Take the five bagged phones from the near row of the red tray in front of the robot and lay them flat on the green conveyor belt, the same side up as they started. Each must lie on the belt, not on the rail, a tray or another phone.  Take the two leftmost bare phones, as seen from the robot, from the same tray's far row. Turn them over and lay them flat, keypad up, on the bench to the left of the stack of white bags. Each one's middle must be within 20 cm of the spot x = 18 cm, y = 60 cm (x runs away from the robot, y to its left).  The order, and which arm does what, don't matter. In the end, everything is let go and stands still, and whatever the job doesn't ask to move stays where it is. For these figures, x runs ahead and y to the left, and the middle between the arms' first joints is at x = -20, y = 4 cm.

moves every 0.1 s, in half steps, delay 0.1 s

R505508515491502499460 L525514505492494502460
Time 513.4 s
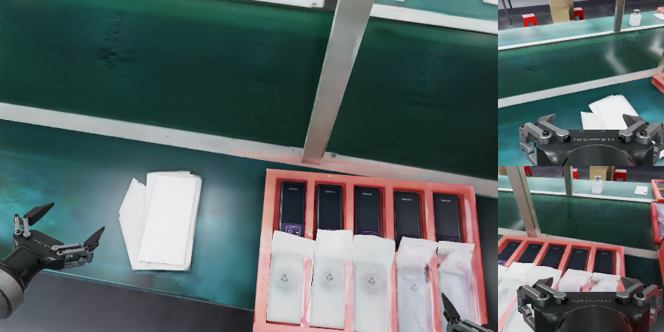C566 R593706285492557582600502509102e565665143 L427703317533557575591502459102e401659171

R508518531482504497460 L552526511487490504460
R505514542482502497465e672446518 L576522515487492504463e413486557
R505512542482502497484e732378522 L574522514487492504483e344436597
R504532530473500496494e732366553 L573536504481492506494e340440636
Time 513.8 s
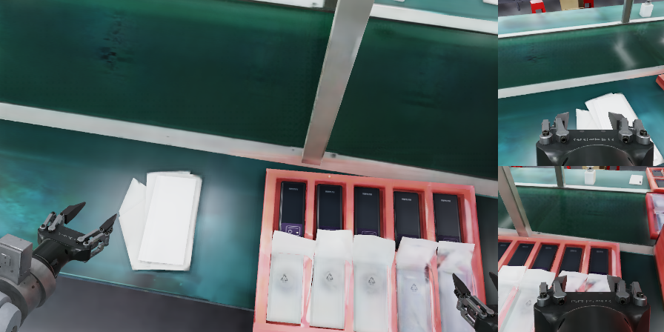C566 R597708293496566575600503502058e586660149 L436708321524565572594502467057e390659183

R499532530473498496500 L575538503481490506500e380478661
R506526532478500497500 L574534508483492506500e423518670
R509522535480502496500 L572532508483492506500
R512522538478502497500e603436616 L569530511482490504500
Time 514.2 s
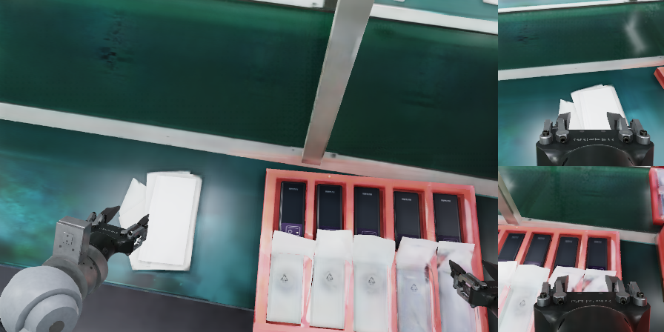C566 R597714299498578563600503499057e619641166 L450716322515575564597501475056e373659211

R510522539478502497500e594424627 L569530513484490503500e523572637
R517520541479502494500 L566528516486492502500e543572621
R514520537480502496500 L567530512484492503500
R521520538480504496500 L567530506484490501500
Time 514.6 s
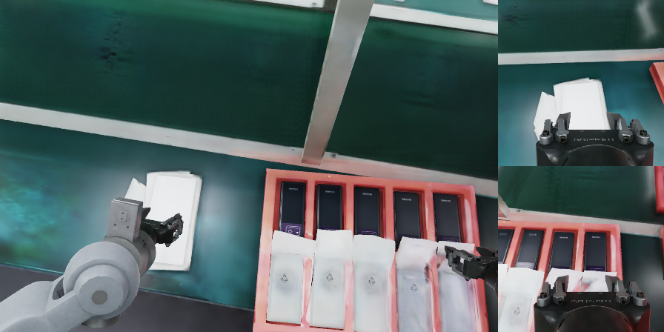C566 R597718307498586551600504496057e634622193 L463722323509583556599501483056e379673237

R527524531477504493500 L570528501484492501500e574560579
R525530519474500492500e488406645 L567526493485492500500e496446684
R514534512476502497500 L565524492486494502500
R513534494479504499500 L548524485488496508500e502360728
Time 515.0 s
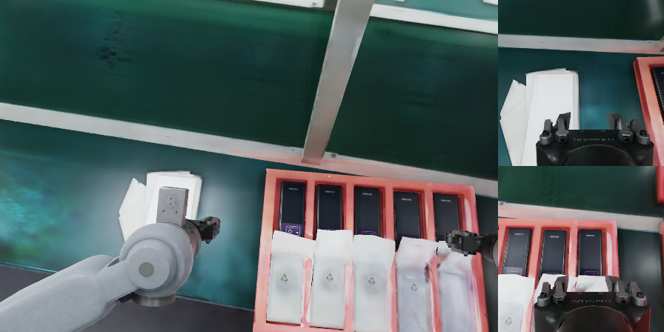C566 R601724311502594535600501492057e637597222 L479727321508588546599497488056e389674263

R510532480483504499500 L550524480488496508500e542388682
R505528465487502500500 L548518474489498506500e561418636
R504522461492500501500e497492503 L553514470492498502500
R500518456e500492494 L553512462492500502500
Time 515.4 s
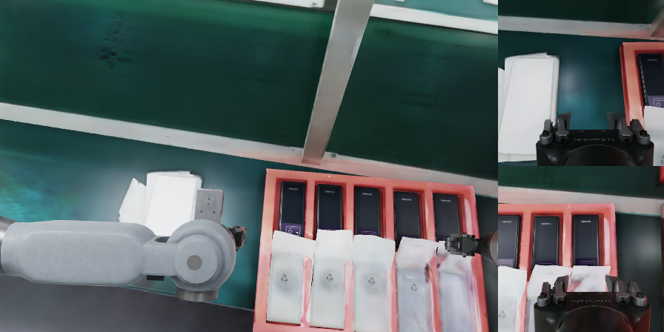C566 R602729306502596526600500490057e636595228 L490731315504592538600499492056e397656295

R499516456 L554512457490502503500e576460572
R494514456498500501500 L551508463492500502500e577464563
R495514453 L551508463494500502500
R496512455496500501500 L552510458492500502500
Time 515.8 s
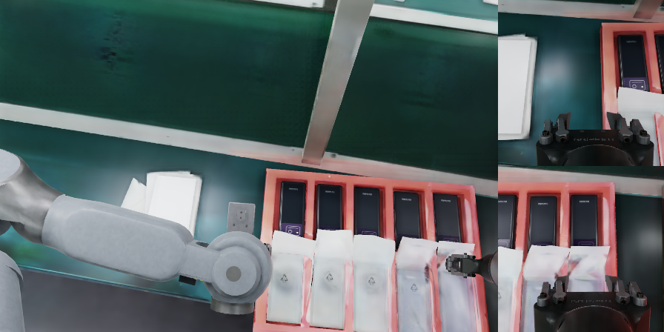C566 R602732298503597525600500491057e636595225 L501733306503595532600499491056e411650307

R496514455e502502480 L554510457492500501500e578486534
R498508473e498494494 L532504481
R496508474 L526506483496502501500
R496508476 L530508476e550482519
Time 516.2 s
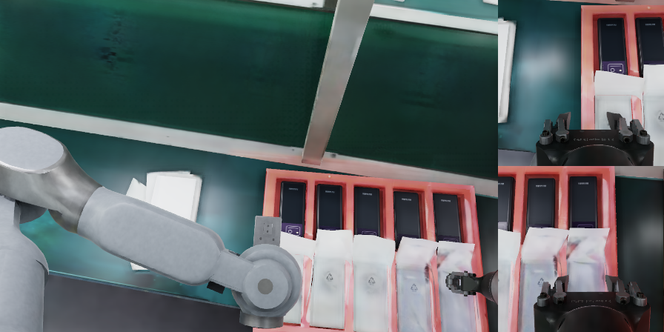C566 R602734291502597524600500491057e637596221 L508735299503596528600500491056e423648312

R495510470 L535506472496500501500e558474523
R499504484 L516502491
R498504486e499494503 L515504493498500501500
R498504488498500501500e498492507 L515504489e532472515
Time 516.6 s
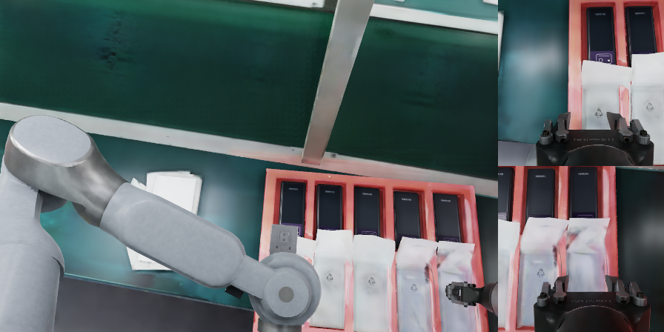C566 R602735288502597524600500490057e637597218 L513736295502597526600500491056e431645315

R497504484 L518502486496500499500e538462519
R498504488 L513500496
R498504488 L510502497
R499504490 L508502493e528474510
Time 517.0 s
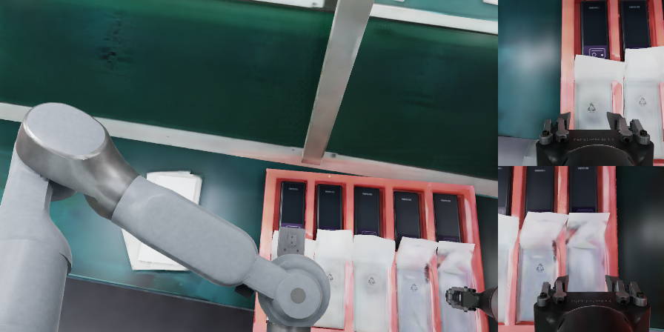C566 R602736285502597523600500491057e637596218 L517736292503597524600499491056e436641317

R498502492 L508502493498500501500e529468512
R498502492 L510500499
R498502492 L510502497
R496502495 L505502496
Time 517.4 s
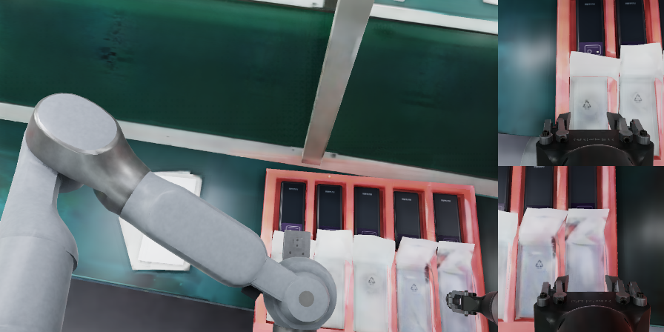C566 R602736284502597523600500491057e637596217 L519736291503597523600499491056e440638318

R497500497
hold
Re499498509
Re499498509
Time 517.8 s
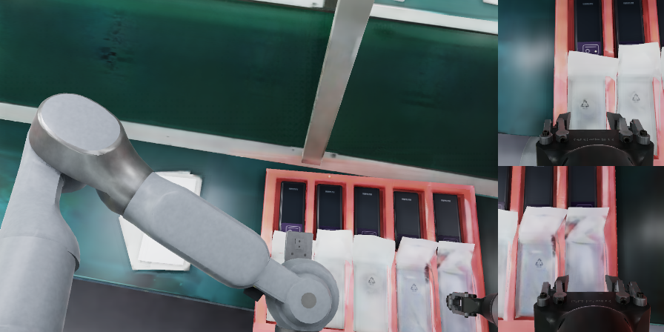C566 R602736283502597523600500491057e637596217 L519736291503597523600499491056e441638318

hold
hold
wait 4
R497504497 L500502494
R492506494 L498504486498498501500
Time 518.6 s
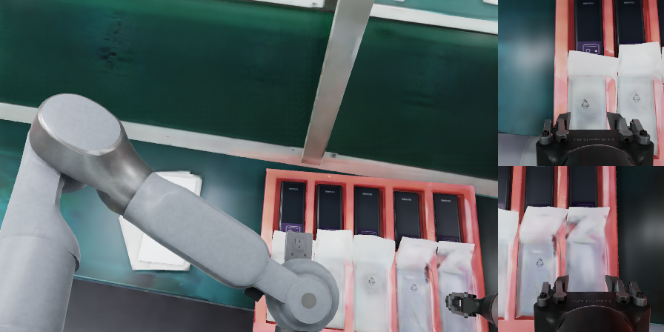C566 R601737283502597523600500491057e637596218 L519737290503597523600499491056e441638318

R491506492499502498500 L498506482
R495506497 L501506489e513494502
R496508499 L501506496e511492503
R501510502 L501508504
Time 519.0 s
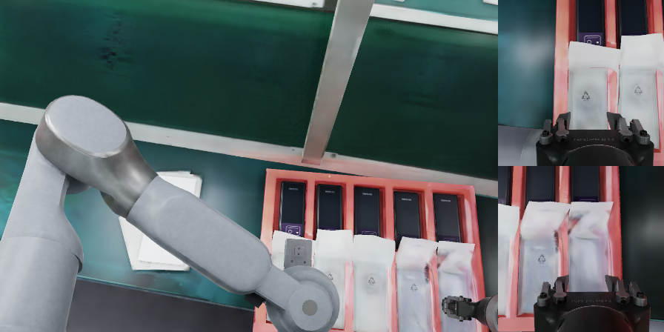C566 R600738282502597522600500490057e637597219 L518738288502598522600500492056e442639318

R503512503 L501512504
R503512503 L503512501
R503510503 L503510501
R503506503 L503506501
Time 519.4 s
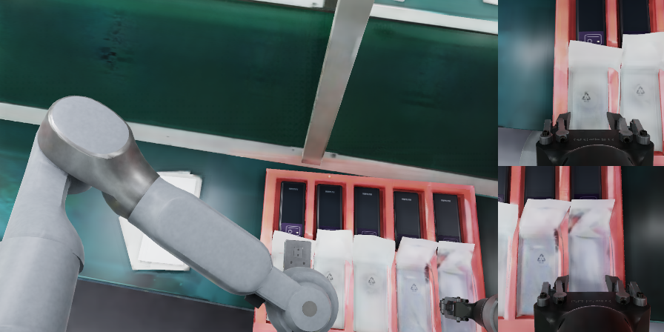C566 R600740282502597522599500490057e638598220 L518740288502598522600500492056e443639318

R503502503 L501504502
R503500503500500500506 L503502501502500499506
R503500503500500500506 L503500501502500499506
R503500503500500500505 L503500501500500500505
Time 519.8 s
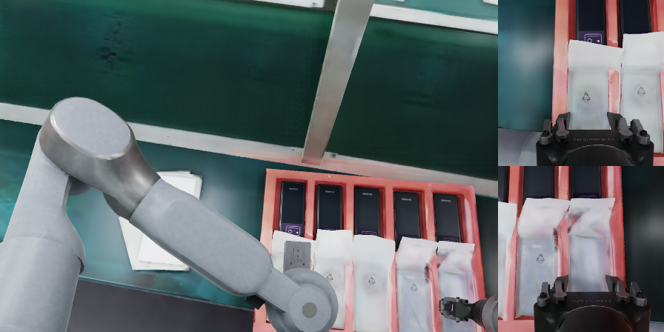C566 R600741282502597522599500490061e638599221 L518741288502597523600500492061e443639318

hold
R501506502 L501506502
R500510500 L500510500
R500510500 L500510500
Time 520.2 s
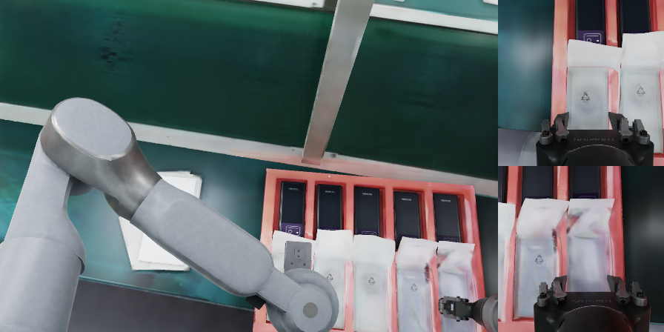C566 R600742282502597522599500490062e638599221 L518742288502597522600500492062e443640318

R500508500 L500508500
R498506501 L498506501
R497504499500500500496 L498506501500500500495
R499504498 L498506501500500500495
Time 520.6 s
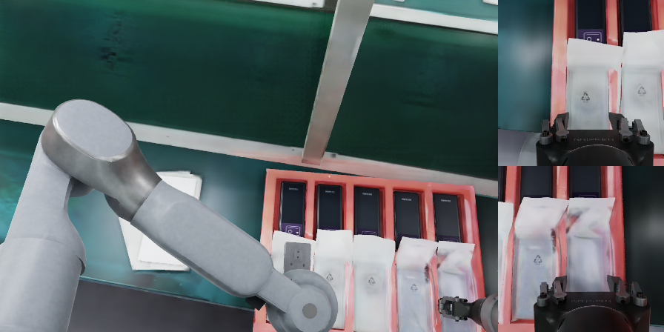C566 R600743282503597522599500490060e638599222 L518743288502597522600500492060e443640317

R499502498500500500485 L501502502500500500484
R500500500500500500486 L501500502500500500486
R500500500500500500487 L499500503500500500486
L499500503501500502486
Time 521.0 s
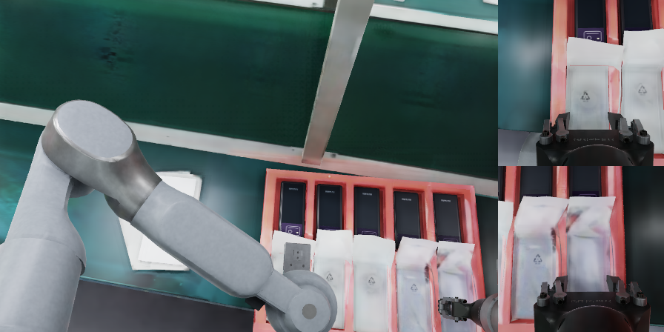C566 R600743282503597522600500490059e638600223 L518743288502597522600500492058e443640317

hold
hold
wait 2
R500472500 L499472503
R500442500 L499444503
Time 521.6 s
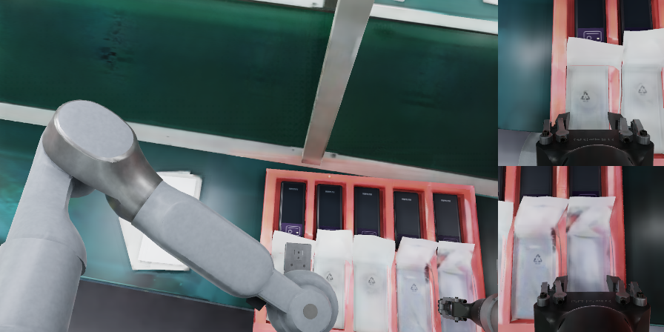C566 R601741281503598521600499490059e637598221 L518742288501597522600501492058e443639318

R492434521 L497434516
R489442537 L492440528
R486464555504500499490 L484464547501502497490
R484482568504502499490 L480482557
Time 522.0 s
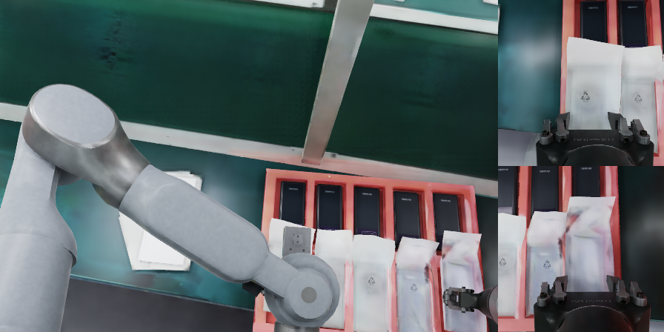C566 R598730287503597522599500490059e636594221 L516731294502597523600500491058e437633319

R483496571 L472494562502502499490
R486498574 L475494565
R485498572502502499490 L475494567
R484498573 L473496567502502499490
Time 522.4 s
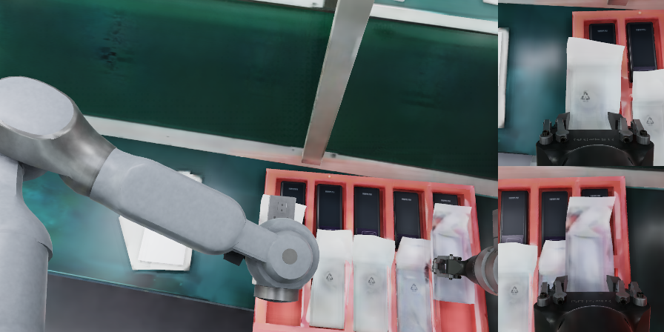C566 R595730301503597523599500488059e634592235 L510730306502597523599500490058e427629318

R484498573 L476496569
R484498574502502499490 L476496569
R484498573 L480496569
R484498573 L481498571
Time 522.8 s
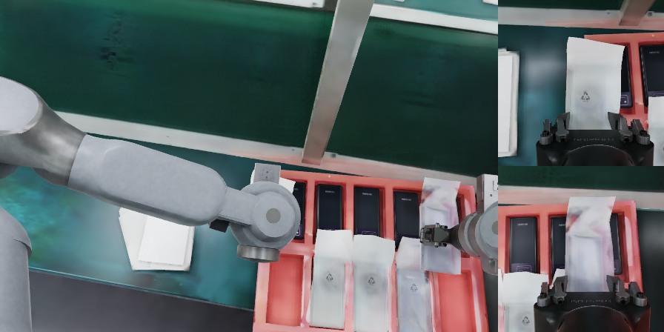C566 R591730313503597523599500486059e629591247 L506730317503597523599500488058e420626317

R484498574504500499490e479510551 L484498573502502499490e472508490
R485498572e477512547 L486498574e474514490
R485500570 L489502571
R484500573502502499490 L494502571
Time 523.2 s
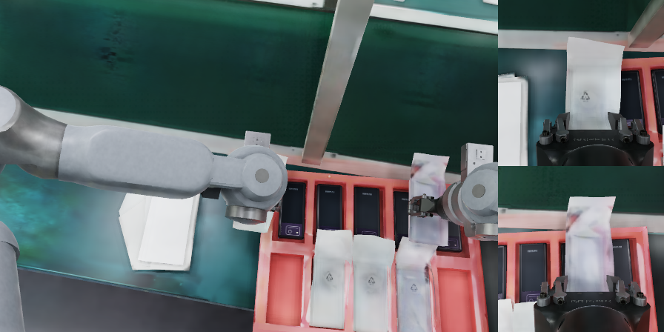C566 R587729328503597524599500486059e624593259 L503730333503597523599500486058e414627315

R484500574 L494502573502500499490
R484500573 L497502577e499514496
R484498573502502499490 L500502578e503522497
R484498573 L500506571502500499490
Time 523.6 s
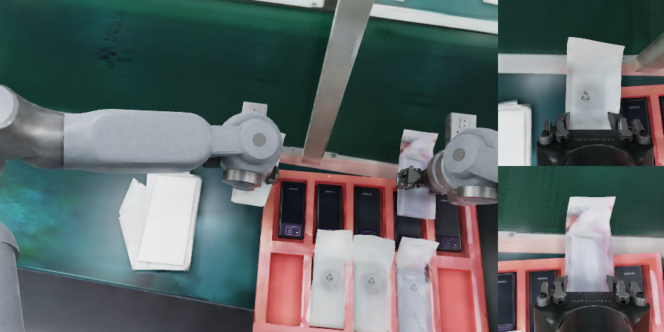C566 R583730342504597524599500485059e617595268 L502731347503597524599500486058e415628315

R484500573e474524538 L506506572
R484500574504502499490e476528535 L508506571
R484500574 L509506575e525522505
R484498573 L508506575502500499490e524526503
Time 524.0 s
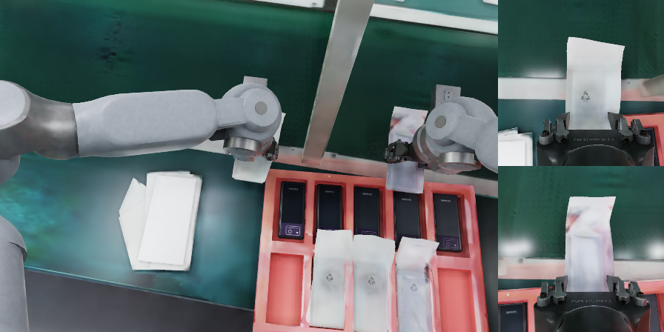C566 R580730356504597525599500484059e611599276 L503733361504597525599500485058e418630316

R484498574 L508508571
R484498574 L509506573
R484498573502502499490e466534532 L509506573502500499490
R484498573e467538529 L507506573
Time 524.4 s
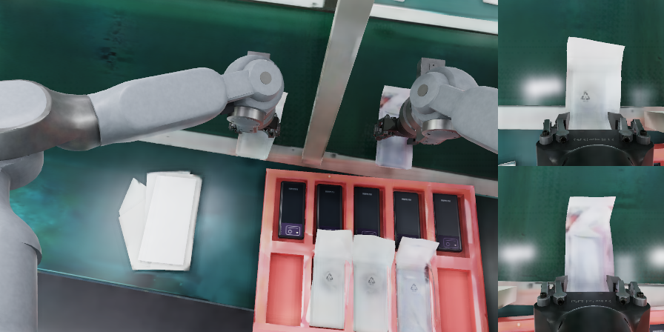C566 R576730370504597525599500484059e603604284 L505735375505597525599499484058e425633317

R485510570 L505506574501500502490
R484520568502504499490 L507508573
R493514542 L502504546
R499526521498502501490 L497514537
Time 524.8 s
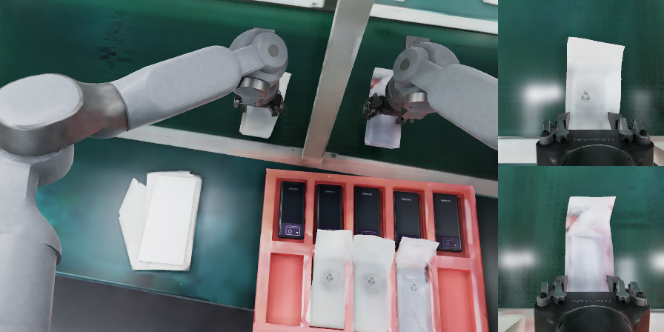C566 R572733381505596526598500482059e596611290 L506736387504597525599500484058e434633319

R502538514 L503522535500502500490
R499542511498500501490 L503524535e544494505
R500522506 L499512521e529484505
R506516504 L499508515501500502490
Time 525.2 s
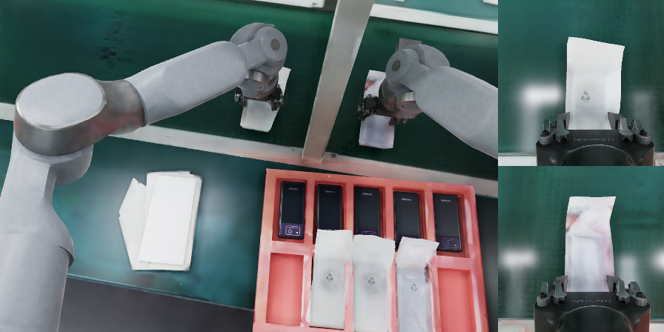C566 R572739383504597524598500482059e592616292 L506741392504597524598500483058e439634319

R505520503498500501490 L504514511498500501490
R502524499 L504520505
R503518501 L499518504
R503512503497500499490 L501514504e517494501
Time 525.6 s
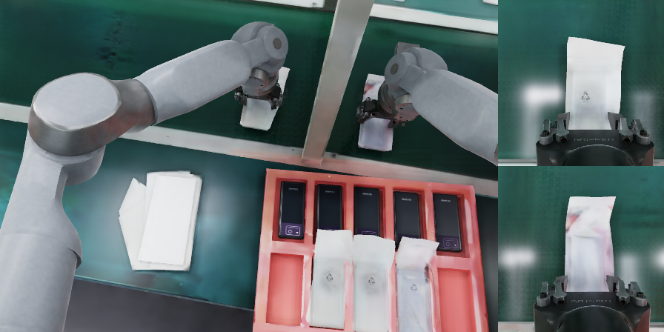C566 R572743383504597523598501482059e591619293 L506744394504597523599500483058e443634319

R503512503 L504512501e520490502
R501510504 L502506506500500500490
R504512501 L502504508
R503512501 L504508505
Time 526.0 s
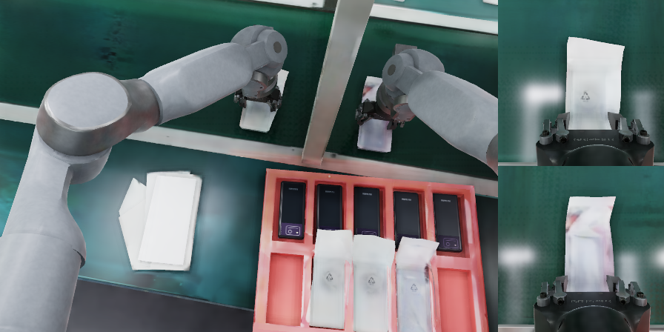C566 R572746383504597522598500482059e589621294 L506746395504597523599500483058e445634319

R503506501500502500514 L504508499498502501514
R501500502500502500513 L503504497498502501512
R503498503500500500510 L503498501500500500510
L504498501
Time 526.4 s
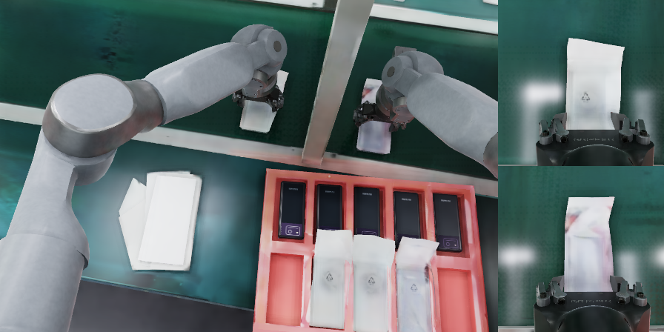C566 R573747383504598522598500482070e589622294 L506747395504597522599500483069e446634319

L504498501
L504498499
hold
hold
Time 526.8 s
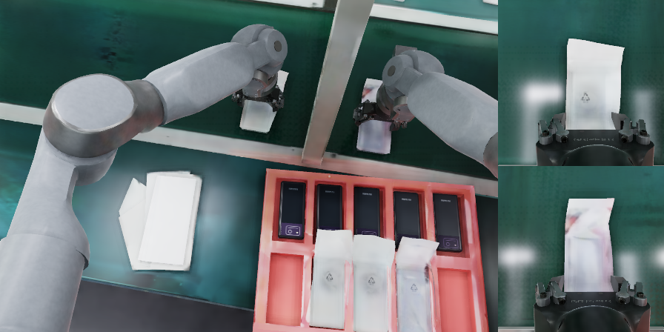C566 R573746383504597522598500482070e589621294 L507747394504597522598500483069e445633319

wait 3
R498476494502500499500 L500472494502500499500
R498454488504500499500 L498444486504500501500
R501444479 L498438469506502498500
R502450468504500501500 L502452447
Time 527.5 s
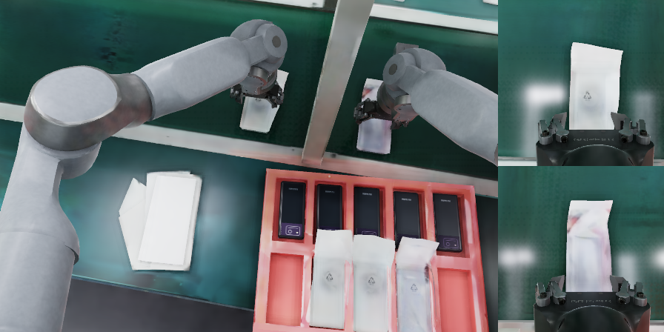C566 R573740381505597524598499482070e593616292 L506738393504597525599500484069e439629320

R499466452 L499476427500502500500
R502478441 L503488423
R502490436 L499496420497502499500
R507494437498498501500 L494496422e452512488
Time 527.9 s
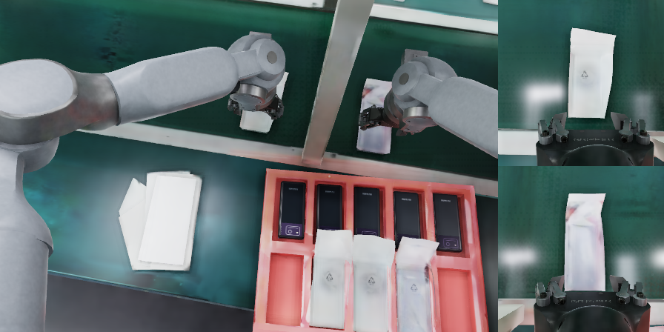C566 R573734371504597525598500482070e602608286 L504735379504597525599500484069e428626319

R507496437 L492494425498500501500e454520488
R507494437e545492462 L497498419
R507494437498498501500e545494462 L499498420496500499500
R501494439 L496498422
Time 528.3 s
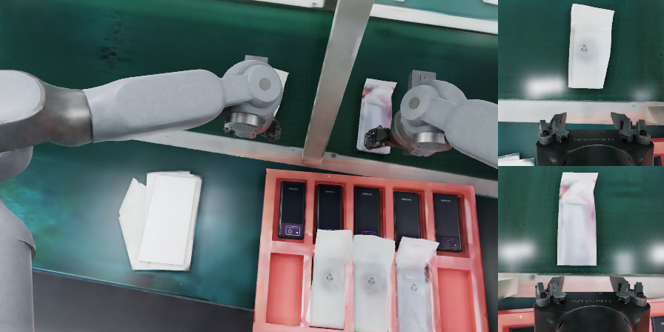C566 R574734359504597524599500484070e609605280 L502733365503597524599500486069e420628317

R504494440 L496496423e465526484
R505496437498498501500 L496496422497500499500e465532484
R506496435 L501500420
R507494437 L505498423
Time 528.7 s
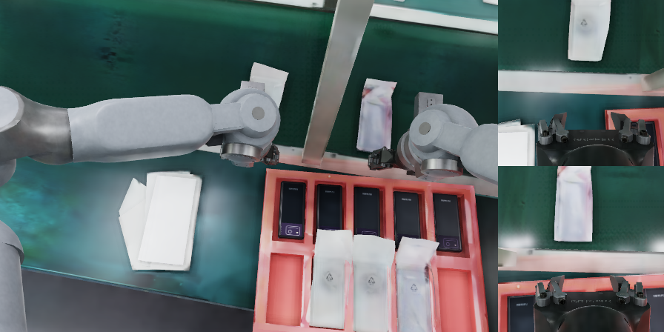C566 R575733347503597524599500485070e616603273 L501732351503597524599500487069e415631314

R507494437 L511500423498500501486
R505494437498498501500 L513500424498500501486
R505496437 L522502424498500501490
R505496437e532502456 L526504424
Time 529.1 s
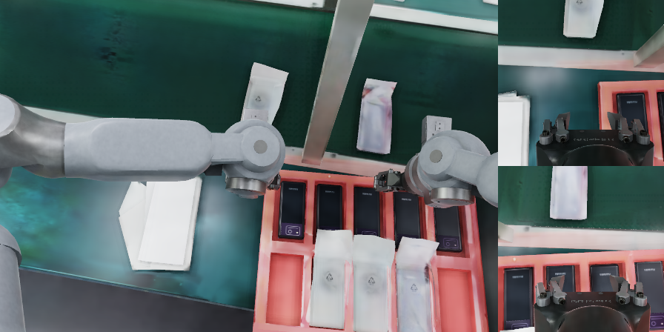C566 R576732335503597523599500486070e621601266 L504731337503597524599500489056e415632314

R507498437500498500486e531504454 L533504426
R503498438500498500486 L535504432
R503498438498500501490 L540504436
R502498436 L541506438498500501500
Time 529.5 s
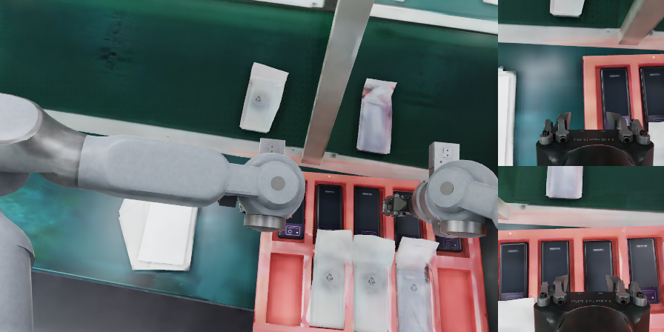C566 R577731323503597522599500488057e627601258 L511731324503597523599500489056e421635316

R506498439 L544506440
R505500437500498500500 L544506440
R505500437 L544504440e558498511
R504502436 L542504442500500500500e562494509
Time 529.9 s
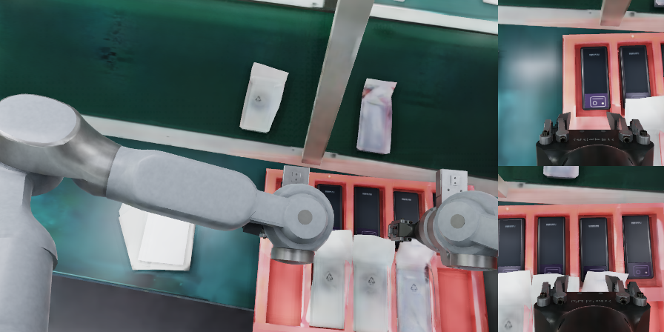C566 R578731311503597523599499489057e631601249 L520732312502597522599500490056e432638317

R502502436 L544502446
R502502436 L543504444
R503502438501498502500 L542506442500500500500
R503502438 L541508445
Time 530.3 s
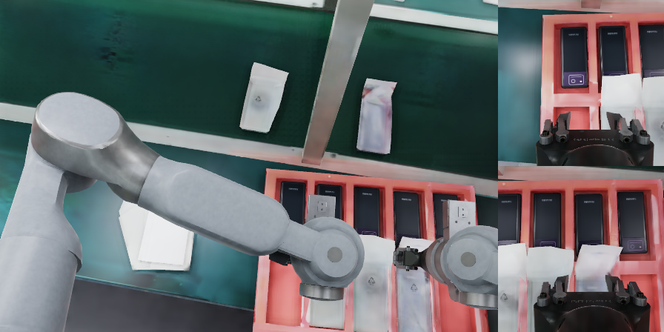C566 R579732299503597523600499490057e635603240 L529732301503597523600500490056e444638318

R500500460 L525506467e542494501
R500500466 L520504472498498501500e538490500
R504500467 L522502476
R502502460 L526504469
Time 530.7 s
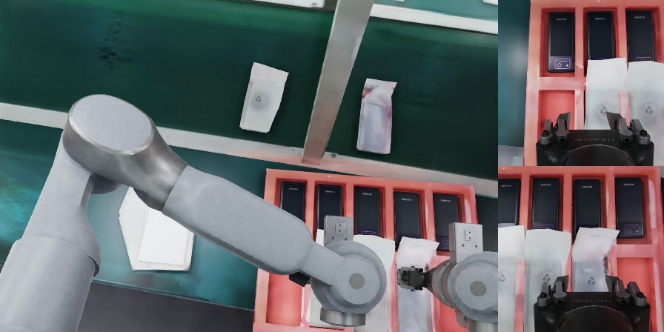C566 R580732291502597523600500490057e637604233 L535732293503597523600499491056e453639318

R500500475 L515506481
R498506482 L510510484
R501510485 L508514487
R501512483 L507514483
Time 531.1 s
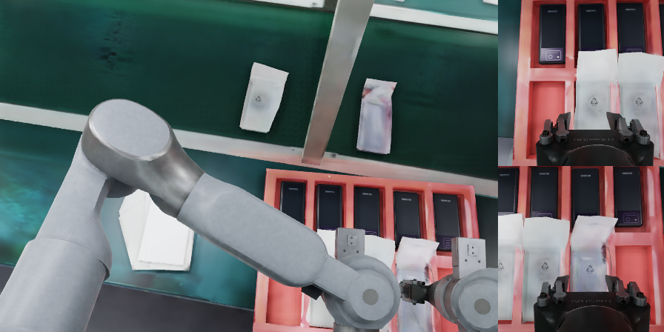C566 R580733287502597523600500491057e638605229 L537733290503597522600499491056e457640317

R500510487 L506512487
R498508488 L505510490
R499506490 L504510492
R499506490 L506510492
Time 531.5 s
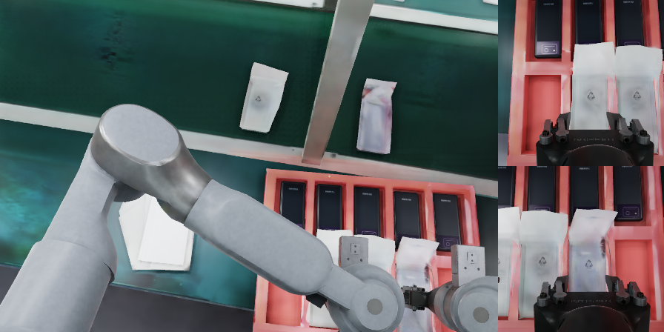C566 R580735285502597523600500490057e638606228 L538735288502597522600500491056e460641316

R499508490 L505512490
R498506492 L504508492
R498502494 L501506496
Re501508491
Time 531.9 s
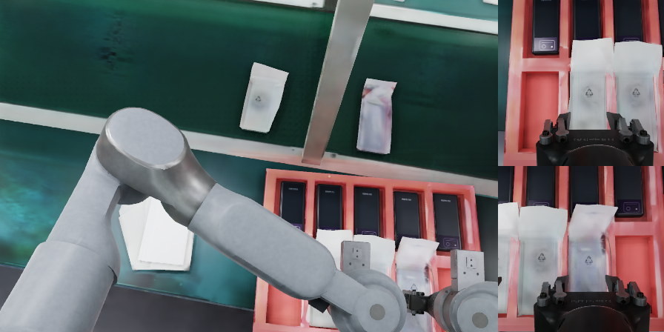C566 R580736284502597523600500490057e638607227 L539736287502597522600500491056e461642315

hold
hold
hold
hold
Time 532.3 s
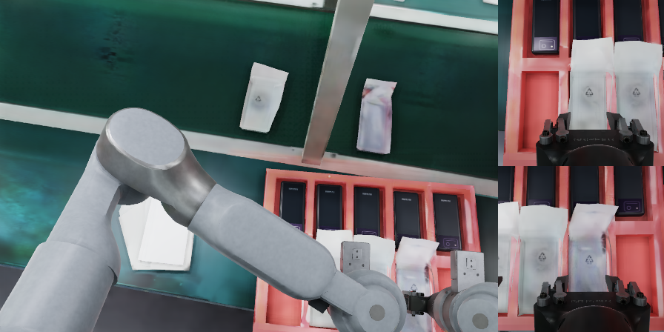C566 R580736284502597523599500490057e638607227 L539736286502597522600500491056e461642315

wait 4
R500506500500498500500 L501506502
R500512500 L501512504
R500514500 L499516503
R501514502 L498516501
R501514502 L498516501
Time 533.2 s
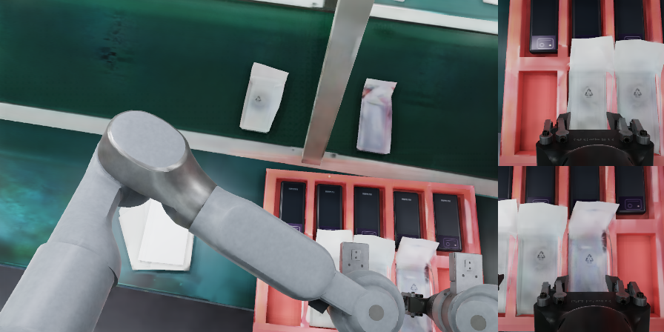C566 R580738284502597523600500491057e638608228 L539739287502597522600500491056e461643315

R501514502 L500514500
R501510502 L500510500
R501504502 L500504500
R499502503
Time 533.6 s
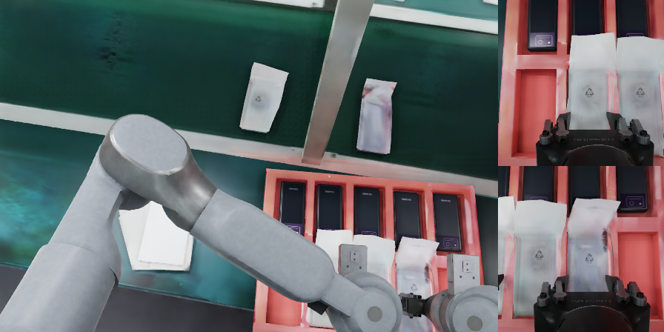C566 R580740284502597523600500491057e638608230 L539741287502597522600500491056e461645314

R499502503500500500506 L500502500500500500506
R499502503500500500506 L500502500500500500506
R501502504500500500505 L500502500500500500505
hold
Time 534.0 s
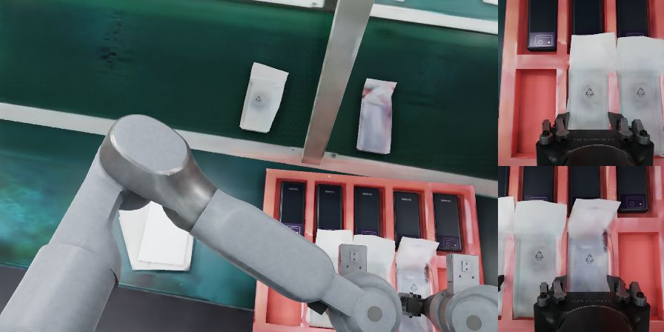C566 R580740284502597523600500491062e638609231 L539741287502597522600500491061e461645314

R500506500 L500506500
R498510501 L500510500
R500510500 L500510500
R500508500 L502508499
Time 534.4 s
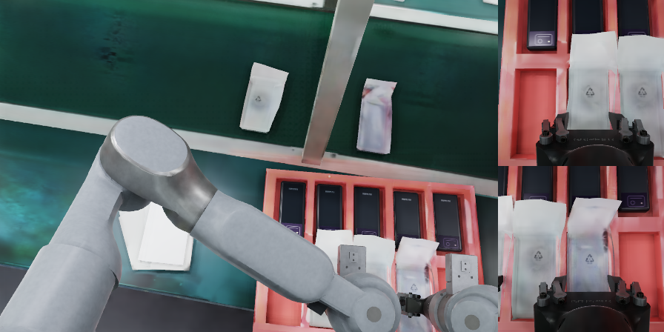C566 R580742284502597523600500491062e638609232 L539742287502597522600500491061e461645314

R500506500 L502508499
R500504500500500500495 L502506499500500500496
R500504500500500500495 L502504499
R500502500500500500484 L502502499500500500485
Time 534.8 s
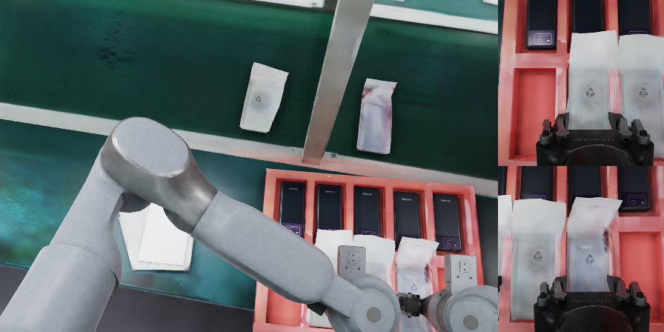C566 R580742284502597523600500490059e637609233 L539743287502597522600500491059e461646314

R500500500500500500486 L500500500500500500486
R500500500500500500487 L500500500500500500486
R500500500500500500487
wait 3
R500476500 L500470500
R500452500 L500442500
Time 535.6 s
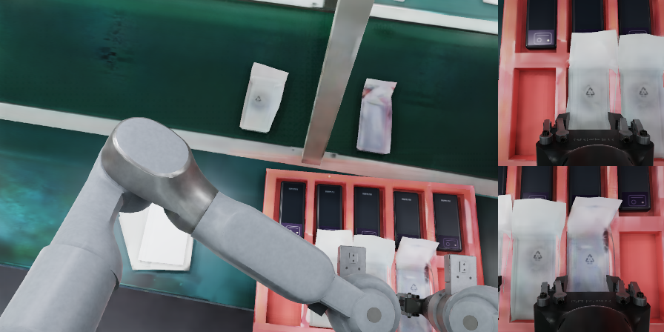C566 R580741284502597522600500491059e638608231 L539742286501597522600501491058e460644315

R499442511 L492432515
R502444518 L478442528
R506460538 L462466546
R509476554504502501490 L458484551502502499490
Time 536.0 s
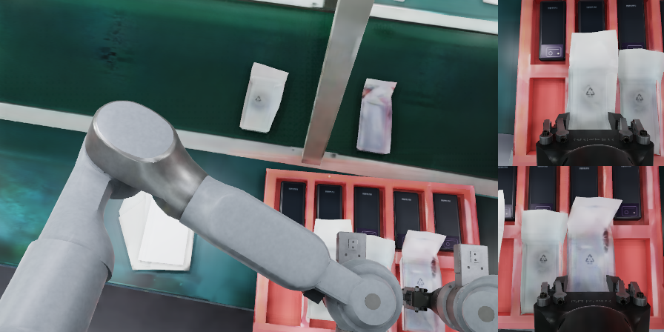C566 R580731287502598522600501490059e638606226 L535731291502597522600500491058e455639317

R514488563 L451494556
R514494563501502497490 L452496553
R514496563 L453496555
R514498563502502499490 L452496553500502500490
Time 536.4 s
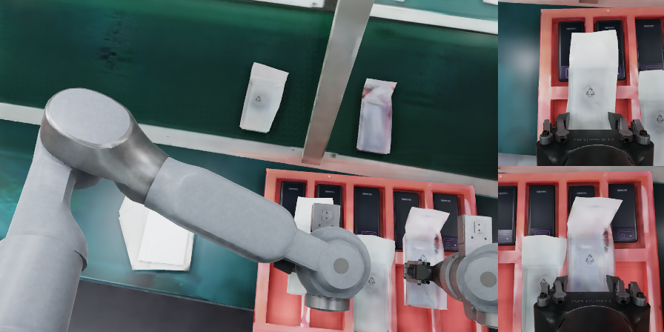C566 R582729299503597523599500489059e637603233 L526731302502597523600500490058e442635319

R515498560 L451494556
R516498562502502499490 L451496556
R514498563 L453496555502500499490
R513498561502502499490 L453496555
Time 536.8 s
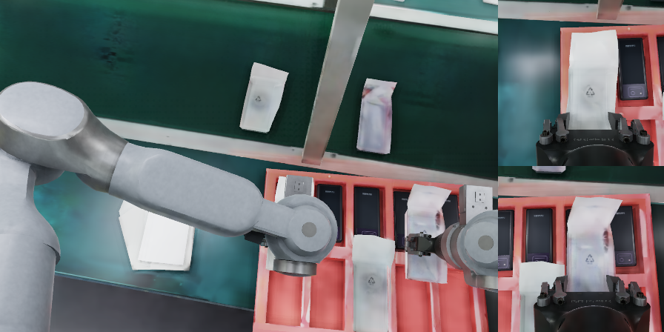C566 R585729310502597524599501488059e634601241 L516731313503597523599500489058e429632318

R513498561 L454496559502502499490
R513500561499502498490 L456496560
R514500563 L456498565
R512498563502502499490 L460498565
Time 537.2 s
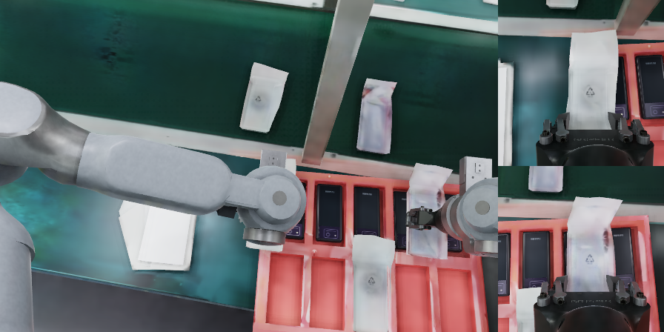C566 R587729322503597524599500487059e631600249 L507731324504597523599499487058e419629316

R514498563 L461498569503500501490
R513500561 L462498571
R514500563502502499490 L464500571
R514500563 L466502572e470510486
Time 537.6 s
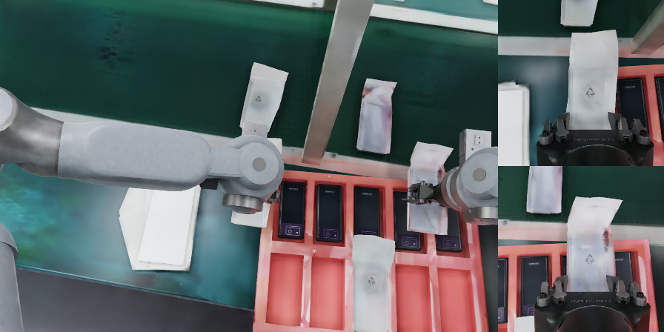C566 R589729334503597525599500485059e627600256 L501731337504597523599500486058e412627314

R513500561e472492543 L469502573502500499490e475514487
R513500561502502499490e470490543 L471504572
R518498562 L473504574
R517500560 L476504575
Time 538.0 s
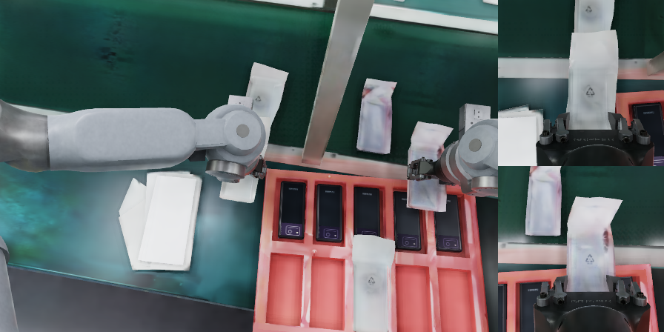C566 R591729346503597526599501485059e622600264 L495733350504597523599500485058e409628313

R513500561501502497490 L475502579502500499490e496514495
R512500563 L477502579e499516496
R512500563 L475506573
R514500563502502499490e462498539 L476506575
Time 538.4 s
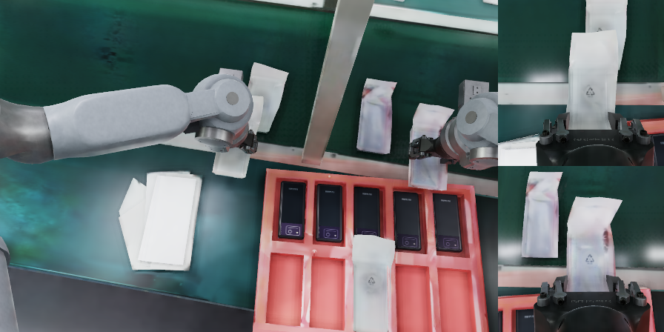C566 R593729358504597526599500484059e617601271 L491734365504597524599499484058e410630313

R514500563e460498540 L480504576503500501490
R518498562503502497490 L478504576
R520500561 L478504576
R515506558 L477502577
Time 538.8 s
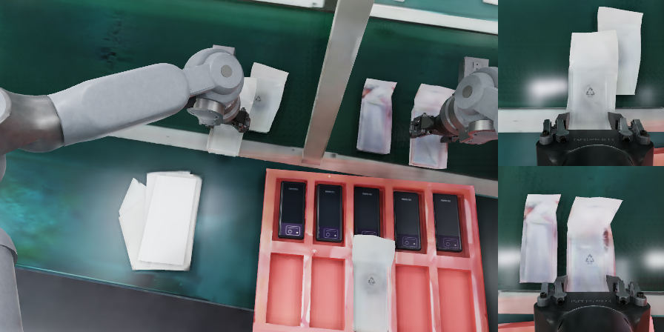C566 R596729369505596527599500483059e610603279 L488736378504597524598500483058e413630314

R512518555500502500490 L475504578502498499490
R512532549e453532543 L475504578e532484513
R509524527e464516531 L482502548e523476512
R509526510497500499490 L484506541
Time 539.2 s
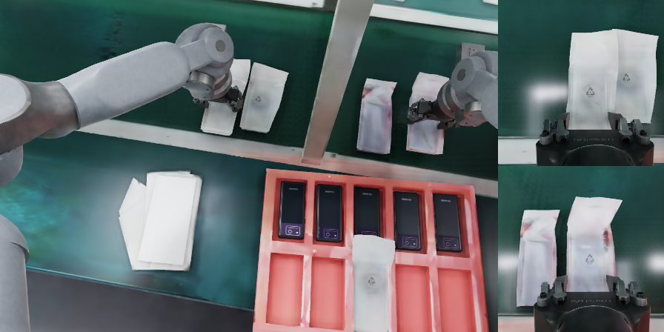C566 R596734378504596526598500483059e603609285 L484737391505597524599500483058e419629316

R506532506496502499490 L490514541
R503538503 L486520542501500502490
R501522504 L487512525e531474511
R503516503498500501490 L491508518501500502490e526478508
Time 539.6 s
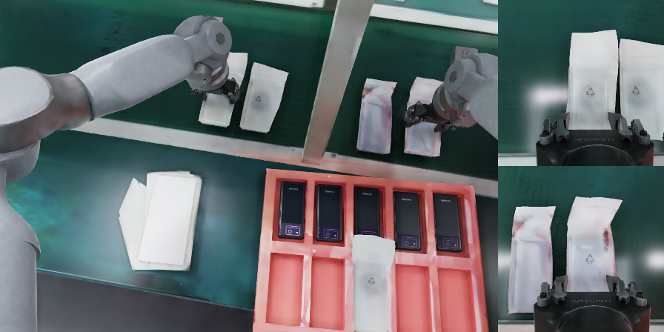C566 R597740378505597524598500482059e600613288 L483741396505597524598500482058e425628318

R503516503e481506512 L494510514500500500490
R503518501e479506513 L497518509
R504514501 L496516508
R504510501 L499514504498500501490e525490505
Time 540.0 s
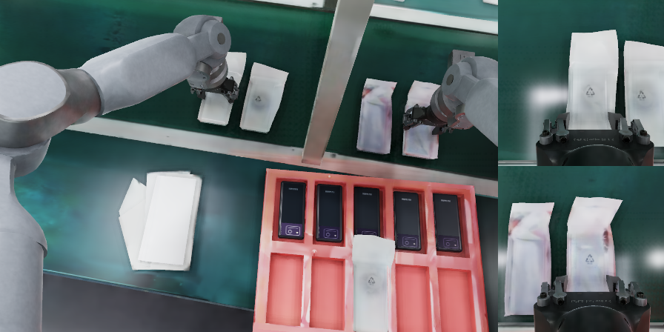C566 R597743379504597524598500482059e597614290 L483744398505597524598499482058e429627319

R501512502498500501490 L497510505e527486506
R501512502 L495504510
R501510502 L495504512
R503508501 L500508506500498500490
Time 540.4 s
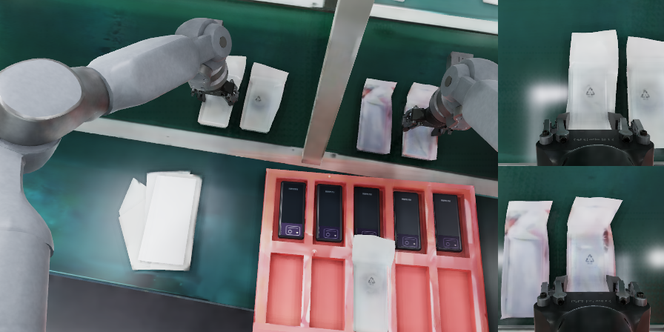C566 R597745379504597523598500482059e596616290 L482746398505597523598500482059e432626319

R501504502500500500514 L499506503498498501514e516496503
R501502502500500500513 L499502503498500501512e511492503
R500500500500500500510 L498494507503500501510
L498494507
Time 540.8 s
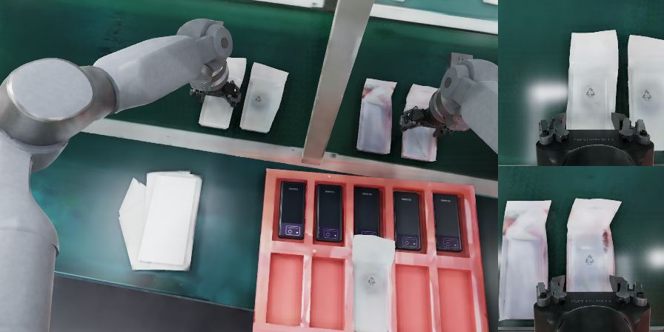C566 R597746379504597523598500482070e596617290 L483747399504597522598500482069e434626320

hold
L498496501
L498496501
hold
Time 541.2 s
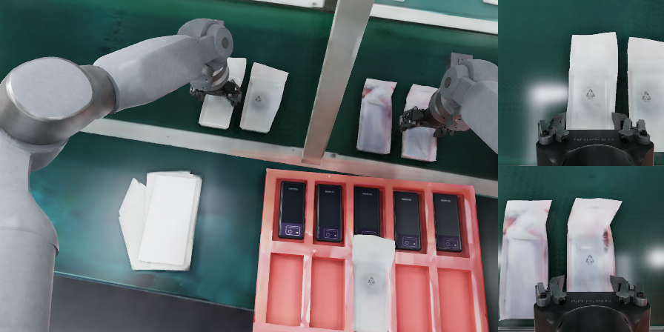C566 R597746379504597523598500482070e596616290 L483747399504597522598500482069e434625320

hold
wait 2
R500472494502500499500 L498472494
R498444486504500499500 L496444487504500499500
R487438473504500499500 L491434478506502492508
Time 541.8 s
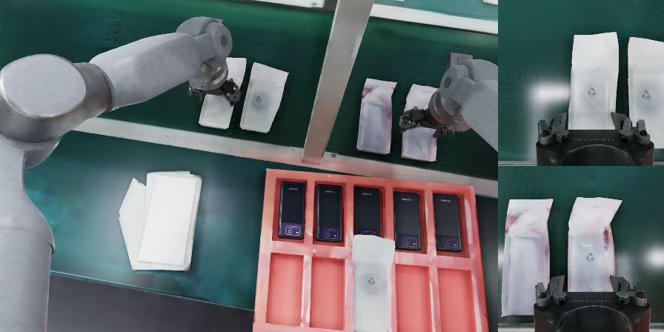C566 R597741378505597524598500482070e598612288 L481741399504597524599500484069e428622319

R475450455504498501500 L488444462502502487508
R460474441 L473460454500502479506
R458488436498498501500 L468464454498502475500
R452496436496496501500 L457472451498500473500
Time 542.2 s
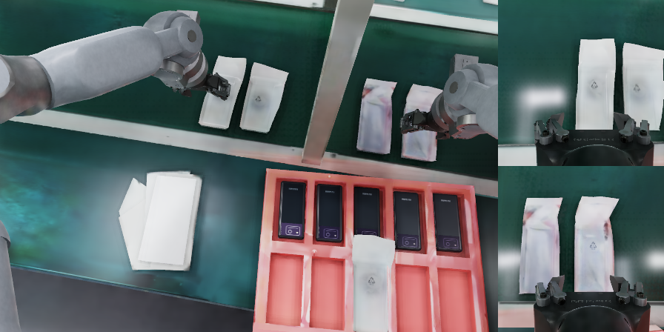C566 R591734368505596526598500482070e604601283 L474732392517595525598487484077e411613314

R453496438 L461470452498502473500
R457496438496498501500 L459470452498502473500e416478449
R454498437e528494476 L460470454498500473500e424480447
R454496441e531500473 L454472456498500473500
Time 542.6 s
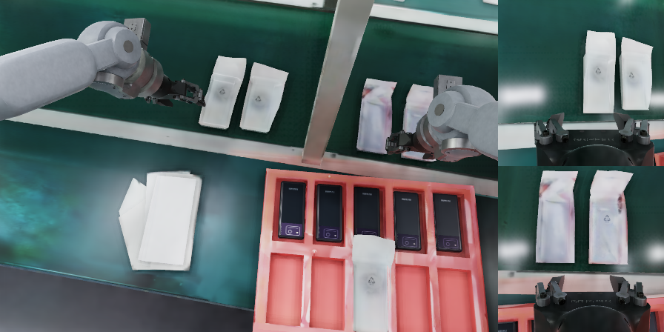C566 R583733356505597524599499484070e607597280 L466725383535590524593468484077e392611303

R449496441499498503500 L454472454498500473500
R449494439 L454470456496500474500
R452492442499496503500 L456470455496500474500
R451494440e525508479 L455470458498498473500
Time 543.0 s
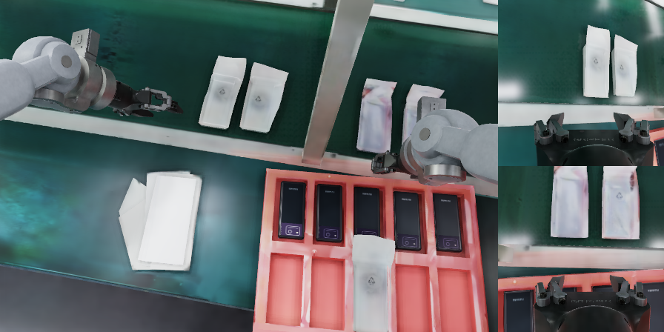C566 R573732344504597523599500486070e611596276 L456719374552582523585450485077e378610290

R452496444e525516481 L453472458498498473500e456496441
R441498448497498503500 L456472455498498473500e463496443
R438498451 L454470456498496473500
R435496460498496501486e500520506 L459470450496496470500
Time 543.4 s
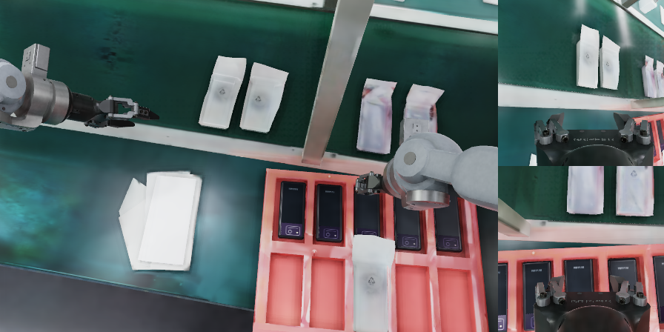C566 R564731334503597522599500486070e613598275 L447712366567570523574434487077e369611277

R431498463498496501486e501528508 L467468450497496465500
R424500474499498503490 L473472448497494463500
R424502478 L476476445497492463500
R422502487501496502500e479534526 L484474444497492463500
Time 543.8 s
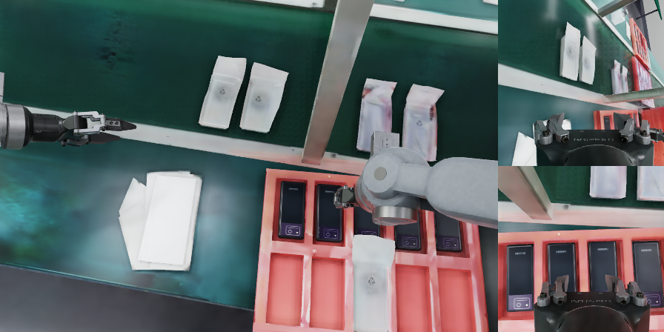C566 R550731329503598521599499488057e611602278 L442704355583550525553416490077e363614266

R424502491e483546525 L490474442497494463500
R421504496 L492476444497494463500
R423502502 L490478444495492466500
R455502504 L491490465496496480500
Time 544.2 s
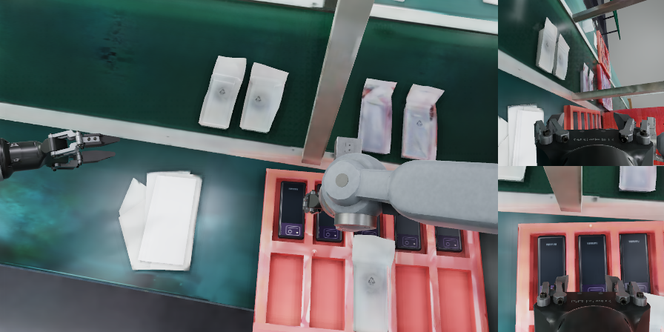C566 R535732327502598521599500489057e606608283 L440698345592526529529405494077e360616259

R461502504500498500500e491538511 L495490470496496482500
R459502505e491544511 L497482472497496478500
R450502501 L494492462493496479500
R467500502 L495494477496498487500
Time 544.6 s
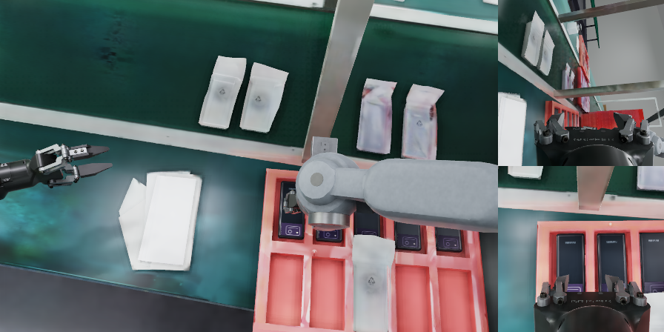C566 R528732328502598521599500490057e602613287 L439695339594514531516401497077e360617257

R479506500 L496494480498498488500
R483512499e495524504 L496492482498496488500
R485512499e495526504 L496498480497498490500
R485510499 L499494484497498490500
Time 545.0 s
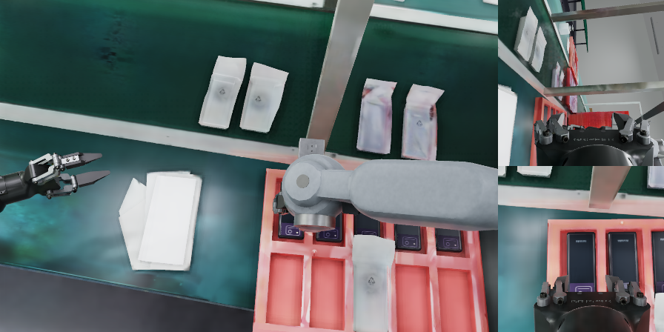C566 R524734327502598521600500490057e599616288 L438692335594506533507400498077e360617257

R488506502 L500496485498498492500
R490506501 L500496487498500492500
R490508501 L498496488498500492500
R490508501 L498498488498498494500
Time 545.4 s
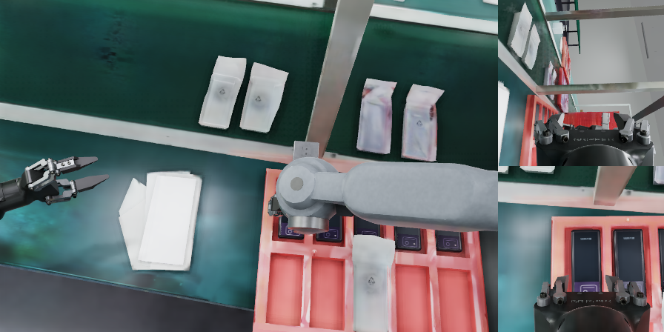C566 R522735327502598521599500490057e598618289 L438691333594501534502400500077e360617257

R492504501 L499500492
R496502501 L500500494
hold
hold
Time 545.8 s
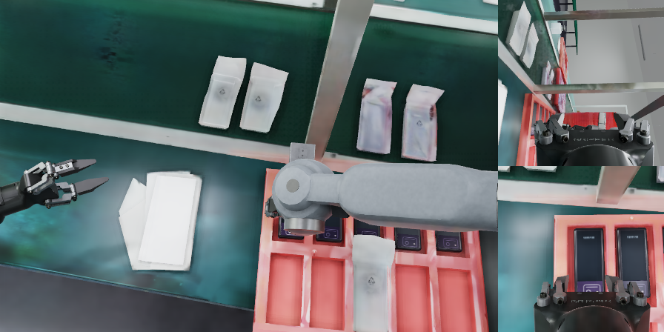C566 R521736327502598521599500490057e596619290 L438691332594500535500400500077e360617256

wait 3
R505506503498498494500
R509512501498496488500
R506510500498496492500
R503514497497498490500
R504518501497500484500
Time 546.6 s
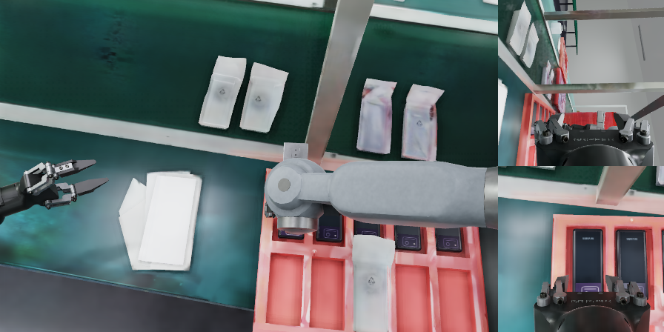C566 R523738327509598520599493492057e593620292 L438691332594500535500400500077e360617256

R499522498498500488500e474528511
R502522499e496530499
R507516496
R514506498
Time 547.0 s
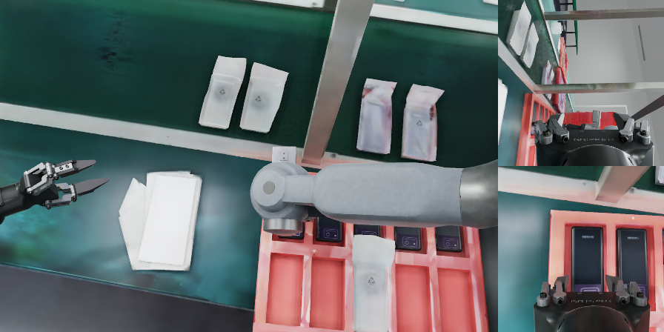C566 R522741327514597519599488492057e589623293 L438691332594500535500400500077e360617256

R511502501
R506504498
R506508498
R506512498
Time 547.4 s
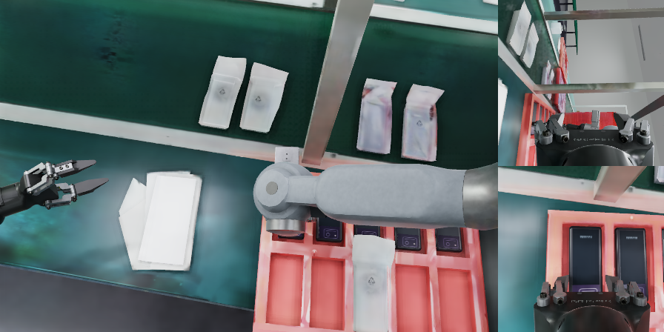C566 R523742327513597520599488492057e590624293 L438691332594500535500400500077e360617256

R504512499
R504510499
R500504500500500506500
R497500499502500514500
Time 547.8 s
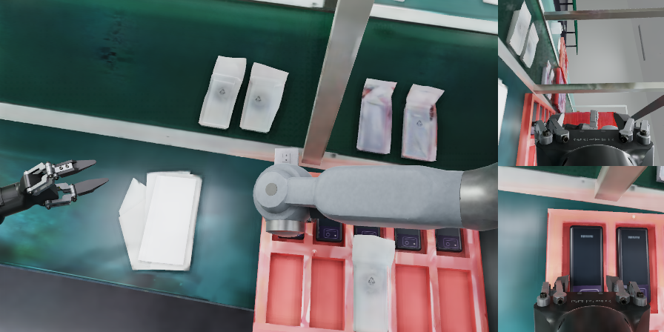C566 R523743327512597520599489492056e591625292 L438691332594500535500400500077e360617256

R495496497502500518500
R493494498502500518500
R499498496501500510500
R509504495e504484499
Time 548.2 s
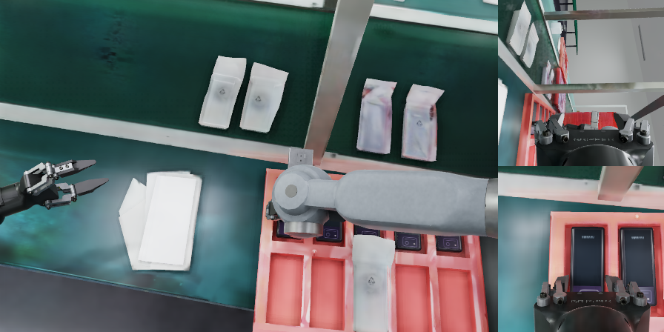C566 R522743328502598521600500491057e596624290 L438691332594500535500400500077e360617256

R507504496e495482504
R506502500
R504506499
R502504499499500498484
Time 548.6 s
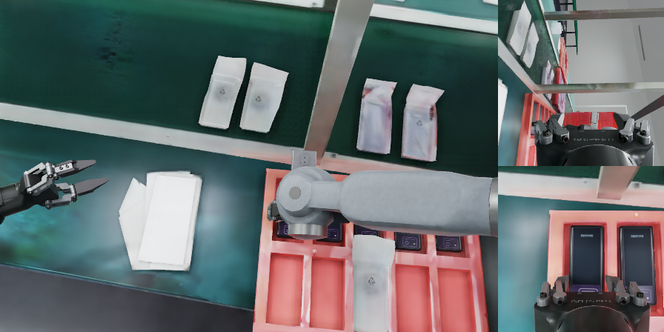C566 R522743327501598521600501492056e597623290 L438691332594500535500400500077e360617256

R502504499499500498484
R504502499500500500487
R504502499500500500487
R504502499498500501487
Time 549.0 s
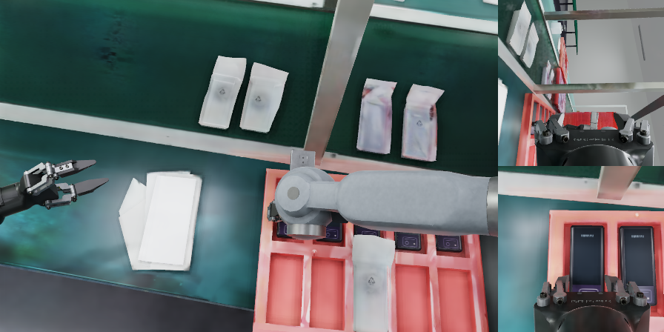C566 R522743327502598521600500492055e596623290 L438691332594500535500400500077e360617256

R504502499
R504502499
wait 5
R502472499 L504500501
R502444499 L509500503
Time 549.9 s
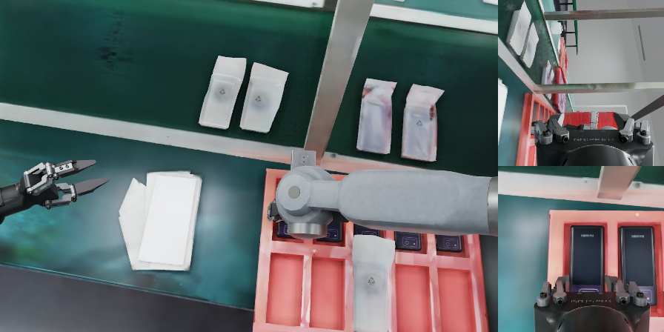C566 R523742326502598520600500492055e597621289 L438691332594500534500400500077e360617256

R477440507503500510490 L512500505
R454454508504500520490 L514500506
R439482505502502527490 L516500505
R430498510502502531490 L516500505
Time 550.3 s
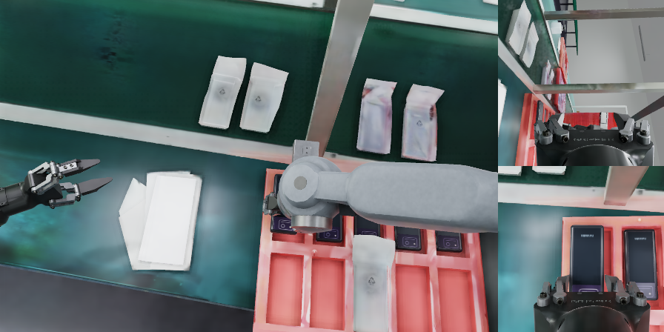C566 R515734328491597522599512491055e600620288 L440691333594500535500400500077e360617257

R428506506500502534490 L514500506
R432504509502502533490 L514500506
R429498508502502533490 L514500506
R429494508501502535490e501512497 L516500505
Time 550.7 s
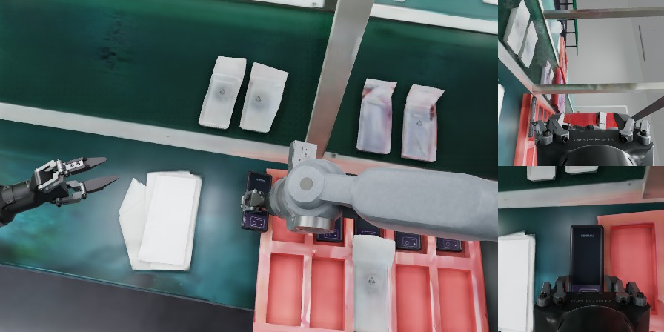C566 R500735329468592523593535491055e602625286 L443691333594500535500400500077e360617258

R430486510501500535490e500504500 L516498505
R437484512502500533490 L516498503
R433476507503500535490 L514498506
R434472504502500537490e499512498 L514498506
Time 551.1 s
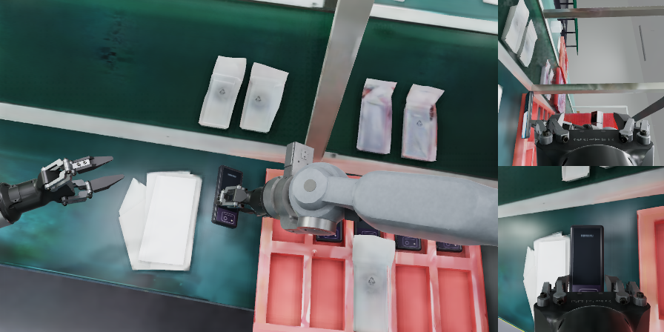C566 R485731331445580524581558491055e602629285 L445691334594500535500400500077e360617259

R439464507502500537490e496502501 L514500506
R444462510503498535490 L514500506
R445454505503498537490 L516500505
R449450504502500539490e496510501 L514500506
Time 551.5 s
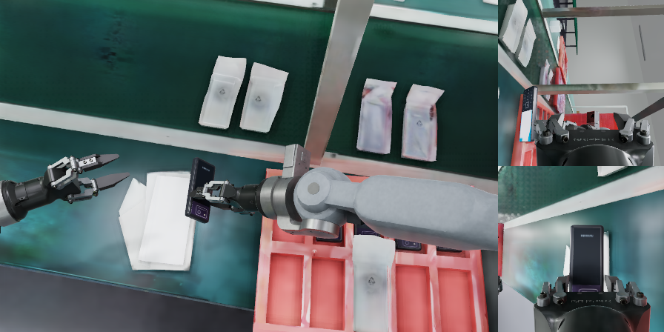C566 R473723332425562524562578494055e602632284 L448691335594500535500400500077e361617261

R455444504502500539490e493500504 L514498506
R461444504503496537490 L514500506
R466438500502496539490 L516500505
R473434500502498539490e492508502 L516500505
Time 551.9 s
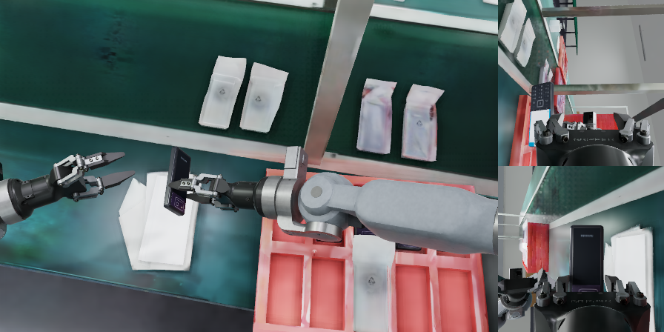C566 R464711332410537523537593496055e602634284 L450691336594500535500400500077e361617262

R484436501503498535490e490494509 L514500504
R487448500505496528490 L511500503
R491458499504498524490 L509500503
R493476498500498513490e487488513 L508500504
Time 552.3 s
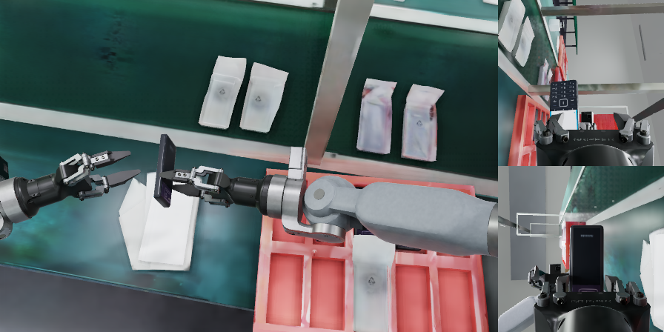C566 R462700332404516523516599498055e601635285 L452691336594500535500400500077e362617263

R495476497501498510490e485478518 L507500502
R496472499504498511490 L505500503
R497476499502498512490 L505500503
R497482497501498510490 L505500503
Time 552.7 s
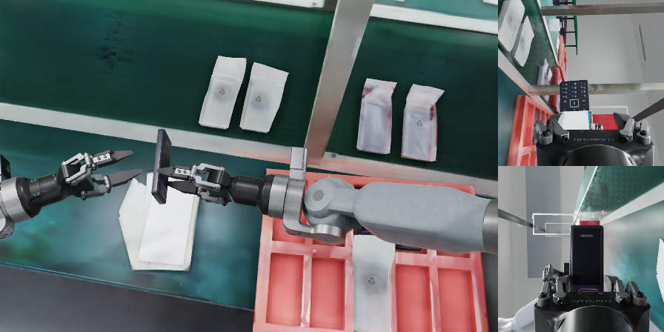C566 R461696331403508522508600499055e599634286 L453691336594500535500400500077e362617263

R496482499501500508490e487488513 L505500503
R496482499501500508490e483482514 L505500503
R495484497502498506490 L505500503
R496484499502498506490 L505500503
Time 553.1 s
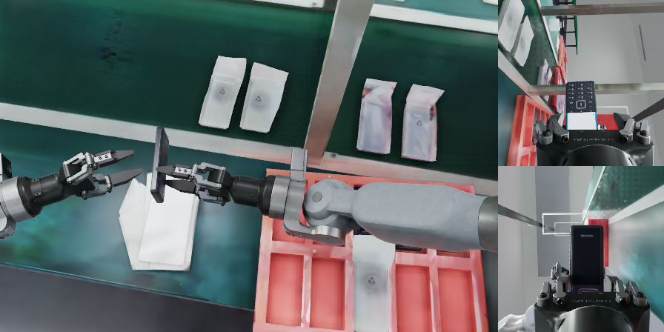C566 R461693331402503522503600499055e598634287 L453691336594500535500400500077e362617263

R496484499502498508490 L505500503
R496488499 L503500503
R496494499 L503500501
R496492499
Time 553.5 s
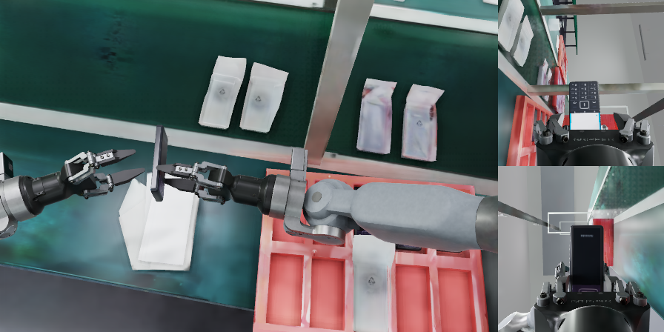C566 R461692331402501521500600500055e598634287 L454691337594500534500400500077e362617264

R495492497
R495492497
R497494499
hold
hold
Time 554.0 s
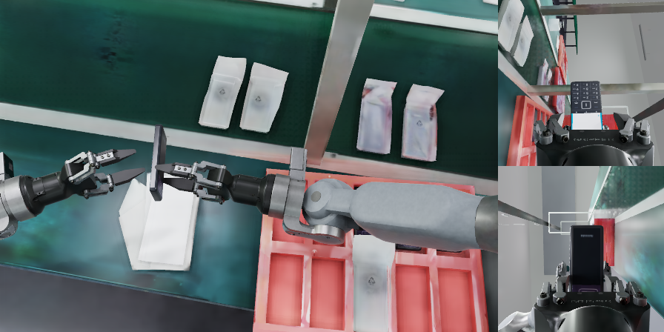C566 R461691331402500521500600500055e597634287 L454691337594500535500400500077e362617264

hold
L512502505
L524502509497500499500
L527502506
L515502501
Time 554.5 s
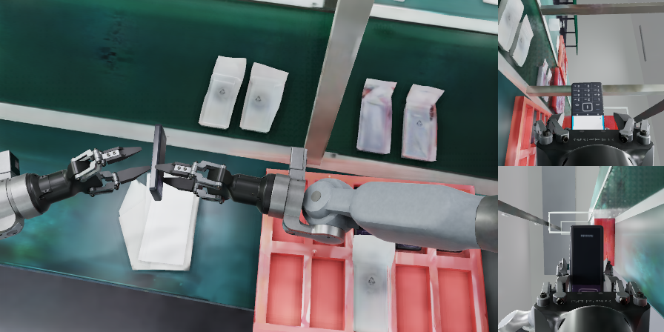C566 R461691331402500521500600500055e597634287 L458691338594500535500400501077e363618266

L511502503
L512502505
L514500504498502501500
L511500503
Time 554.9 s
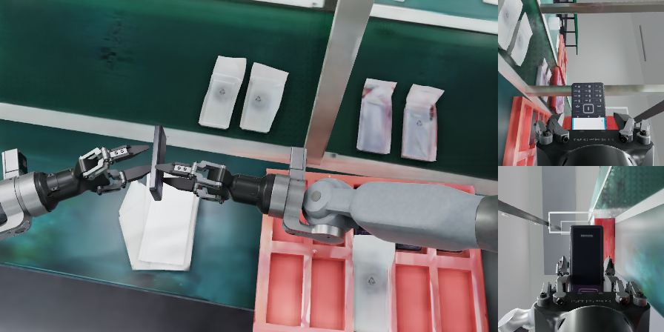C566 R461691331402500521500600500055e597634287 L460692339594501534500400502077e364618268

L512498505
L512498505
L509498503
L505500503498500501463
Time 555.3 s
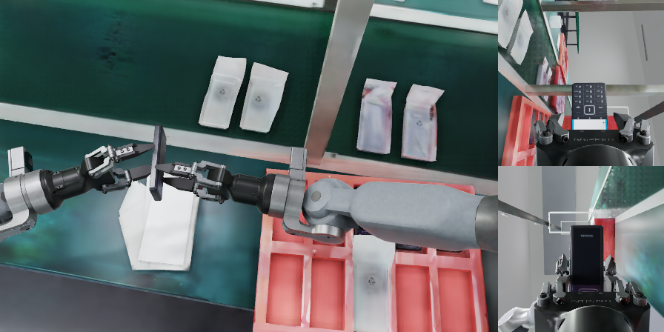C566 R461691331402500521500600500055e597634287 L462692339594501534500400502077e364618269

L503500501498500501463
L500498500500500500473
L500500500500500500487
L500500500500500500486
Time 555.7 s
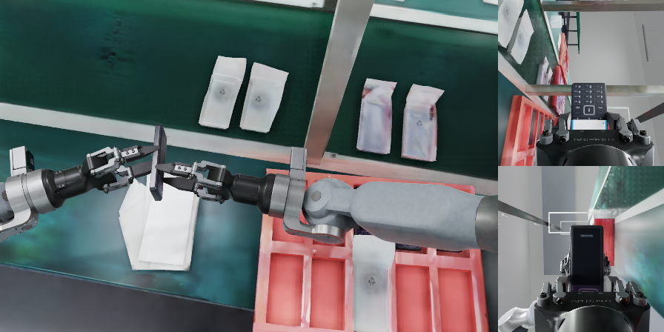C566 R461691331402500521500600500055e597634287 L462692340594501534500400503055e364618269

L500500500500500500486
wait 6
R499500498500500500514
R499500498500500500514
R500500500500500500511
R503508503
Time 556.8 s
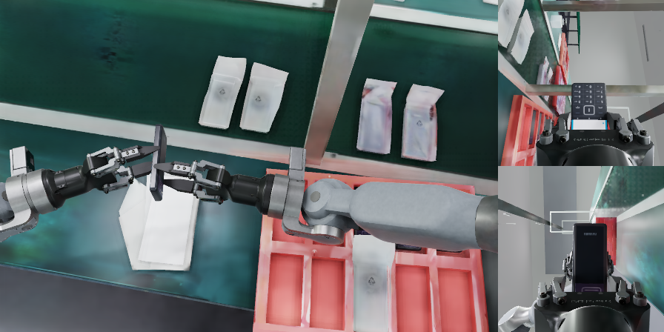C566 R460690331402499520499600500067e597634287 L462692340594501534500400503055e364618269

R503508503
R501506502
R501504502
R525516498498502492500 L472500505502500506490
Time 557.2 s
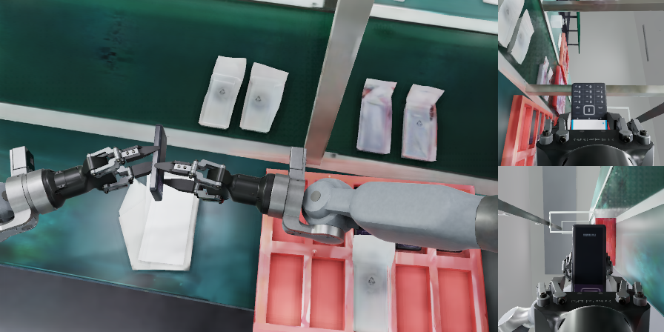C566 R460691331402499521499600500067e598634287 L462692340594501534500400503055e364618268

R547528495498502486500 L446500509502500514490
R546548500498504473500 L430510516505498522490
R530562503497504465500 L433514515506500525490
R523562501497502463489 L437526512505502530490
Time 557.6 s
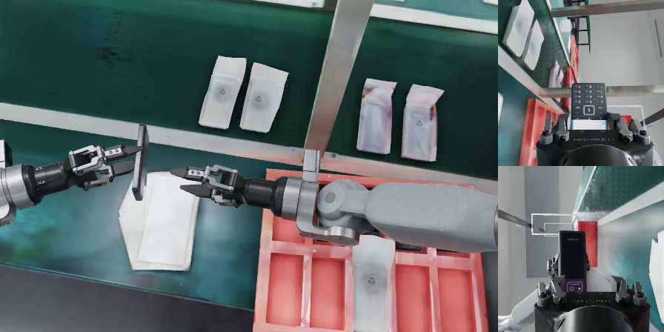C566 R468701331404517523517598498067e601628286 L451695340593514533515401501055e361617260

R528564502497504463489 L439532511507502534490
R534560500497504465492 L442534508507502535490
R536556495497502465500 L442530510507502534490
R543552497497502465500 L444530510507502534490
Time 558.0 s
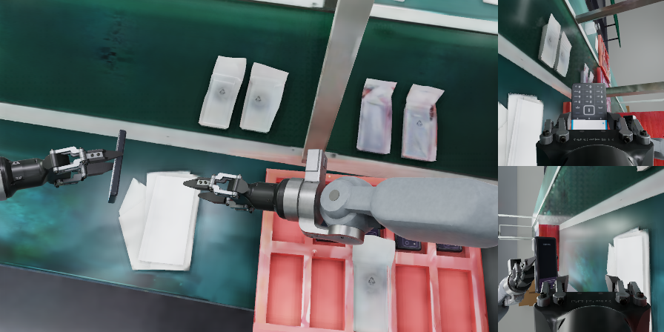C566 R475714331413543524543590494057e602622286 L439703342588536531539408496055e358617251

R545548496497502465500e514486491 L442532510507504535490
R551546494497502465500e520494485 L443532506505504534490
R554538497498502467500 L444532508505502534490
R558534498500502468500 L446532507505502534490
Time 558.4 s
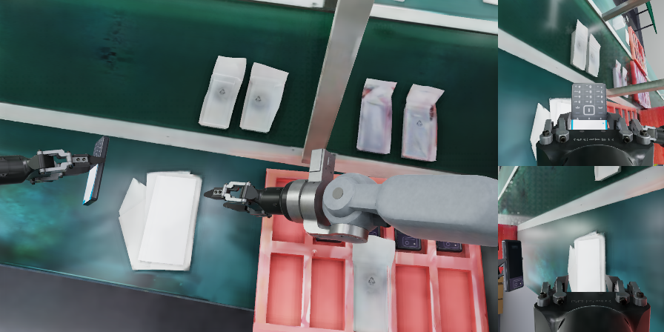C566 R486725330427564524565576492057e603618285 L427711343576557531562422491055e358618246

R562532497500502468500e512486492 L447532505505504534490e499490492
R562530490498500467500e517494486 L447532506505504534490e499486496
R563522494496502470500 L446538503503502535490
R563514494499500471500 L448536502503502535490
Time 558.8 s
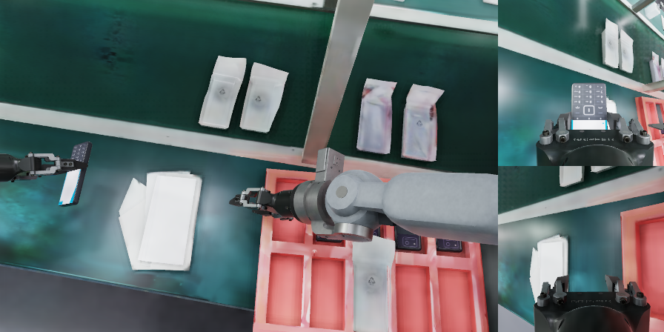C566 R499732329445580524581558491057e605614284 L415718345560574532580441487055e357617244

R570514494499500471500 L445536499503504535490
R569512492499500471500e517496486 L446534501503504535490
R569508492499500471500e520504485 L446534503503502535490
R566502491498500473500 L448536502503502535490
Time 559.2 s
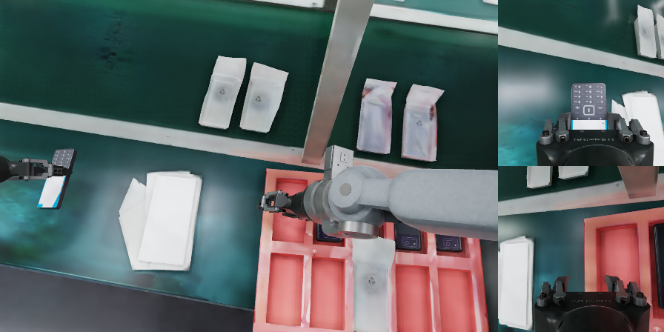C566 R515735328465591523592539490057e606610283 L403726345539586532592464485055e357617244

R567498493497500472500 L448536502501502535490
R570496496499500471500e511492490 L448538502501502535490
R568492495500498473500e517504486 L449538500501502535490
R536494495498500488500 L472524497500502521490
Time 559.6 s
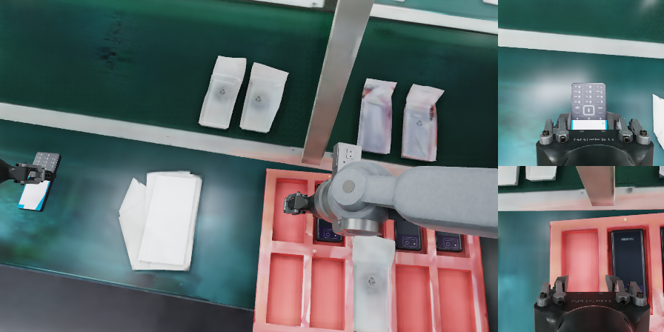C566 R529735327485596522598518490057e607607282 L391733346516593534598489484055e357617246

R530492496498498488500 L484526497500502513490
R541492497499498484500 L479534500500500513490
R542492499499500484500e511508490 L476536497500500513490
R524496496499500492500e517522488 L482522497501500508490
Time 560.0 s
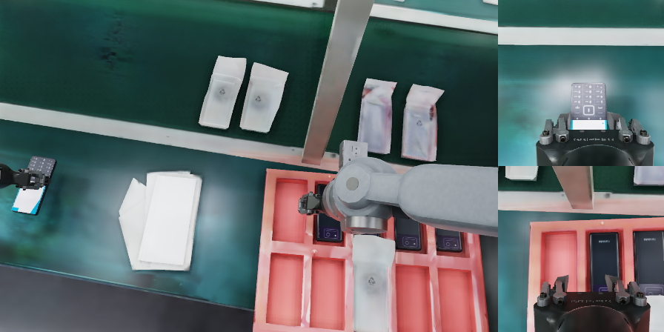C566 R537733327495598521599507491057e609607281 L388738347508594534598498483055e358617249

R513504494501500496500 L489522497
R515508493 L493524498
R513508494498500494500 L492524496
R511508494 L492520496
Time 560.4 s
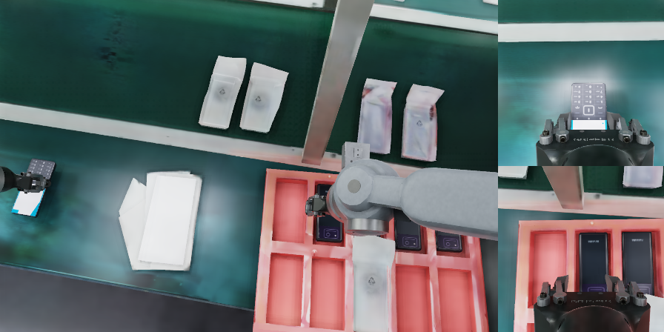C566 R540734326498598521599504491057e610609279 L386742346507594535598499483055e358617251

R508506498499500496500e507520496 L495516497
R510506497e508522493 L497514497
R507506496499500498500 L497514497
R510504497 L496516499
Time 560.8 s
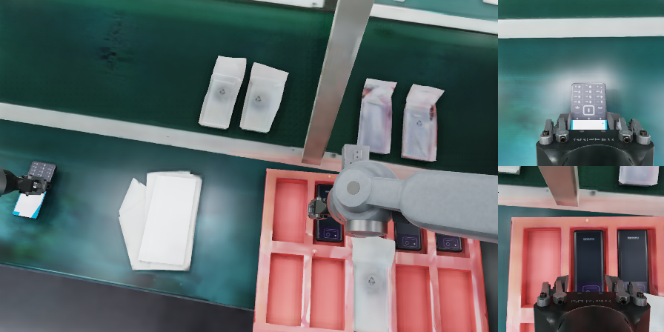C566 R542735326500598521600502491057e611611279 L386745347507594535598499483055e359617253

R508504498501500496500 L495514497
R503504497 L497508497498500501517
R499502496 L497504497498500501517
L499502498498500501515
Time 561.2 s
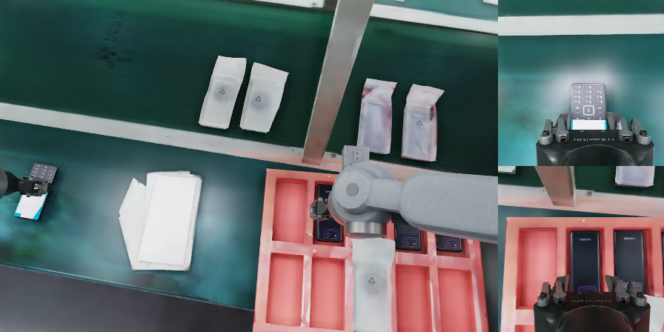C566 R543736325502598521600500491057e611611280 L386746347507594534598499482066e359617254

L497502499500500500505
hold
L497502497
hold
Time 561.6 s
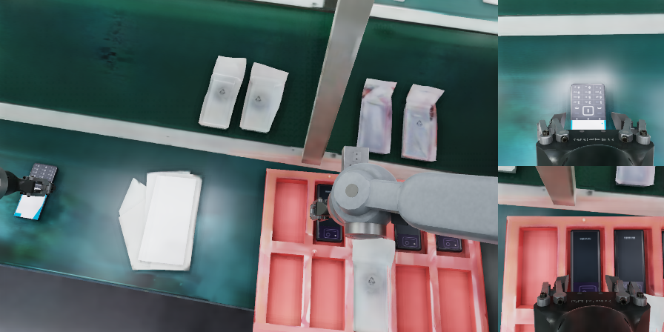C566 R543736325502598521600500491057e610612280 L386746346507594534598499482071e359617254

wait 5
R500508500 L500494500
R500514500 L499490498
R500516500 L502486499
R498516501 L503484501
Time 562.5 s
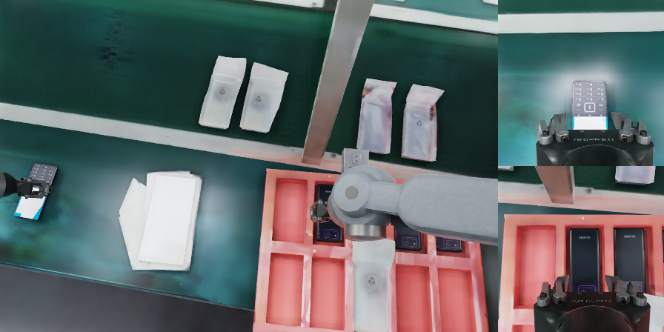C566 R543738325502598521600499491057e610613280 L385745345506594534598500483071e359617253

R498516501 L503484503
R498516501 L503484501
R496510501 L503484501
R496506501 L501484502
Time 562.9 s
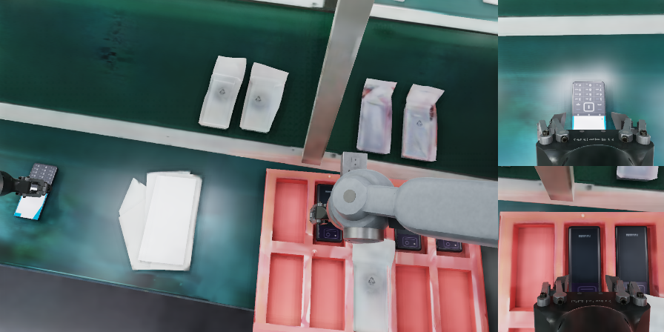C566 R543741325502598521600499491057e610614280 L385743345506594534598499483071e358617251

R497502503501500502505 L501484502
R499500503501500502505 L503484503
L503484501
R501502502 L503484501
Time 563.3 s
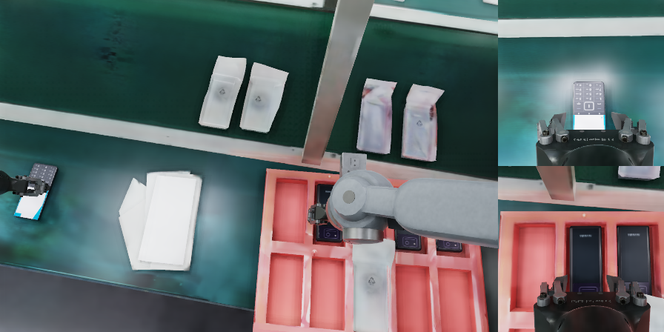C566 R543741325502598521600500491061e610615280 L385740345506594534598499482071e358616248

R501510502 L503484501
R500516500 L503484501
R499512498 L501490504
R502510499e490494507 L501490502
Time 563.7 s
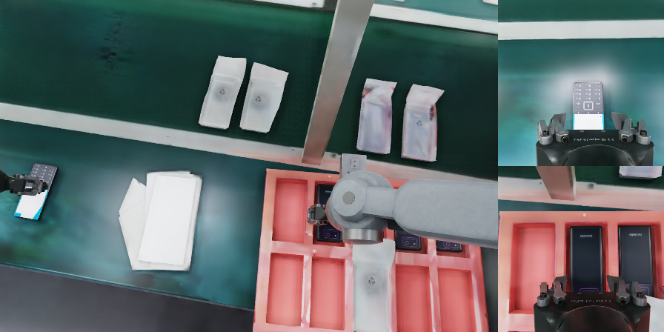C566 R543742325501598522600501491061e609615281 L385738344506594534598500483071e358616246

R502510499e490492507 L503486501
R501508497497500499496 L503484501
R501504497 L503484503
L501490502
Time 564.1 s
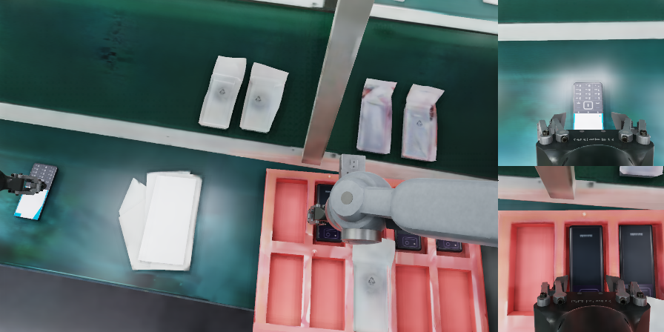C566 R543744325502598521600500490057e608615282 L385736344506594534598499483071e357616245

R500500500500500500484 L501490504
R500500500500500500484 L503488501
R500500500500500500487 L500500500
R500500500500500500487 L500500500
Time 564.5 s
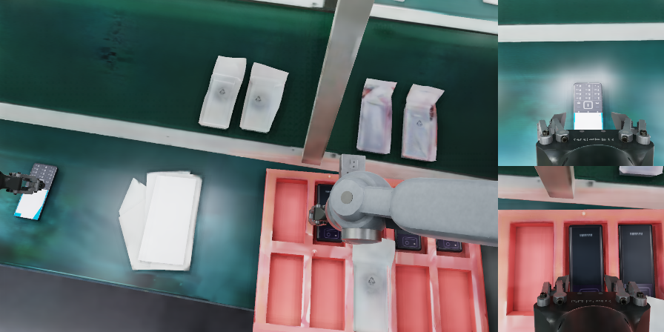C566 R543744325502598521600500490055e608615282 L385735344507594534598500483071e357616244

R500500500500500500487
hold
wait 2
R500470500 L506476500499500496506
R500442500 L511454501499500492506
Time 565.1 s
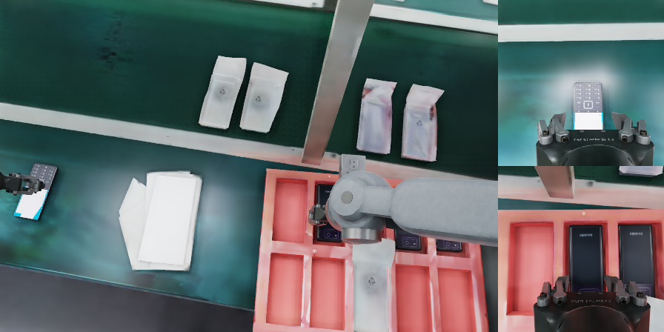C566 R543743324502598520600500490055e609613281 L385733343507594534598499482072e357615243

R475440508503500510490 L527454500500500481505
R452454509504500518490 L541466495498500473500
R437480506501500523490 L542474495496498470500
R430496510502502527490e512536492 L537474497496498470500
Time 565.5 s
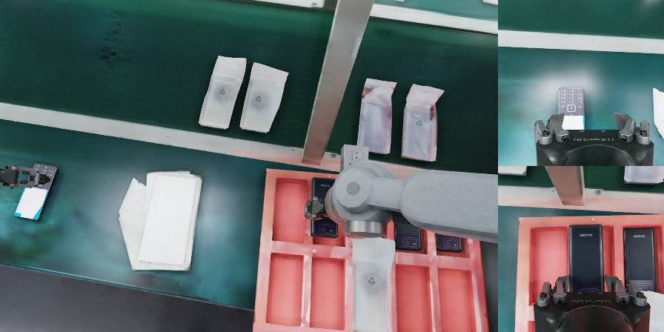C566 R537734325495598521599508491055e611611279 L392726343522592533597484482076e357612241

R429508508500502527490e508542493 L537474497496498470500
R429508508500502527490 L537472498498498469500
R428500513503502528490 L537474497498498469500
R428498511503502528490 L537474497496496470500
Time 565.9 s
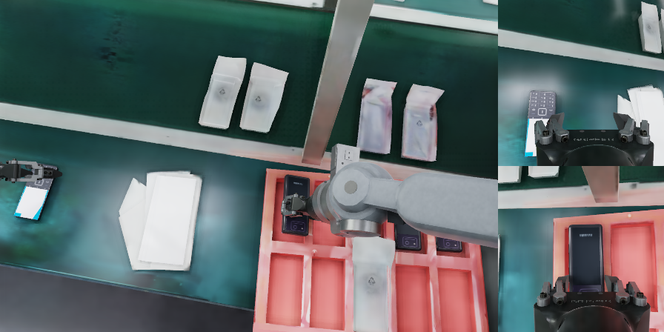C566 R520735327473594522595529490055e612618279 L403719342545584532589458483076e357611241

R430494510501502529490 L537476497496496470500
R430492512501502529490e492514507 L539474496498498469500
R432486511503500528490e490508509 L539476498496498470500e502492514
R432486509502500527490 L543476497496496470500e502492518
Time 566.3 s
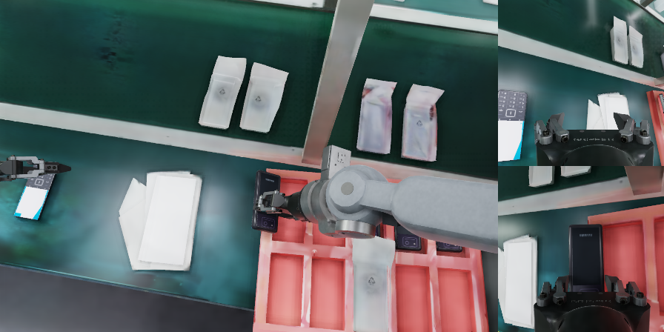C566 R505733329454586523587549490055e611623279 L412713341562572531578439486076e357611241

R432482509503500528490 L541476497496496470500
R430476510502500531490 L541476495496498470500
R434470509502500531490e489508510 L541476497496498470500
R434468509502500531490e483502514 L543478497496496470500
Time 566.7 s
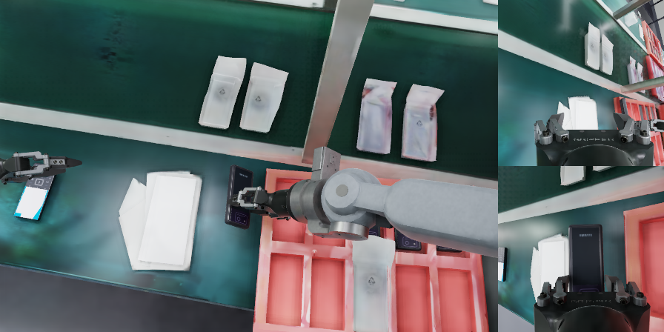C566 R493730330439576524576564491055e610627279 L420707341575559531564424488076e357611244

R438466510504498530490 L543478497496496470500
R440462509504500532490 L544478494494498468500
R443458506502498533490 L542478495494498468500
R443452506502498533490e483506514 L541478495495496470500
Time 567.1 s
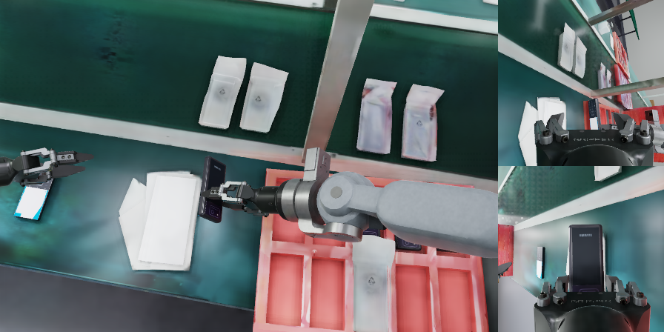C566 R480722331423559524560580493055e608629281 L429701340586541531545411492076e358613247

R448448508503498535490e480498517 L541478495495496470500
R451446503504498532490 L544476494494496468500
R461446502502498533490 L546478493494496468500
R458438501503496537490 L548478493495498470500
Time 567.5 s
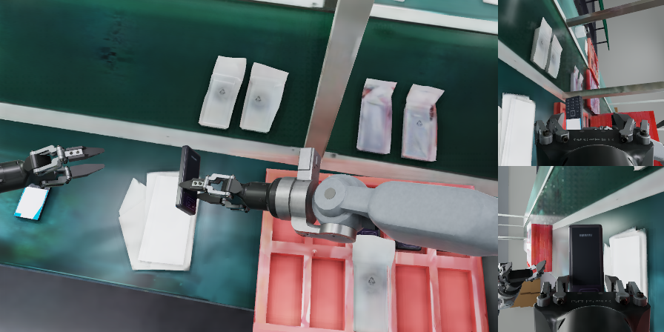C566 R469710331409535523535593496055e604632283 L439694340592519534521402497076e359616252

R477462505503498522490e482494516 L532488494496500482500
R484466503502500518490e479484519 L530494495498500486500
R485458500502498520490 L532494496498498486500
R485460500503498522490 L539496492498500486500
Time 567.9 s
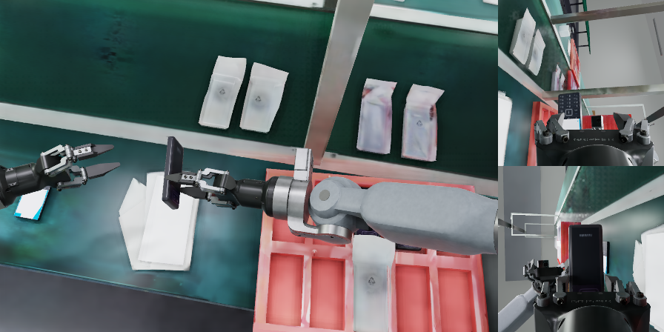C566 R465702331405521523521598497055e602633284 L445691339594509534510401498076e359618255

R490476501502500512490 L523496493497500490500
R490478501501500510490e483488514 L517500494498500494500
R490472501502498514490e480484517 L518502496498500494500
R491478499504498511490 L522502495
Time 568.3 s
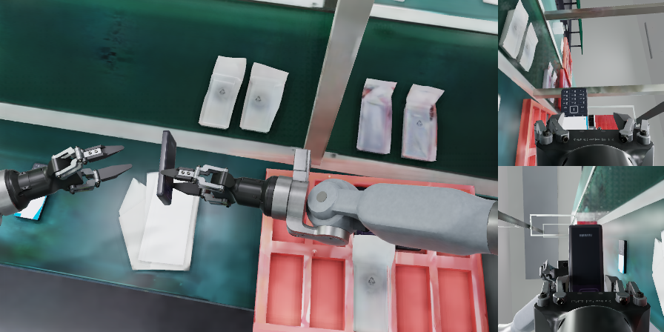C566 R462696331403509522509600499055e600634285 L450690338594503534504400499076e360620257

R496484501501500508490 L517502494
R494484502501500508490 L513502496499500496500
R494482502501498508490e488492508 L511502496
R494482500502498506490e487490511 L511504496
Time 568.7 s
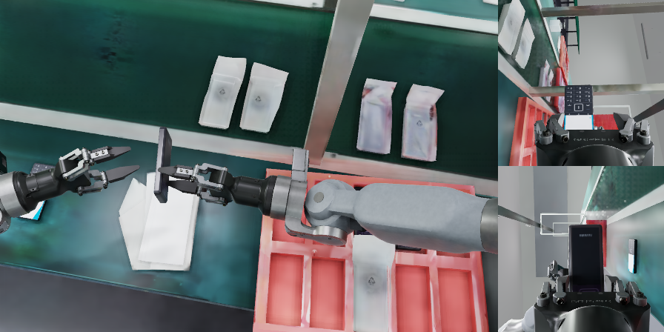C566 R462694331402504522504600499055e599634286 L452690337594502534502400500076e360621258

R494484500502498506490 L512502498499500496500
R496484501502500508490 L512502498
R496492501 L508504498
R498494501
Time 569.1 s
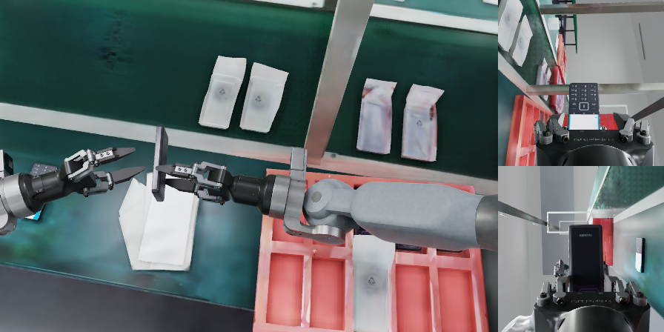C566 R461692331402501521500600500055e597634287 L454690337594500534500400500076e360622258

R499492503 L502504499
R499492503
R499492503
R498496501
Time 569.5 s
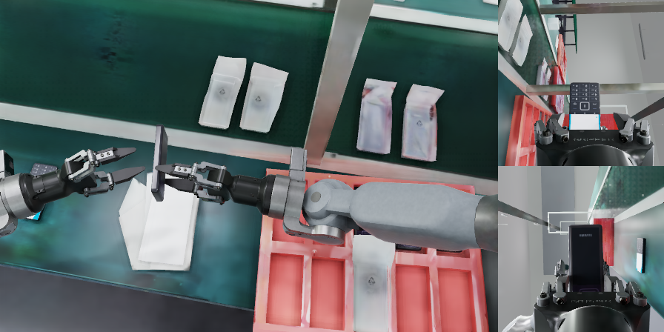C566 R461691331402500521500600500055e597634287 L454691337594500534500400500076e361622259

hold
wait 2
L514502504
L525504507
L529500505
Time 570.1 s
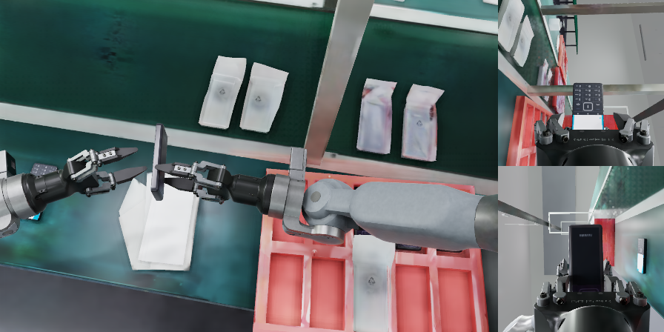C566 R461691331402500521500600500055e597634287 L456692338594500534500400501076e361623259

L516496505
L514496506
L514498506
L516496505
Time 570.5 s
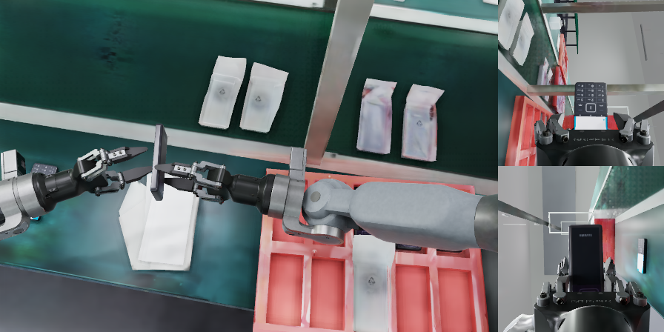C566 R461691331402500521500600500055e597634287 L460692338594500534500400501076e361624261

L514496506
L514494506
L514494504
L512496505
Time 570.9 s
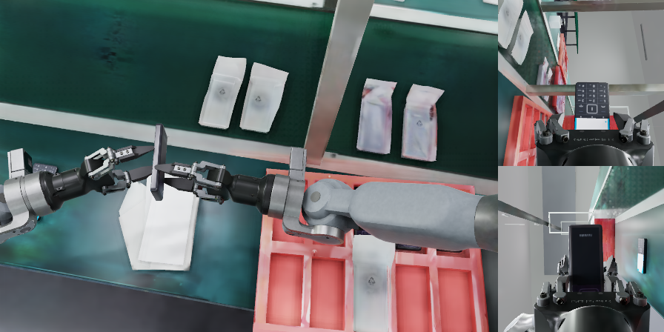C566 R461691331402500521500600500055e597634287 L462693339594500534500400501076e362625262

L509496503502500499464
L505494503502500499464
L503494501500500500473
R499496498 L502500499500500500486
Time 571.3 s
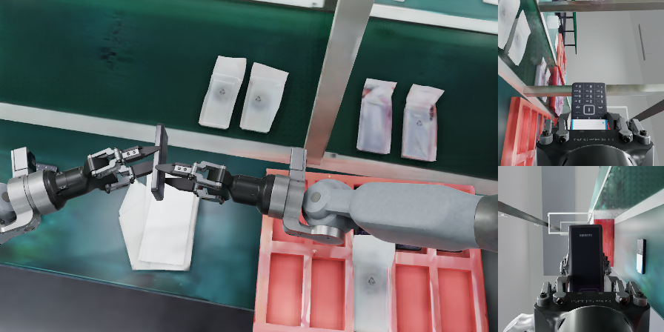C566 R461692331402500521500600500055e597634287 L463692340594500534499400500055e362625262

L502500499500500500486
L502500499500500500486
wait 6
R500498500498500501514
R500498500500500500514
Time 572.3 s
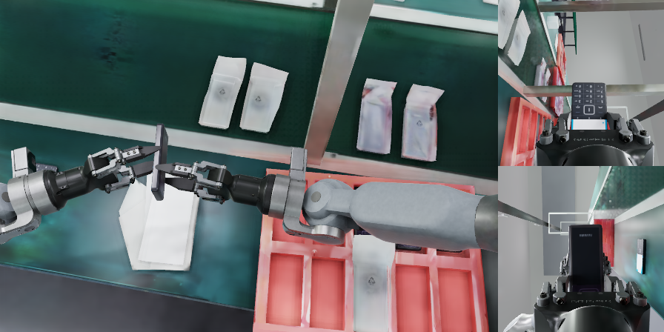C566 R461691331402500521500600500057e597634287 L463692340594499534499400500055e362625262

R500500500500500500511
R503506503
R504508505
R503508503
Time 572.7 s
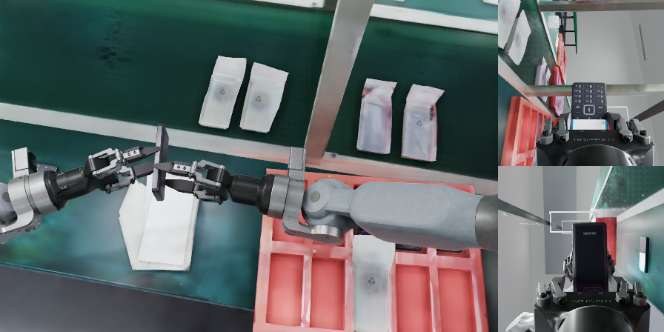C566 R460690331402499521499600500068e597634287 L463692340594500534500400501055e362625262

R503506503
R526516496500502494500 L478500505502500506490
R549524488498502488500 L458500507501500510490
R554542485496504476500 L444500514503500516490
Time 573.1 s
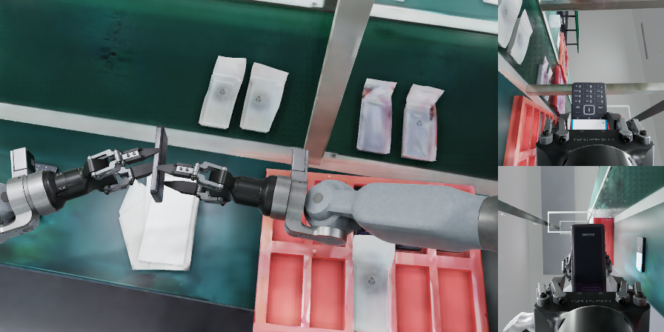C566 R465693330402503521503600499068e599631286 L460693340594503534503400501055e361624260

R541554483496504468500 L447504513504500520490
R535554478498502467500 L455512510505500523490
R538554479498504467500 L462520506506502525490
R542554480498504467489 L468522504506504525490
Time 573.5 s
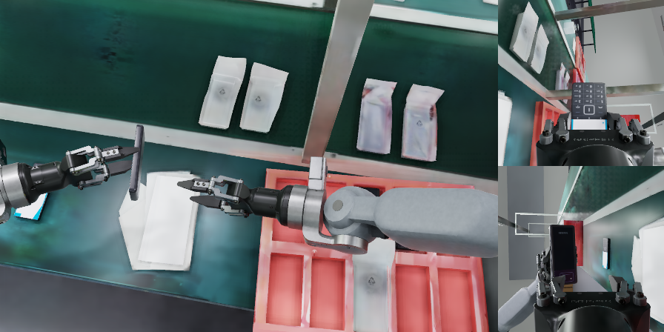C566 R473705326407527524527596497068e604624284 L451697341593518533520402498055e360619256

R545550475496502470489 L470522505504502526490
R550546478496502470492 L470522505504502526490
R552544479498504469500e525480481 L473520502504504526490
R555538480499504471500e528484476 L473520502504504526490
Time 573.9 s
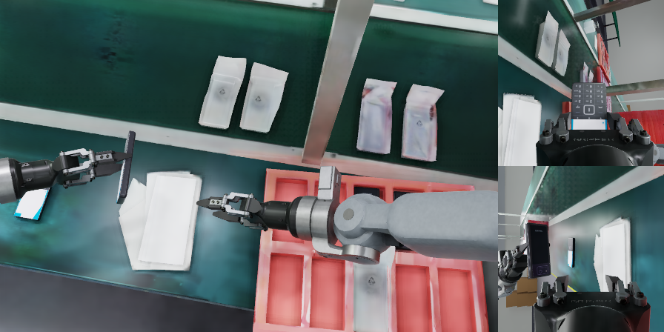C566 R482716322416549525549587494057e607617283 L444703341588535531539408494055e359617253

R554534478498504473500 L473520502506502525490
R556530480500502473500 L473520502504502526490
R560530477499500471500 L473520502504504526490
R562528478499502471500e527488474 L474518504504504526490
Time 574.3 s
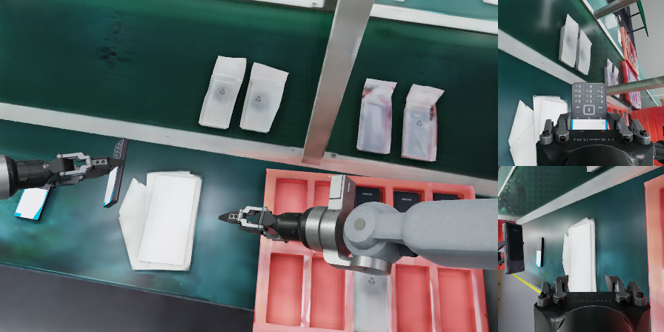C566 R494723317428565525565575492057e611613279 L438709341580551531556418491055e358614250

R563524480500502473500e532498469 L473522502505502528490
R561520480499502477500 L475522502505502528490
R561516480498502475500 L477520501504502526490
R567516478498502473500 L475520502504502526490
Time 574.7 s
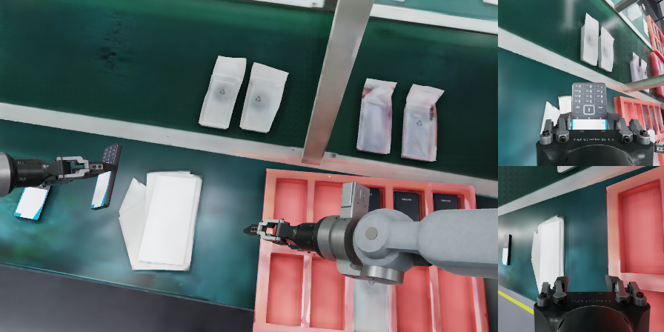C566 R507729313443578525579561491057e615610275 L432715342568566531572431488055e358613248

R566512477500500475500e525490473 L475522500502504527490
R569510478500500475500e529498467 L475522502502504527490
R564506477499502477500 L476520504504502526490
R562502478499502477500 L477522501502502527490
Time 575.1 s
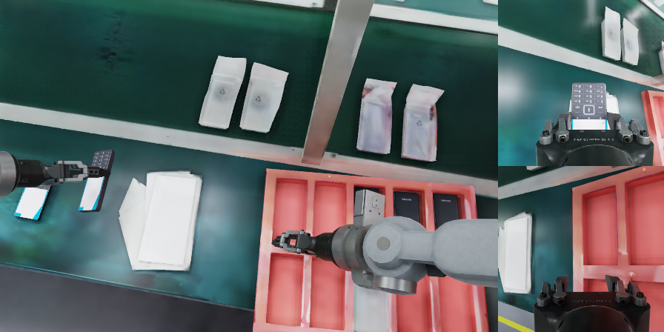C566 R520731308458587525589545491057e618606271 L426721342554578531584447486055e358613247

R567504478499502477500 L477522501502502527490
R569500478499500477500e519488473 L478520503502502527490
R569498480499500477500e520490470 L479522500502502527490
R565494479500500479500 L479522500504504526490
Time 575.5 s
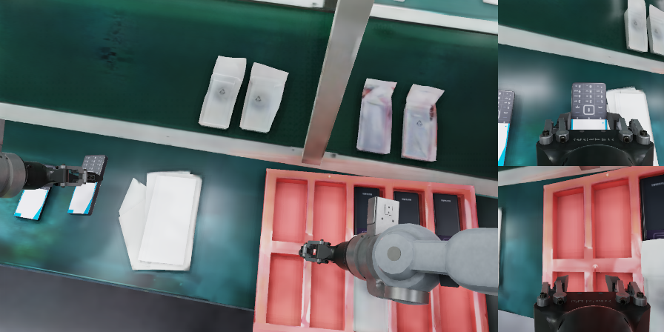C566 R535732304474594524595529490057e620602267 L420727342537587532593466485055e358614248

R567492478499500477500 L479524500502504525490
R568492476499500477500 L479524500502502525490
R566490477499498477500 L477526501502502527490
R567490472499498477500e515488474 L479530499502502527490
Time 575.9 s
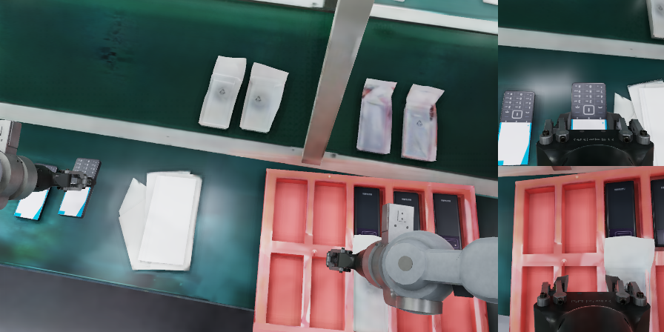C566 R548731300490597523599513490057e622598264 L414732343520592533597485483055e358615251

R562492471500500479500e516494472 L480534498502500525490
R534496481499502490500 L490520495500500515490
R524502476500500494500 L494522496498502507490
R523508467500500494500 L492528501500500506490
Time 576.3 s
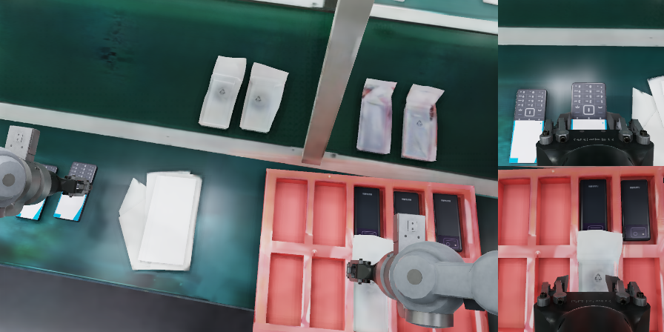C566 R557730296499597523600503491057e624597261 L411737342509594534598497483055e359618254

R523510459498500494500 L487532500500500506490
R512506477 L491520499
R505510484 L494516500
R502514487 L498516501
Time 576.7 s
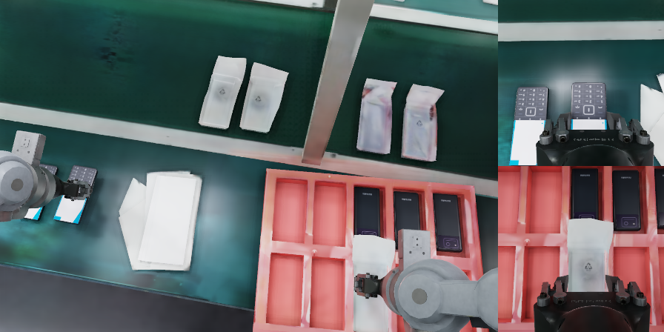C566 R560732290502597523600500491057e625598260 L410741343507594534598499483055e360619256

R503516482 L497516499
R502514487 L496514499
R501510489 L496512499
R501510489 L497510499
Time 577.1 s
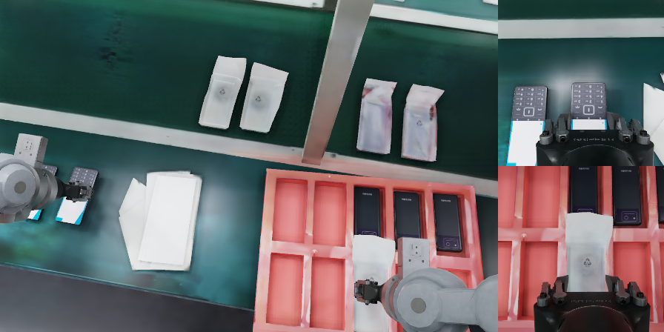C566 R560734288502597523600500491057e625600260 L409744342507594534598499483055e360620257

R501510489 L498510501
R501510489 L497510499e499512498
R499508492 L496508499e499512496
R500504494 L498504501500500500517
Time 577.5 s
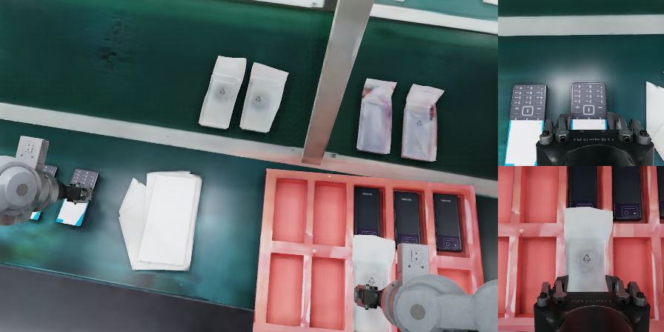C566 R560736286502597523600500491057e625601260 L409746342506594534598499483055e360621258

L501500502500500500517
L500500500500500500515
L498500501500500500505
hold
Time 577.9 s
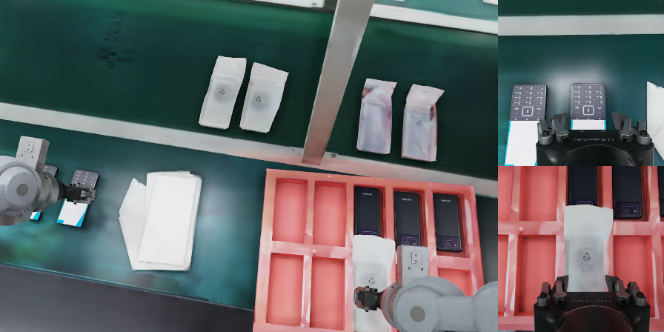C566 R560736286502597523600500491057e625601261 L409746342507594534598499483071e360622257

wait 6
R496506501 L499494498
R494512502 L499488496
R494514502 L501484496
R497514503 L501482497
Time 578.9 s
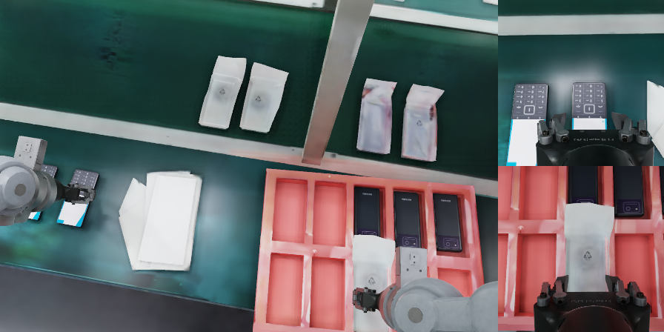C566 R560738285502597523600500491057e625603262 L409745342506594533598499483071e360621257

R499514503 L502482499
R499514504 L500482500
R499510503 L502482499
R499504503 L502482499
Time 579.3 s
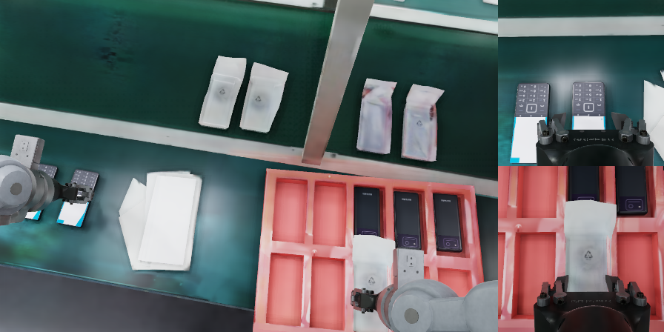C566 R560740286502597522600500491057e624604263 L409742341506594533598499483071e359619255

R499502503500500500506 L502482499
R499500503500500500506 L500482500
R499500503 L500480500
R499502503 L502480499
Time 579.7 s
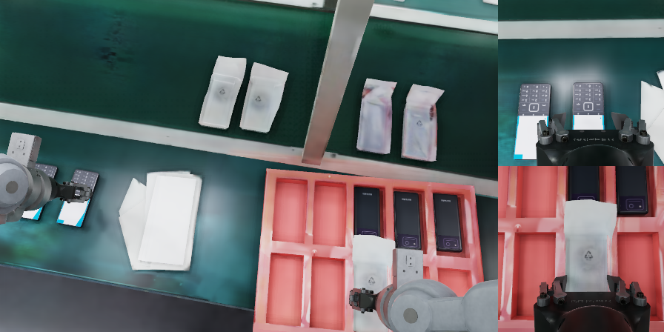C566 R559741286502597523600500491062e624605264 L408739341506594533598499483071e359618254

R501508502 L502482499
R500514500 L502482499
R500512500 L500482500
R499508498 L502482499
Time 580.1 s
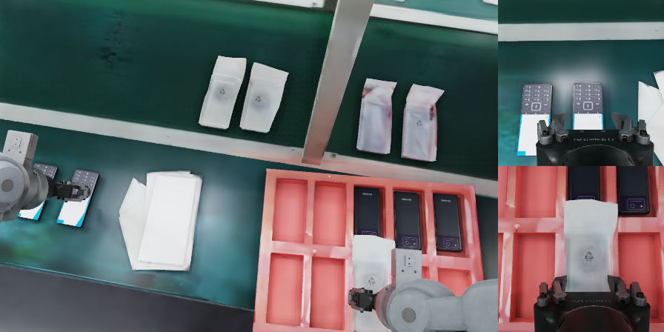C566 R559742286502597523600500491061e623606264 L409736340507594533598499483071e359616252

R499504498 L500488500
R499504498500500500496 L500488500
L502486499
L503486501
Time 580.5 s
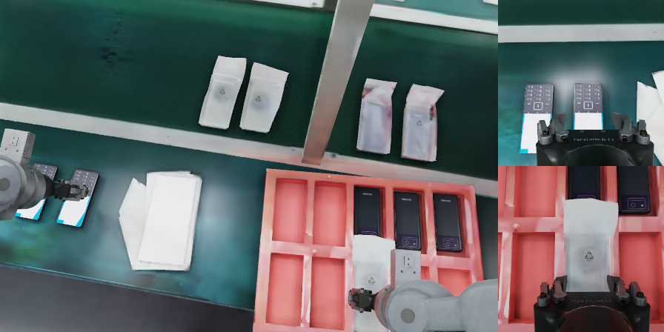C566 R559743286502597523600500491059e623606265 L408734340506594533598499483071e358615251

R500500500500500500486 L502488499
R500500500500500500486 L500486500
R500500500500500500487 L500500500
L500500500
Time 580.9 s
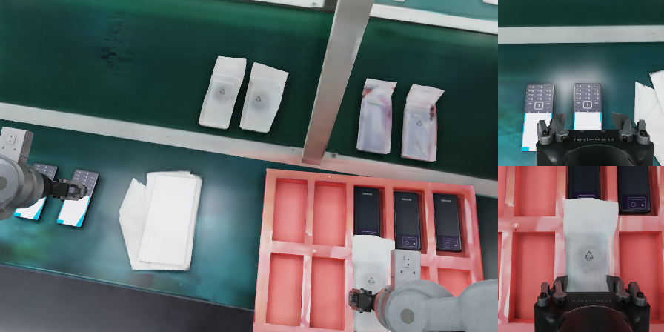C566 R559743286502597523600500490059e623606265 L408732340506594534598499483071e358614251

hold
hold
hold
R500470500
R500442500
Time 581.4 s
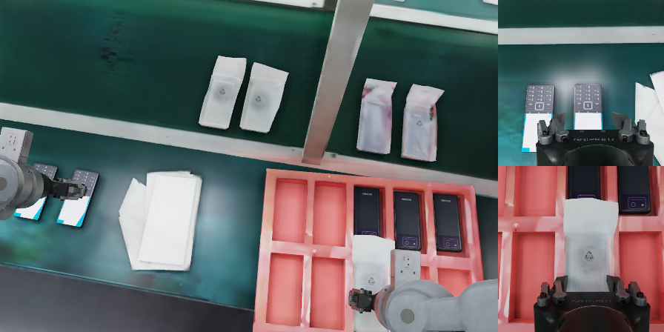C566 R559741286502597522600500491059e624604263 L408732339506594534598499483071e358614250

R510434518
R519442532
R534464552504504501490
R541484560
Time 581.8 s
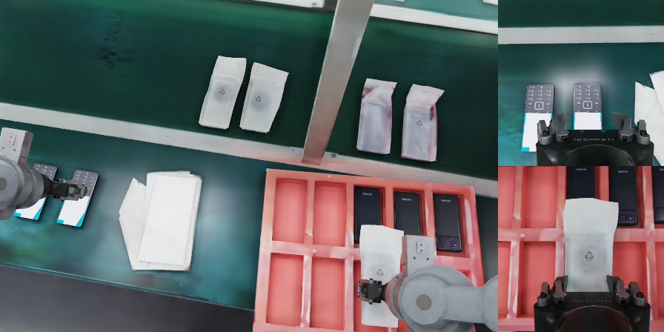C566 R562730291501597523600501491059e626597257 L408732339507594534598499483071e358614250

R548494564
R548496564501504497490
R548496564e508502485
R546496565502504499490e508506487
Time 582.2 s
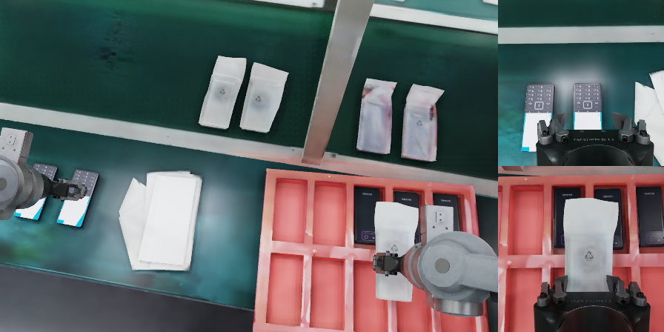C566 R571730302503597522599500490059e627595253 L408732339507594534598499483071e358614250

R546496565504506501490
R548496564
R548496564
R547496567
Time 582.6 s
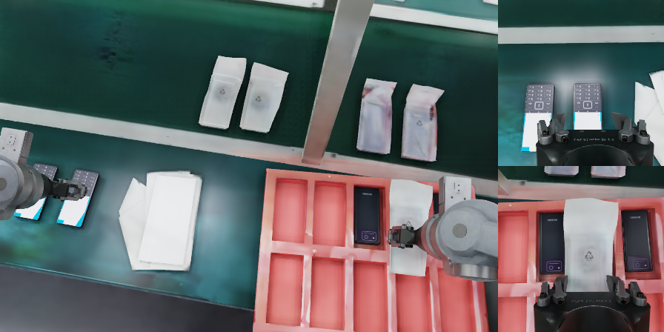C566 R579730314502597524599501487059e628595253 L408732339507594534598499483071e358614250

R547496567501504497490
R546498565
R546498565
R546498563504502499490
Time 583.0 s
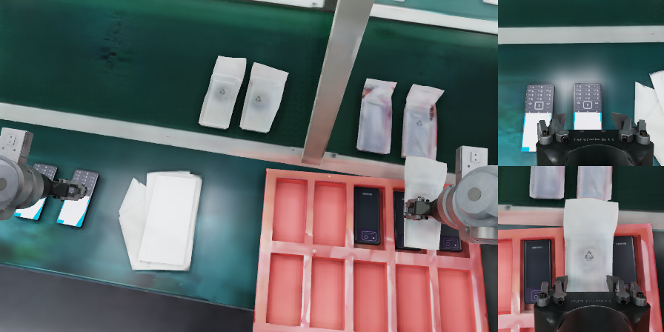C566 R588729326503597523599500486059e626595256 L408732339507594534598499483071e358614250

R548498564
R547500561
R548500564502504499490
R546500565
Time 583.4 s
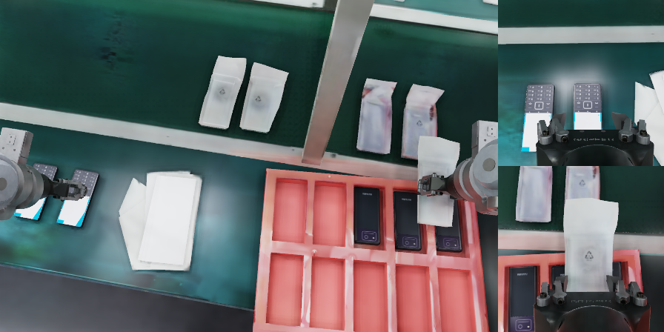C566 R595729337503597525599501485059e625596259 L408732339507594534598499483071e358614250

R546500563
R548498564
R548498564503502497490e472498538
R548498564e469498541
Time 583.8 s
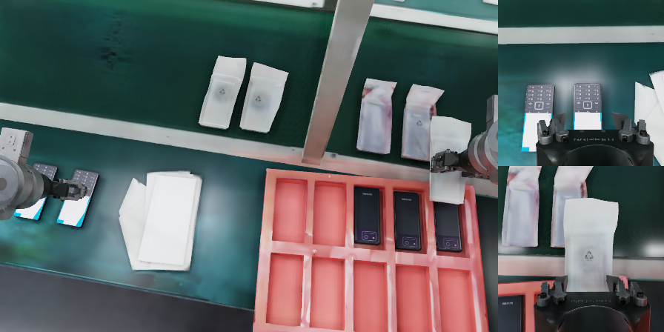C566 R604730351503597526599501484059e621598265 L408732339507594534598499483071e358614250

R549498562
R554500562501504497490
R551502561
R547498562e464514543
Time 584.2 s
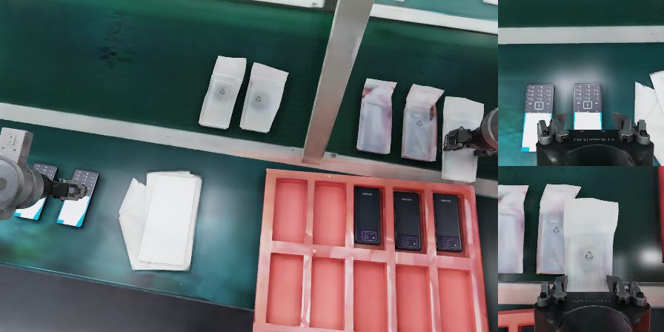C566 R613730362504597526599501483059e615600273 L408732339507594534598499483071e358614250

R546506563e457520548
R551516559
R538538538499502498490
R526546521497504499490
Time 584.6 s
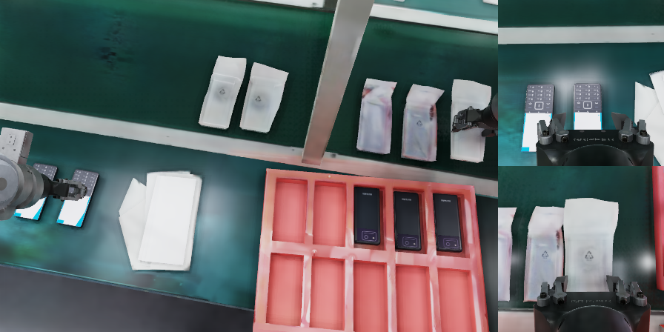C566 R620733373504596527598501483059e608606281 L408732339507594534598499483071e358614250

R513544508e464536531
R507522508e468512525
R511516503497498497490
R509518501
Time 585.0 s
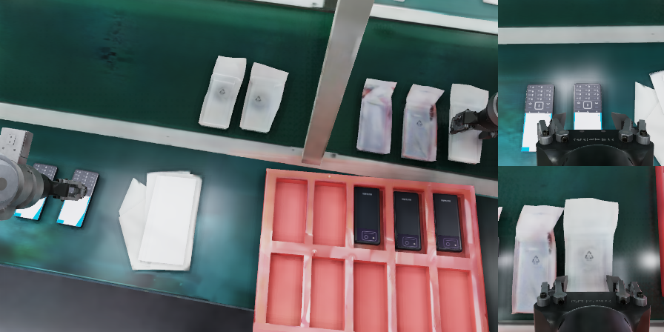C566 R621740375503597525598501482059e603612286 L408732339507594534598499483071e358614250

R504522501
R504518499
R503514501e480510515
R503512503497500499490e476508516
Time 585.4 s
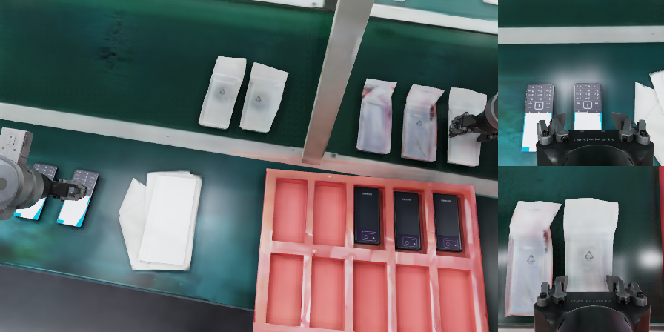C566 R621744374503597524598502482059e601616287 L408732339507594534598499483071e358614250

R506512500
R506510500
R504512499
R503506501500500500514
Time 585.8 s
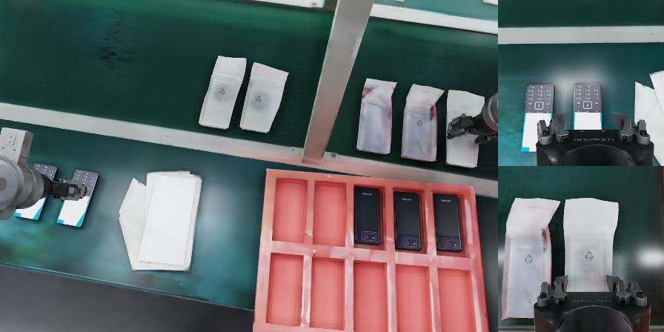C566 R622746374504597522598500482059e599617289 L408732339507594534598499483071e358614250

R501502502500500500513
R503498501500500500510
hold
hold
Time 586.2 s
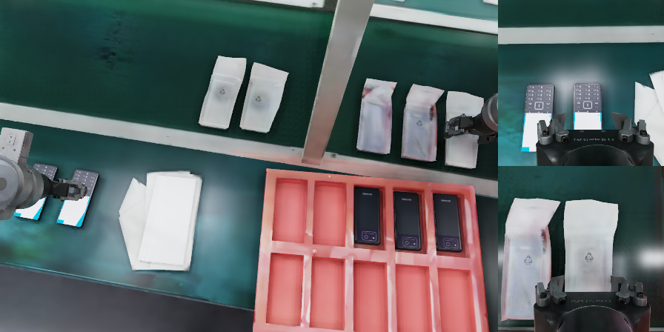C566 R622746375503597523598501482070e599617288 L408732339507594534598499483071e358614250

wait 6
R500476494502500499500
R498450488504500499500
R498436482508502499500
R494438475508502499500
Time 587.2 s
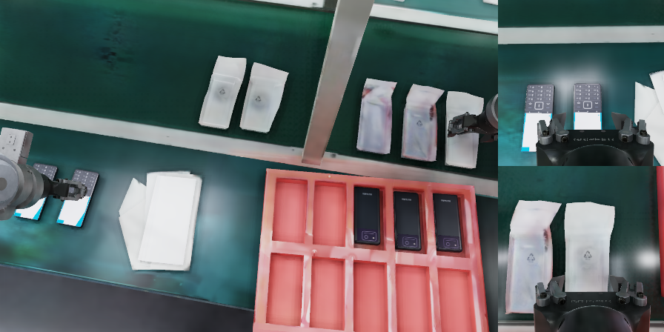C566 R622738373505596526598500482070e602608286 L408732339507594534598499483071e358614250

R490446461508500499500
R488446462511498501500
R488450456511500501500
R490450455512500498500
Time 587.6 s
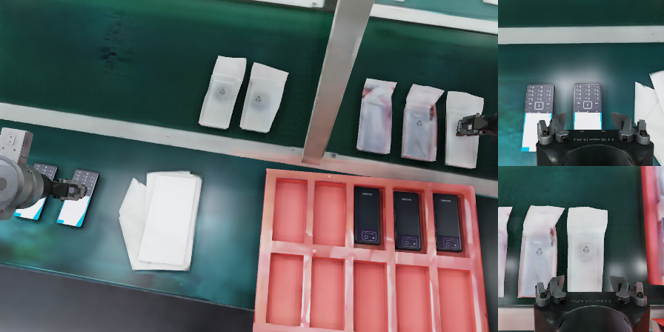C566 R621729367506595532598500482070e607595279 L408732339507594534598499483071e358614250

R488472470506500500500
R491492486
hold
hold
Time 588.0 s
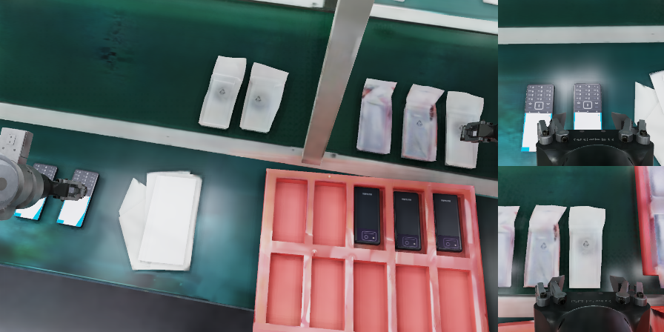C566 R620724363507593535598500482070e611588273 L408732339507594534598499483071e358614250

hold
hold
hold
hold
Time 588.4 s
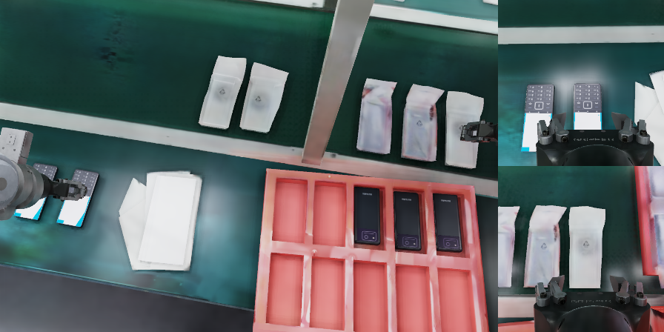C566 R620724363506593535598500482070e611588273 L408732339507594534598499483071e358614250

hold
hold
hold
hold
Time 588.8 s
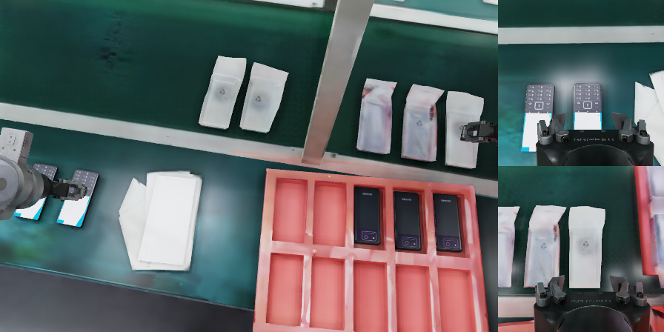C566 R620724363506593535598500482070e611588273 L408732339507594534598499483071e358614250

hold
hold
hold
hold
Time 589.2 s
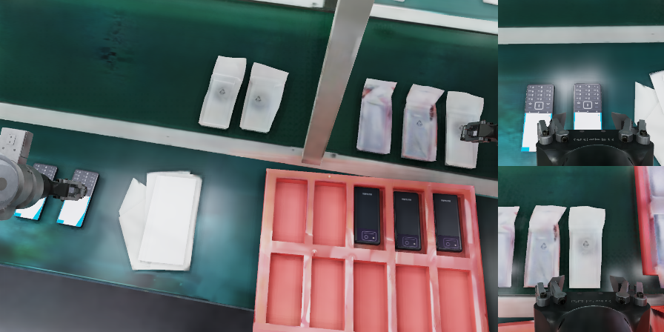C566 R620724363506593535598500482070e611588273 L408732339507594534598499483071e358614250

done
